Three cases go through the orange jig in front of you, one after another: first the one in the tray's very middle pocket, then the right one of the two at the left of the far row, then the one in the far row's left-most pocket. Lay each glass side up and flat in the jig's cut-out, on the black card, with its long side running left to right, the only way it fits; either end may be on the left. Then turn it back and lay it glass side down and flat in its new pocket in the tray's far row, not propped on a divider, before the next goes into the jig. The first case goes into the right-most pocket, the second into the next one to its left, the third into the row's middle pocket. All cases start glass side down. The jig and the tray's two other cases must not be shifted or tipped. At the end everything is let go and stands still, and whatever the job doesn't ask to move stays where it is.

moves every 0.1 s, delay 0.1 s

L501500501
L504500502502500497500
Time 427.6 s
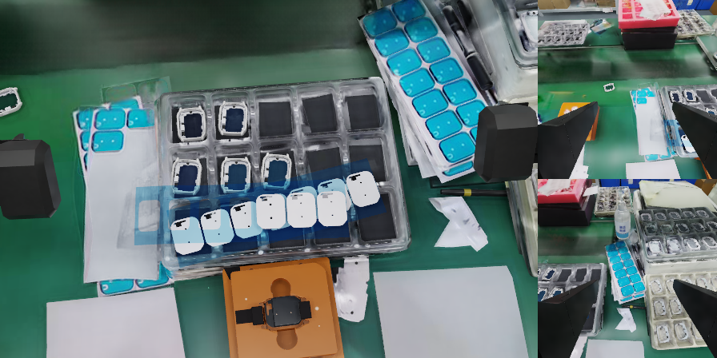C569 R559632323494565576600500508086 L428632311492566575600502508086

L509500505504499494500
L514501507506499491500
L520501509508499488500
L524501509509500485500
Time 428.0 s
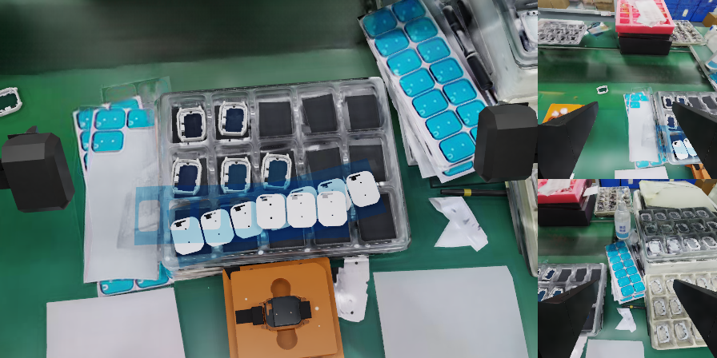C569 R559632323494565576600500508086 L432633313497562578599493510086

L529500509510500482500
L533499507510501480500
L536500505510502477500
L538500502510503475500
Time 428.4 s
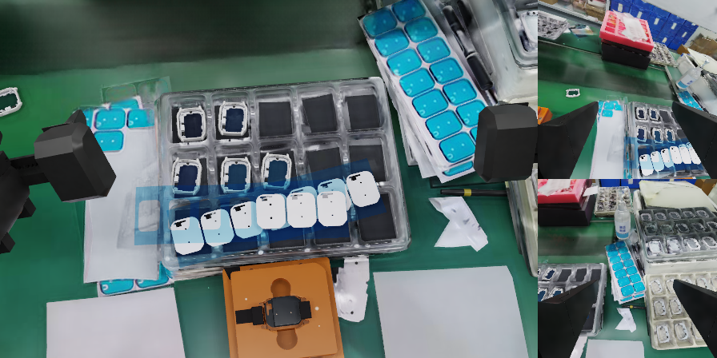C569 R559632323494565576600500508086 L444633316511550586594467508086

L541498498509504473500
L542498493508506472500
L542498489506508470500
L542498484505510469500
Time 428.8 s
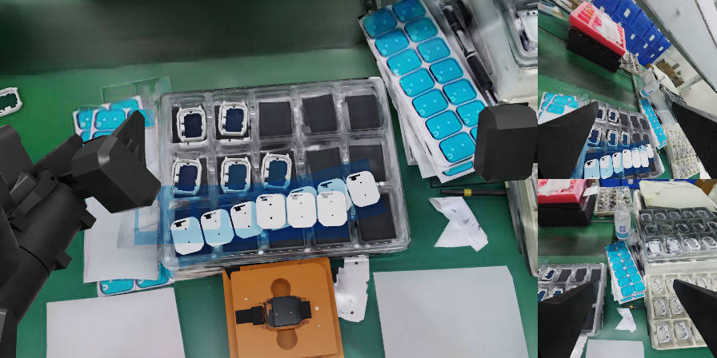C569 R559632323494565576600500508086 L461632315531532589575434497086

L541497478503512469500
L538498473502513470500
L535498470500514471500
L532499467498515472500
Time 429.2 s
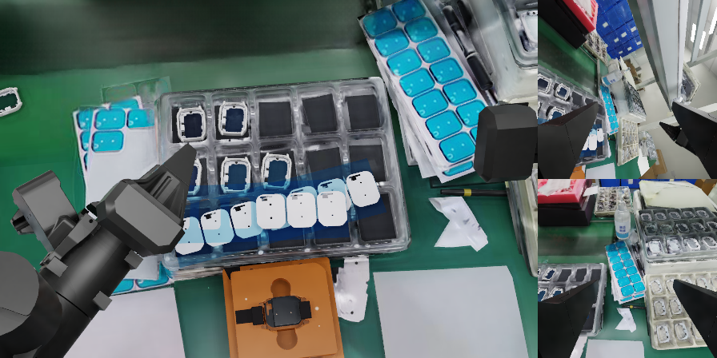C569 R559632323494565576600500508086 L477631306554511584539409486086

L528498464498516473500
L524499462497517475500
L519499462496517478500
L515499463496516480500
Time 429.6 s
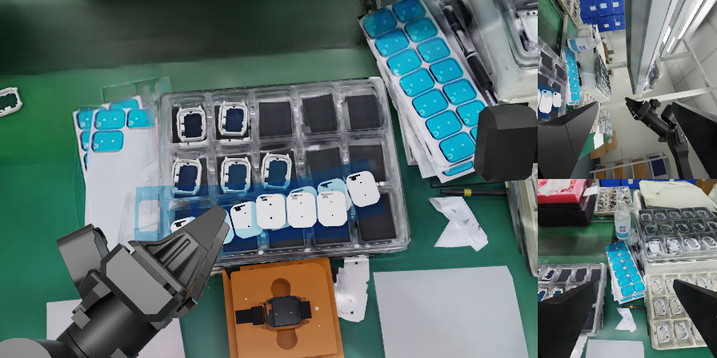C569 R559632323494565576600500508086 L488630291571491570501401486086

L512500465495515482500
L509500468496514485500
L506500473496513488500
L504500477497510491500
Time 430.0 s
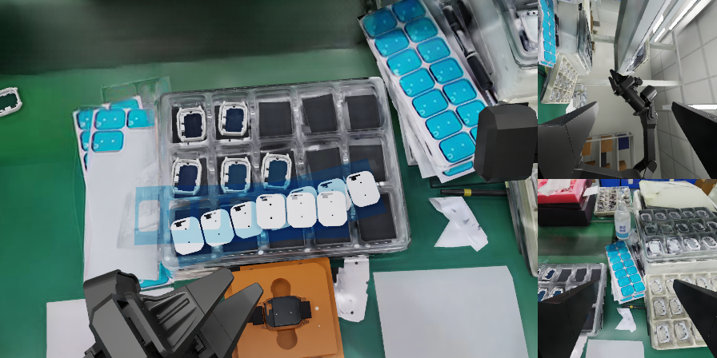C569 R559632323494565576600500508086 L492630278579477556475403495086

L502499484498507493500
L501500490498504496500
L500500496
hold
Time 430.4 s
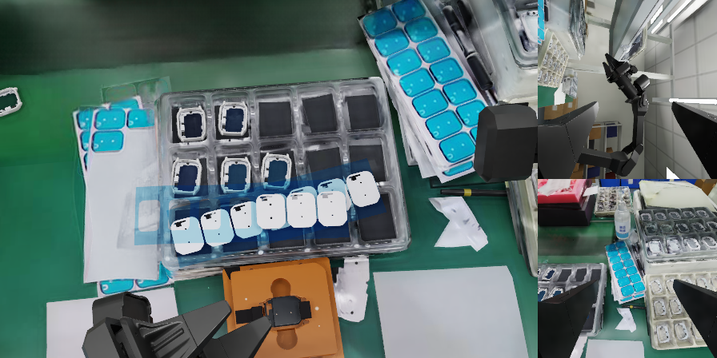C569 R559632323494565576600500508086 L493630272582472550467405500086

hold
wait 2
R497502502
R487509509498501503500
R473518517496501506500
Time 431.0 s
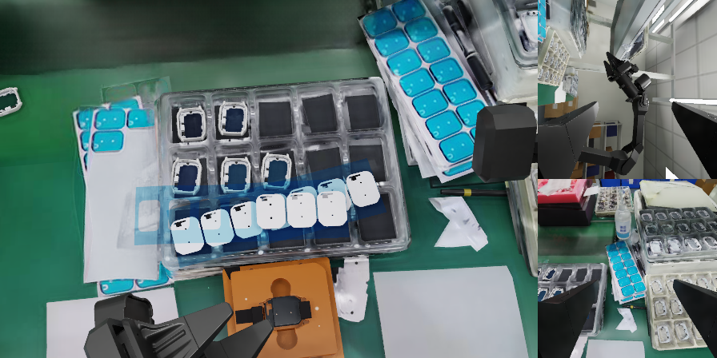C569 R558633324493565576600500509086 L493630272582472550467405501086

R458528522495502508500
R445535522494503509500
R434542519493503509500
R427547512493503509500
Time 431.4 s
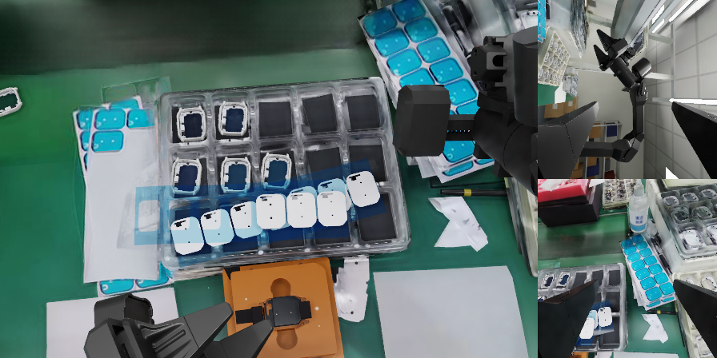C569 R540645332489570571599511505086 L493630272582472550467405501086

R424551504493504508500
R426551495494504507500
R432548488495503506500
R444541484497503506500
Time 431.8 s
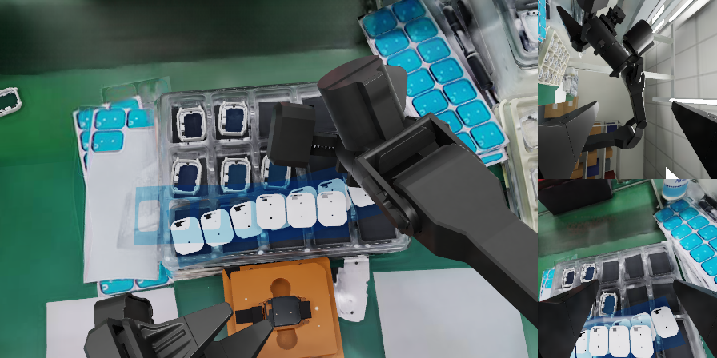C569 R510665332485575565598521498086 L493630272582472550467405501086

R458532485498503504500
R476519490499502502500
R491506497
R499501500
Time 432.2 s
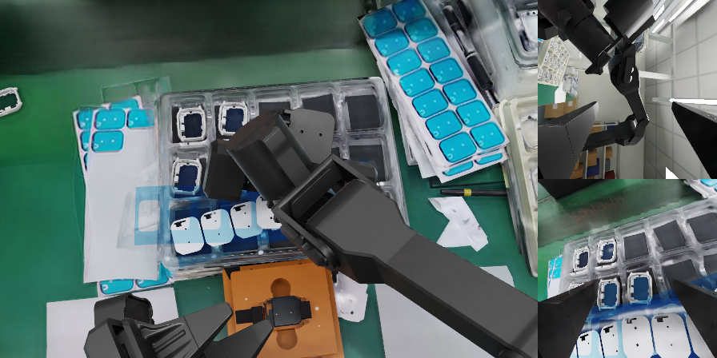C569 R496676327484576563597525495086 L493630272582472550467405501086

hold
hold
hold
R500503502496500496460
R499506503492500492460
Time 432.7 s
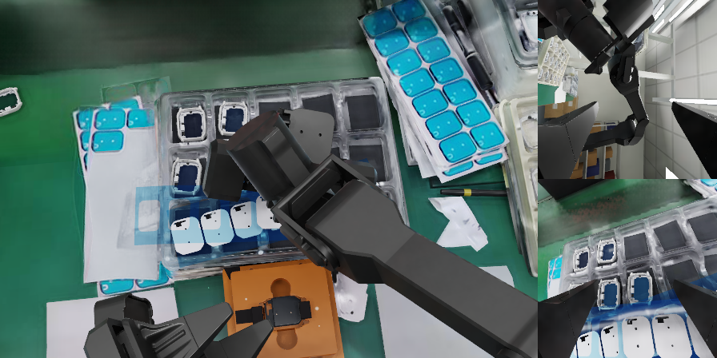C569 R496677327484576563597524495078 L493630272582472550467405501086

R499505503493500493473
R500505503493500493495
R499505503493500493510
R500505503493501493500
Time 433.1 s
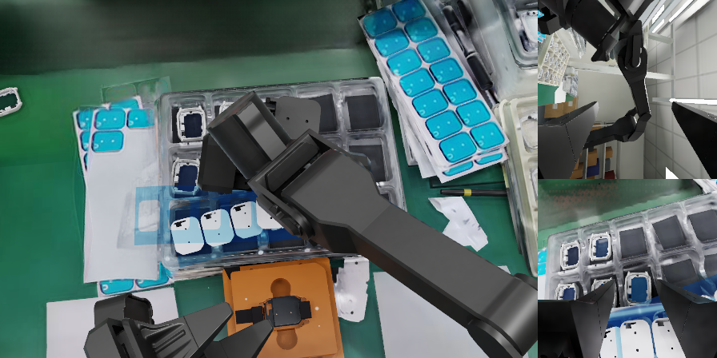C569 R496679328493584554599514492045 L493630272582472550467405501086

R500503502496501495500
R499503502496500496500
R500503502495500495500
R500504502494500495500
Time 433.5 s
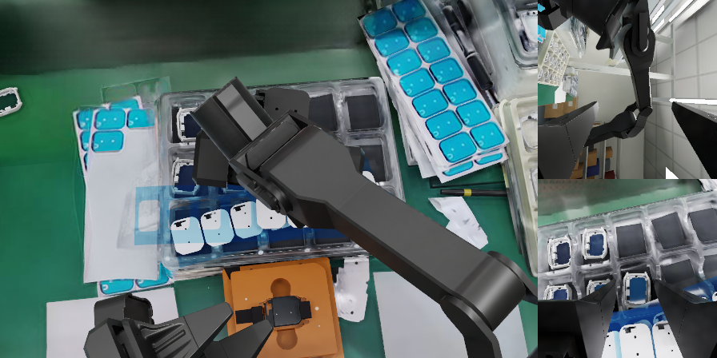C569 R496681329500588548599505491043 L493630272582472550467405501086

R500504502495500495500
R499503502496500496500
R499503501
R500503501
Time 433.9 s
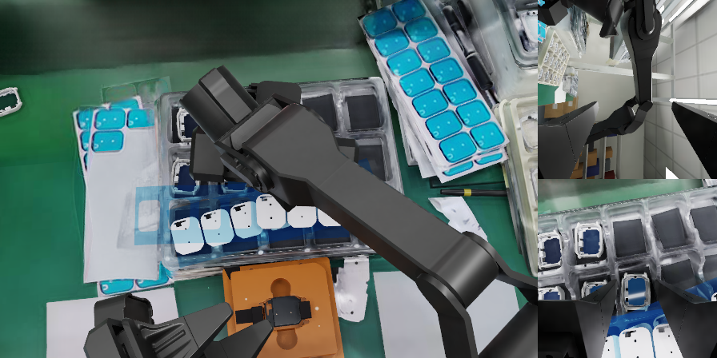C569 R496683330505590542600499491043 L493630272582472550467405501086

R500504500
R500505500
R500505500
R500503500
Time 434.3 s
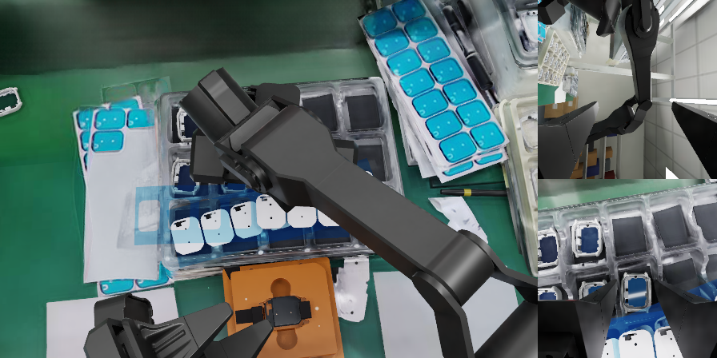C569 R496684330505591542600498491043 L493630272582472550467405501086

R500503500
R500503500
R500503500
hold
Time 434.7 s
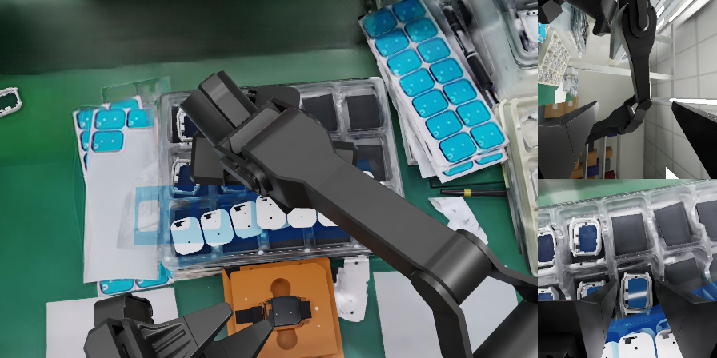C569 R496685330505591542600498491043 L493630272582472550467405501086

hold
hold
R500500500500500500489
R500500500500500500489
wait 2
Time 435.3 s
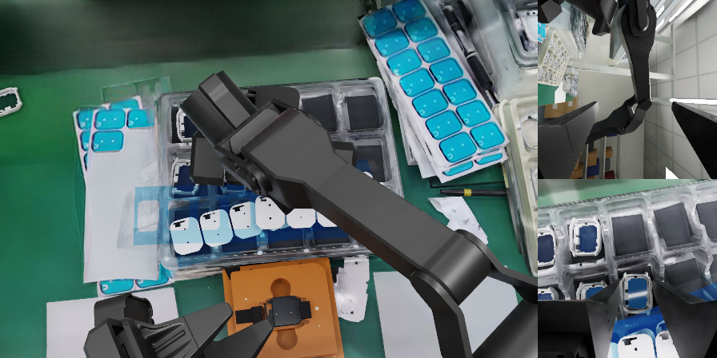C569 R495685330505590542600499491035 L493630272582472550467405501086

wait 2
R500498500503500502500
R500496501506500503500
R500495503508500504500
R500494505509500504500
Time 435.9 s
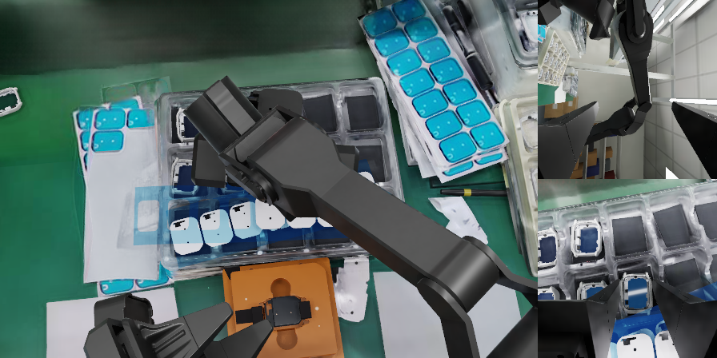C569 R496685330503588546600501491035 L493630272582472550467405501086

R499494507509500505500
R499494508509500504500
R499492506509499504500
R500489505510499504500
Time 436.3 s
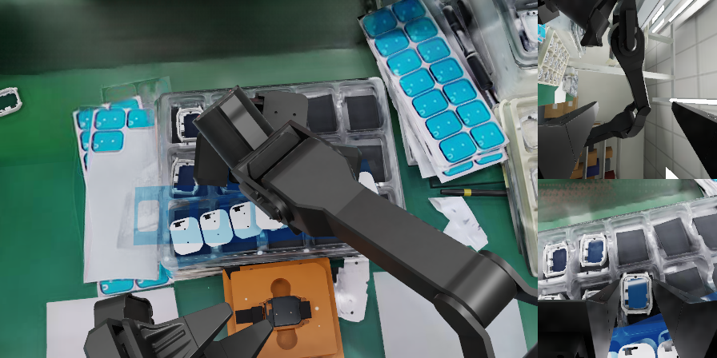C569 R495683332498582557599508492035 L493630272582472550467405501086

R500481502506500507500
R500475499502502510500
R500470487500501515500
R502467477500500519500
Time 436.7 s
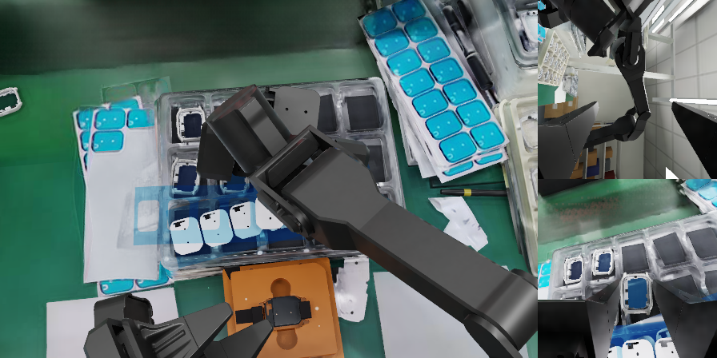C569 R496675332490577562598519492035 L493630272582472550467405501086

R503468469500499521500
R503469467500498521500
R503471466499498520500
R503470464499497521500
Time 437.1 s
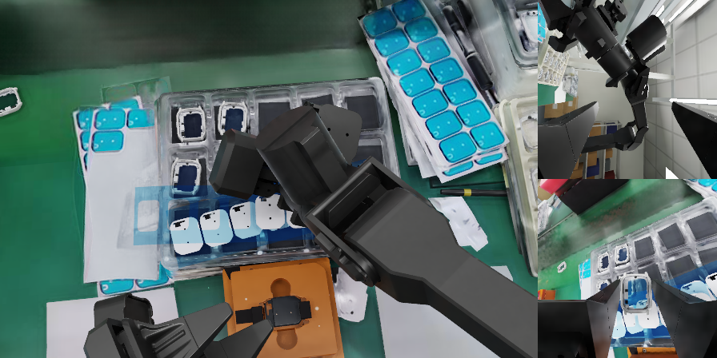C569 R497663321469572562589545493031 L493630272582472550467405501086

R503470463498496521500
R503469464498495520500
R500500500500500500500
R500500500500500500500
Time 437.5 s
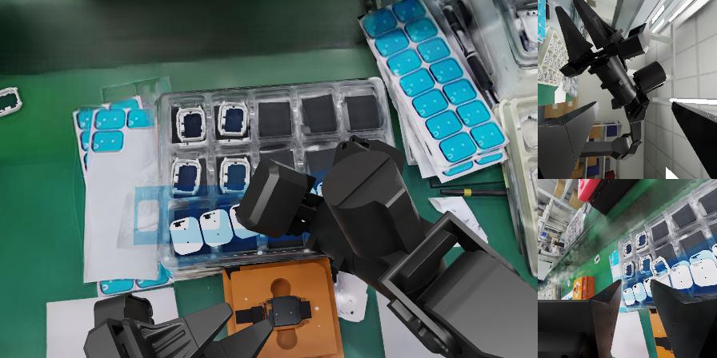C569 R498652309450563559576565494032 L493630272582472550467405501086

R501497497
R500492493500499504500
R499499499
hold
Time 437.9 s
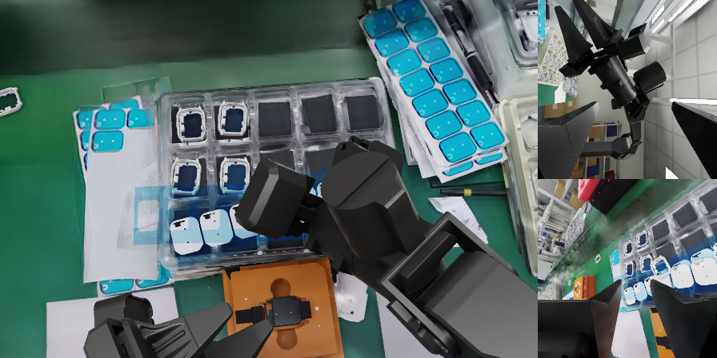C569 R498652308450563559575565494032 L493630272582472550467405501086

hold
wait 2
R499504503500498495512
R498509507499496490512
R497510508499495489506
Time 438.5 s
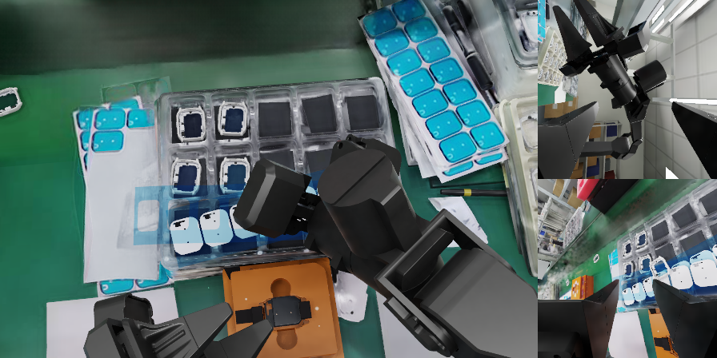C569 R498653309451565558578562496042 L493630272582472550467405501086

R498510508500495488500
R497511507499494486500
R498508506499495489500
R498508506499494490500
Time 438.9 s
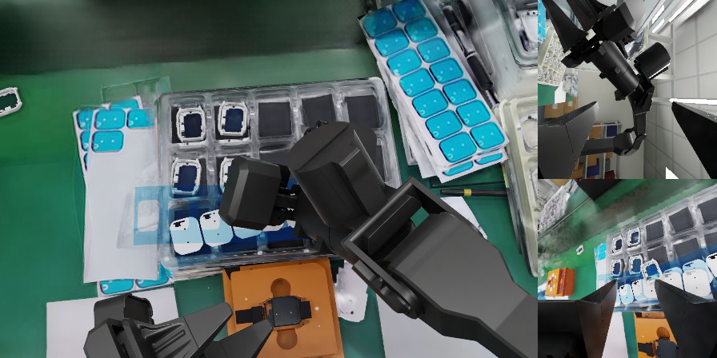C569 R497658312459574553588548502043 L493630272582472550467405501086

R497511507499493488500
R498509506499495490500
R498508506499494490500
R498509507498493489500
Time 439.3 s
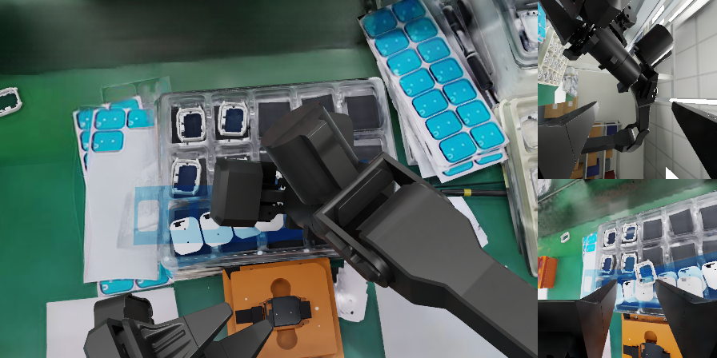C569 R495661314465580549593535508043 L493630272582472550467405501086

R498508506498494490500
R498507506498495492500
R498507506498495492500
R498508505498494491500
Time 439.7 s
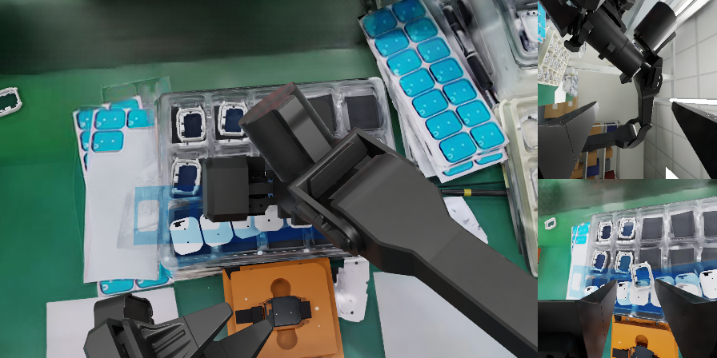C569 R494665316472586543596524516043 L493630272582472550467405501086

R499506503499495493500
R498505504499496495500
R498505504499496495500
R499505504498495494500
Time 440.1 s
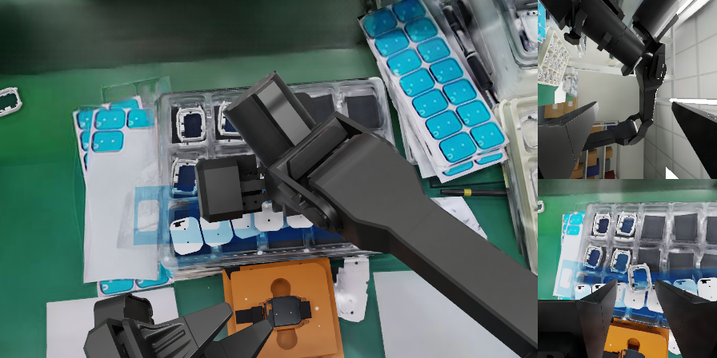C569 R494668317477589539596515522043 L493630272582472550467405501086

R499504503498496495500
R499503503499497495500
R499504502499497496500
R499503503499497497500
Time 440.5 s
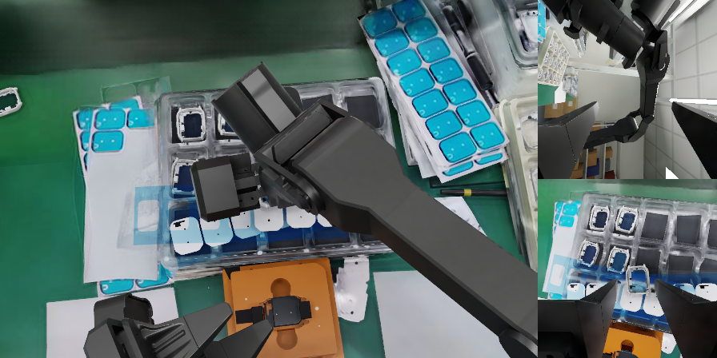C569 R493670318481591536596509527043 L493630272582472550467405501086

R499503503
R498503503500499499500
R499504503499499498500
R499504503499498498500
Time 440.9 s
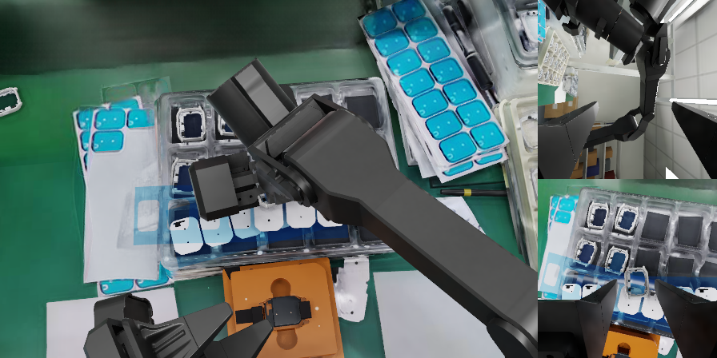C569 R493671320483592535595507529043 L493630272582472550467405501086

R499503503
R499503503500499498500
R498503502500499498500
R499502502499499499500
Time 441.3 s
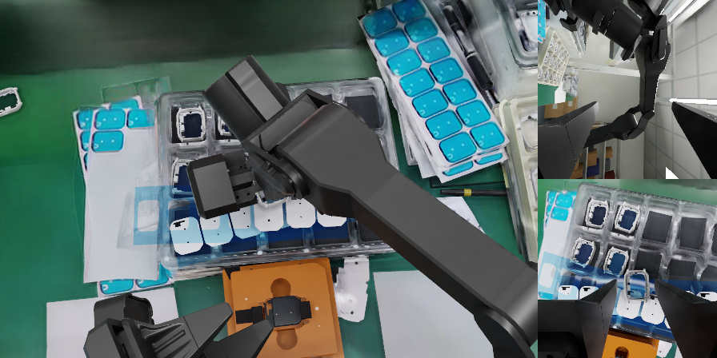C569 R493673320485593533595505531043 L493630272582472550467405501086

R500502502
hold
hold
hold
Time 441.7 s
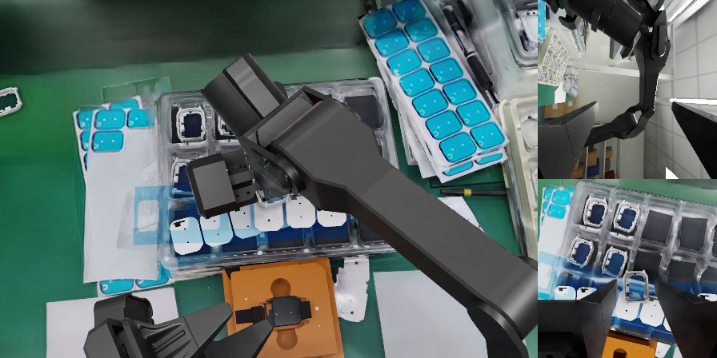C569 R493673321486593533595504532043 L493630272582472550467405501086

hold
R499503500
R499504501
R499505501501499500500
R500506500
R500503500
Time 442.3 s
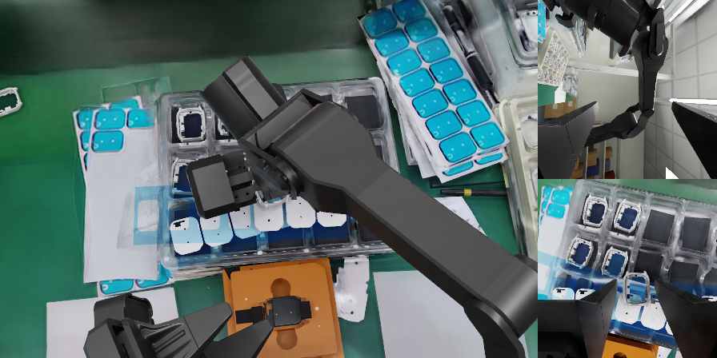C569 R492675321485593533595504532043 L493630272582472550467405501086

R499503500
R499503501
R499505500
R500505500500500501500
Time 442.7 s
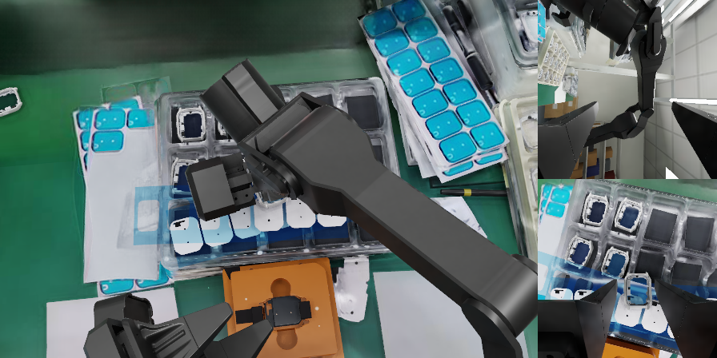C569 R492676321485593533594504533043 L493630272582472550467405501086

R500505501
R500505500
R500503500
R501504499
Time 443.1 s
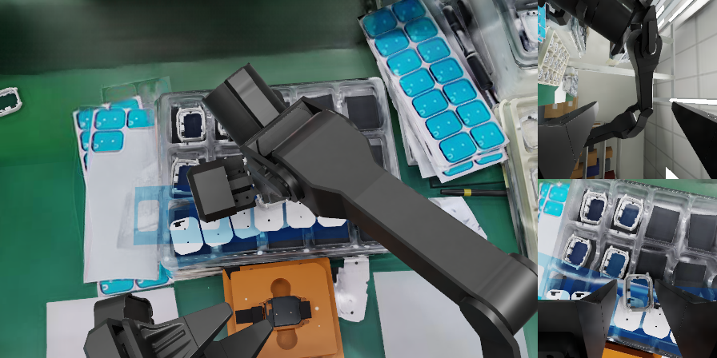C569 R492678321484593533594504533043 L493630272582472550467405501086

R500503499
R500503500
R499502499
R500502499
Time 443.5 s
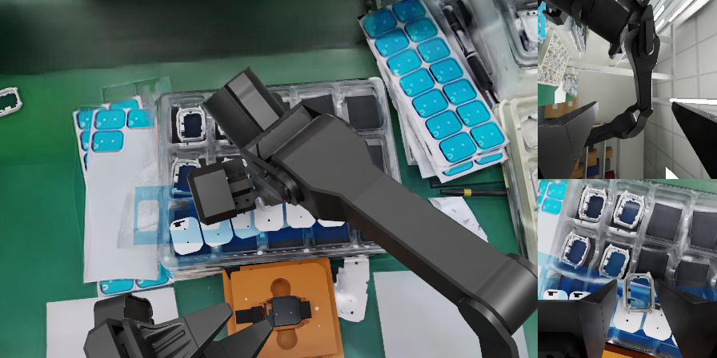C569 R492679321484593533594504533043 L493630272582472550467405501086

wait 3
R502500501
R504501501
R502502500
R500502500
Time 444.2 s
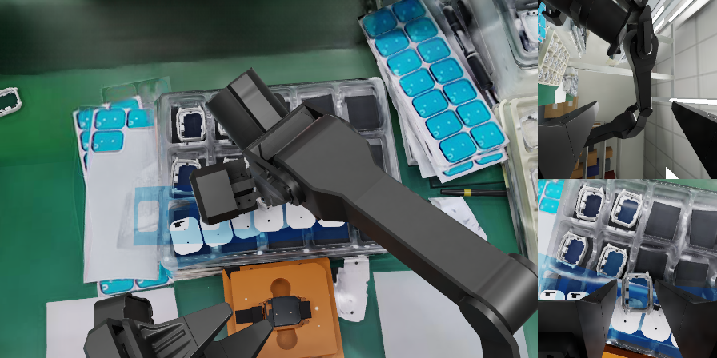C569 R493680321484593533595504532043 L493630272582472550467405501086

hold
hold
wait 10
R500500500500500500490
R500500499500499500490
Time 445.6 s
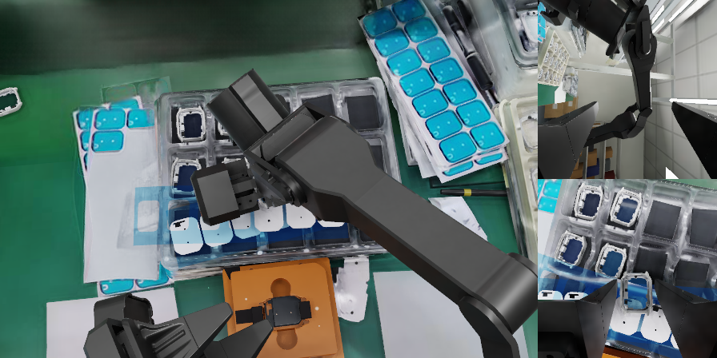C569 R493680321484593533594504532040 L493630272582472550467405501086

hold
hold
hold
hold
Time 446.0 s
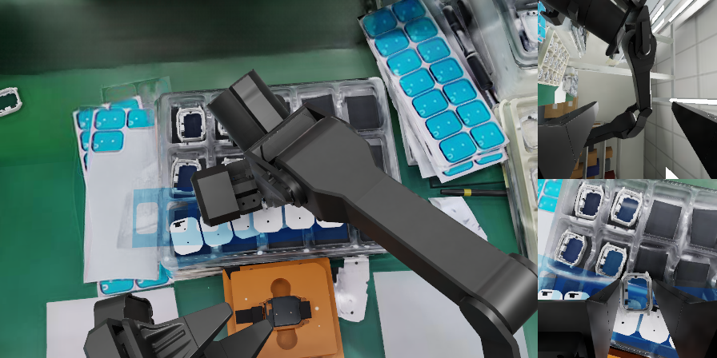C569 R493681321484593533594504533035 L493630272582472550467405501086

R500494500
R500489500
R501482497501503505500
R502479493502506508500
R505477484503508513500
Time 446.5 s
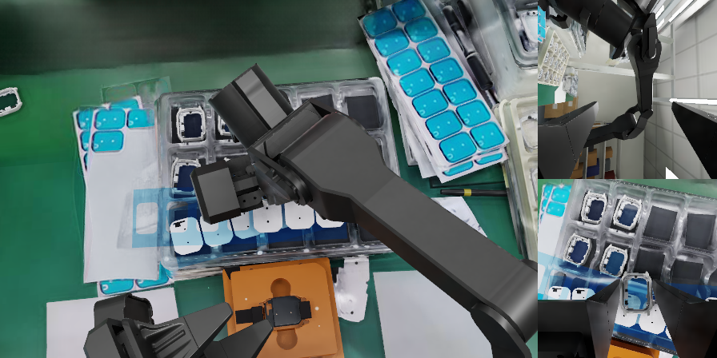C569 R493676320481592534595507531035 L493630272582472550467405501086

R507477477503509516500
R508479473503509517500
R508479471503508518500
R508480470502507518500
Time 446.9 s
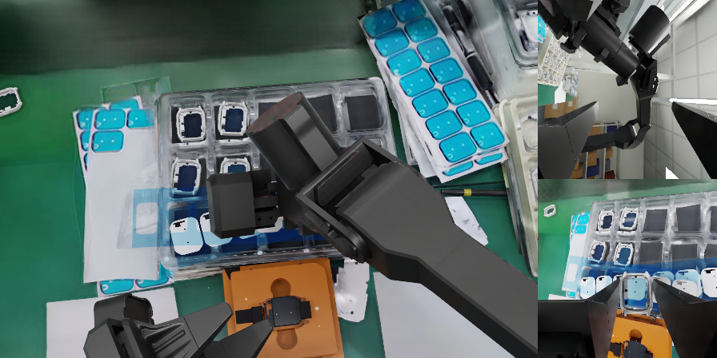C569 R496666312467585542594526520035 L493630272582472550467405501086

R508480470501507519500
R509480470500506519500
R509480470500505519500
R508479470500504519500
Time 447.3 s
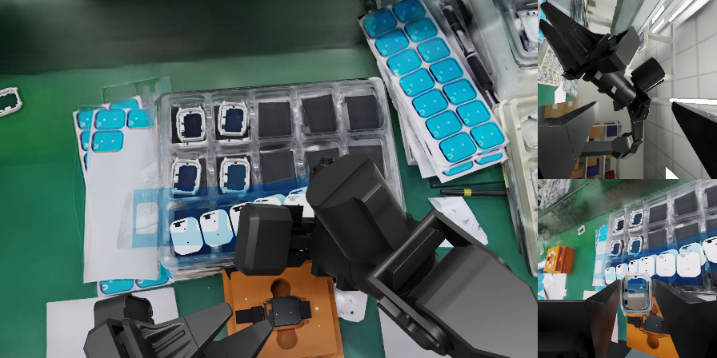C569 R499657300451573548586550512035 L493630272582472550467405501086

R509479470499504519500
R509479470498503519500
R508477470498501520500
R507475472497500520500
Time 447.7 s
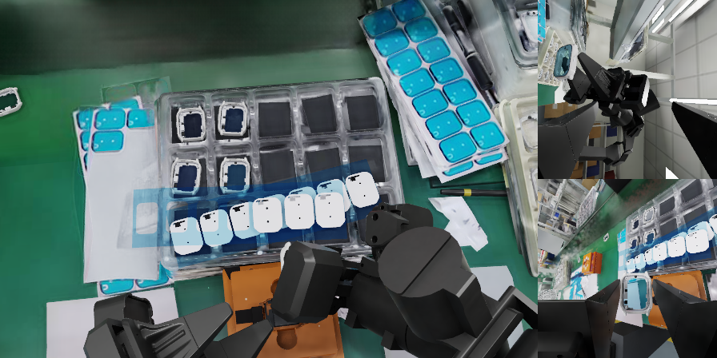C569 R503648288436558550570571507035 L493630272582472550467405501086

R505473473496500520500
R499469481496500519500
R495465488495500519500
R492464494496500517500
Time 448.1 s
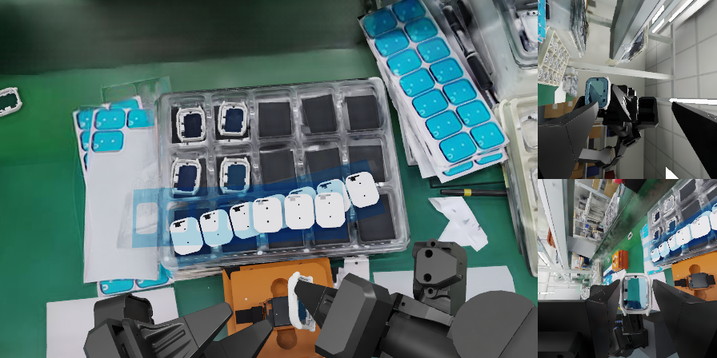C569 R504636279423542548549587502035 L493630272582472550467405501086

R491466496497499514500
R495481498498500508500
R499494500
hold
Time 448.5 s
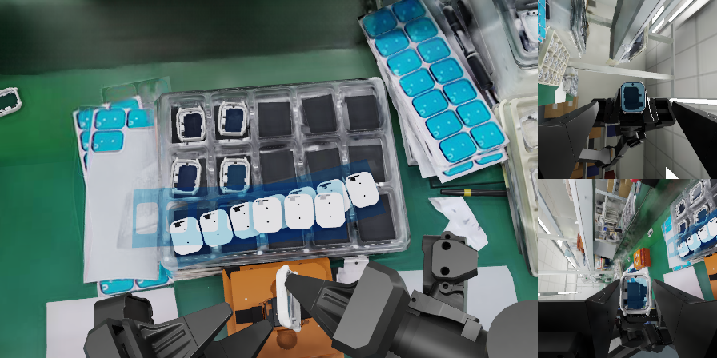C569 R501626278417530547533594499035 L493630272582472550467405501086

hold
hold
hold
L503499501500500500460
L505498503499499501460
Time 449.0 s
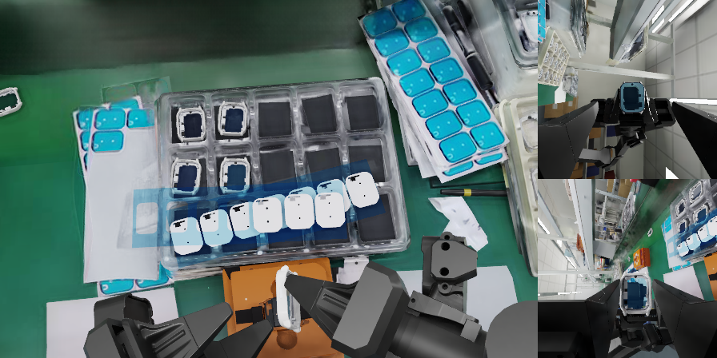C569 R501626278417530547534594499035 L493630272582472550467405501079

L506498503499499501472
L505498503499499501493
L503498502500499500511
L503498502500499501500
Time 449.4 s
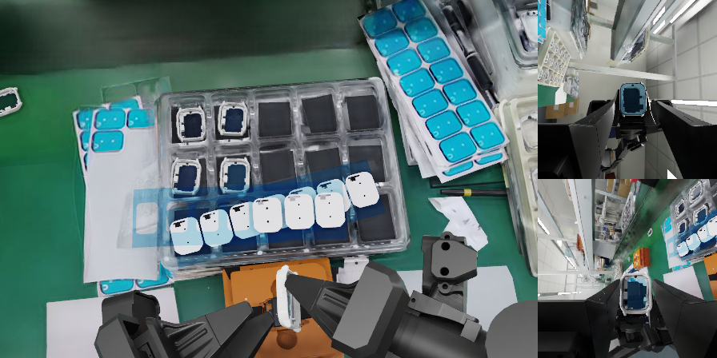C569 R501626278417530547534594499035 L495629273582473551468405501044

L504500502
L505499502499500501500
L504499502
L504499502499499501500
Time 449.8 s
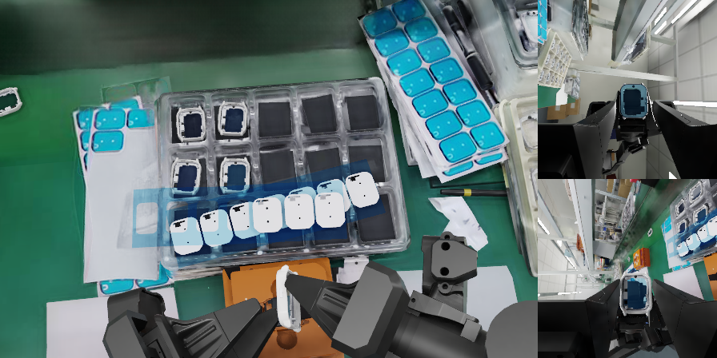C569 R501626278417530547534594499035 L497629273582475551470405502044

L504498503
L503499502
L502500502
L503499502
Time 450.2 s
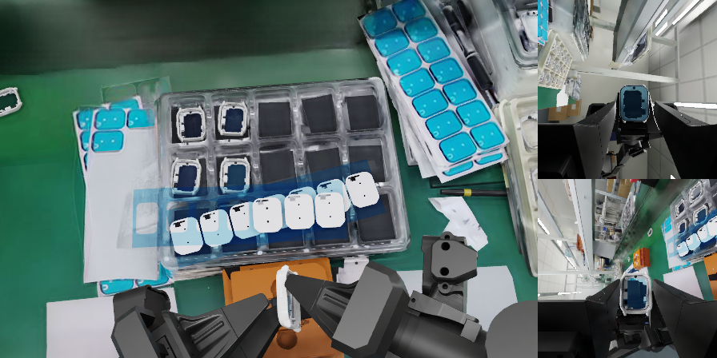C569 R501626278417530547534594499035 L498628274582476553470404502044

L504499503
L504498503
L504498503
L502499502
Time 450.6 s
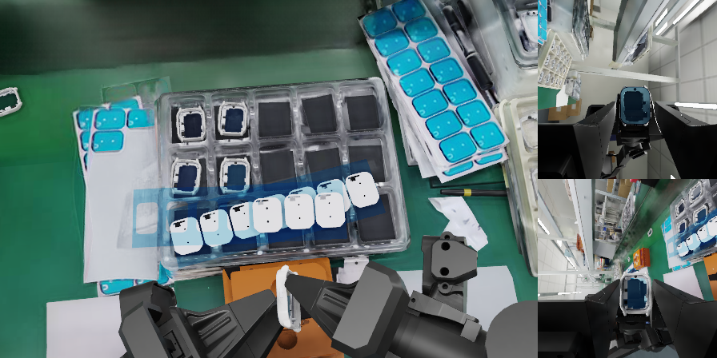C569 R501626278417530547534594499035 L499628275582476552471404502044

hold
L500500500499499500488
L500500500499500500488
hold
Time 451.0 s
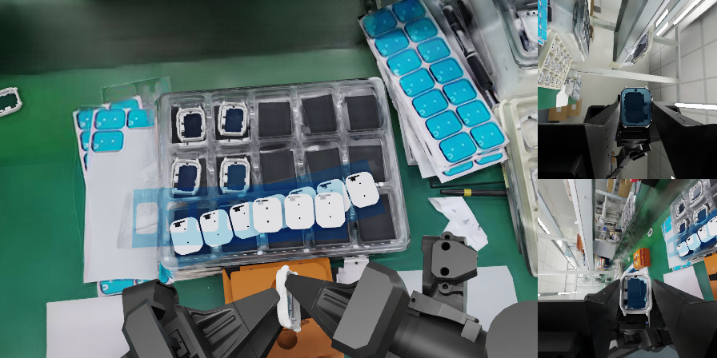C569 R501626278417530547533594499035 L500628275582476553471404502035

hold
hold
hold
hold
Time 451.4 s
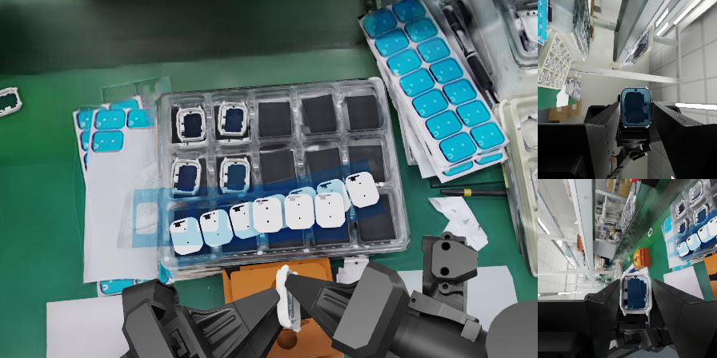C569 R501626278417530547533594499035 L500628275582476553471404502035

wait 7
R500499500500500500509
R500500500500500499509
R500499500500500500506
hold
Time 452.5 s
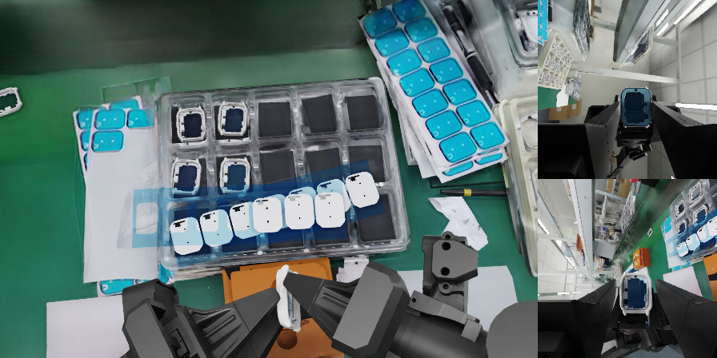C569 R501626278417530547534594499045 L500628275582476553471404503035

hold
hold
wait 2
R503500498
R507498496
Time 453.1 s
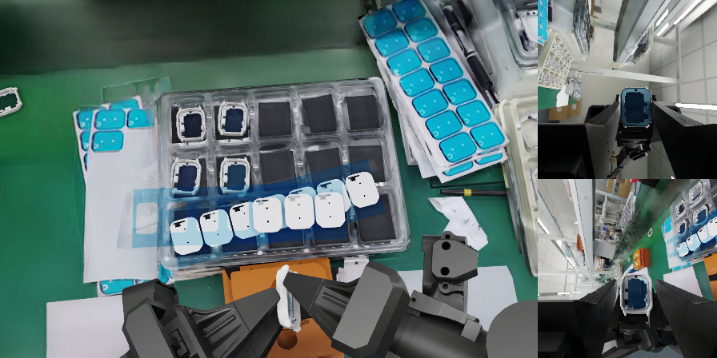C569 R501626278417530547534594499044 L500628275582476553471404503035

R507498496
R510493495
R513488492
R514487492
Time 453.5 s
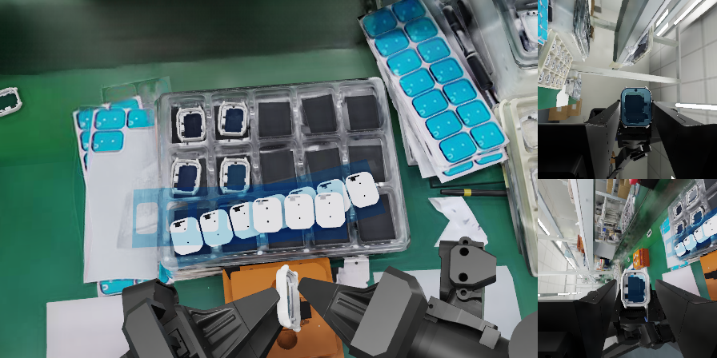C569 R505624277417531547534594498044 L500628275582476553471404503035

R513488492
R508493495
R503497498
hold
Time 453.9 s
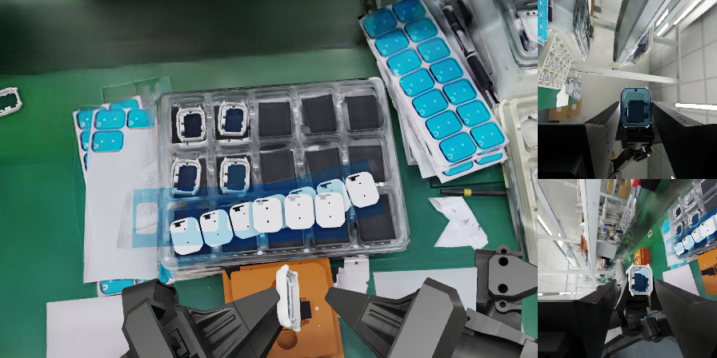C569 R509620274417530547534594498044 L500628275582476553471404503035

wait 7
L501501501501499502500
L503504503502499505500
L504505505503498507500
L505507507504497509500
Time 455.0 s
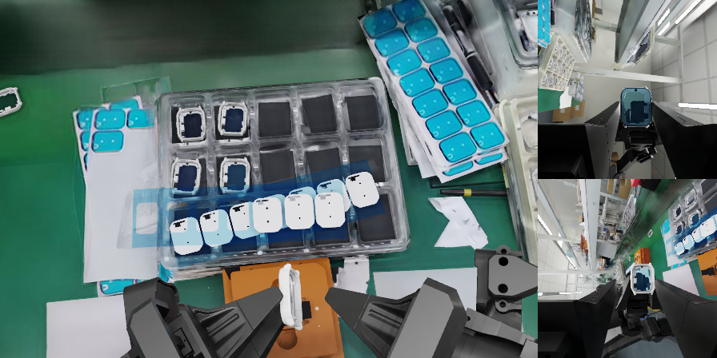C569 R509620274417530547534594499044 L500629276582479553475403501035

L506509508505497511500
L507511509505497513500
L508512510506498515500
L508515511507498517500
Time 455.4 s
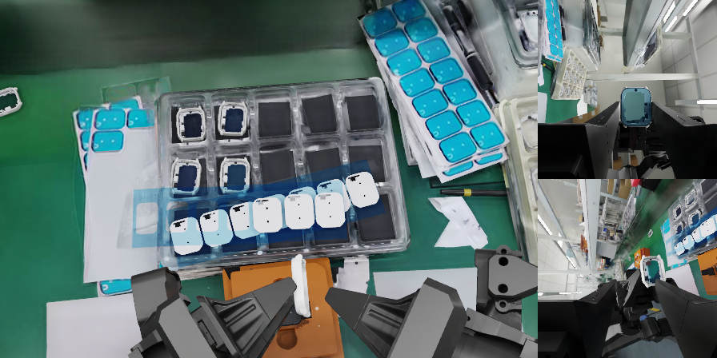C569 R509620274417530547534594499044 L503633279583488555490401493035

L507516511508498519500
L507517511508498520500
L507518511508499521500
L507520510509501522500
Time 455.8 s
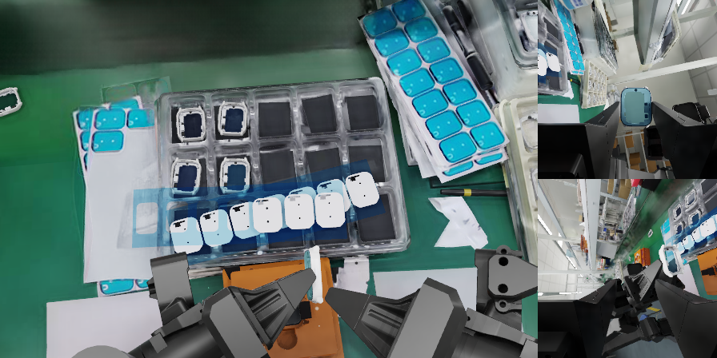C569 R509620274417530547534594499044 L506640283583504556517403482035

L506521510509502523500
L505521510510503524500
L504521508510505524500
L503522507510506525500
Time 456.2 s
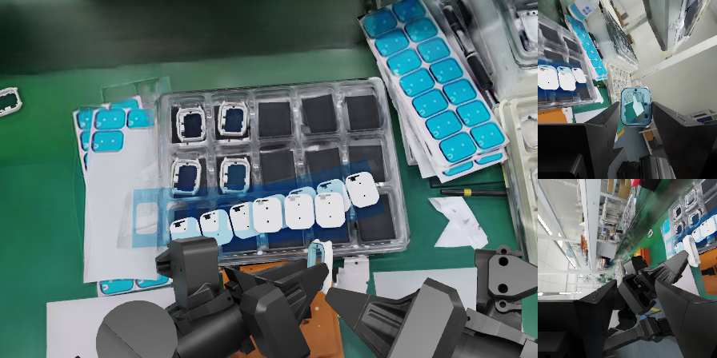C569 R509620274417530547534594499044 L508648287581523554545416469035

L502523506509507525500
L501522506509509524500
L500522504509511524500
L499521503509512523500
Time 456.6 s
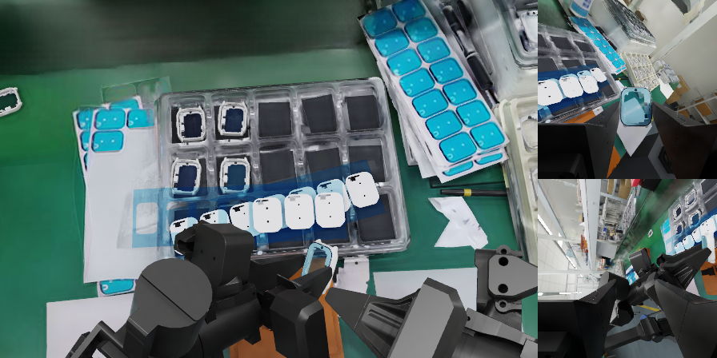C569 R509620274417530547534594499044 L509658289576543549565440453035

L499521501508513523500
L498520500507514522500
L497519498507515520500
L495518497506516519500
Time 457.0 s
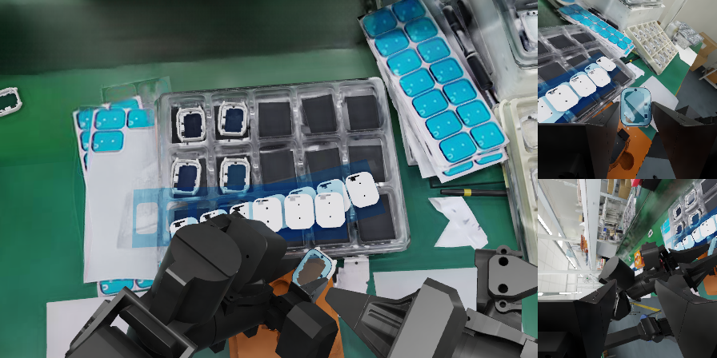C569 R509620274417530547534594499044 L508666289568561541568467434035

L495516496506516518500
L494514496505517517500
L495513496504517516500
L494512495503517514500
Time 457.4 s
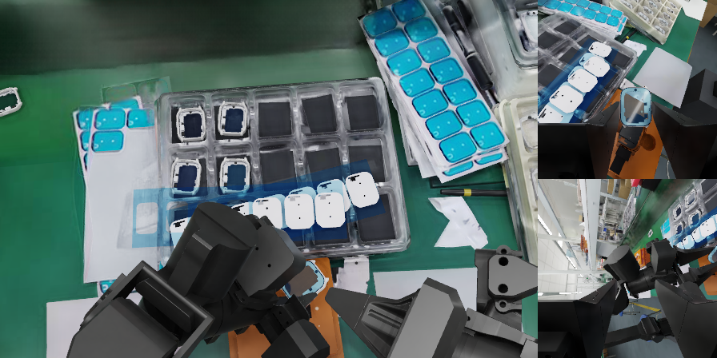C569 R509620274417530547534594499044 L505673287560574530556488418035

L494511495503516512500
L494510494502516511500
L495508494502515510500
L495506495501513508500
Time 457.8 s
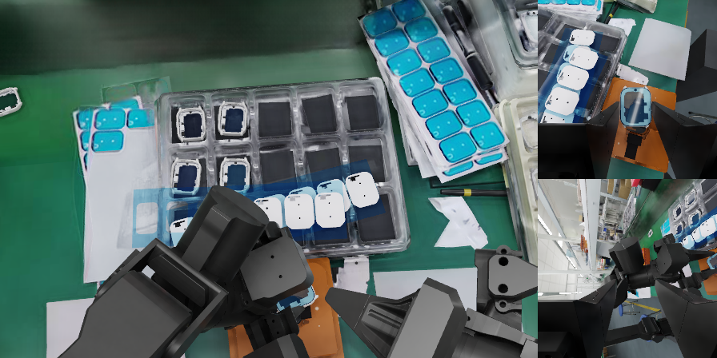C569 R509620274417530547534594499044 L503677285553582520537499407035

L495505495501512507500
L496504496501511506500
L497504496500509505500
L497503497500507504500
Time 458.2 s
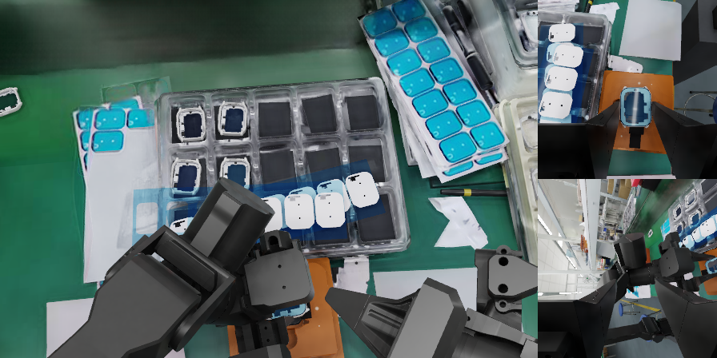C569 R509620274417530547534594499044 L501679283548587512521503402035

L498502498500505502500
L499501499500503501500
hold
hold
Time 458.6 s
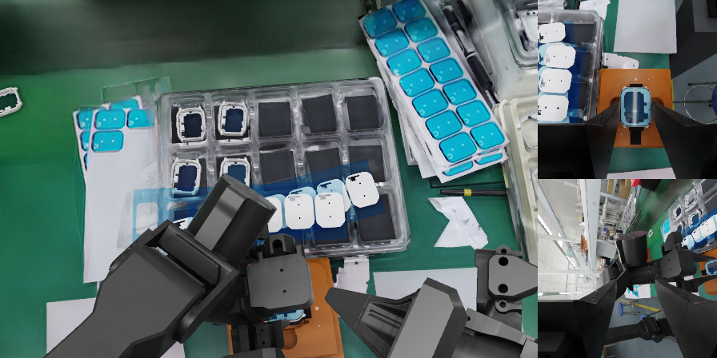C569 R509620274417530547534594499044 L500679282547588509515503401035

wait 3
L500502500
L500505499
L501506498
L501505499
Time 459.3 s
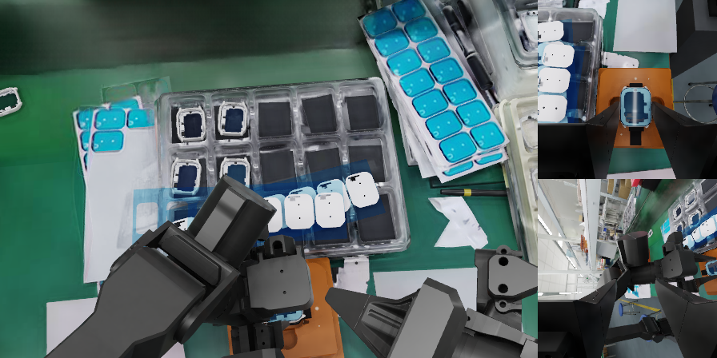C569 R509620274417530547534594499044 L500680282547588509514503401035

L501505500
L500505499501499501500
L501505499
L501504499
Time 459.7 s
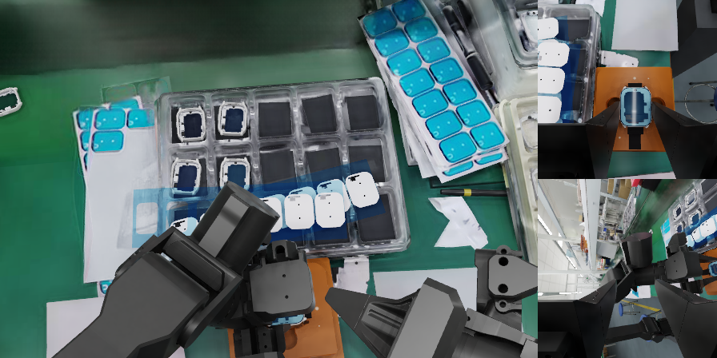C569 R509620274417530547534594499044 L500682281546588510514504401035

L501503500
L500504499
L499505499
L500505500
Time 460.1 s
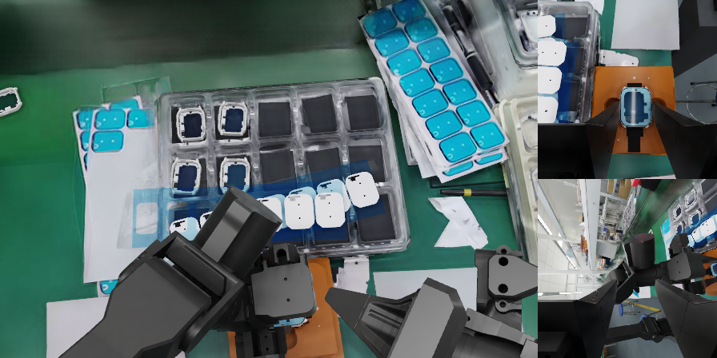C569 R509620274417530547534594499044 L501684281546588510515504401035

L500505500
L500504500
L500503500
hold
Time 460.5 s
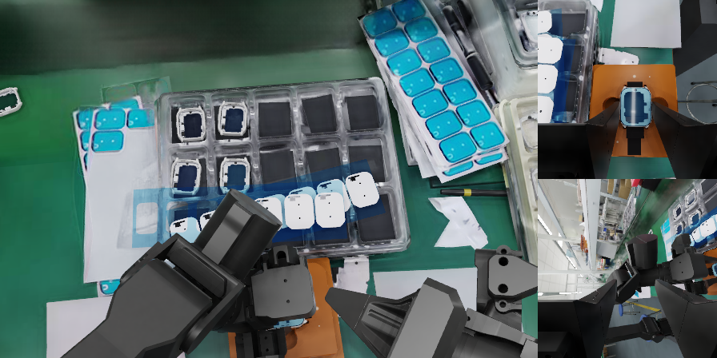C569 R509620274417530547534594499044 L501685281546588510515504401035

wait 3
L499501500
L499502499
L499502499
hold
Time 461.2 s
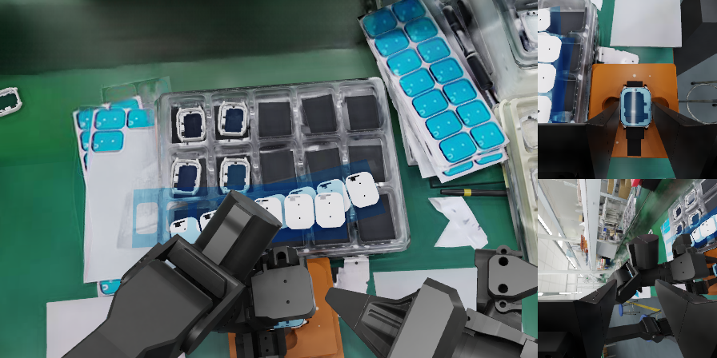C569 R509620274417530547534594499044 L501686281546588510515504401035

L500501500500500500515
L500500500500500500515
L500500500500500500509
hold
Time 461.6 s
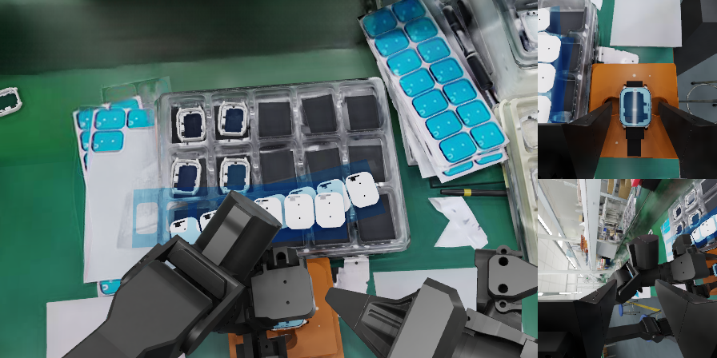C569 R509620274417530547534594499044 L501686281546588510515504401050

hold
hold
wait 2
L499494500
L500488499
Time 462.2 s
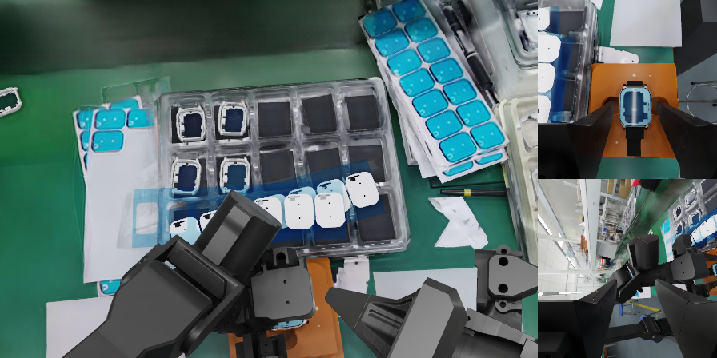C569 R509620274417530547534594499044 L501686281546588510515504401050

L500490500
L500495501
hold
hold
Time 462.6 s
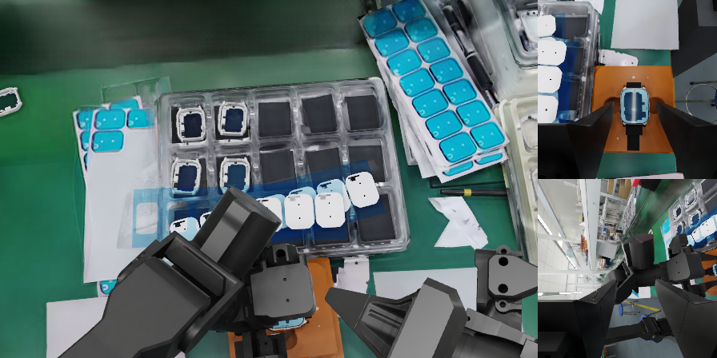C569 R509620274417530547534594499044 L500683281546588510515504401050

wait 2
L500503500498500499494
L500505501497500499494
L500506501
L500506500
L501505500
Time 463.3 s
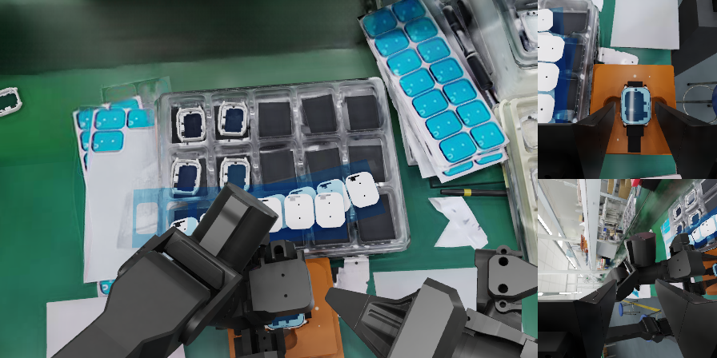C569 R509620274417530547534594499044 L500684281547588508515501401044

L500504500
L500502500
L500502499
L500501500500501500489
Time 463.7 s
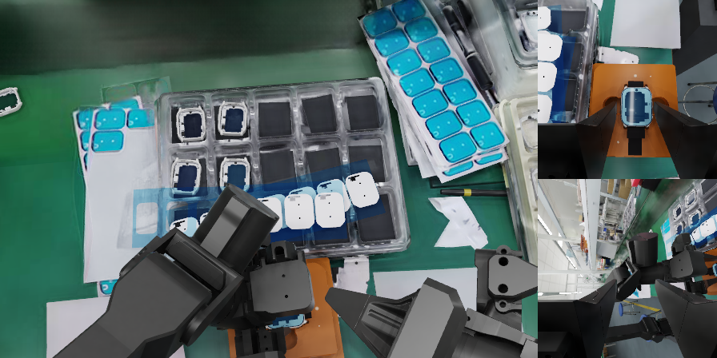C569 R509620274417530547534594499044 L501685281547588508515501401042

L500501499500501500489
hold
hold
hold
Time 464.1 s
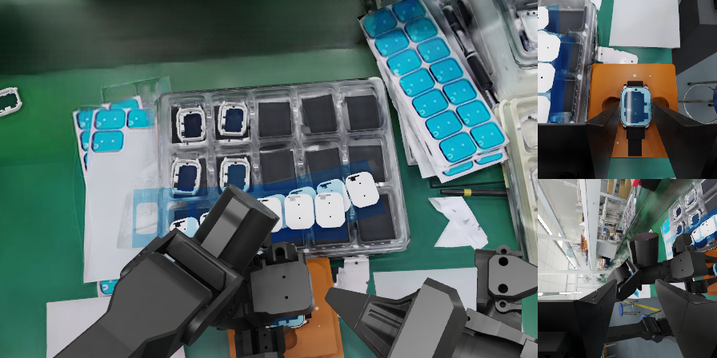C569 R509620274417530547534594499044 L501686281547588508514501401035

hold
L500494500500499499500
L499489500
L500484500500492497500
L500481500501485494500
L500481498500482491500
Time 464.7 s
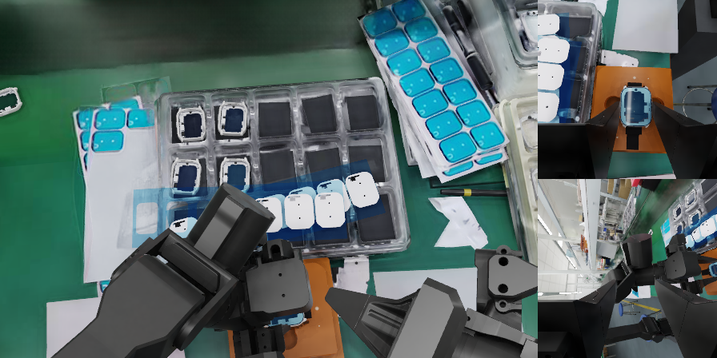C569 R509620274417530547534594499044 L500681281549587511521501402035

L499482498500482490500
L498483497499482489500
L499483497499482489500
L499484496499483488500
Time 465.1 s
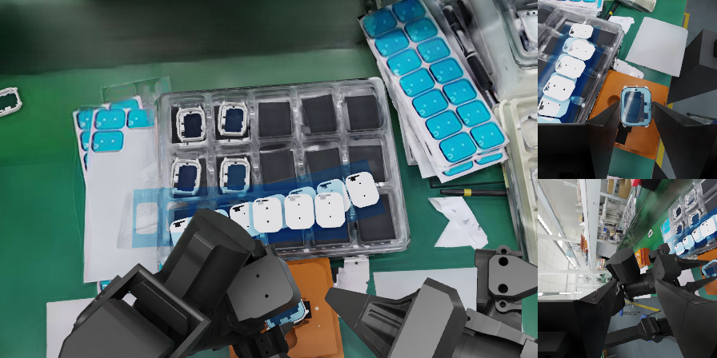C569 R509620274417530547534594499044 L500674280555580525545496411035

L498483497499484487500
L498483497498485486500
L498483496497485486500
L498484496497486485500
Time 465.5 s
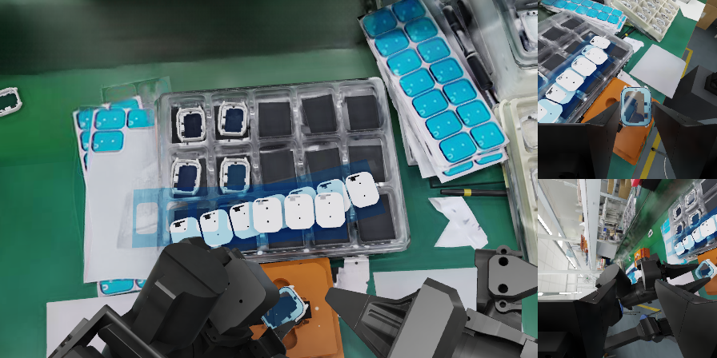C569 R509620274417530547534594499044 L500668279561570536562485423035

L498484496497486485500
L498484497496487484500
L499483496496488483500
L498484497496489483500
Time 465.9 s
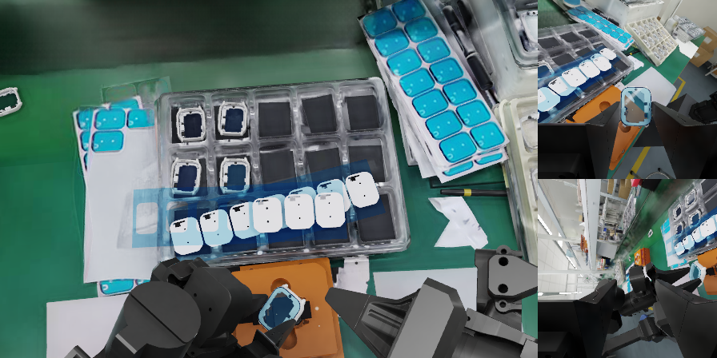C569 R509620274417530547534594499044 L499661278567559546571467438035

L499484496496490483500
L498484496495490482500
L498484496495491482500
L499484496495492482500
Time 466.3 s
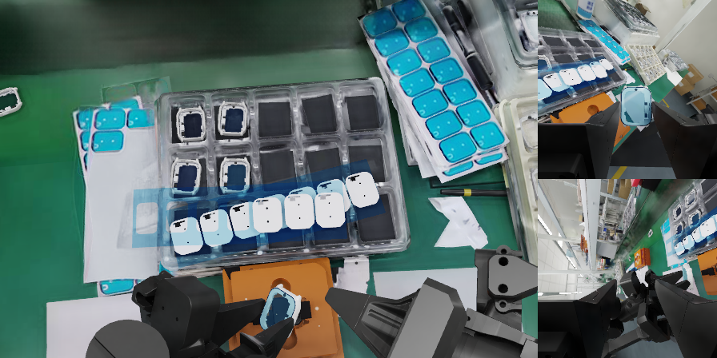C569 R509620274417530547534594499044 L499655276572545553569447451035

L499485496495493482500
L499484497494493481500
L498484497493494481500
L499484497494495481500
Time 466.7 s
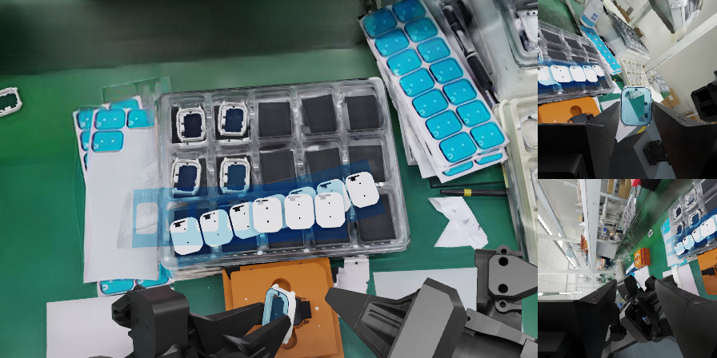C569 R509620274417530547534594499044 L498649275576531558558427463035

L500484497494496480500
L500485497494497480500
L500484497494497480500
L501484498494498480500
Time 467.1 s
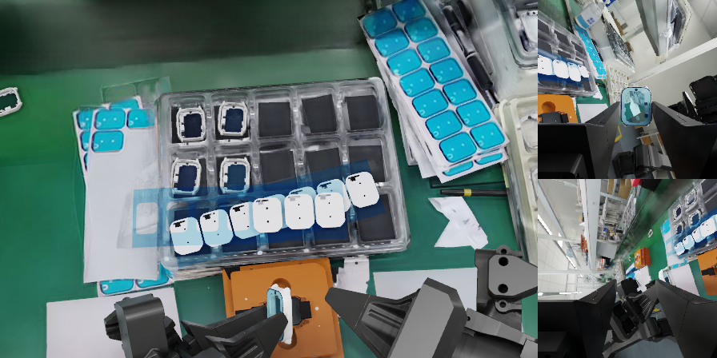C569 R509620274417530547534594499044 L498642274578515560538411473035

L502484499493499480500
L502484499493500480500
L503486499493501481500
L503486500493502481500
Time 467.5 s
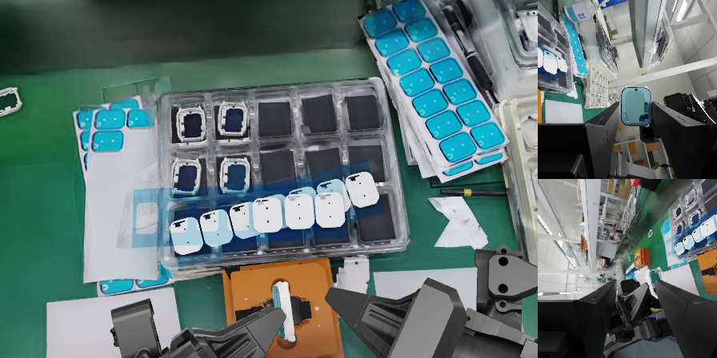C569 R509620274417530547534594499044 L499636274579499561513402483035

L503486500493502481500
L503485500493503480500
L503486500493503480500
L504484500494504481500
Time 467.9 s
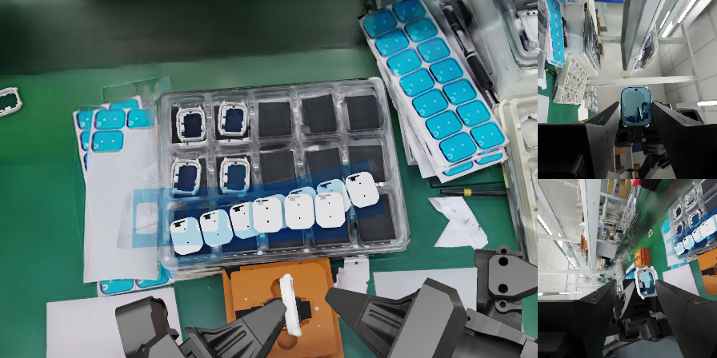C569 R509620274417530547534594499044 L500630274578484560486401493035

L506481500494505482500
L503488500496503490500
L501495500499501496500
hold
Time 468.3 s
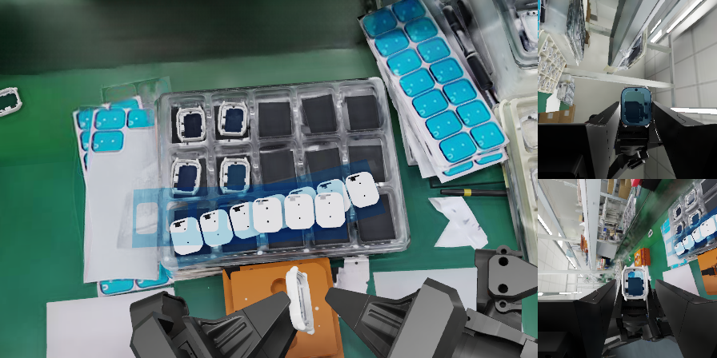C569 R509620274417530547534594499044 L502625274577474558467406501035

hold
hold
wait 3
R498501501
R496501502
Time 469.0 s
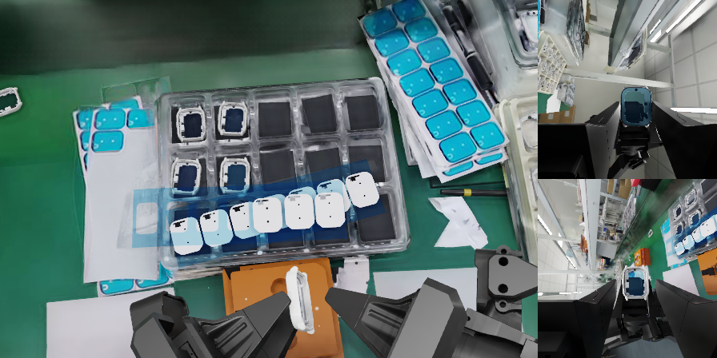C569 R509620274417530547534594499044 L502625274577473558467406500035

R495502503501499500500
R496502503
R496502503
R495501502
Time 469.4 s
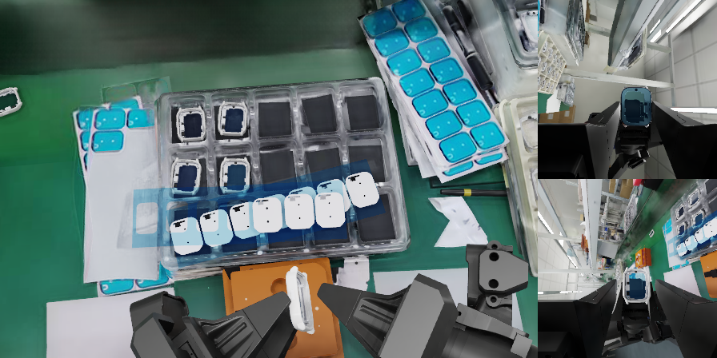C569 R507621275417529547533594500044 L502625274577473558467406500035

R496502502
R496502503500500501500
R497501502
R496502502
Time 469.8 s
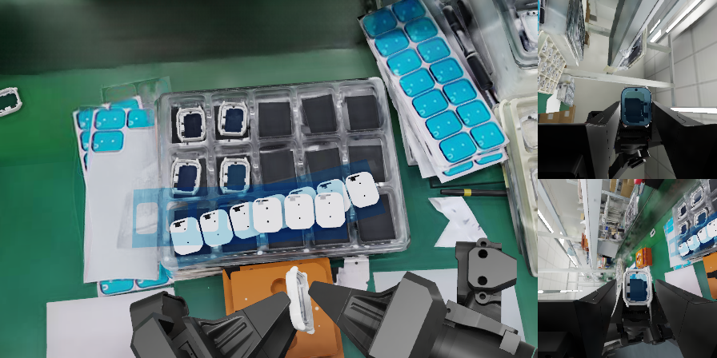C569 R506621276416529546533594501044 L502625274577473558467406500035

R496502503
R496502503
R496502502
R496502502
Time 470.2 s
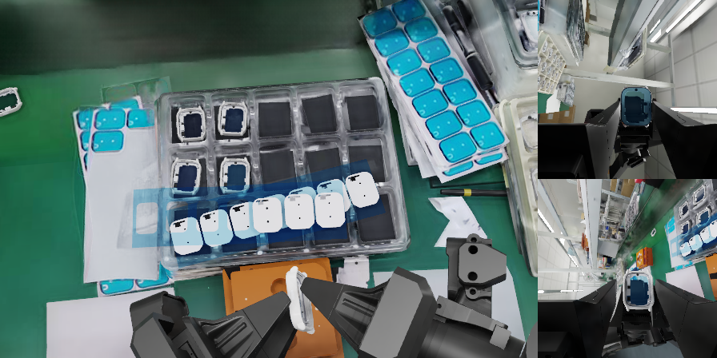C569 R504621276416528546532595501044 L502625274577473558467406500035

R498502502
R499502501
R500501501500500500489
R500501500500500500489
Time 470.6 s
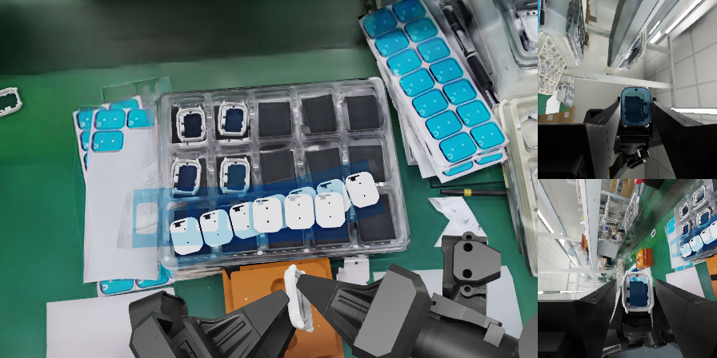C569 R504622277416529547533595501040 L502624274576473559466406500035

hold
hold
hold
hold
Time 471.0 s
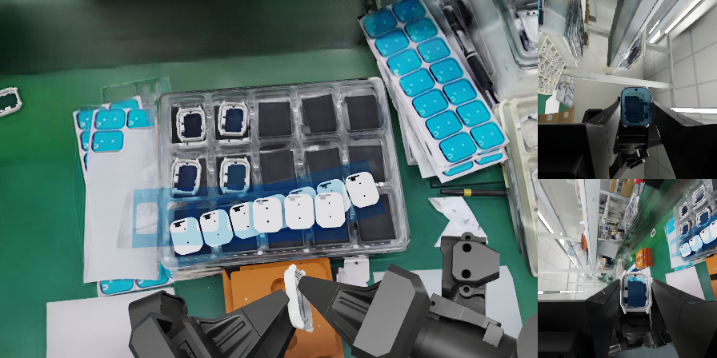C569 R503622277416529546533595501035 L502624274576473559466406500035

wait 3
L500500500500500500510
L500501500499500501510
L500500500500500500506
hold
hold
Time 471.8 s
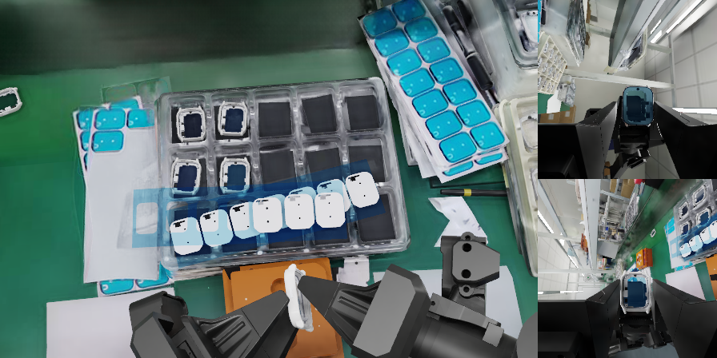C569 R503622277416529547533595501035 L502625274577473558467406500042

hold
hold
L496501497
L492503494
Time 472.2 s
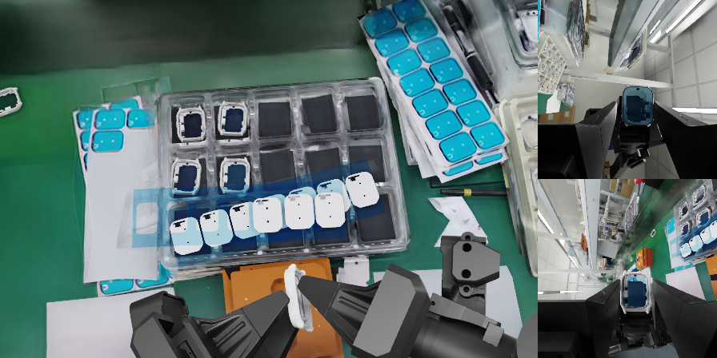C569 R503622277416529547533595501035 L502625274577473558467406500043

L485494488
L479482483
L478478483
L480481484
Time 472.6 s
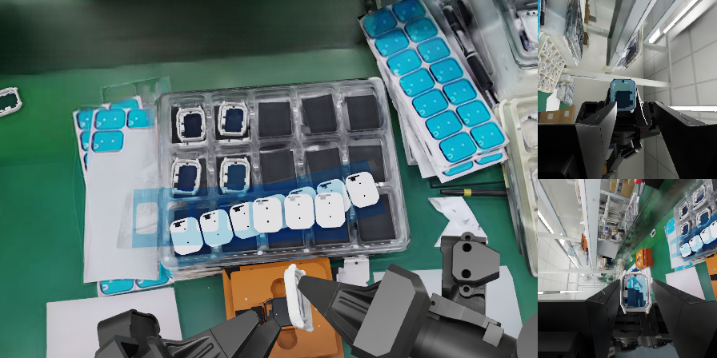C569 R503622277416529547533595501035 L495621269577473558467406500043

L489489490
L496496496
hold
hold
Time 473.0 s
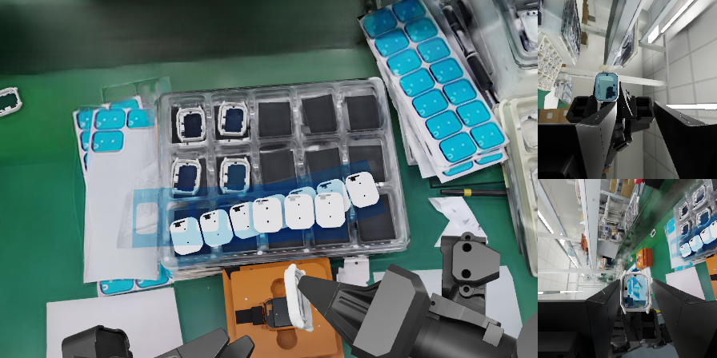C569 R503622277416529547533595501035 L491617266577473558467406500043

R499501503500501499500
R498503511502502496500
R496507522504504491500
R495512534507506487500
R496517544508507483500
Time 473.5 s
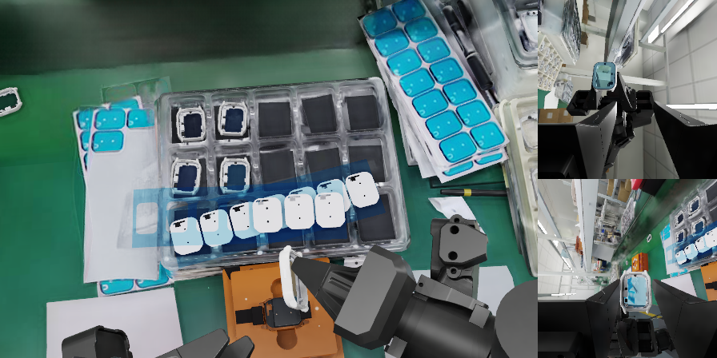C569 R502624283420533550540592503035 L491617266577473558467406500043

R498522552509507479500
R500527558509507476500
R504534563508506473500
R509540565506505471500
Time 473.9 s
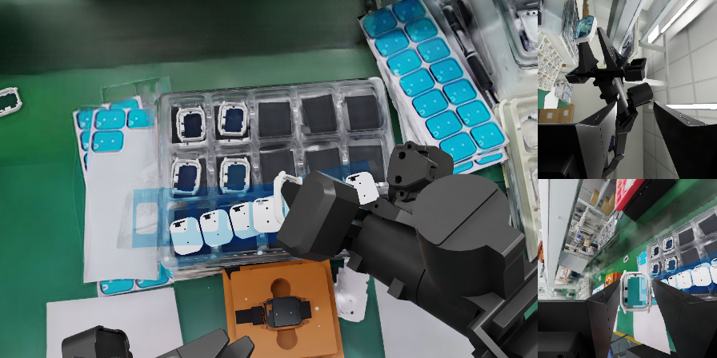C569 R502633304437548561566575508035 L491617266577473558467406500043

R514544565505504471500
R520547563503503471500
R524551559501502471500
R527551553499500473500
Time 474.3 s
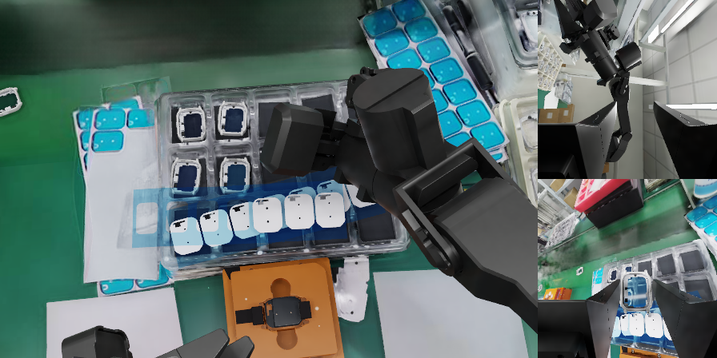C569 R508652329463565566590543508035 L491617266577473558467406500043

R528550546498499475500
R527544537497499478500
R524538529497499482500
R519528520497499488500
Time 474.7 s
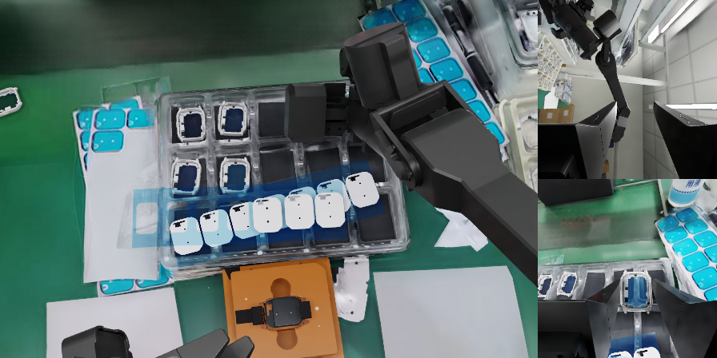C569 R518672346485576563599512509035 L491617266577473558467406500043

R512517512498499493500
R504506505
hold
hold
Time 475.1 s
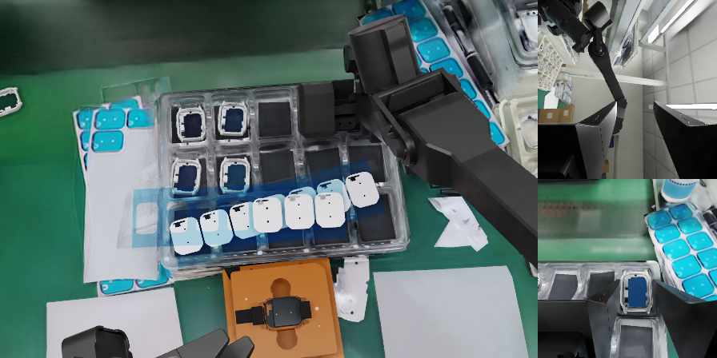C569 R523678350491578561599503510035 L491617266577473558467406500043

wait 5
R500504501498500499500
R500507502497500498500
R500508503496500498500
R499509503496500498500
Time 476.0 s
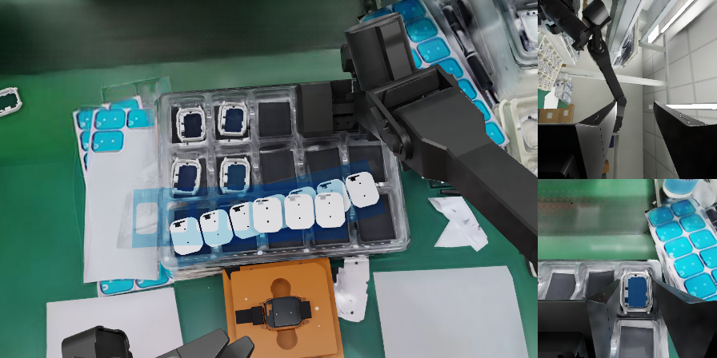C569 R522680350492580559599502510035 L491617266577473558467406500043

R499505503
R500506501
R500505501
R500505500
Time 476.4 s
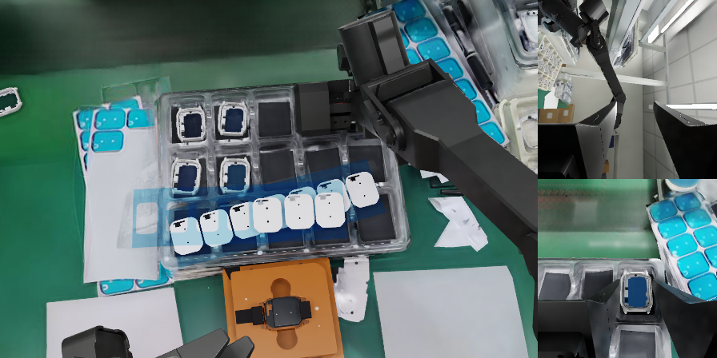C569 R522682351493582557599501510035 L491617266577473558467406500043

R500504500
R500503500
R500503500
hold
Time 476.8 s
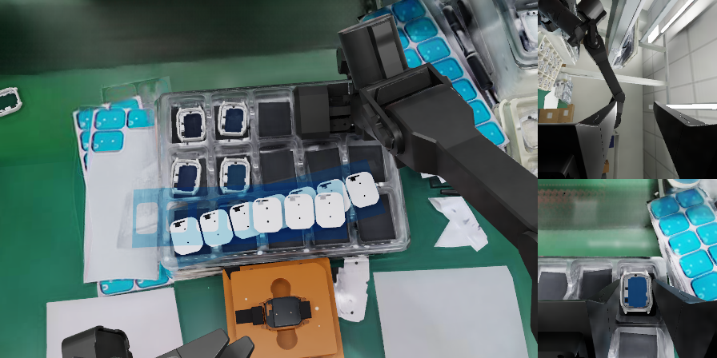C569 R522684351493582557599501510035 L491617266577473558467406500043

R500501500500500500510
R500500500500500500509
R500500500500500500506
hold
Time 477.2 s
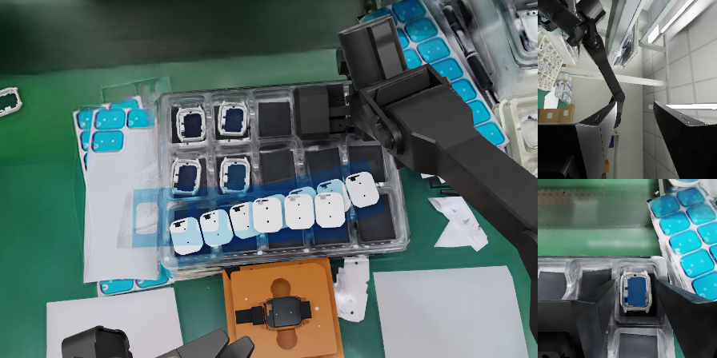C569 R522684351493582557599501510045 L491617266577473558467406500043

hold
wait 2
R500497500
R500493500
R501487497
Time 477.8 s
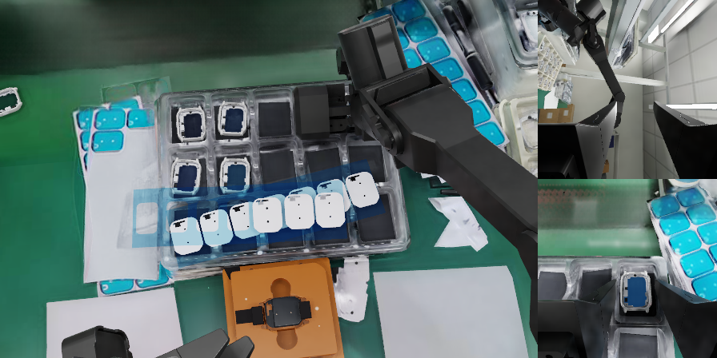C569 R522684351493582557599501510043 L491617266577473558467406500043

R501484494
R500490495
R500496499
hold
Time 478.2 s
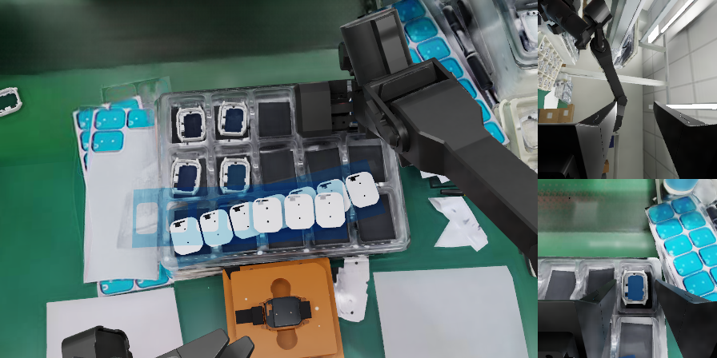C569 R522679350493582557599501511043 L491617266577473558467406500043

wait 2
R499499499
R495495498502501504500
R490491496504502509500
R484486493505503514500
R480482490506504518500
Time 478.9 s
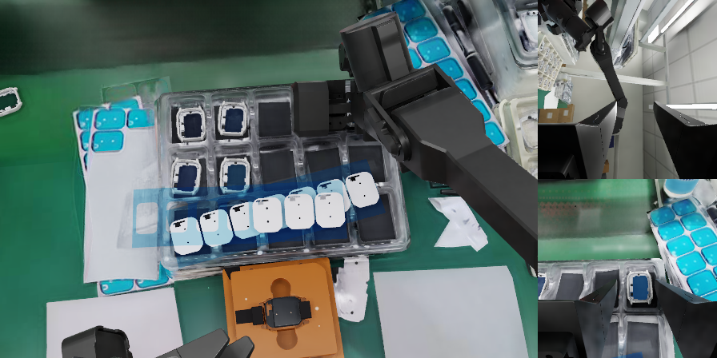C569 R520677349489579560599508508043 L491617266577473558467406500043

R477477486507505523500
R474474482507505526500
R473470477506503529500
R474468472505502532500
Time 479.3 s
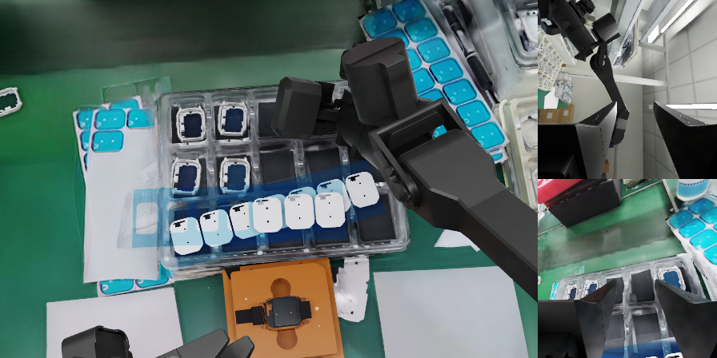C569 R511667343470566569592538503043 L491617266577473558467406500043

R475465467504500534500
R477465461503499535500
R479464456501496536500
R483465453499493536500
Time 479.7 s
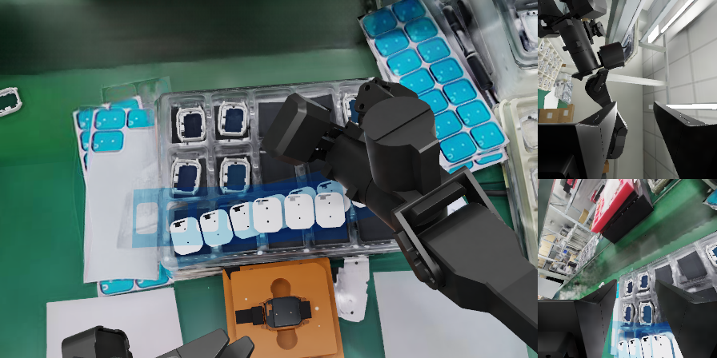C569 R501653329446542573565576505043 L491617266577473558467406500043

R488466450498491535500
R493469447497489533500
R497472446496488531500
R500475446496486528500
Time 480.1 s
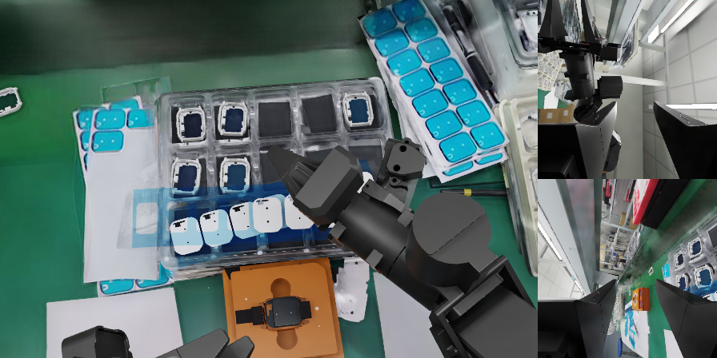C569 R497639310424512564522597508043 L491617266577473558467406500043

R504479448495486525500
R507483452495486522500
R509487457495486519500
R509490462496487516500
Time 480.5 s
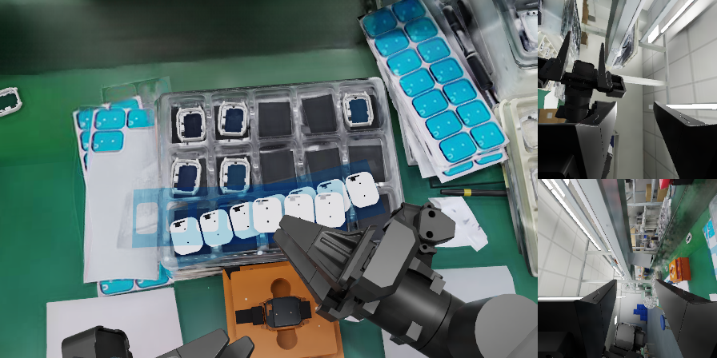C569 R499631290414487550487599502043 L491617266577473558467406500043

R508493469497489512500
R507495477499492509500
R504498487499495505500
R502499494
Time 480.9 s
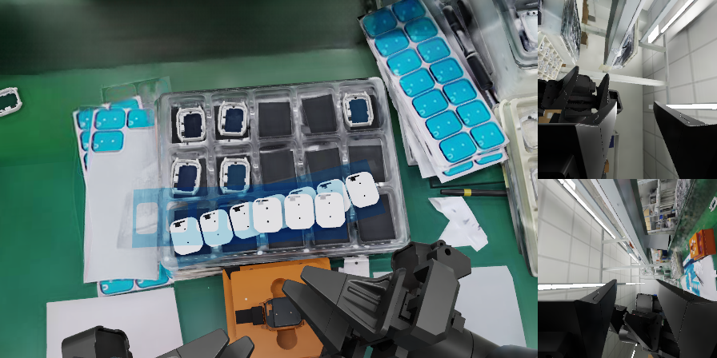C569 R502628279412474539471595496043 L491617266577473558467406500043

hold
hold
hold
hold
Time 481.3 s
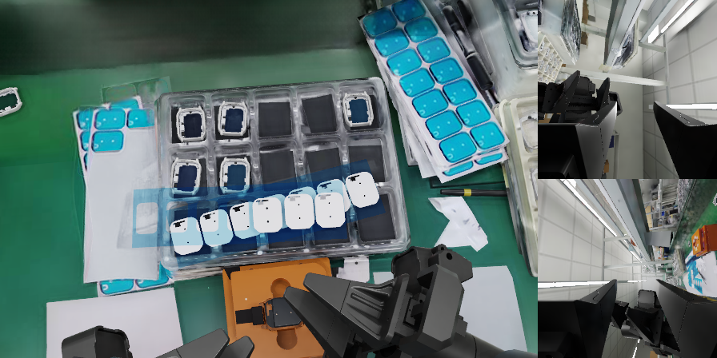C569 R502628278411474538470595495043 L491617266577473558467406500043

L501499502500499501500
L503500507500497504500
L505501514500495508500
L507502522501493513500
L508503530501491517500
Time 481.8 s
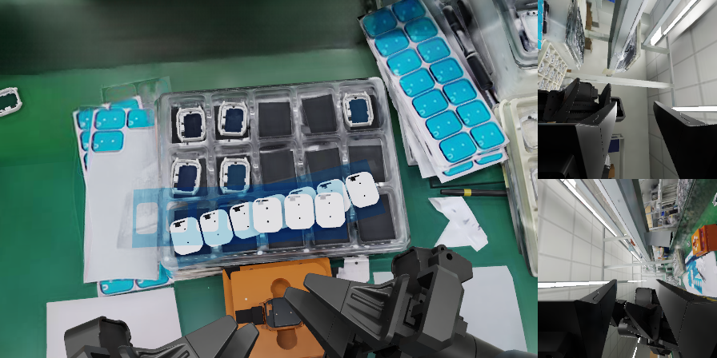C569 R502628278411474538470595495043 L493617270576478562474404498043

L510505535502489521500
L510509541501488524500
L510514547501488527500
L508518552500489530500
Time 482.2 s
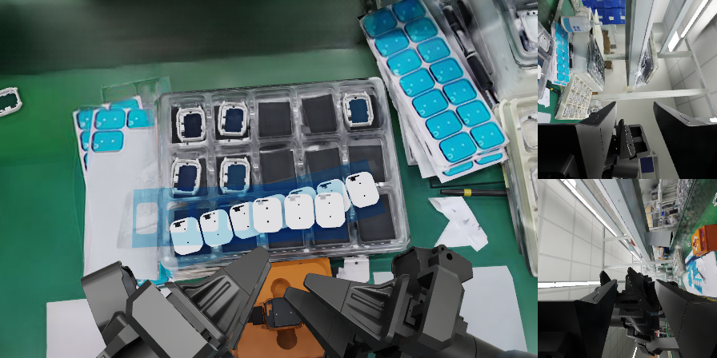C569 R502628278411474538470595495043 L497620284569499572504400495043

L506523555499490533500
L504527557499492534500
L501533557498494535500
L497538557496495535500
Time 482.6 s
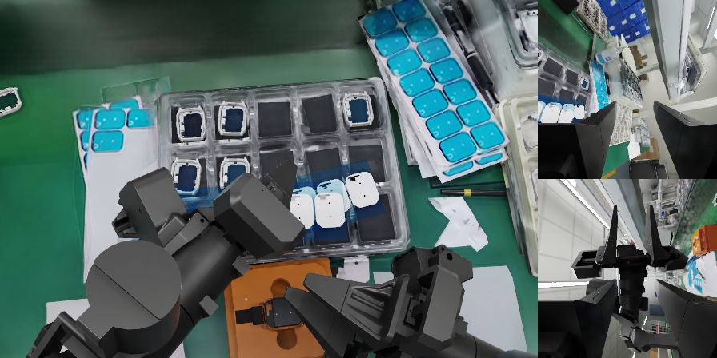C569 R502628278411474538470595495043 L499631306554528579548413498043

L494543555494497535500
L490547552493499535500
L487548548492502533500
L484549543491503531500
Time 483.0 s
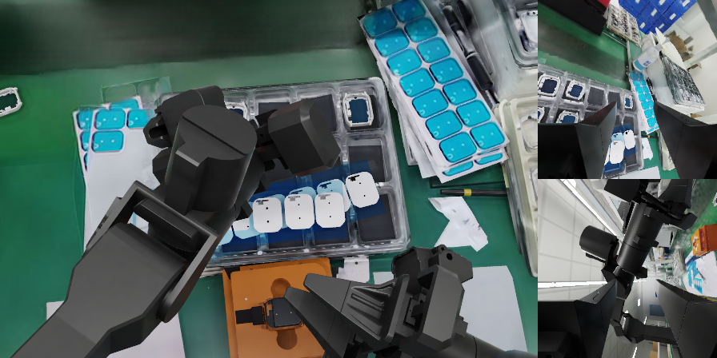C569 R502628278411474538470595495043 L496649328532556577584446505043

L482548538490503528500
L482546531490504525500
L482543525491505522500
L483538520491505519500
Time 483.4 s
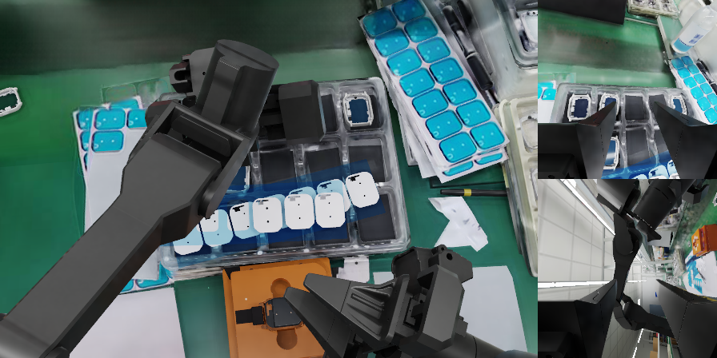C569 R502628278411474538470595495043 L489668342512574567598481504043

L485531515492504515500
L489522511494504510500
L493514506497502506500
L498506502
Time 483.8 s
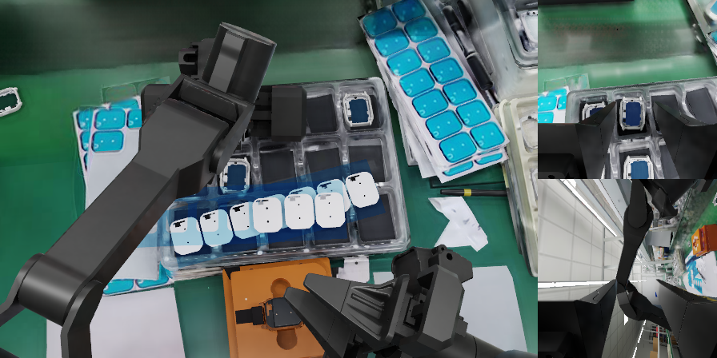C569 R502628278411474538470595495043 L483680347501581559600499499043

hold
hold
hold
hold
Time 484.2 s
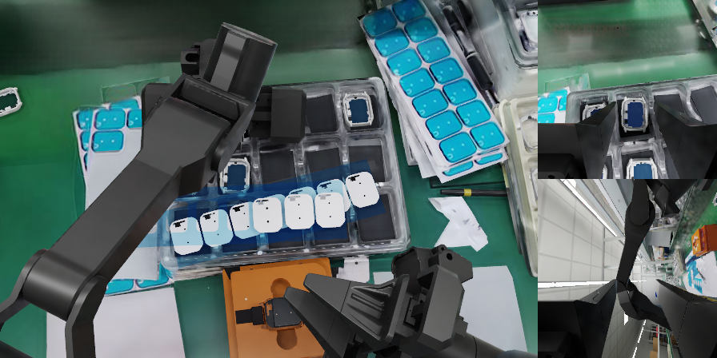C569 R502628278411474538470595495043 L483681347500581559600501498043

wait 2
L500502500
L500505501499501500500
L500506501
L500506501499500500500
L500504500
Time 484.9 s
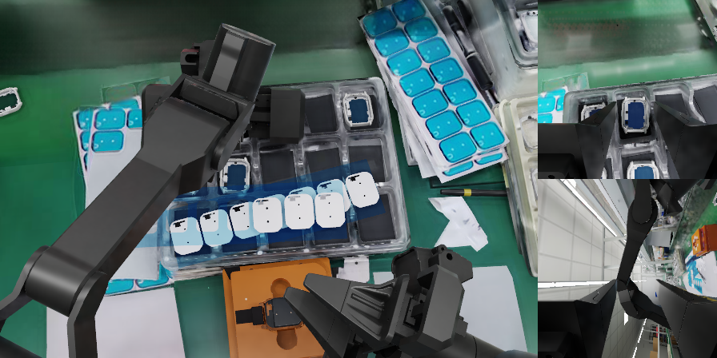C569 R502628278411474538470595495043 L483682347501581558600501498043

L500503500
L501503500499500500500
L500505501
L500505501
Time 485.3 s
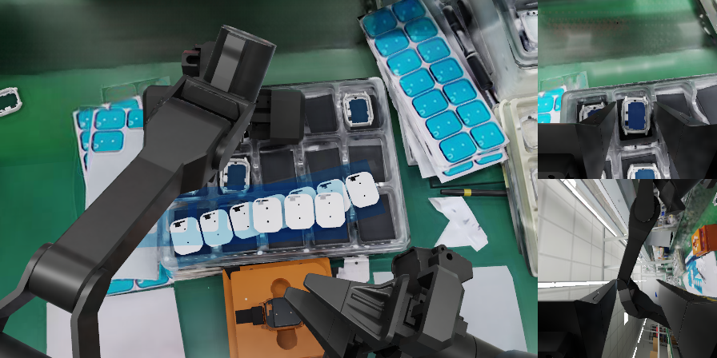C569 R502628278411474538470595495043 L483684348500582557600501498043

L500505501499500500500
L501504500
L500505500
L500505500
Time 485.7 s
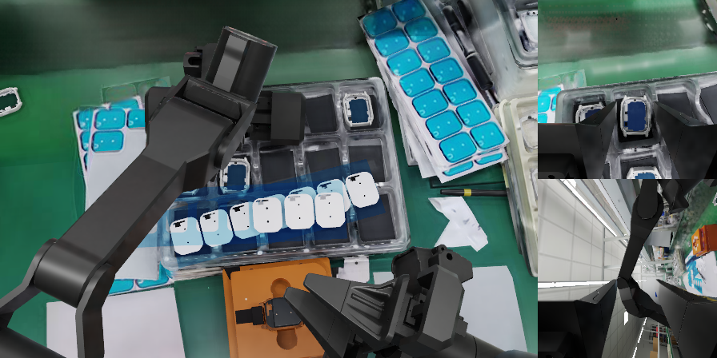C569 R502628278411474538470595495043 L483686348500583556600501498043

L500503500
L500502500
L501503500
L500502499
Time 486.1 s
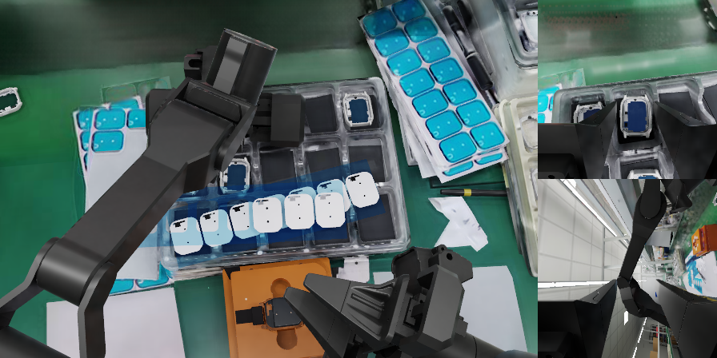C569 R502628278411474538470595495043 L483687348500583556600501498043

hold
hold
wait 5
L500500500500500501489
L500500500500500500489
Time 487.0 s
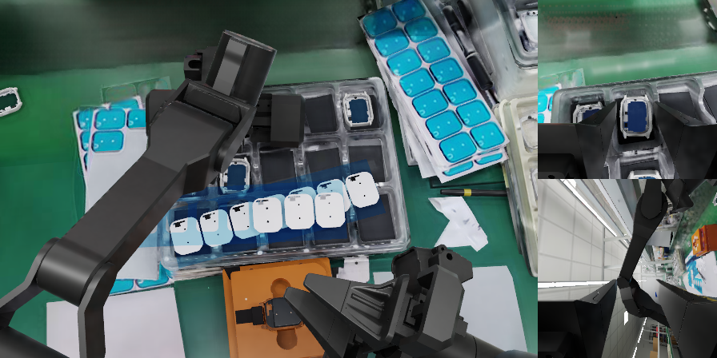C569 R502628278411474538470595495043 L483687348500582557600501498039

hold
hold
hold
hold
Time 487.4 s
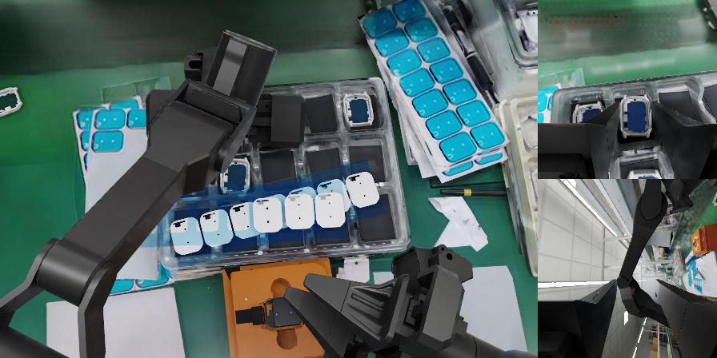C569 R502628278411474538470595495043 L483687348501582557600501498035

L500496501
L499492501
L500486501
L500482500
L502476491502498495500
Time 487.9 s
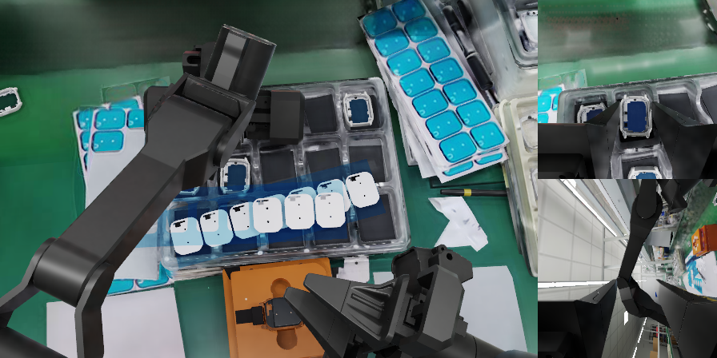C569 R502628278411474538470595495043 L483684348500583556600501498035

L503474481504496489500
L505473472506495484500
L506473469507495482500
L507473467506496481500
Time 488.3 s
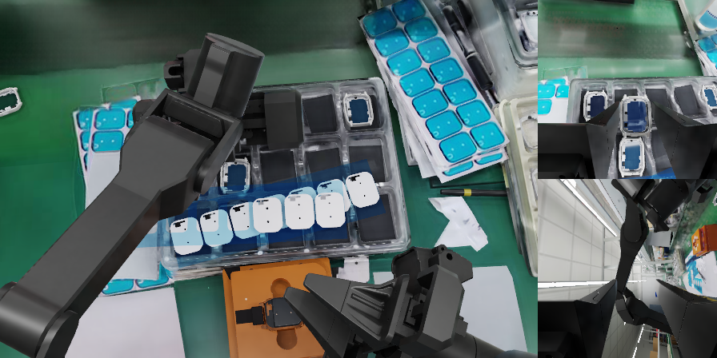C569 R502628278411474538470595495043 L484674340509579561599486504035

L507472466506496481500
L506473465505497481500
L506473465504498481500
L507472465504498480500
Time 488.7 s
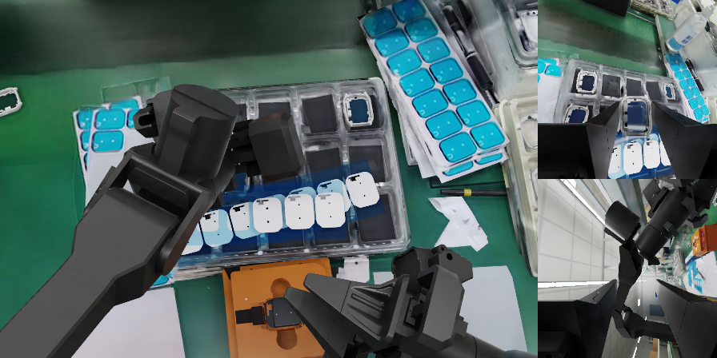C569 R502628278411474538470595495043 L486663327524570567592461508035

L507472465504499480500
L506472464503500480500
L506472465502500480500
L506472464501501480500
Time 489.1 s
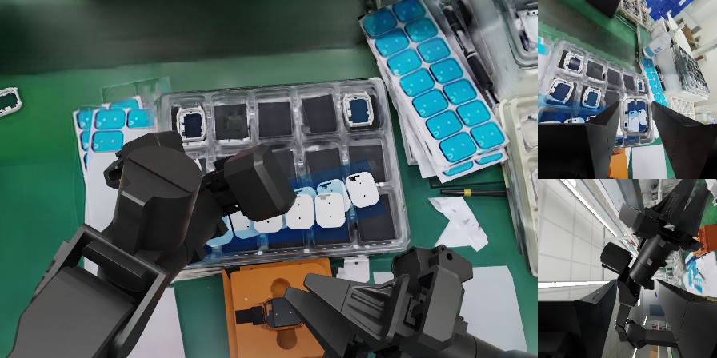C569 R502628278411474538470595495043 L489652313540558571577437508035

L506472464501502480500
L506471464501503480500
L506471463500504480500
L506471463499505480500
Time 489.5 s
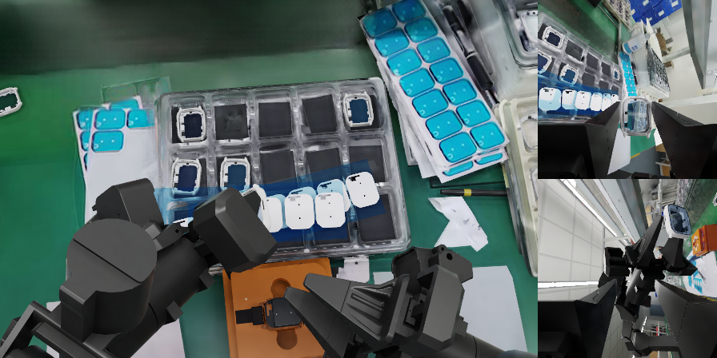C569 R502628278411474538470595495043 L491640299556544570557418506035

L506472463499506481500
L505475467499506484500
L505477471499506487500
L503487483499503493500
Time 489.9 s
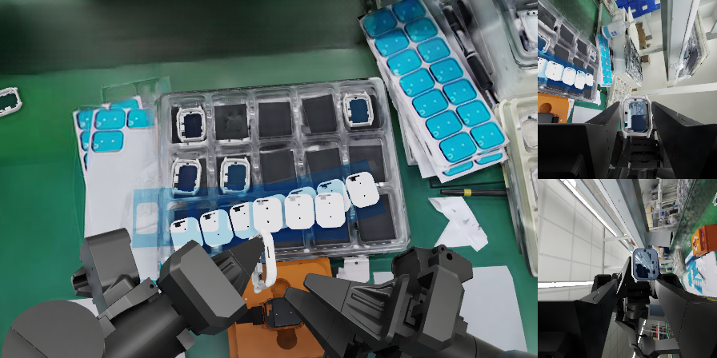C569 R502628278411474538470595495043 L493630285570530565536407505035

L501495494
hold
hold
hold
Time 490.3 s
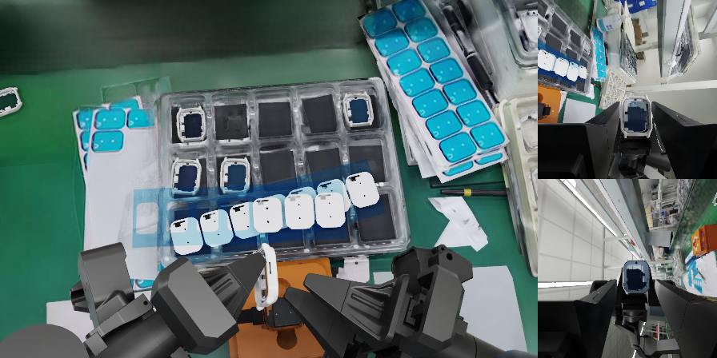C569 R502628278411474538470595495043 L494628282572528564532405505035

hold
R498499501
R495501502499501500500
R495499502
R497499501
R497499501500501501500
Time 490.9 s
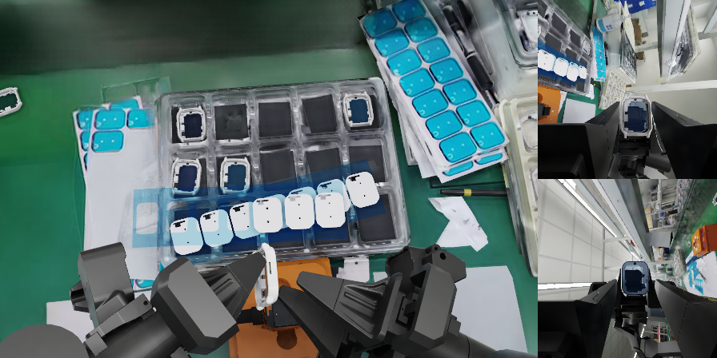C569 R501628279412474538469595495043 L494628282572528564532405505035

R496499501
R495498501
R496499502500501501500
R496499502
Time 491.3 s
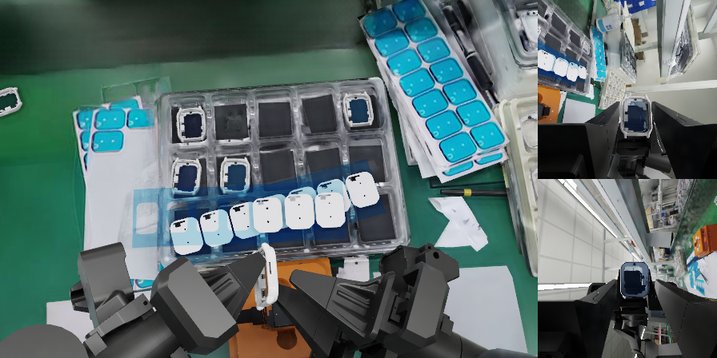C569 R499628279412473539469595495043 L494628282572528564532405505035

R496498502
R496498502
R496498502
R496498502
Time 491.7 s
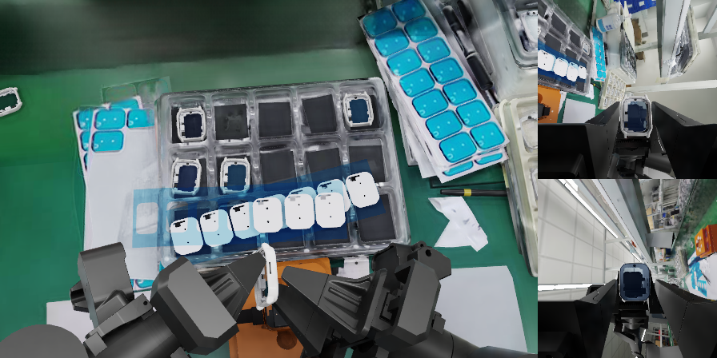C569 R498627280412473539468595495043 L494628282572528564532405505035

R497499501
hold
R500500500500500500489
R500500500500500500489
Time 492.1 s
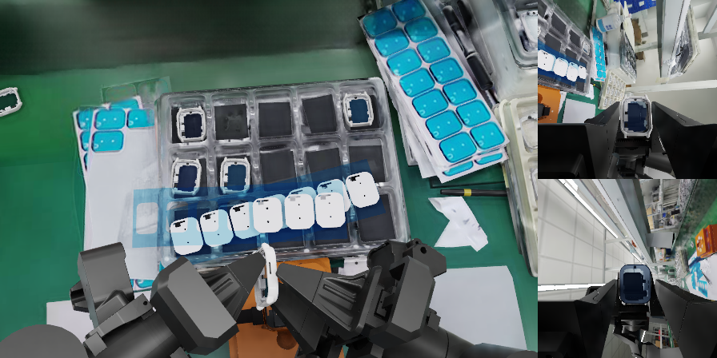C569 R497627280412473539468595495040 L494628282572528564532405505035

hold
hold
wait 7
L500499500500500500510
L500499499501500500510
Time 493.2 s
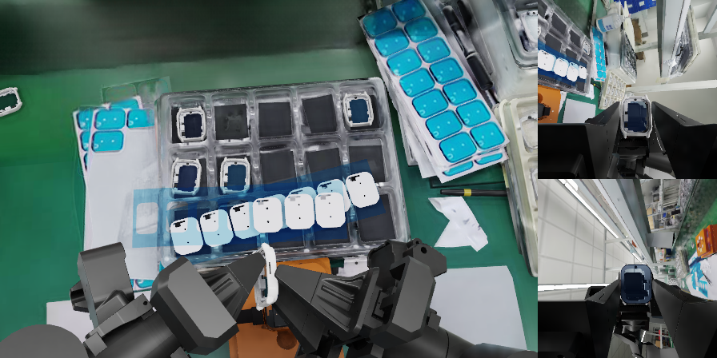C569 R497627280412472539468595495035 L494627282572528564532405505036

L500500500500500500506
hold
hold
hold
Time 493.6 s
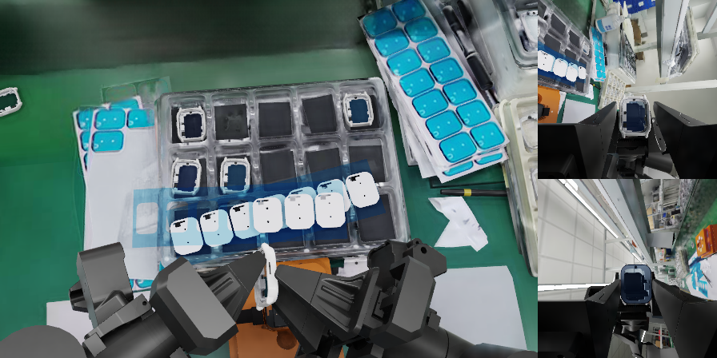C569 R497627280412472539468595495035 L494627282572527564532405505043

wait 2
L497499497
L494498495
L494498495
L492493492
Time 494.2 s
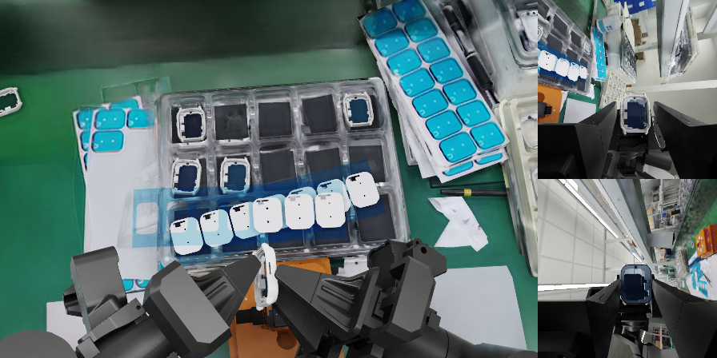C569 R497627280412472539468595495035 L492627281572528564532405505043

L489489489
L487486488
L488488489
L494493493
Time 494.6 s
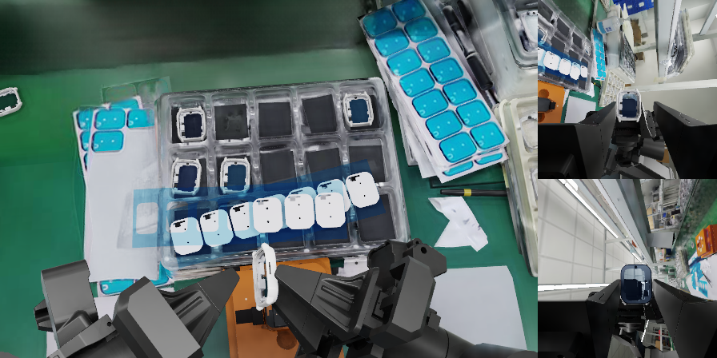C569 R497627280412472539468595495035 L488623277572528564532405505043

L498497497
hold
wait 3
R499502501502501498500
R497504503503502496500
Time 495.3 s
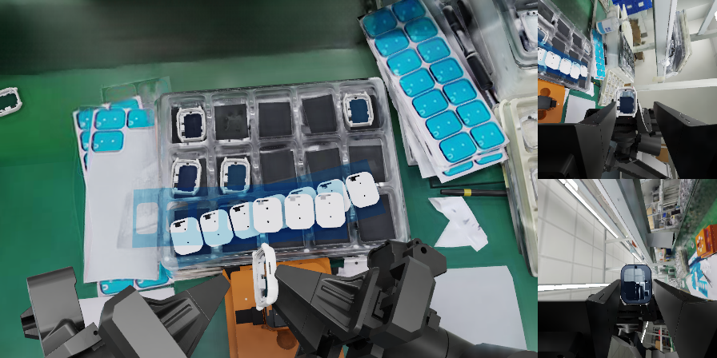C569 R497627280412473539468595495035 L487622276572528564532405505043

R495506505504502494500
R494507506505502492500
R493509506506503490500
R492512507507503488500
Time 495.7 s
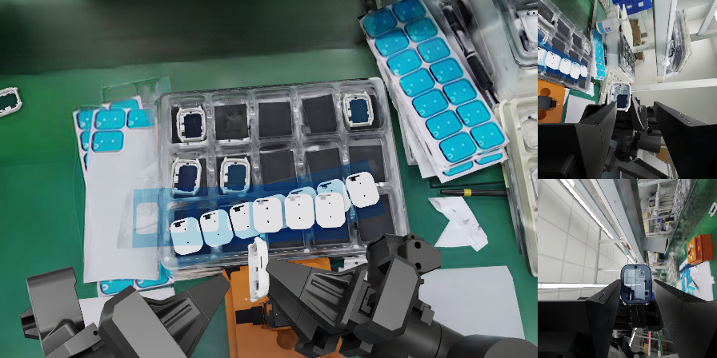C569 R495629282411479541477597502035 L487622276572528564532405505043

R491514508508503486500
R491515509510503485500
R490518510510502483500
R490518509511502482500
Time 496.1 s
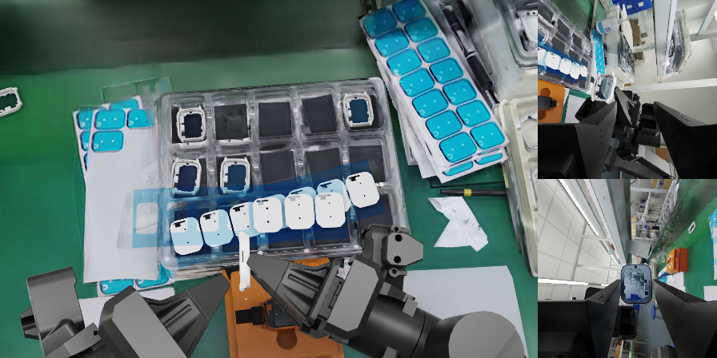C569 R491635285410492542497599514035 L487622276572528564532405505043

R491519509512501481500
R492521508513500480500
R493522508513498479500
R494524507513497478500
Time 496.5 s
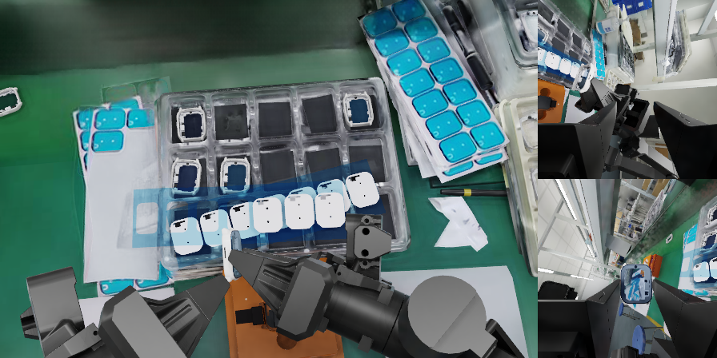C569 R488643288410510543524592530035 L487622276572528564532405505043

R495524507513496478500
R497524506514495478500
R498523504514493478500
R499524503514491477500
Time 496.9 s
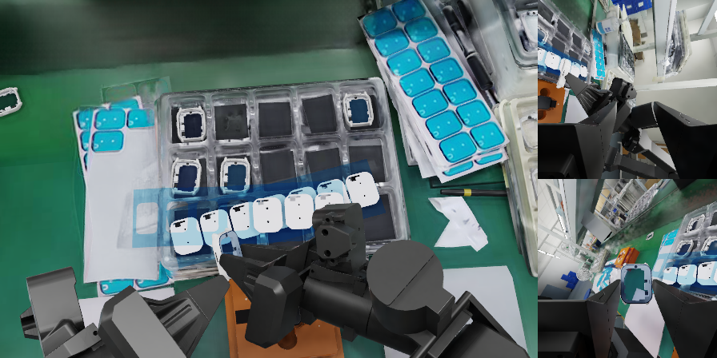C569 R486653290413530540547574548035 L487622276572528564532405505043

R500524501513489478500
R502523501513488478500
R504522499512487479500
R505520498511486480500
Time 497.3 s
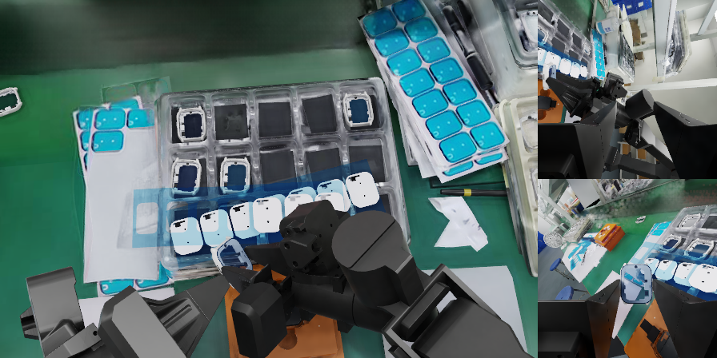C569 R486663290419549533557548567035 L487622276572528564532405505043

R507520497510485481500
R507518496509483482500
R508516495508483482500
R508514494508482484500
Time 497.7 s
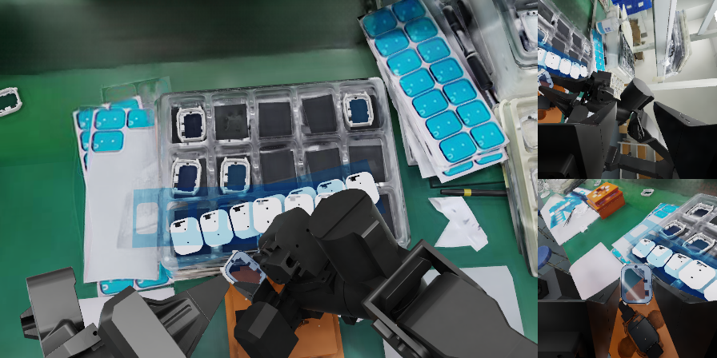C569 R488671288428566523549524584035 L487622276572528564532405505043

R509513493507482486500
R509512493506482487500
R509510492505483488500
R509509492504483489500
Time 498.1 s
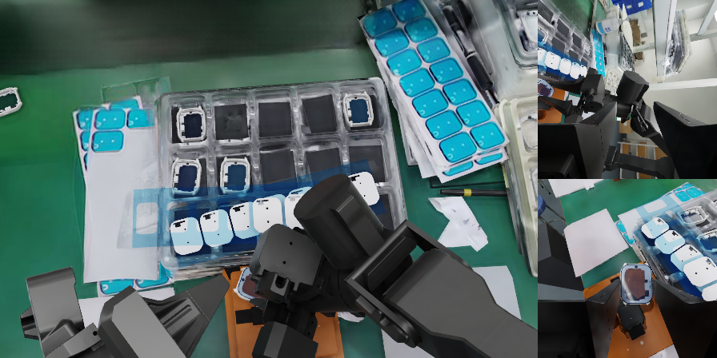C569 R492676285438578512529509595035 L487622276572528564532405505043

R509507493503484490500
R509506493502485492500
R508505493502486493500
R507504493501487494500
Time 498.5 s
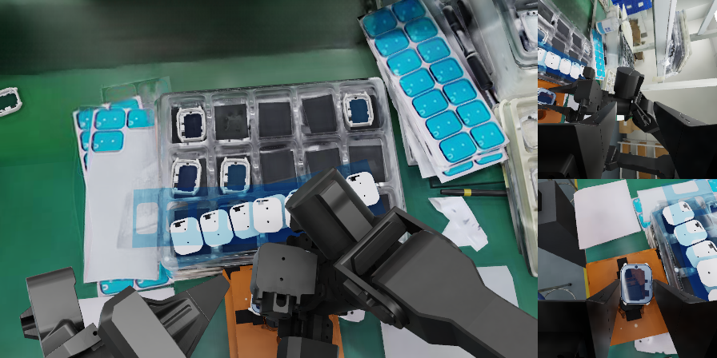C569 R496679282447585502508503600035 L487622276572528564532405505043

R506502494501488495500
R506502495501490496500
R504501496500493497500
R503501497500495498500
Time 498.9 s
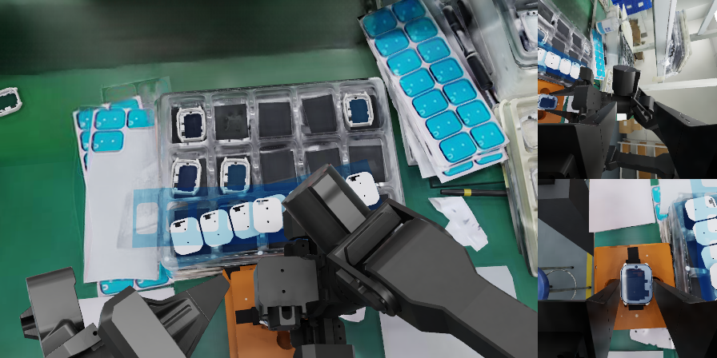C569 R499680280452588495492502600035 L487622276572528564532405505043

hold
hold
hold
hold
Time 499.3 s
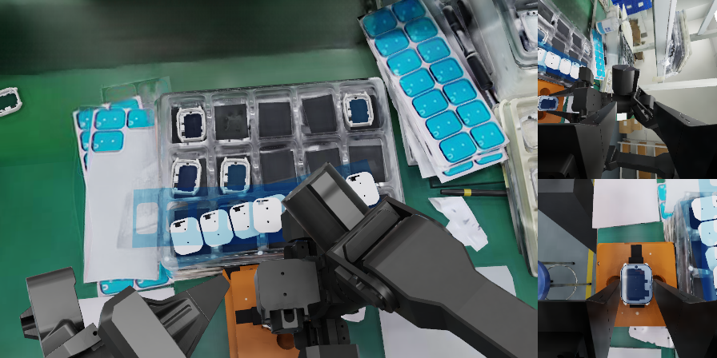C569 R499680279454588493489502599035 L487622276572528564532405505043

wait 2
R500501500
R500503501499499499500
R500505501
R499504501
R500504501
R500505500
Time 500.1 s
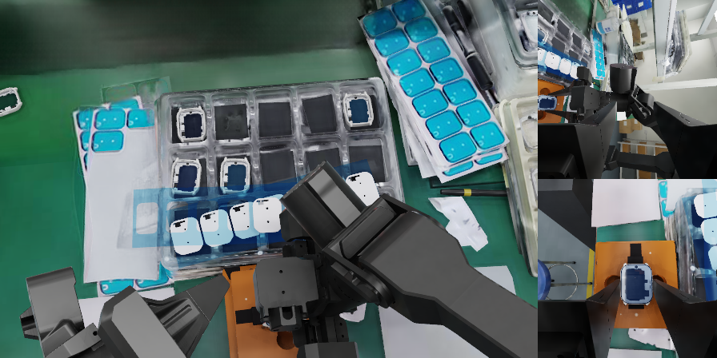C569 R499681280454589492489503599035 L487622276572528564532405505043

R500505500
R500503500
R500503500
R500503500
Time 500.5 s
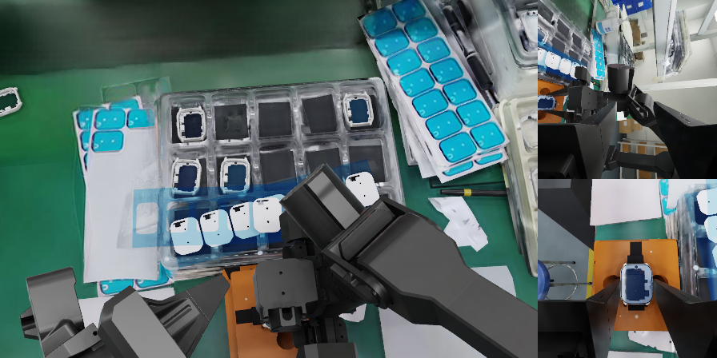C569 R499683280454589492489503599035 L487622276572528564532405505043

R500502500
hold
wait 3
R501502500
R501503500
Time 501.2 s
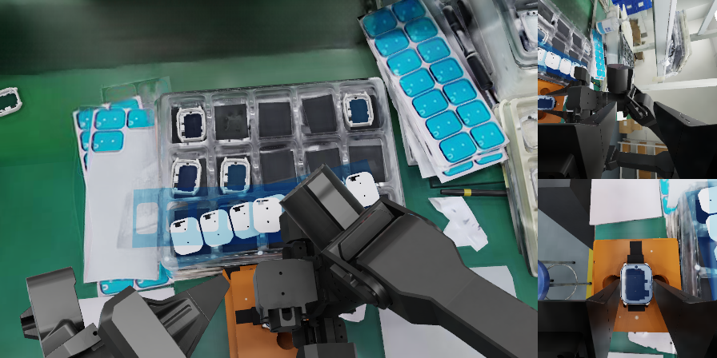C569 R499683280454589492489503599035 L487622276572528564532405505043

R500502500
hold
R500501500500499500515
R500500500500499500515
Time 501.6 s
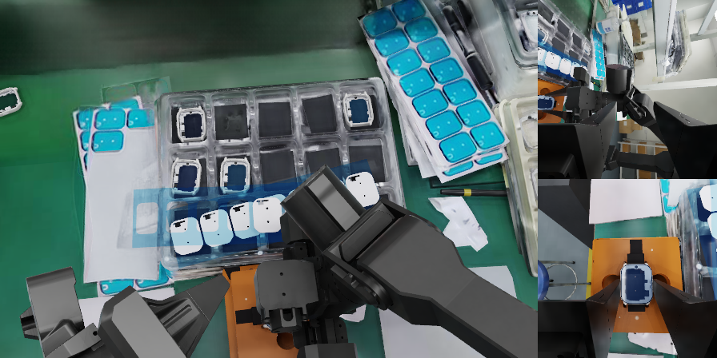C569 R499684280454589492488503599038 L487622276572528564532405505043

R500500499500500500509
hold
hold
hold
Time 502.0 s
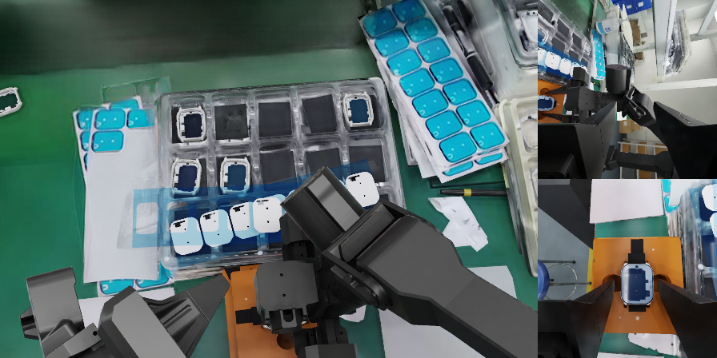C569 R499684279454589492488503599049 L487622276572528564532405505043

hold
R500493500
R500487501
R500491500
R501498500
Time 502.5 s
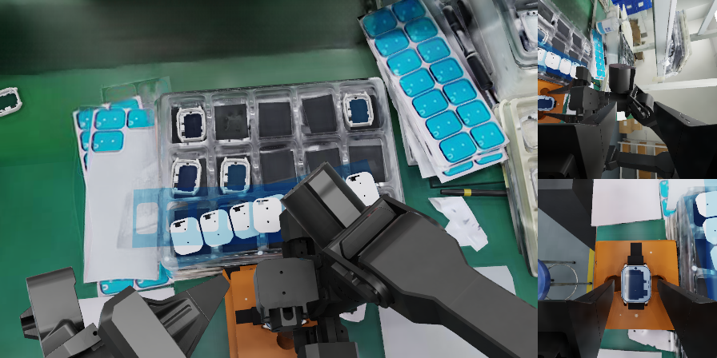C569 R499681280454588492488503599049 L487622276572528564532405505043

hold
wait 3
R499502500503500501495
R499505500506499502495
R499506500504500501500
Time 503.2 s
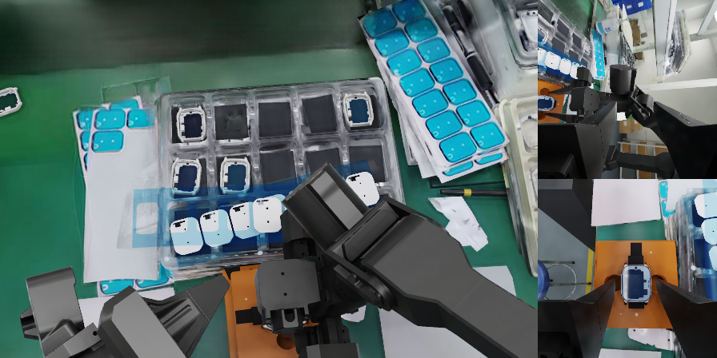C569 R499682279453588494488500599044 L487622276572528564532405505043

R500505500
R500504500
R500505500
R500503500
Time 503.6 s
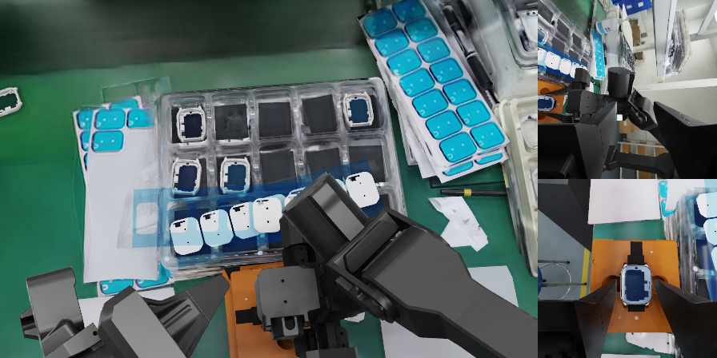C569 R499683279453588496487498599044 L487622276572528564532405505043

R501501501
R501500500500500500488
R500500500500500500488
hold
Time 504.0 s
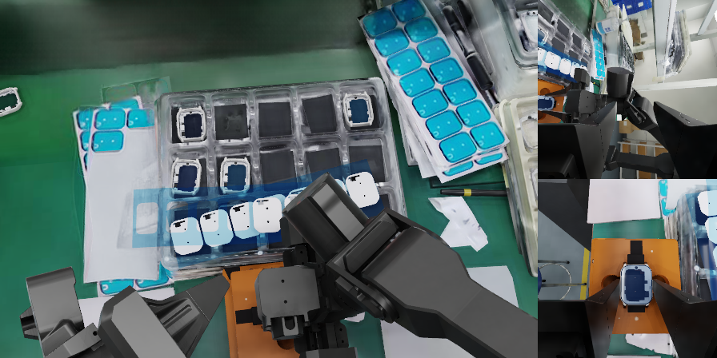C569 R499684279453588496488498599035 L487622276572528564532405505043

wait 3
R500494500500501501500
R501489500500502501500
R500483500500509503500
R500481500499515506500
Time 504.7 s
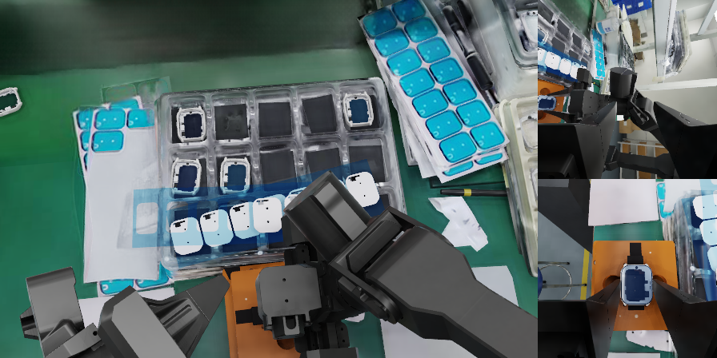C569 R499681279452588497490497599035 L487622276572528564532405505043

R500482499498518508500
R500484498498518509500
R500484499497518510500
R500484499497518511500
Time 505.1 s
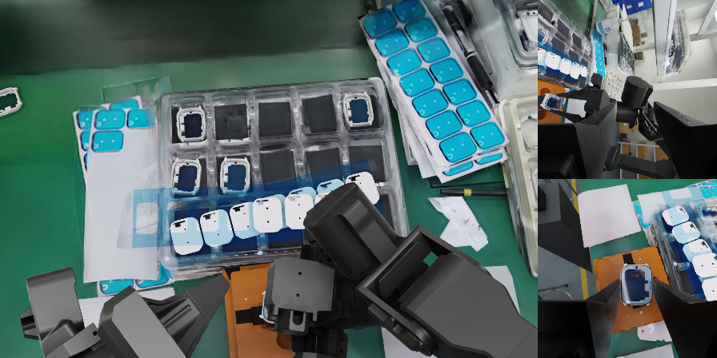C569 R499674279444582509515499599035 L487622276572528564532405505043

R500483499496518512500
R500484498495517512500
R500484498494516513500
R500484498494515513500
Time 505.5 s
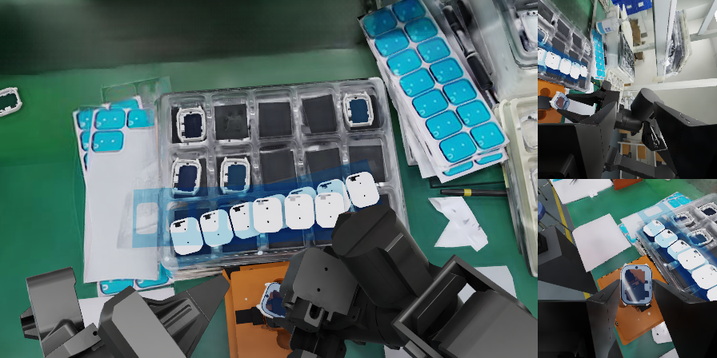C569 R498667279435573520538509592035 L487622276572528564532405505043

R500484498494515513500
R500485498494514514500
R500485498493513515500
R500484499492513515500
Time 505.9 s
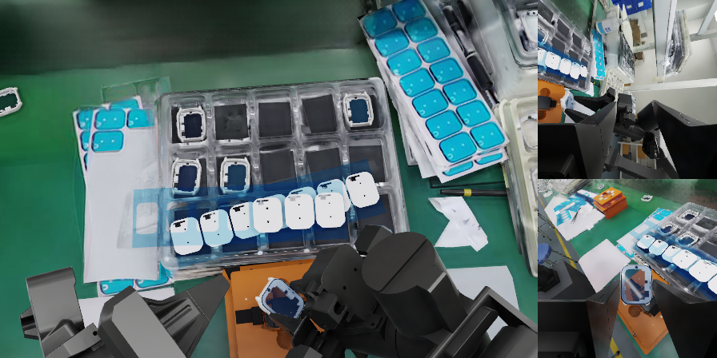C569 R498660279427562530553524581035 L487622276572528564532405505043

R500484498492512515500
R500484498492511516500
R500485498491510516500
R500485498490510516500
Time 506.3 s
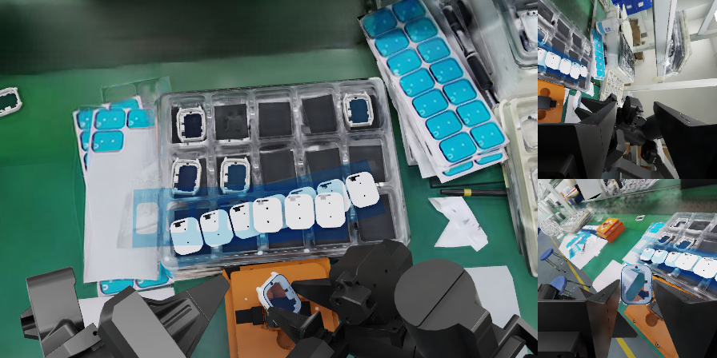C569 R498653279421549537558544568035 L487622276572528564532405505043

R500484498490509517500
R500484499491508517500
R500485499490507517500
R500485498490506517500
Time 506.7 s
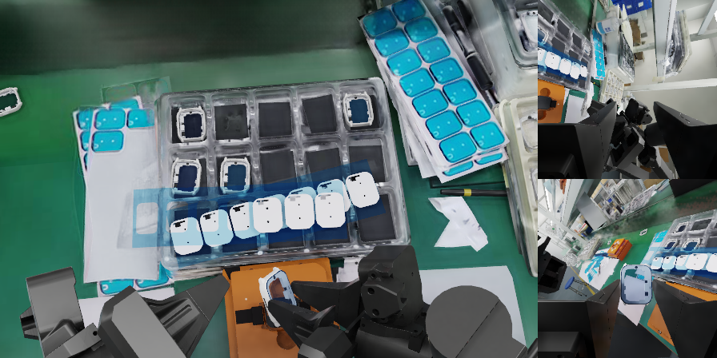C569 R498647279416535542553565554035 L487622276572528564532405505043

R499485498490505517500
R499485498489504518500
R499485498489503518500
R499485498489503518500
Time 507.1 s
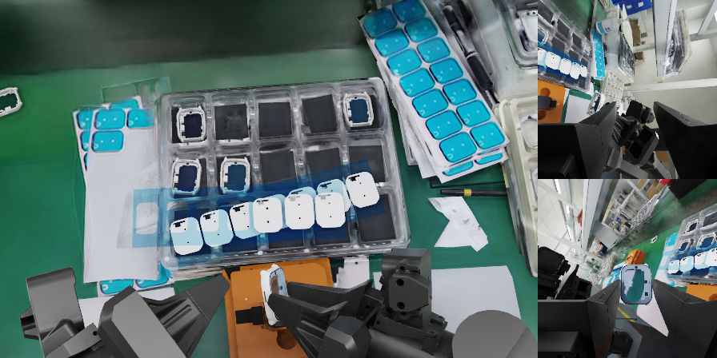C569 R498640279413520544539583540035 L487622276572528564532405505043

R498486499489502518500
R498486499488501518500
R498486498489500518500
R497486498489499517500
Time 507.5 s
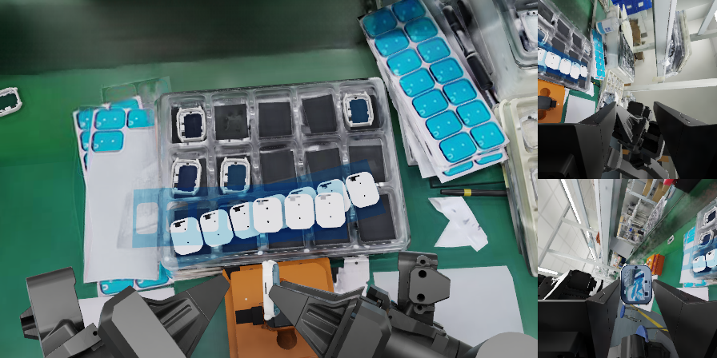C569 R497634279411504546517595526035 L487622276572528564532405505043

R496486499489498517500
R496486500488498518500
R497487499488497518500
R497487499488496517500
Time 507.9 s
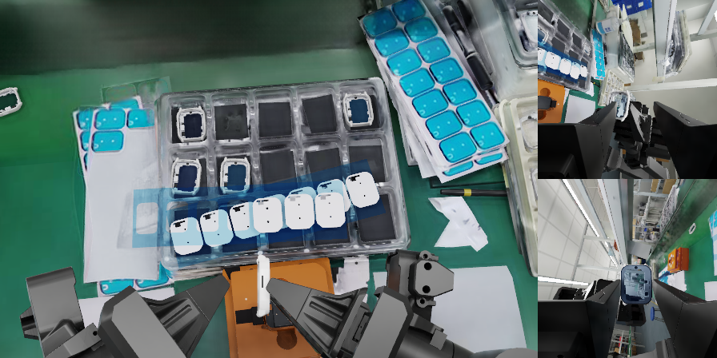C569 R496629278411489545493599511035 L487622276572528564532405505043

R496484499490495516500
R495482499490495516500
R497489499494497510500
R499496500497499504500
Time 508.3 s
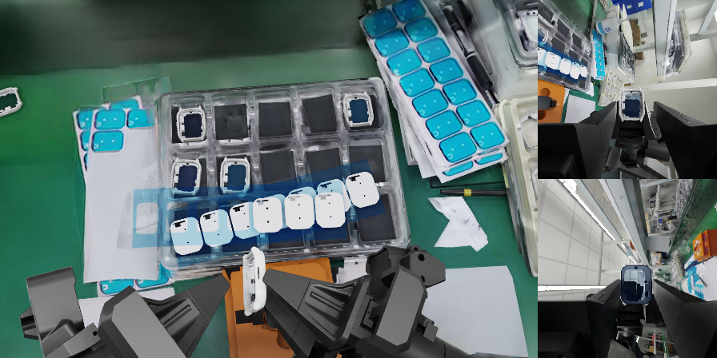C569 R495623278413475542471596496035 L487622276572528564532405505043

hold
hold
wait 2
L502501502
L504501504500500501500
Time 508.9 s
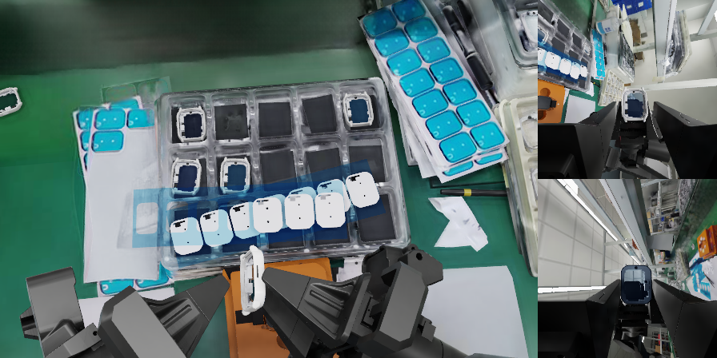C569 R494622278413474542469595495035 L487622276572528564532405505043

L504501504
L503500503
L503500503500501501500
L504501503
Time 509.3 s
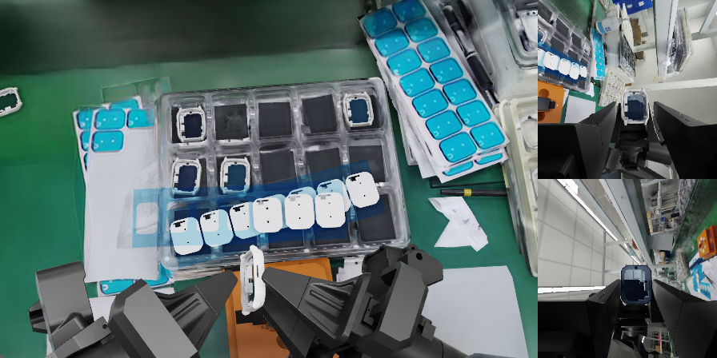C569 R494622278413474542469595495035 L488622277572528563533406505043

L504500504
L504501503499500500500
L503501503
L502500502
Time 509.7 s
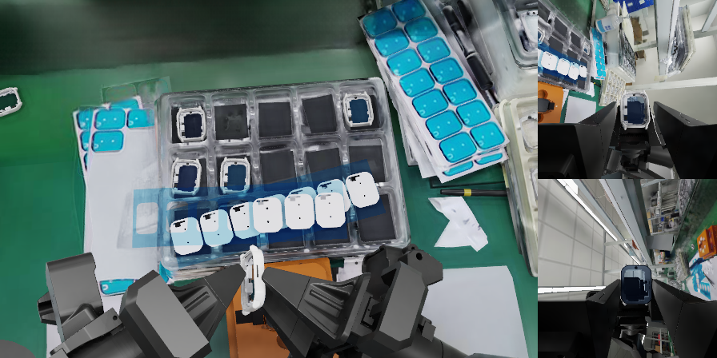C569 R494622278413474542469595495035 L490623278572529563534406505043

L503501503
L503501504
L504501503
L503501503
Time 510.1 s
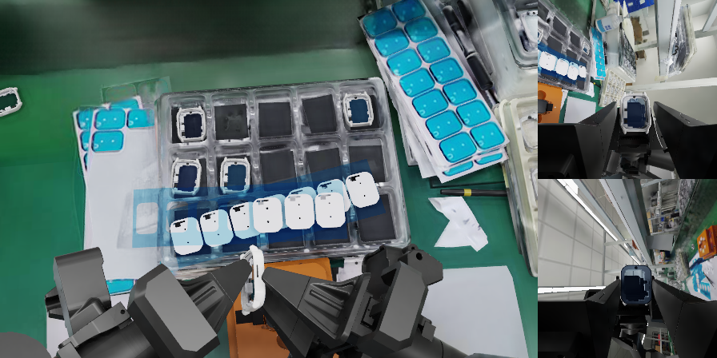C569 R494622278413474542469595495035 L491623279572529563534406505043

L502501502
hold
L500500500500500500489
L500500500500500500489
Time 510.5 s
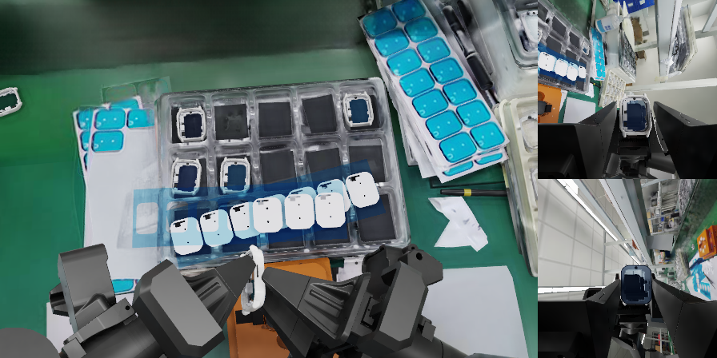C569 R494622278413474542469595495035 L492623280572529563534406505039

hold
hold
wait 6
R500501500500500500510
R500500500501500500510
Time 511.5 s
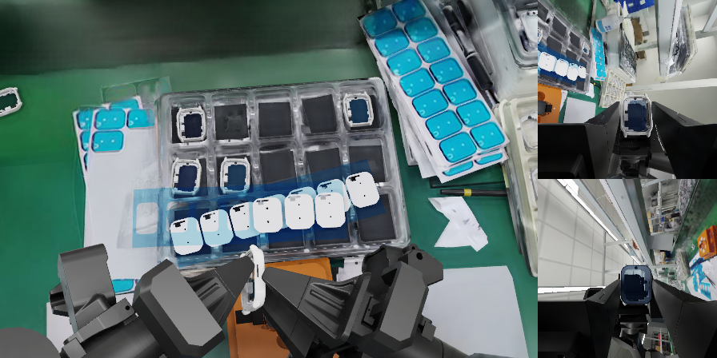C569 R494622279413474542469595495036 L492623280572529563534406505035

R500501500500500499506
hold
hold
hold
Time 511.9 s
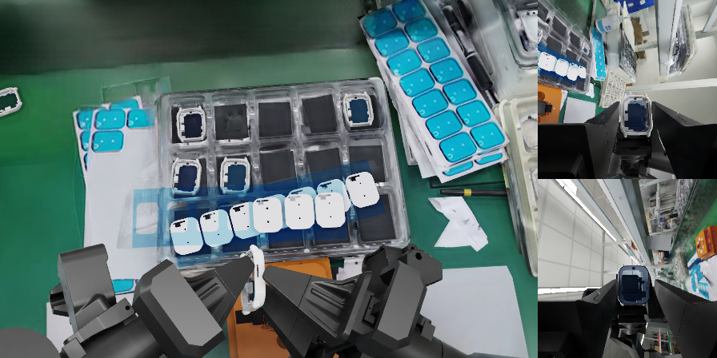C569 R494623279413475543470595495042 L492623280572529563534406505035

hold
hold
R503502499
R506502497
R507503497
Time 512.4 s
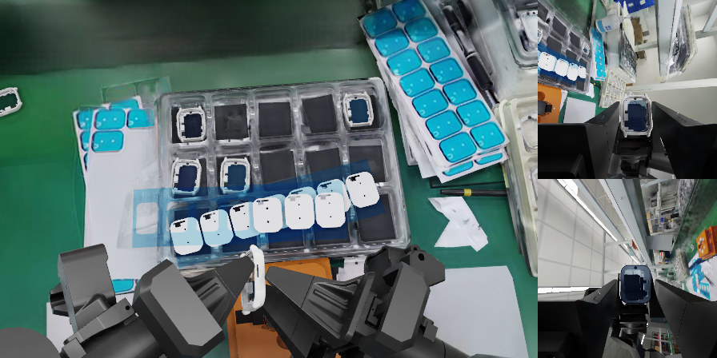C569 R495622278413475543470595495042 L492623280572529563534406505035

R510497496
R512492494
R512490494
R511490494
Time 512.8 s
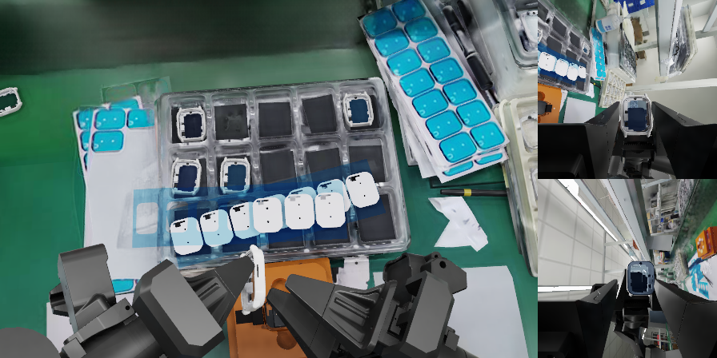C569 R499621276413475543470595495042 L492623280572529563534406505035

R507494497
R503498499
hold
hold
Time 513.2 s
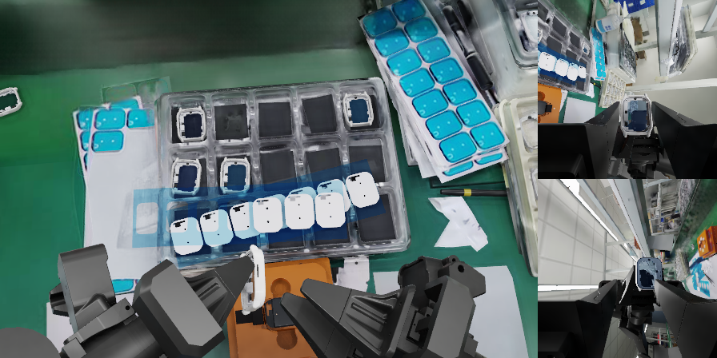C569 R501619275413475543470595495042 L492623280572529563534406505035

hold
L501500502
L502500507500499503500
L504500514501498506500
L506501522501497509500
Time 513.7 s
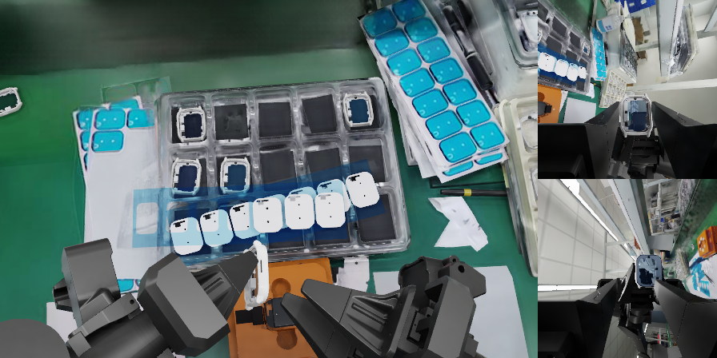C569 R502619275413475543470595495042 L492623282571531563536407506035

L509502530502497511500
L511505536502496513500
L513509541502496516500
L514513546502496518500
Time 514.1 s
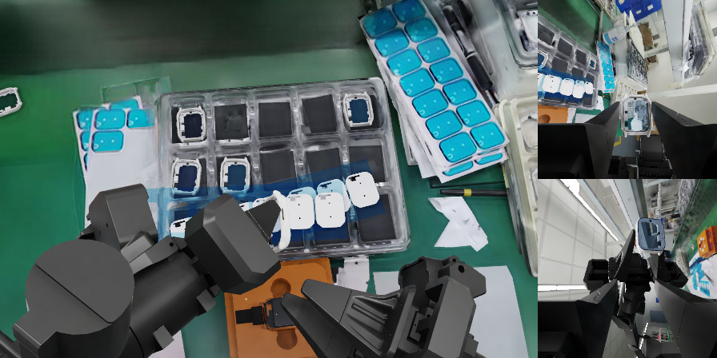C569 R502619275413475543470595495042 L496625294562540567550414505035

L515518549501497519500
L516524551501497521500
L516530552501497522500
L516535551501498523500
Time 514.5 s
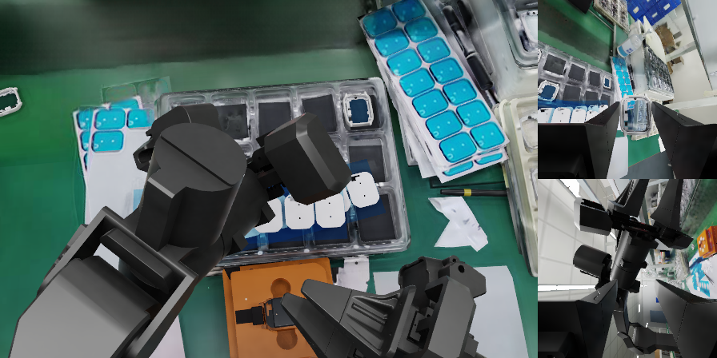C569 R502619275413475543470595495042 L502634314546555570572431506035

L515540549500499523500
L513544547500500523500
L511547543500501522500
L510549538499501521500
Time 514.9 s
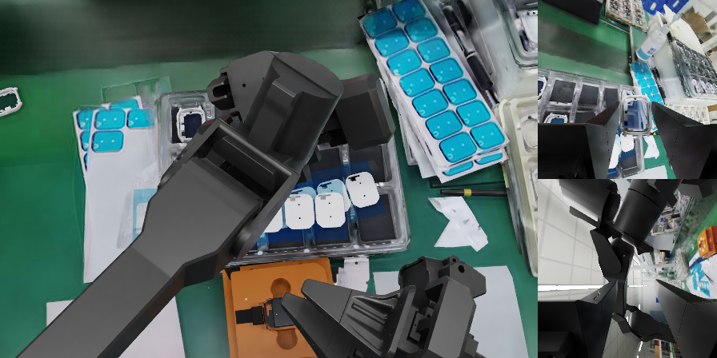C569 R502619275413475543470595495042 L508652333527566570590457506035

L508547532499501520500
L506545526498502518500
L504539521499502515500
L502533517499501512500
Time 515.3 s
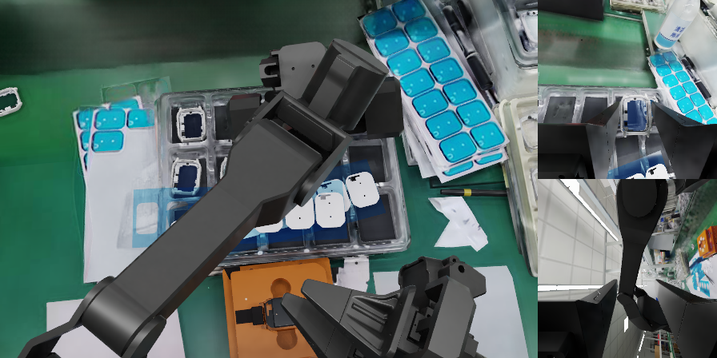C569 R502619275413475543470595495042 L511671345510572569598482504035

L501524512499501509500
L501514507499501505500
L501505502
hold
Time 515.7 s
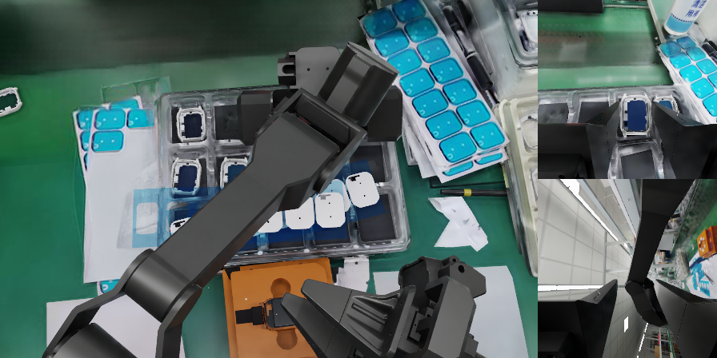C569 R502619275413475543470595495042 L511680349504574567600493502035

hold
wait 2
L500504501497499503500
L499507503494499505500
L499510502492499505500
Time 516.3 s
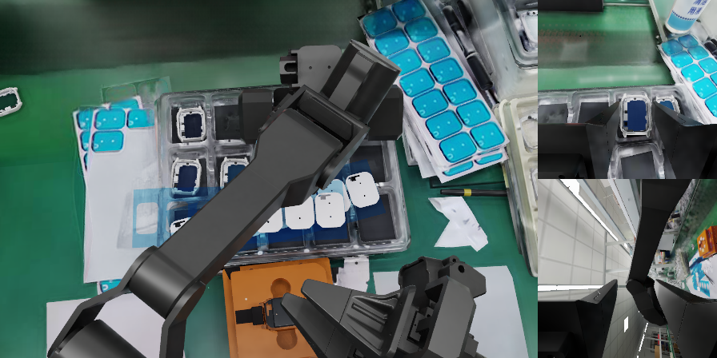C569 R502619275413475543470595495042 L511681349501575566600496503035

L500509502493499504500
L500507502495499503500
L501506501
L500507500
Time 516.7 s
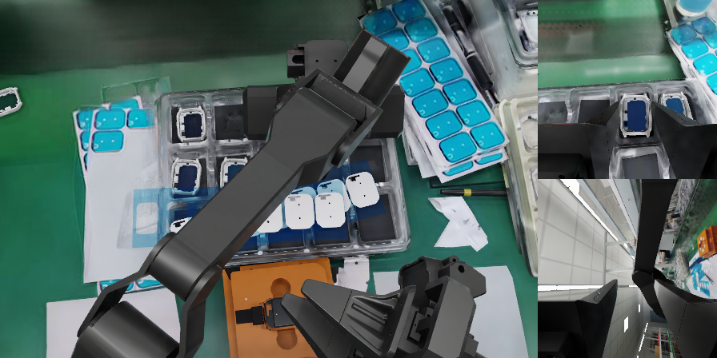C569 R502619275413475543470595495042 L511684350496581559600501504035

L500506500
L500504500
L500503500
L500503500
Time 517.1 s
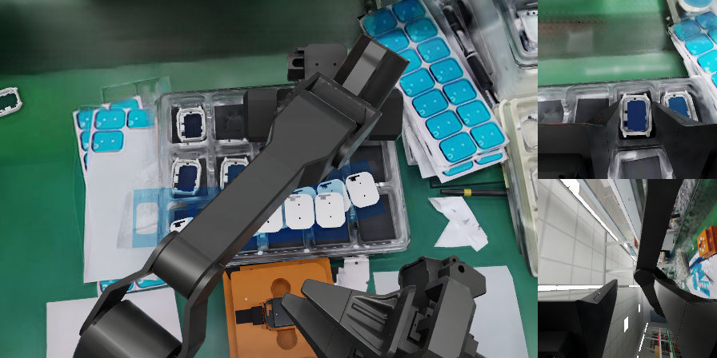C569 R502619275413475543470595495042 L511686350496581559600502504035

hold
L500500500500500500509
L500500500500500500509
L500500500500500500506
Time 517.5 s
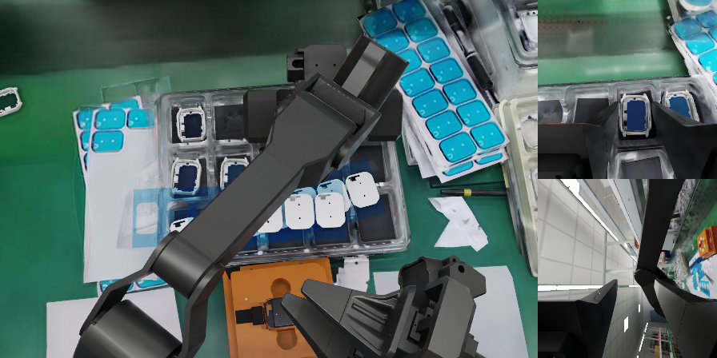C569 R502619275413475543470595495042 L511687350496581559600502504041

hold
hold
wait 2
L500496500
L500493500
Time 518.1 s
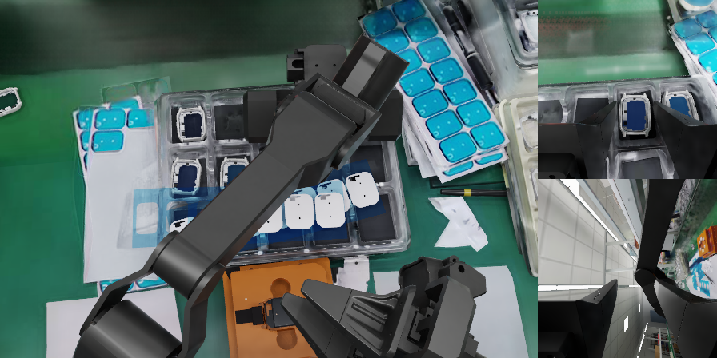C569 R502619275413475543470595495042 L511686350496581559600502504042

L500488497
L501485494500501500500
L501489495
L501495498
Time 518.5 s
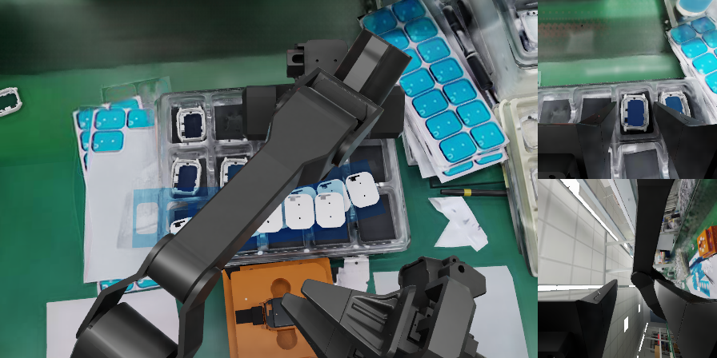C569 R502619275413475543470595495042 L511682349496581559600502504042

hold
hold
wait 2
L495500501
L482499502500499500500
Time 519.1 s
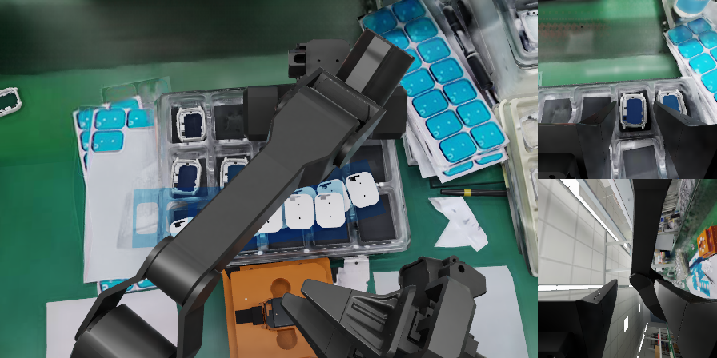C569 R502619275413475543470595495042 L511682348496581559600502504042

L466499503499498501500
L451498502499497501500
L443499499498497500500
L439500494498497500500
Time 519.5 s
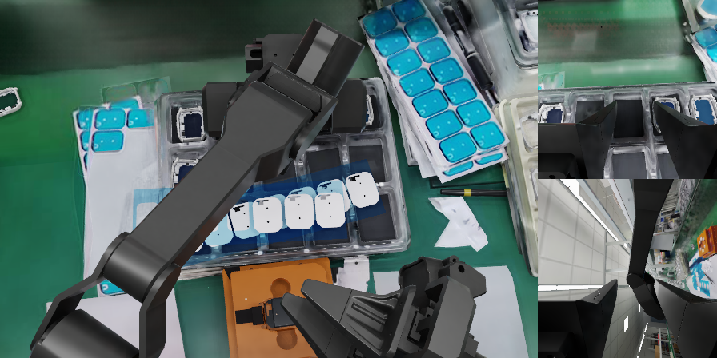C569 R502619275413475543470595495042 L496681349494582557600502507042

L441501490499497500500
L447503487499497500500
L460503488
L476502491499499500500
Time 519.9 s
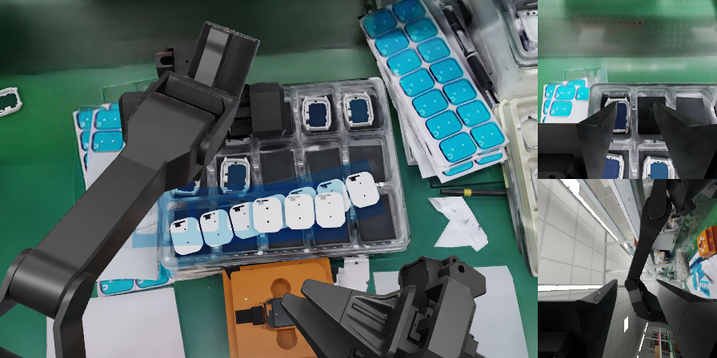C569 R502619275413475543470595495042 L473681346492583555599502511042

L491501496
hold
hold
hold
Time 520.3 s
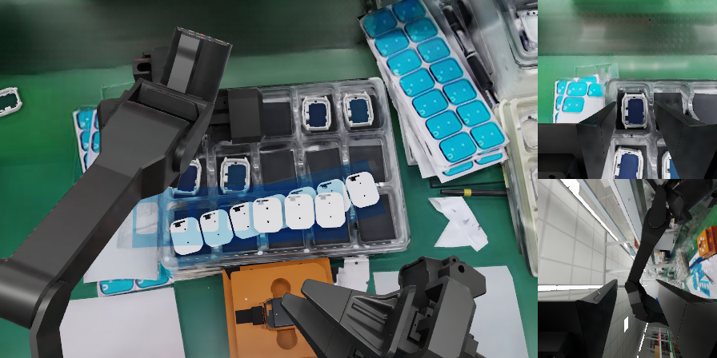C569 R502619275413475543470595495042 L469682344492583555599502512042

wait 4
L500502501
L500503502
L500504503
L499505502
L500505502
L499504502500499500500
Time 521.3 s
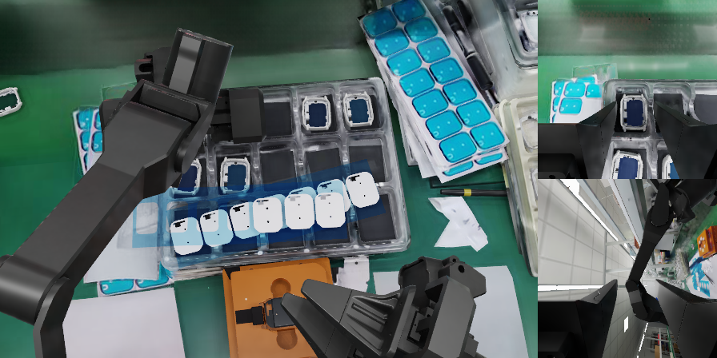C569 R502619275413475543470595495042 L470683345492583555599502512042

L500505502
L500505502
L500504502
L500504501
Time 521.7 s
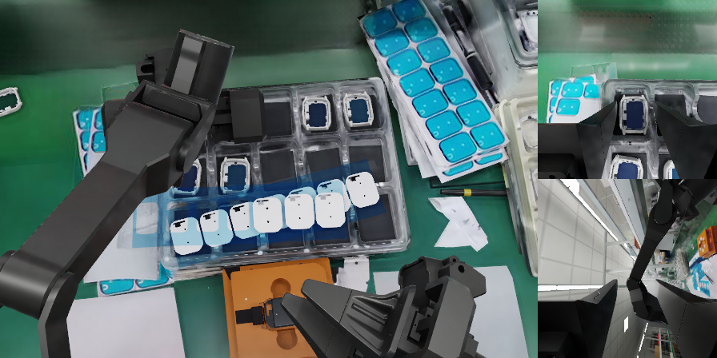C569 R502619275413475543470595495042 L470685345492583555599502512042

L499504501
L499505500
L500505500
L500505500
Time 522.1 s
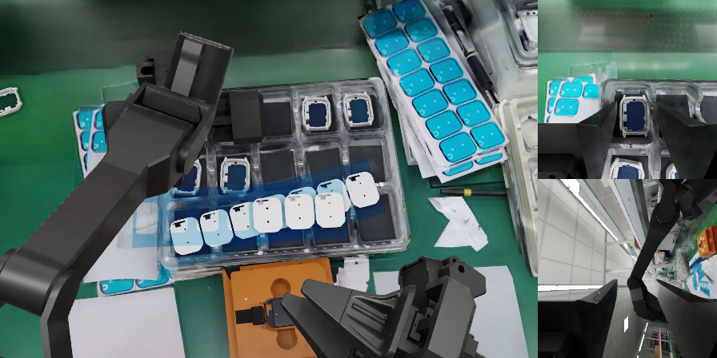C569 R502619275413475543470595495042 L470686346492583555599502512042

L500503500
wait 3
L500502500
L500502500
hold
hold
L500501500500500499490
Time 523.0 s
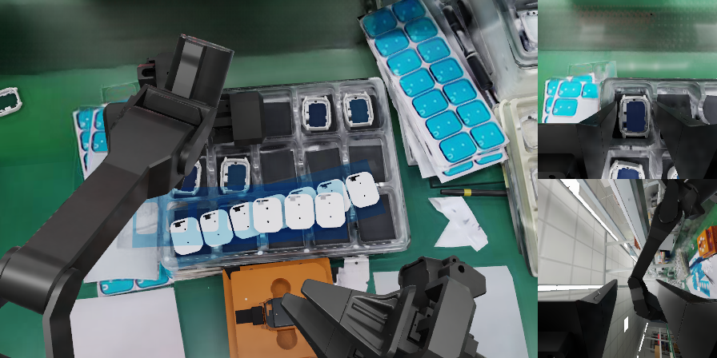C569 R502619275413475543470595495042 L470687346492583555599502512042

L500501500501500499490
hold
hold
hold
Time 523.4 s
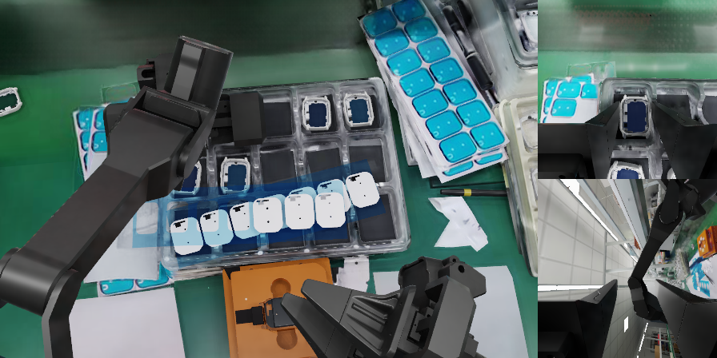C569 R502619275413475543470595495042 L470687346493583556599501512035

hold
L500495500
L500493500
L500486501
L500480501
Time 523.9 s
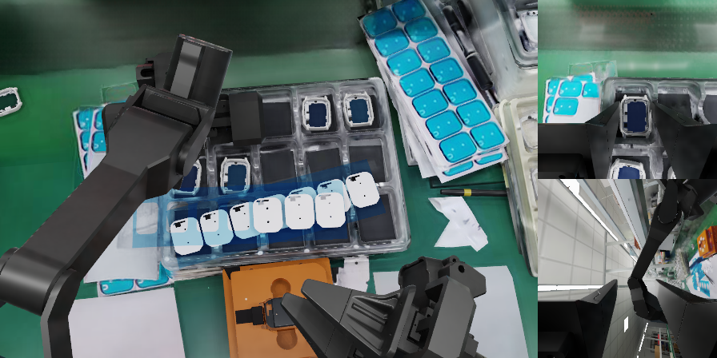C569 R502619275413475543470595495042 L469686345492583555599501512035

L502474491503498495500
L505472481505497489500
L509470472507497484500
L513468468508497482500
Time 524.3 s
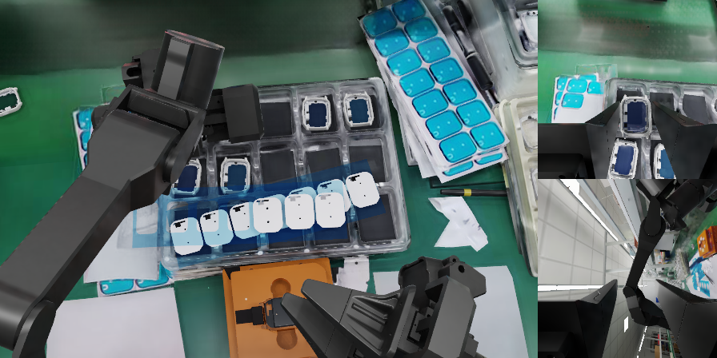C569 R502619275413475543470595495042 L470676341497581558598492516035

L514468466508498481500
L513467466507498481500
L513467466506499481500
L513466466506499480500
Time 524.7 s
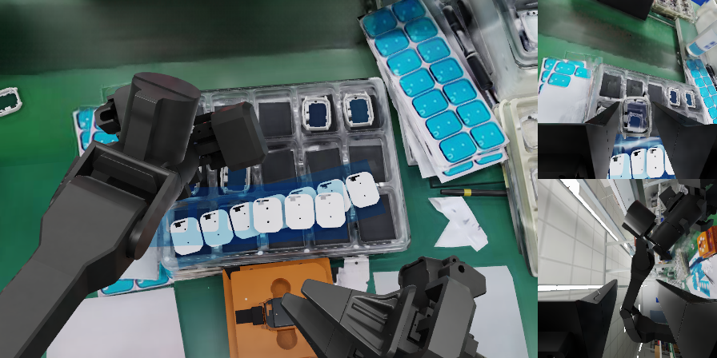C569 R502619275413475543470595495042 L475664328515574566592466517035

L514467465506500480500
L514466464505501480500
L513466464504502480500
L514466464503503480500
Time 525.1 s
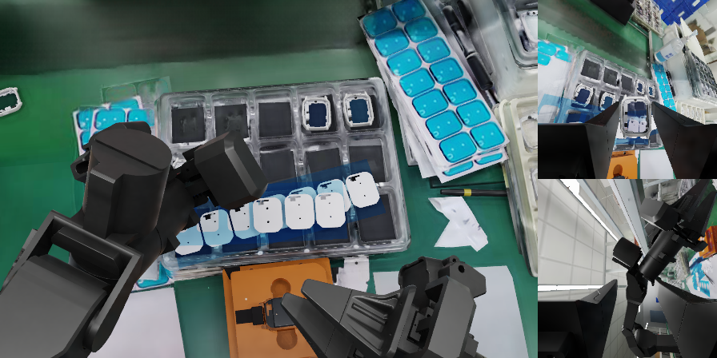C569 R502619275413475543470595495042 L481650314533563570579441515035

L514466464503504480500
L514465463503505480500
L513466462501506480500
L513465462501507480500
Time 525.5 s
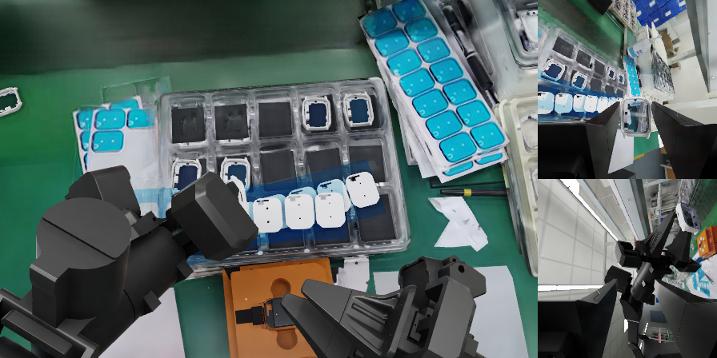C569 R502619275413475543470595495042 L486637299552549570561421510035

L513466463500508481500
L513466463499509482500
L511470468499508485500
L509474472499507488500
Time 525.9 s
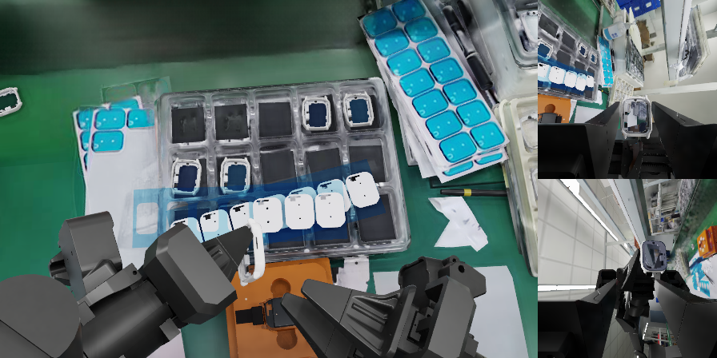C569 R502619275413475543470595495042 L491623285570534563540408506035

L505485485500504494500
L502493494
L500498499
hold
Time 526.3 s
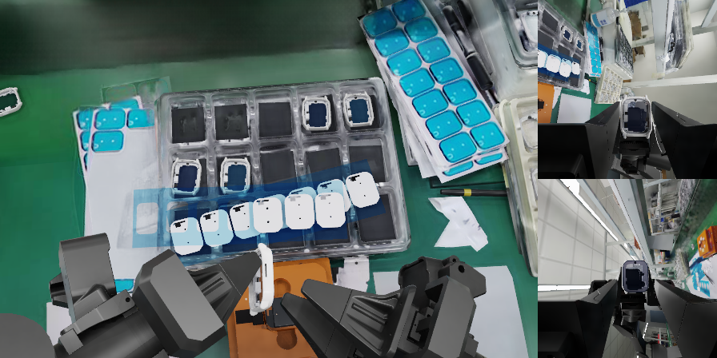C569 R502619275413475543470595495042 L493618280575529560533406505035

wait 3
R497500501
R496498502501501501500
R496498502
R497499501
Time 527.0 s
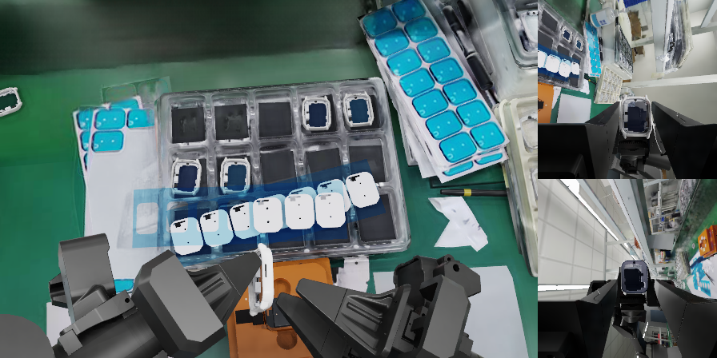C569 R500618275413474542469595495042 L493618280575529560533406505035

R496499501
R496498502500501501500
R496498502
R496498502
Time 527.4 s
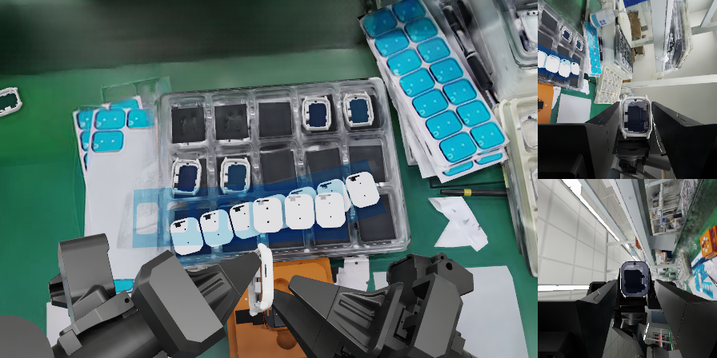C569 R499618276414473543468595496042 L493618280575529560533406505035

R497500501
R497500502
R497499502
R496498502
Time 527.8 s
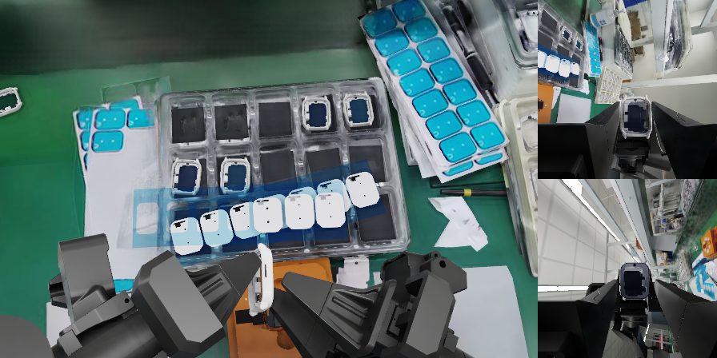C569 R498618277414473543468595496042 L493618280575529560533406505035

R496498502
R496498502
R498499502
hold
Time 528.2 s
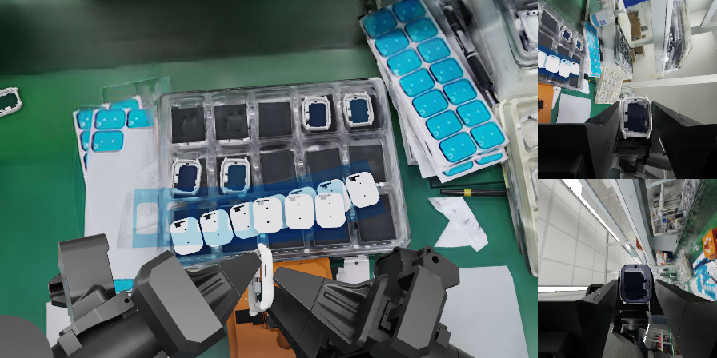C569 R496617277414473543468595496042 L493618280575529560533406505035

R500500500500500500490
R500500500500500500490
hold
hold
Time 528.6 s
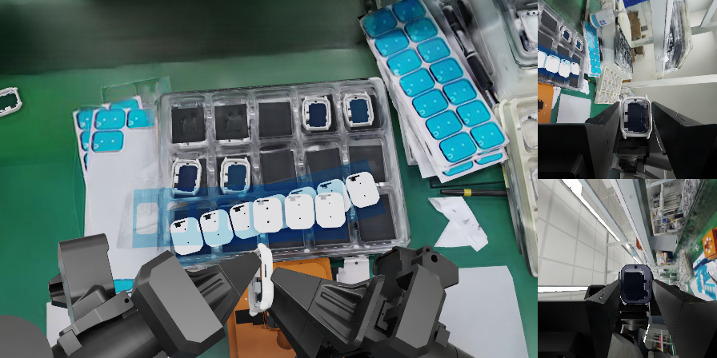C569 R496617277414473543468595496035 L493618280575529560533406505035

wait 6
L500500500500500500509
L500501500500500500509
L500500500500500500506
hold
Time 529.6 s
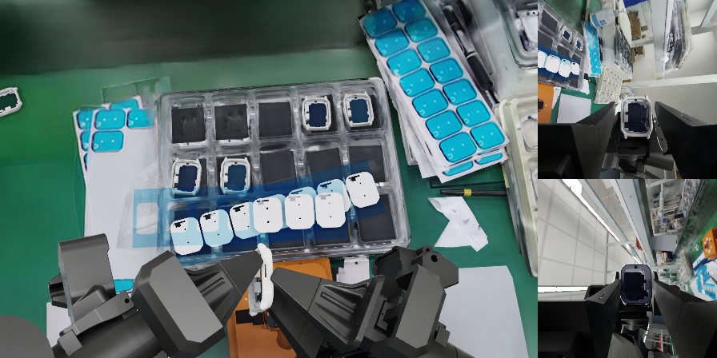C569 R496617277414473543468595496035 L493618280575529560533406505044

hold
hold
hold
L497499497
L494499495
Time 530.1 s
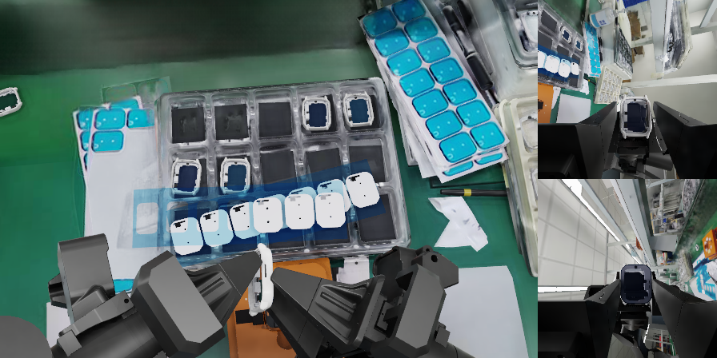C569 R496617277414473543468595496035 L493618279575529560533406505042

L494498495
L491494493
L488489490
L488487489
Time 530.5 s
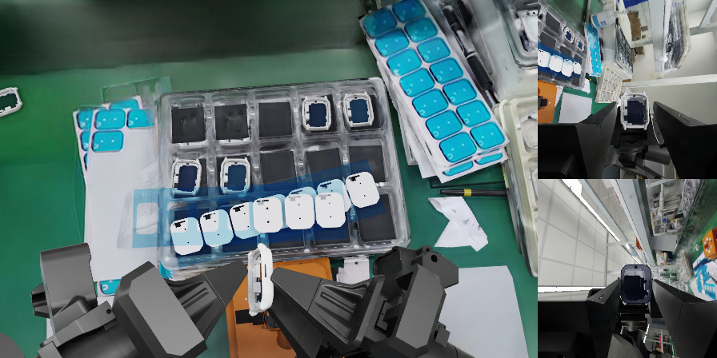C569 R496617277414473543468595496035 L490616277575529560533406505042

L489488490
L493493494
L497496498
hold
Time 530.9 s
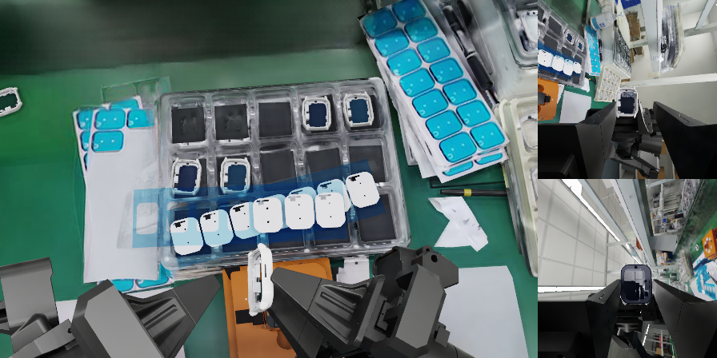C569 R496617277414473543468595496035 L486612274575529560532405505042

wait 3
R500501500
R498502501501501498500
R497504503503502496500
R495507504504502493500
R494509506505503491500
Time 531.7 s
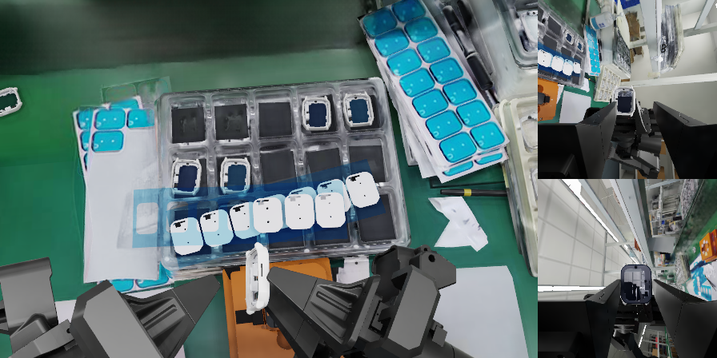C569 R495618278414475544472596499035 L486612274575528560532405505042

R493511506507503489500
R492514507508503487500
R491515508509503485500
R491517508510502483500
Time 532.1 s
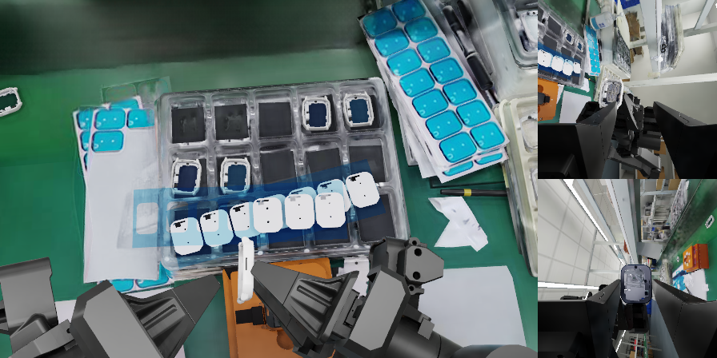C569 R492623280412485546488599509035 L486612274575528560532405505042

R491519508511502482500
R491521509512501481500
R491523508512500480500
R493524509513500479500
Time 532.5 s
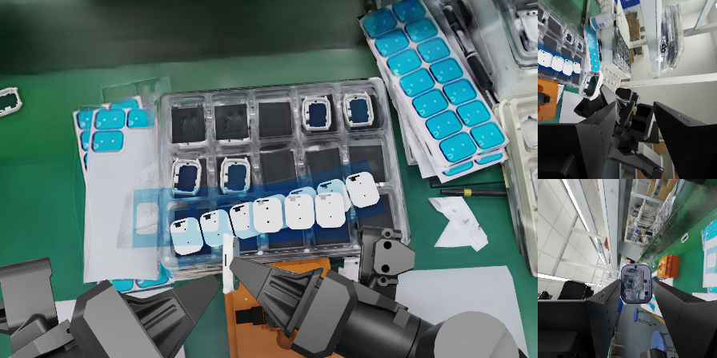C569 R489630284411501546513596524035 L486612274575528560532405505042

R493525508514498477500
R495526508514497477500
R496527507514495476500
R497527506514494476500
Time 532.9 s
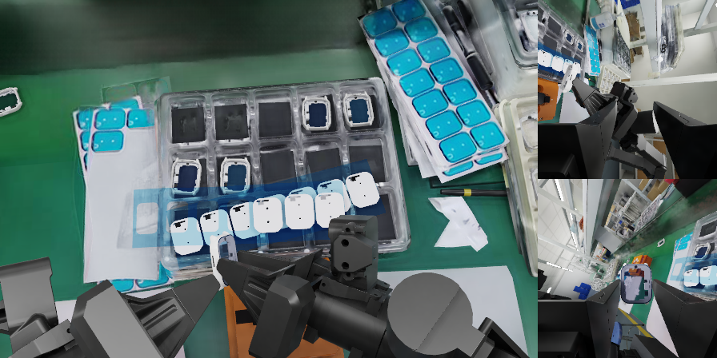C569 R486641286413521544540581542035 L486612274575528560532405505042

R499528506513492477500
R500528504513490477500
R501527503513489477500
R503526502512488478500
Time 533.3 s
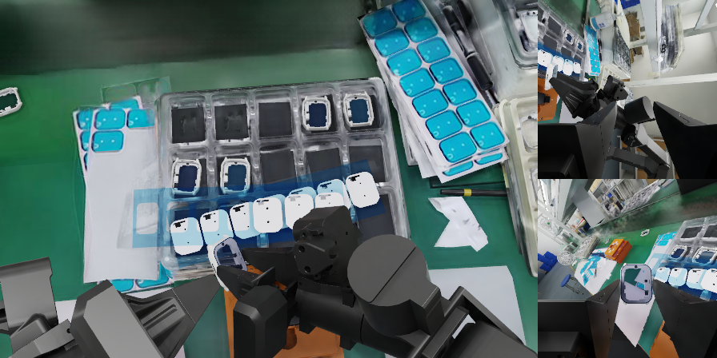C569 R485652288417541539556556561035 L486612274575528560532405505042

R504526501511487478500
R505525500510485479500
R506523499510484480500
R508522498509483482500
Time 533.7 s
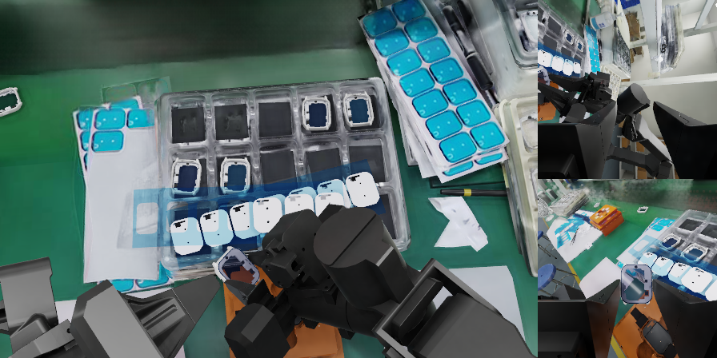C569 R487662287426560530555529578035 L486612274575528560532405505042

R508521497507483483500
R509519496506482484500
R509517495506482486500
R509515495505482487500
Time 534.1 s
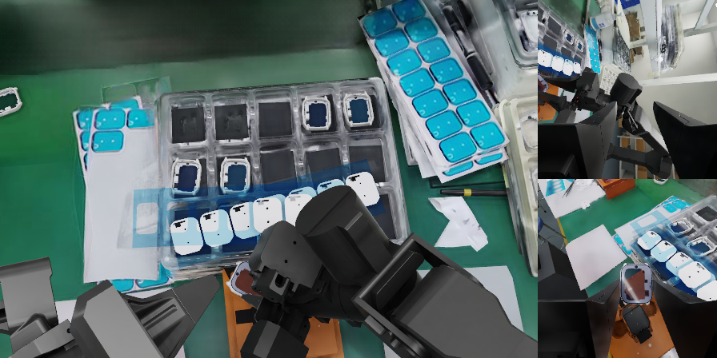C569 R491671285435574519538510592035 L486612274575528560532405505042

R509514495503483488500
R509512495503483490500
R509510495502484491500
R508509494502485492500
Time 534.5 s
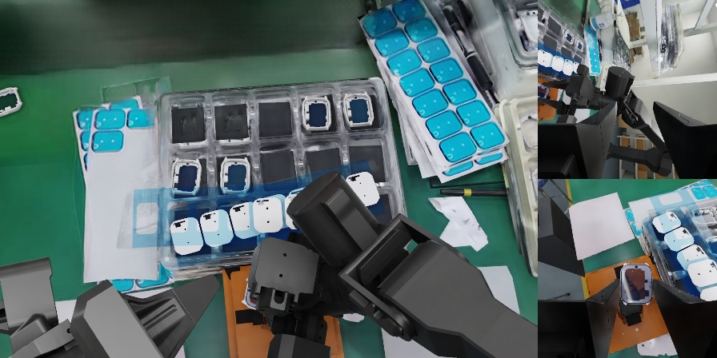C569 R494676283444582507515502599035 L486612274575528560532405505042

R507507495501486493500
R507507495501488495500
R506505496500490496500
R505504496500491496500
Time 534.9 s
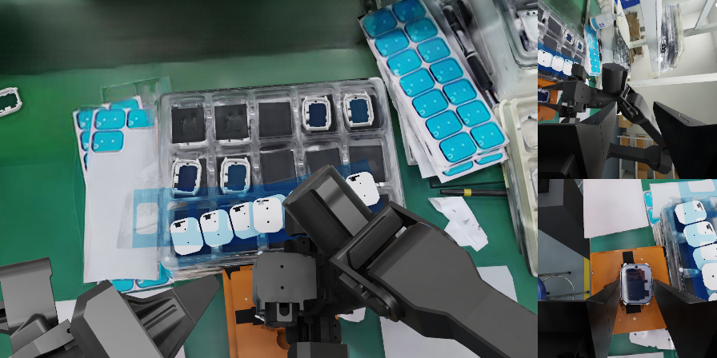C569 R498679281450587498497500600035 L486612274575529560532405505042

R504503497500493497500
R503502498500495498500
R501501499500497499500
hold
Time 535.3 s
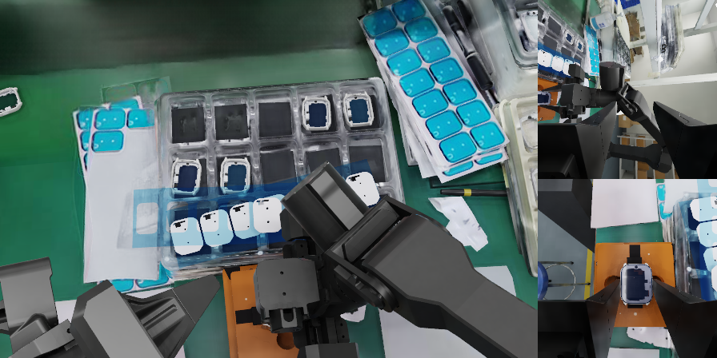C569 R499680280454589494488501599035 L486612274575529560532405505042

hold
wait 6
R500503500
R500504500499500500500
R500504500
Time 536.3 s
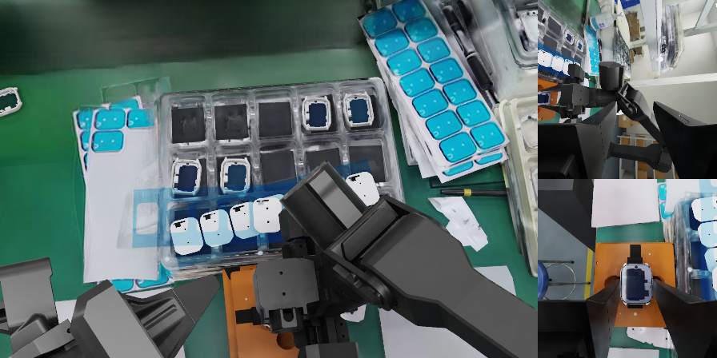C569 R499680280454589493488501599035 L486612274575529560532405505042

R500503500
R500504500
R500505500
R500503500
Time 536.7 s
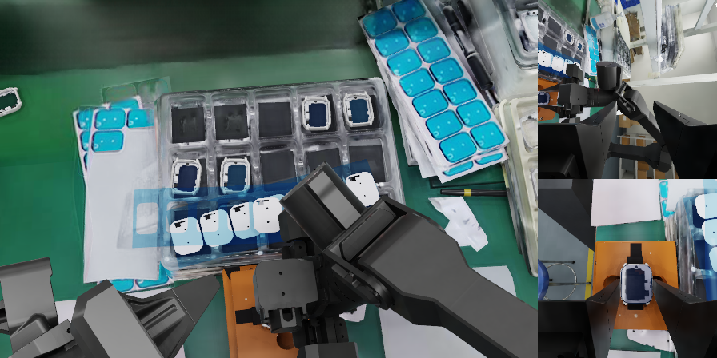C569 R499682280454589493488502599035 L486612274575529560532405505042

R500503500
R501503500
R501503500
hold
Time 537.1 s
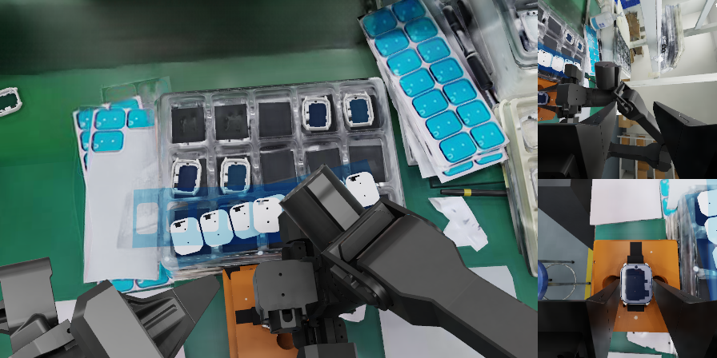C569 R499683280454589493488502599035 L486612274575529560532405505042

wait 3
R500502500
R500502500
hold
hold
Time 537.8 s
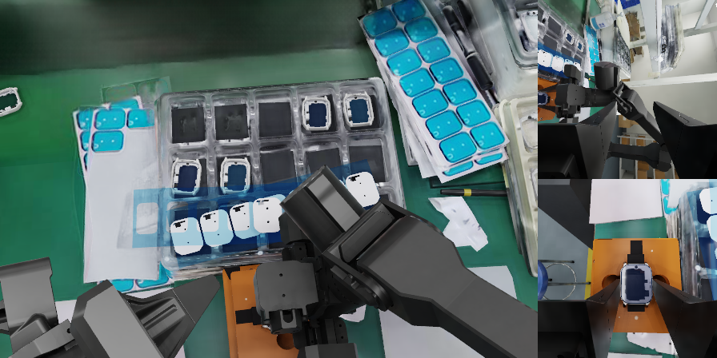C569 R499684280454589493488502599035 L486612274575529560532405505042

R500500500500500500515
R500500500500500500515
R500501499500500500509
hold
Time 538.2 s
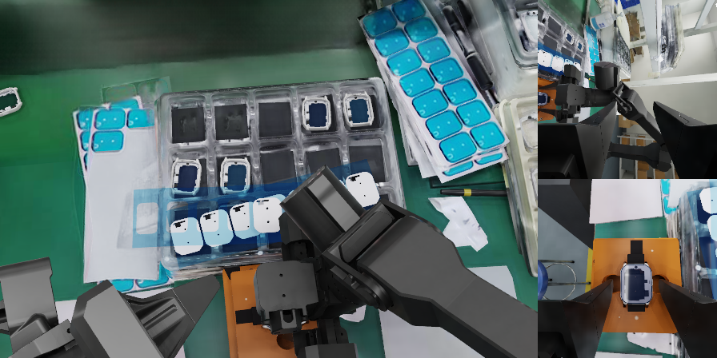C569 R499684280454589493488502599051 L486612274575529560532405505042

hold
hold
hold
R500493500
R500488500
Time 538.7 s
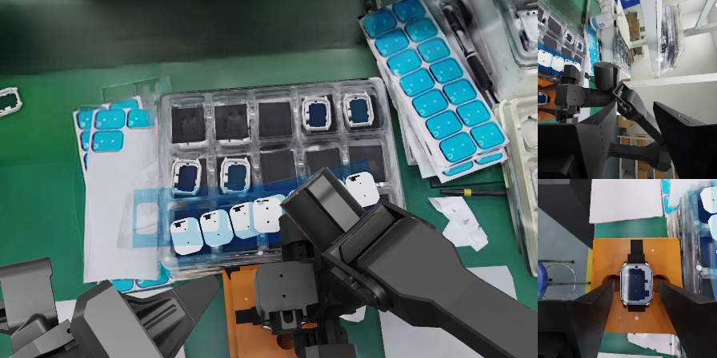C569 R499684279454589493487502599049 L486612274575529560532405505042

R501491501
R500497500
hold
hold
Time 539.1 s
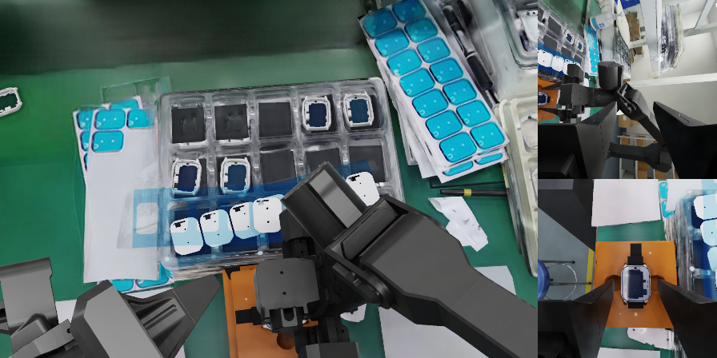C569 R499681280454589493488502599049 L486612274575529560532405505042

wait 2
R500503500502499501495
R500506500504499501495
R499506500503500501500
R499505500
R500504500
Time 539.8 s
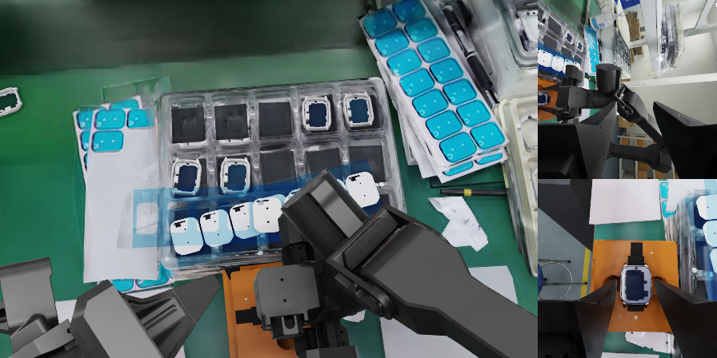C569 R499683279453588495486498599044 L486612274575529560532405505042

R500504500
R501503500
hold
R500500500500500500488
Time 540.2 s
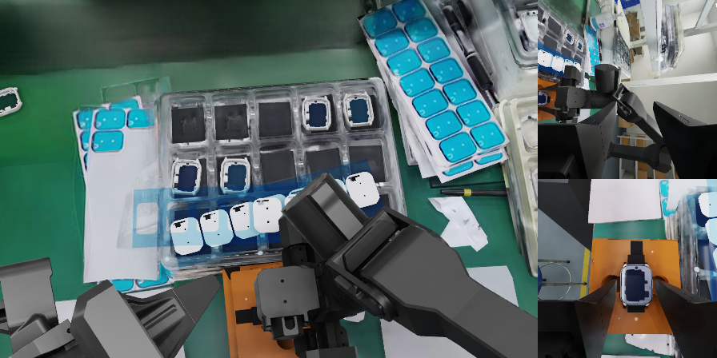C569 R499684279453588496487498599044 L486612274575529560532405505042

R500500500500500500488
hold
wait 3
R500495500
R500490500500502501500
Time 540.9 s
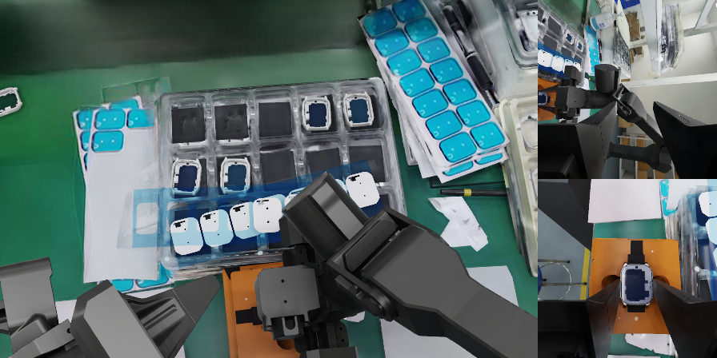C569 R499684279453588495487498599035 L486612274575529560532405505042

R500483500500508503500
R500480500500514505500
R500480499499517507500
R500481498499517509500
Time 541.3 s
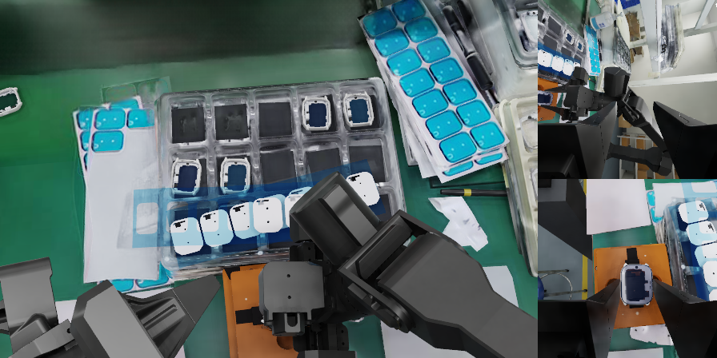C569 R499677280449586502500498600035 L486612274575529560532405505042

R500481497498517510500
R499481498497517510500
R499481498496517510500
R500481498496516511500
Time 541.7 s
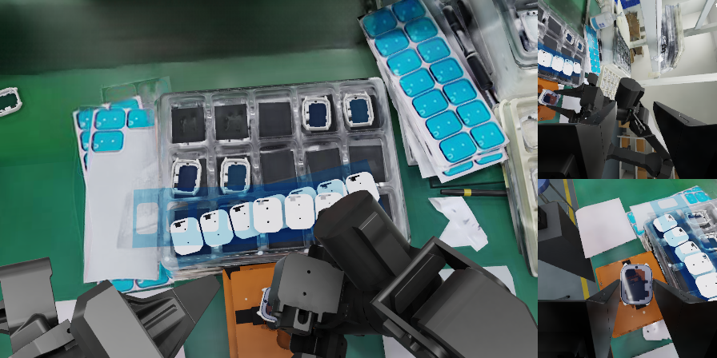C569 R498670279440579513524502597035 L486612274575529560532405505042

R500481497496516512500
R500482497496515512500
R500481498495514513500
R500481498494514514500
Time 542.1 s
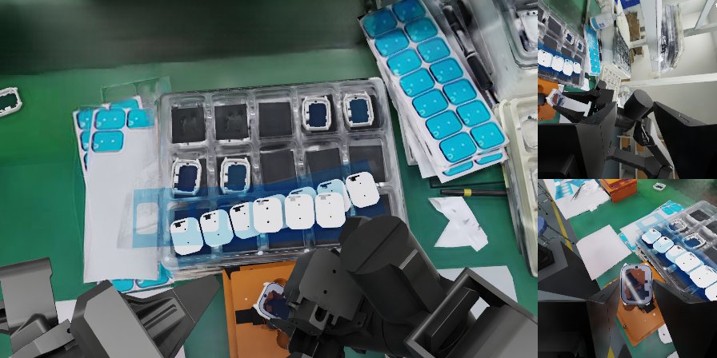C569 R498662278432570524544512589035 L486612274575529560532405505042

R499482497493513514500
R499482497493512514500
R500481497493511515500
R500482497492511515500
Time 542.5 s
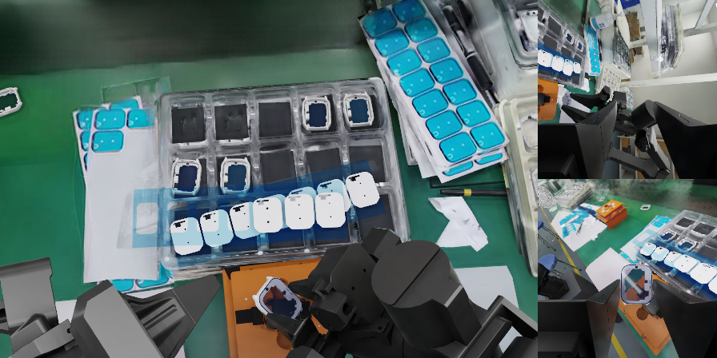C569 R497654278425558532555529578035 L486612274575529560532405505042

R500482497492511515500
R500482498492510515500
R500482498492509516500
R500483498491508516500
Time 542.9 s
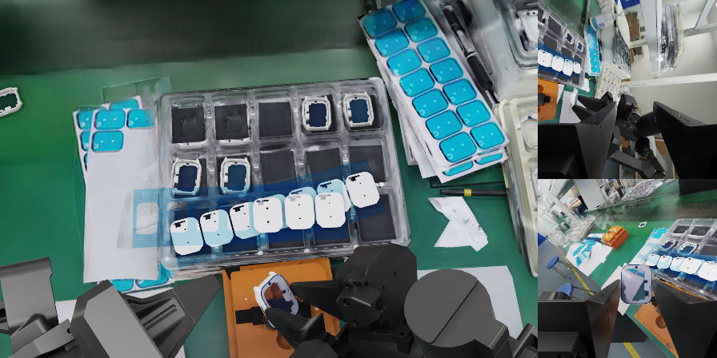C569 R497647278419545538558548566035 L486612274575529560532405505042

R500482497491507516500
R500483498490507516500
R500482497490506517500
R500483497490505517500
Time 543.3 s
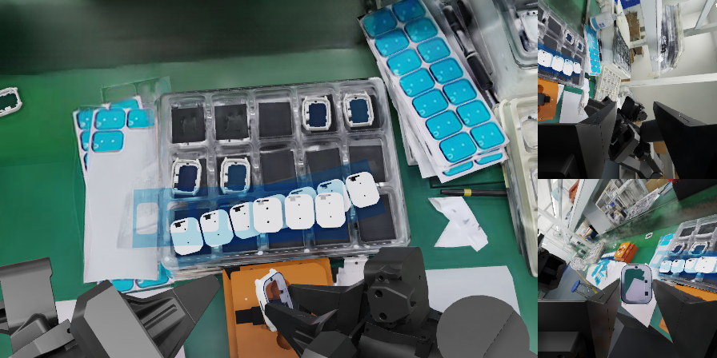C569 R497640277415532542551568552035 L486612274575529560532405505042

R500483498490504517500
R499483498490504517500
R499483498490503517500
R499483498490502517500
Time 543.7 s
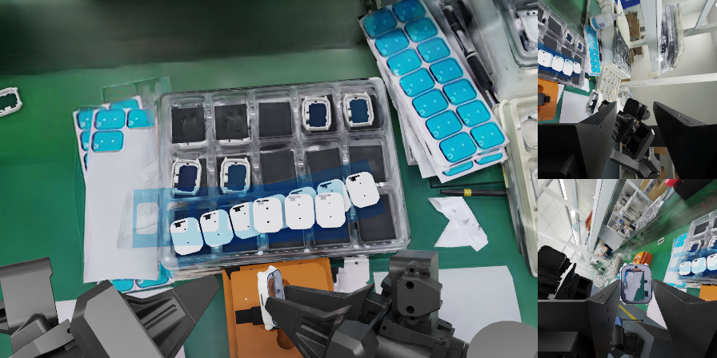C569 R497633276412517544536585539035 L486612274575529560532405505042

R499483498489501517500
R498483497489500517500
R497483498489500517500
R497484499489500517500
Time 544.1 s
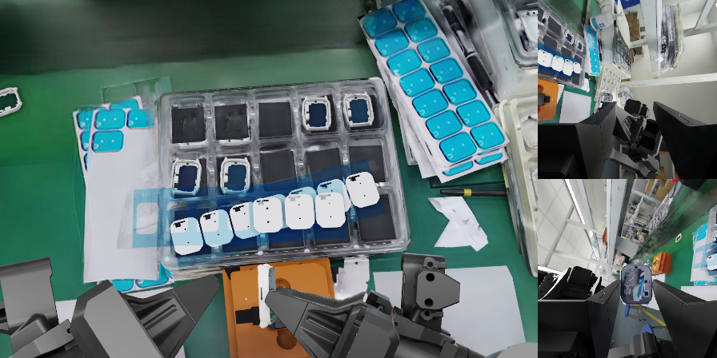C569 R497626276411502545515596525035 L486612274575529560532405505042

R497484499489499517500
R497485499489498517500
R497485499489497517500
R496485499489496516500
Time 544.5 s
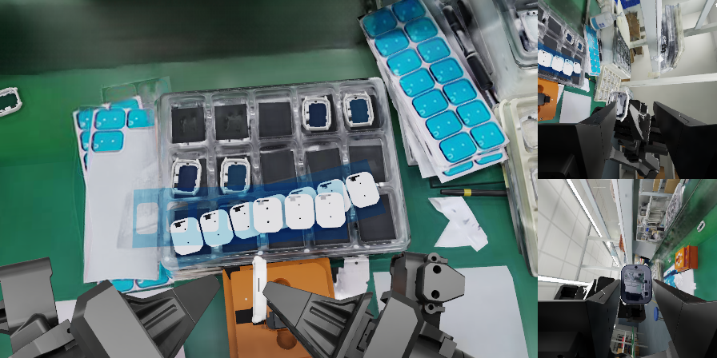C569 R495620276411488545491599510035 L486612274575529560532405505042

R495483499490495515500
R495481499491495515500
R497487499494497509500
R499496500498499503500
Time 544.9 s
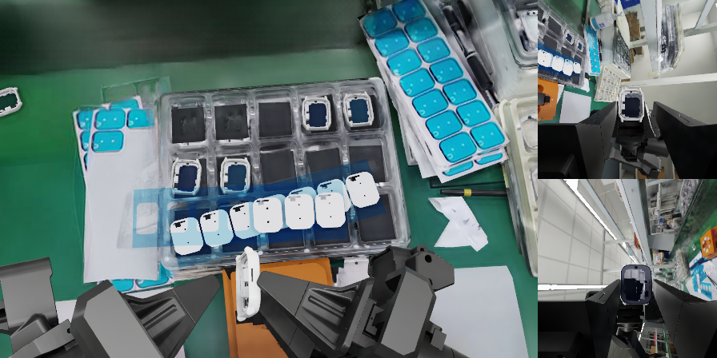C569 R494613276413475542471596496035 L486612274575529560532405505042

hold
hold
hold
hold
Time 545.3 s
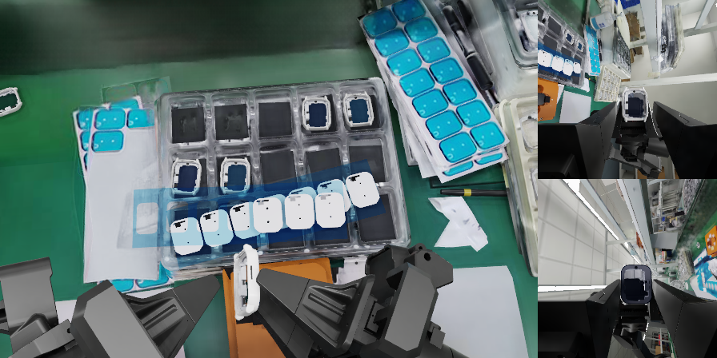C569 R494613276413474542470595495035 L486612274575529560532405505042

L502501502
L504501503
L504501504
L503501504
L504501503499500501500
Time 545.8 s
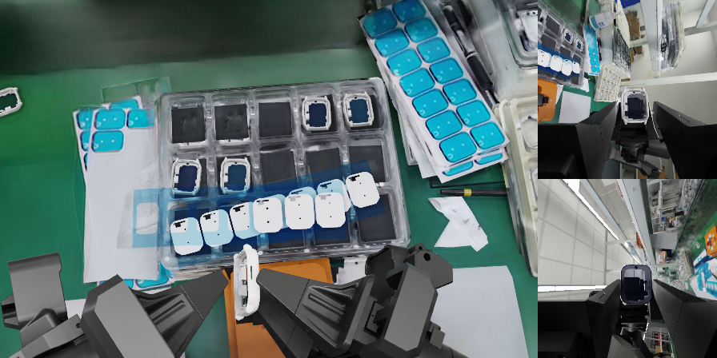C569 R494613276413475542470595495035 L487613275575529559533406504042

L504500503
L503500503
L503501503
L503500502
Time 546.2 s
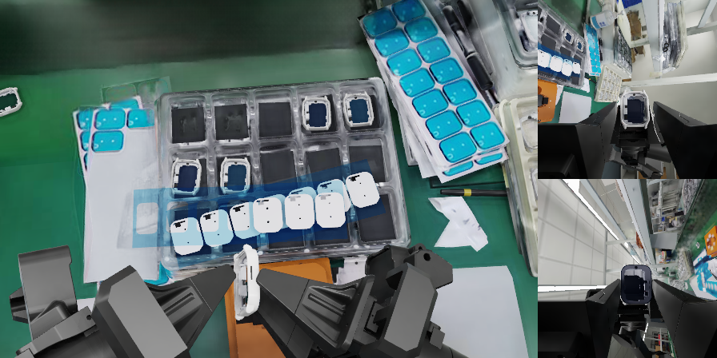C569 R494613276413475542470595495035 L489613276575530559533406505042

L503501503
L503501504
L504501503
L504501503
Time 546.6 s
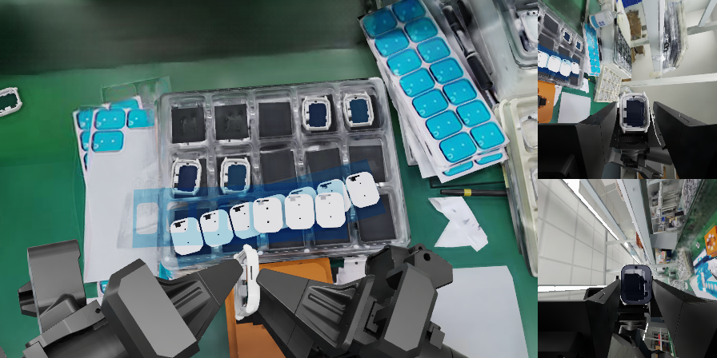C569 R494613276413475542470595495035 L490613277575530559533406505042

L503502503
L501501502
hold
L501500500500500500490
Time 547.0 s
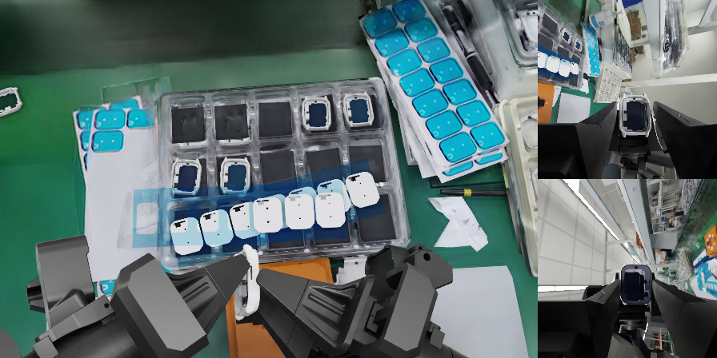C569 R494613276413475542470595495035 L491614278575530559534406505042

L500500500500500500490
hold
hold
hold
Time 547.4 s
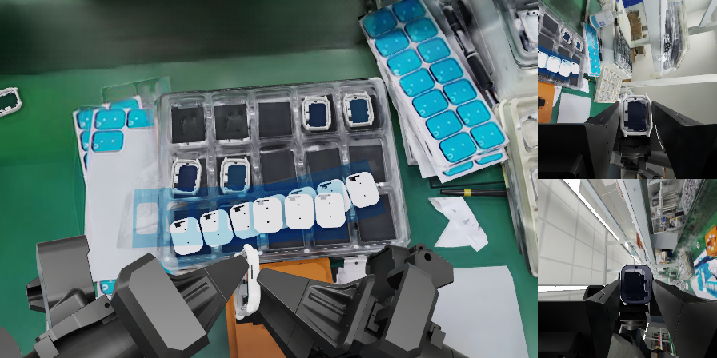C569 R494613276413474542470595495035 L491614278575530559534406505035

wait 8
R499500500500500500510
R499500499500500500510
R500500500500500500506
hold
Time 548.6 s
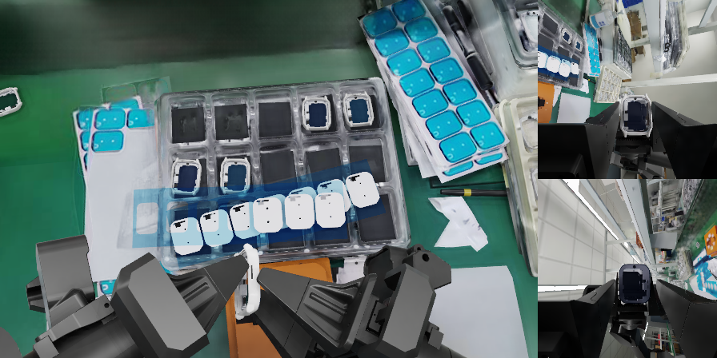C569 R493613276413475542470595495045 L491614278575530559534406505035

hold
hold
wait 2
R504501497
R509503496
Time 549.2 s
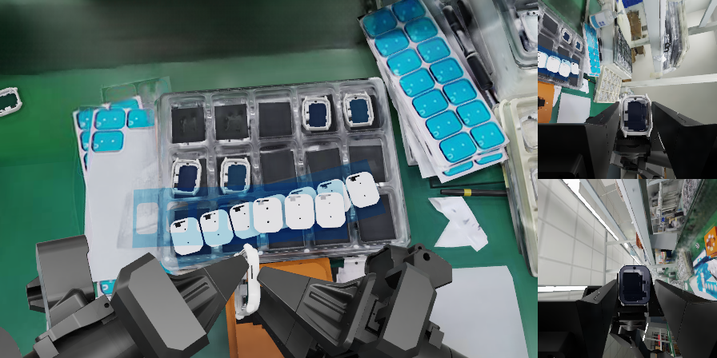C569 R494613276413474543470595495042 L491614278575530559534406505035

R518493492
R524483489
R525479488
R523481488
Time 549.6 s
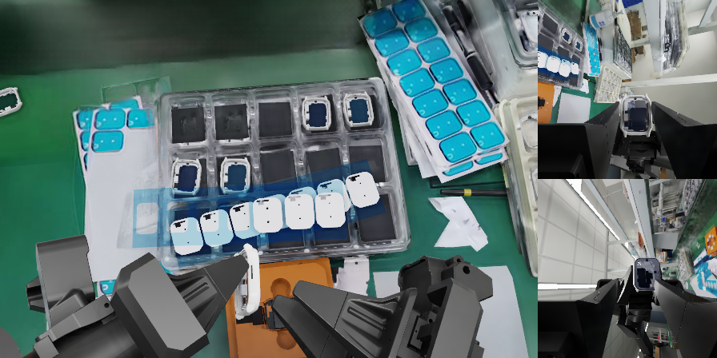C569 R501609273413474543470595496042 L491614278575530559534406505035

R513489493
R504496498
hold
hold
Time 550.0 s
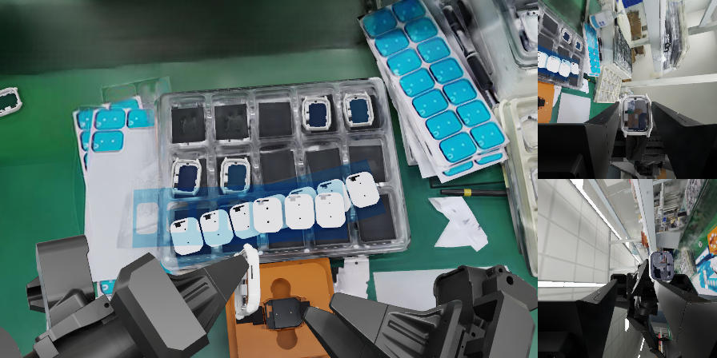C569 R505605270413474543470595496042 L491614278575530559534406505035

hold
L501500503
L502502511500499503500
L504506521501497507500
L507511532502495511500
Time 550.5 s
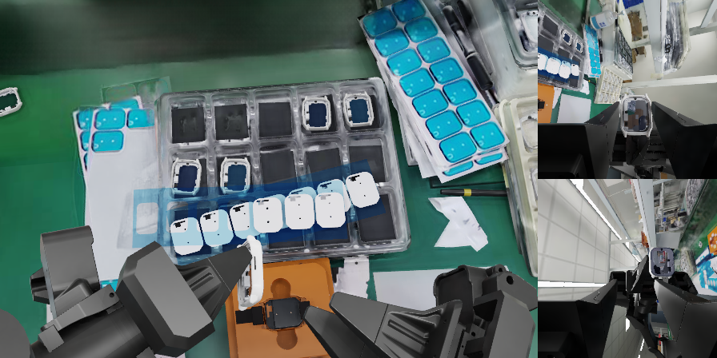C569 R505605270413474543470595496042 L492614281574532560536407506035

L508515541502494514500
L509521549503493516500
L509526554503493519500
L509533558502494521500
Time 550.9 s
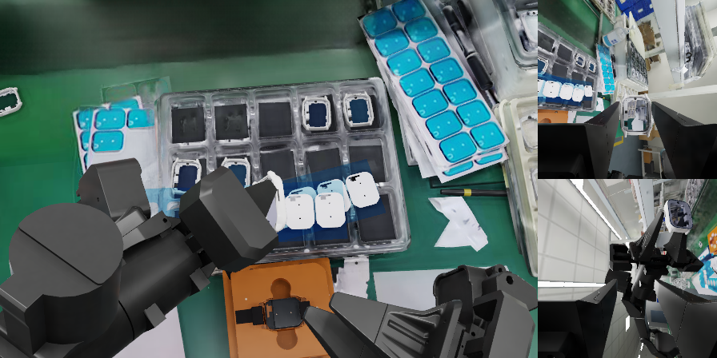C569 R505605270413474543470595496042 L495621298561543566553416506035

L509539560502494523500
L508547560501495524500
L505551558501495525500
L503555553500497525500
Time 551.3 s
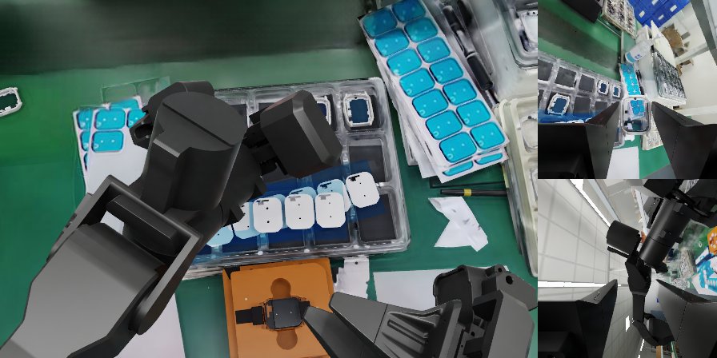C569 R505605270413474543470595496042 L499639321540558571577437508035

L502558547500498525500
L499557542499498524500
L498555535498499522500
L496550529498499519500
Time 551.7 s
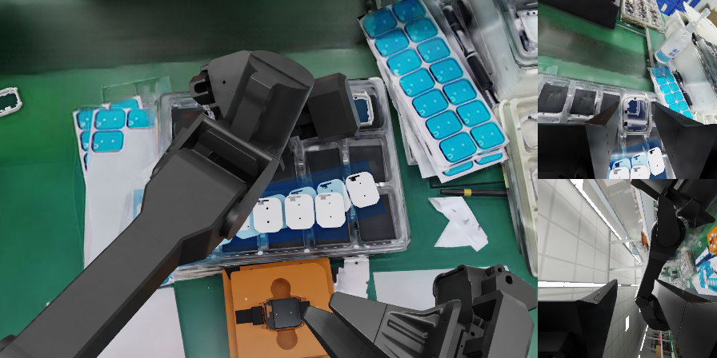C569 R505605270413474543470595496042 L499662339517568572594466510035

L496542522498500515500
L496531515499500511500
L498518508500500507500
L499507503
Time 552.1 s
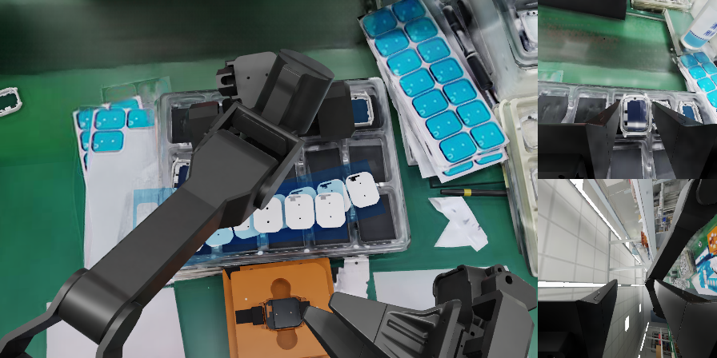C569 R505605270413474543470595496042 L497678347503571570598485511035

L500502501
hold
hold
hold
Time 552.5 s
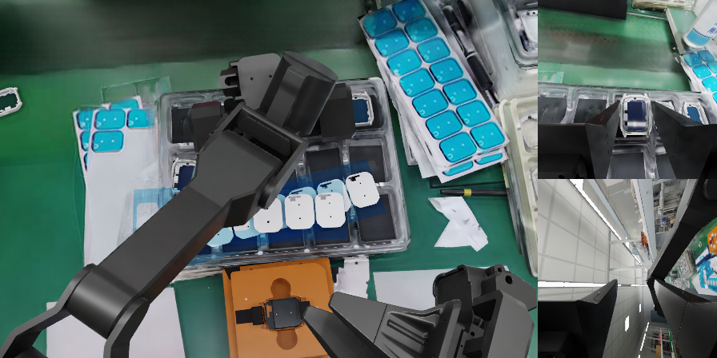C569 R505605270413474543470595496042 L497679348502571570599487511035

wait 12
L500505501494500503500
L499508502488500507500
L499510503485500509500
L500512503485499509500
L500510502491500506500
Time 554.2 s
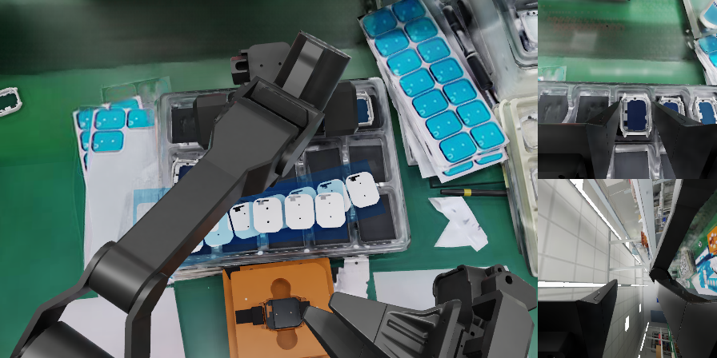C569 R505605270413474543470595496042 L497683348495581558599498512035

L500509501497500502500
L500507501
L499505501
hold
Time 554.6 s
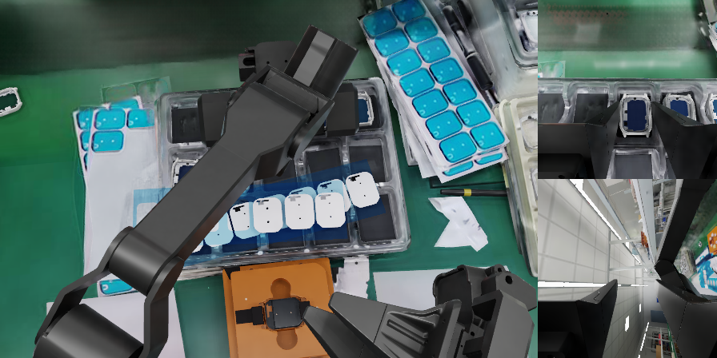C569 R505605270413474543470595496042 L497686348492584554599502512035

hold
L500500500500500500509
L500500500500500500509
L500500500500500500506
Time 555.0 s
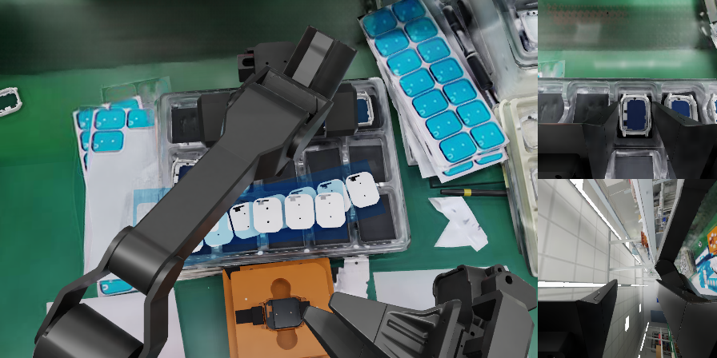C569 R505605270413474543470595496042 L497686348491584554599502512042

hold
hold
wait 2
L500496500
L500492500
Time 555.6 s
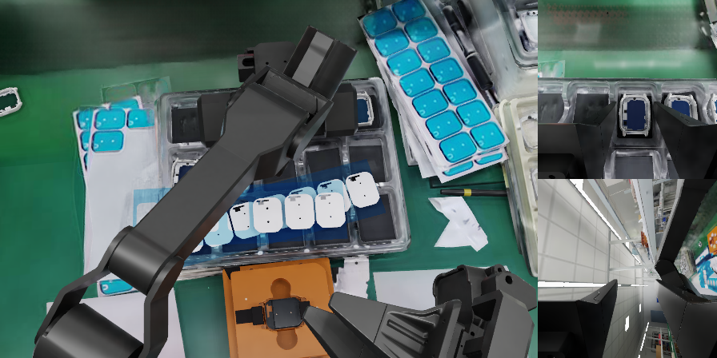C569 R505605270413474543470595496042 L497686348491584554599502512042

L500488497
L500485494501502499500
L497480487502504498500
L494478480502505499500
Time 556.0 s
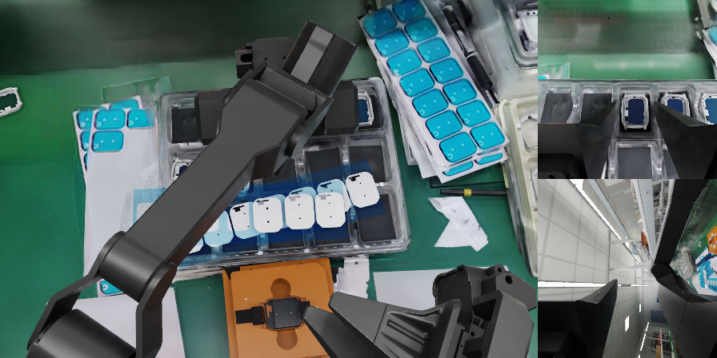C569 R505605270413474543470595496042 L496681347493584555599502511042

L491475469503507499500
L488471463504508498500
L486469459504509497500
L486469458505509497500
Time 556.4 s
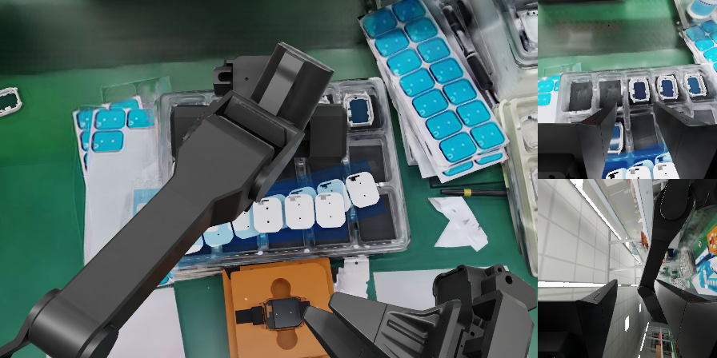C569 R505605270413474543470595496042 L492670334501581558600499501042

L486470459504508498500
L487472461503506499500
L490477469501504500500
L492483475
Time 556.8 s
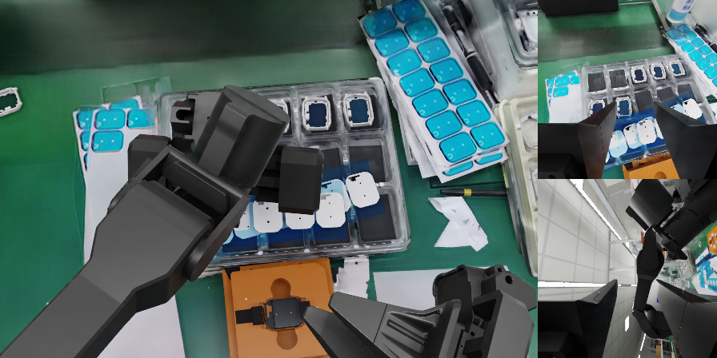C569 R505605270413474543470595496042 L487658319509578562600496491042

L495492487
L498498496
hold
hold
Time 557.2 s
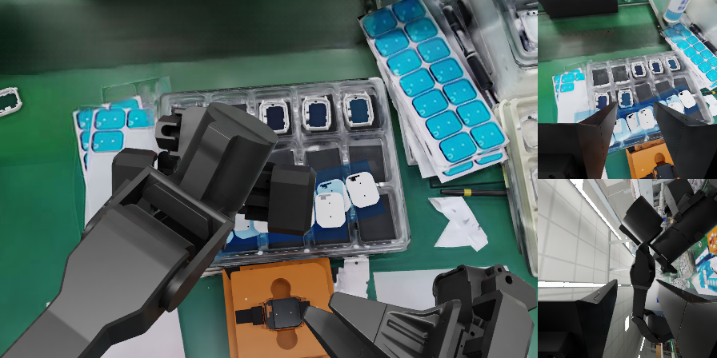C569 R505605270413474543470595496042 L485655314510578562599496489042

hold
hold
hold
hold
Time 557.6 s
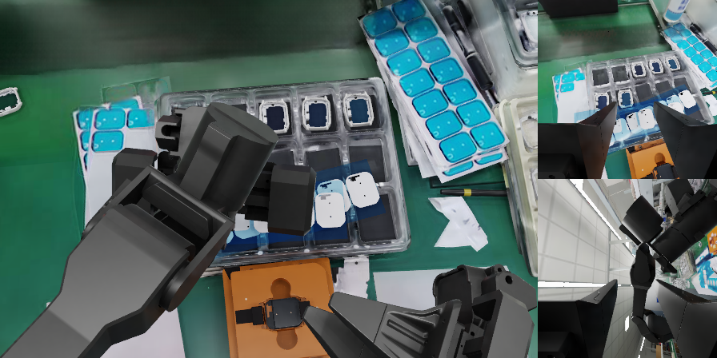C569 R505605270413474543470595496042 L485655314509578562599496489042

hold
hold
hold
hold
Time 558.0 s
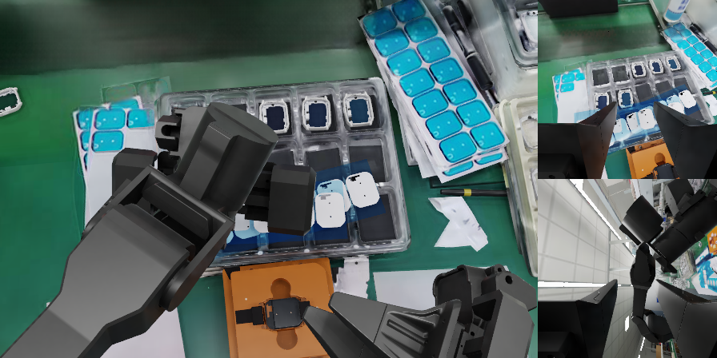C569 R505605270413474543470595496042 L485655314509578562599496489042

hold
hold
hold
hold
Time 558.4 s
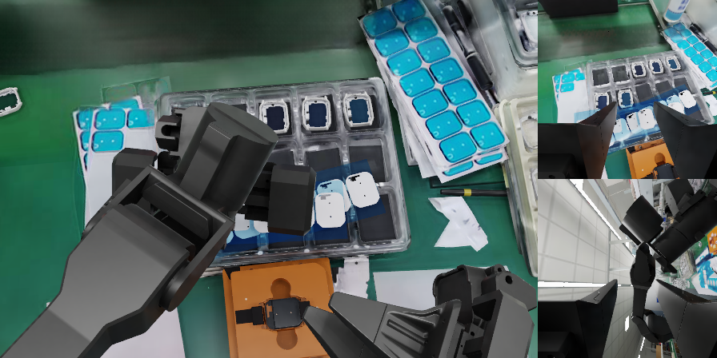C569 R505605270413474543470595496042 L485655314509578562599496489042

done
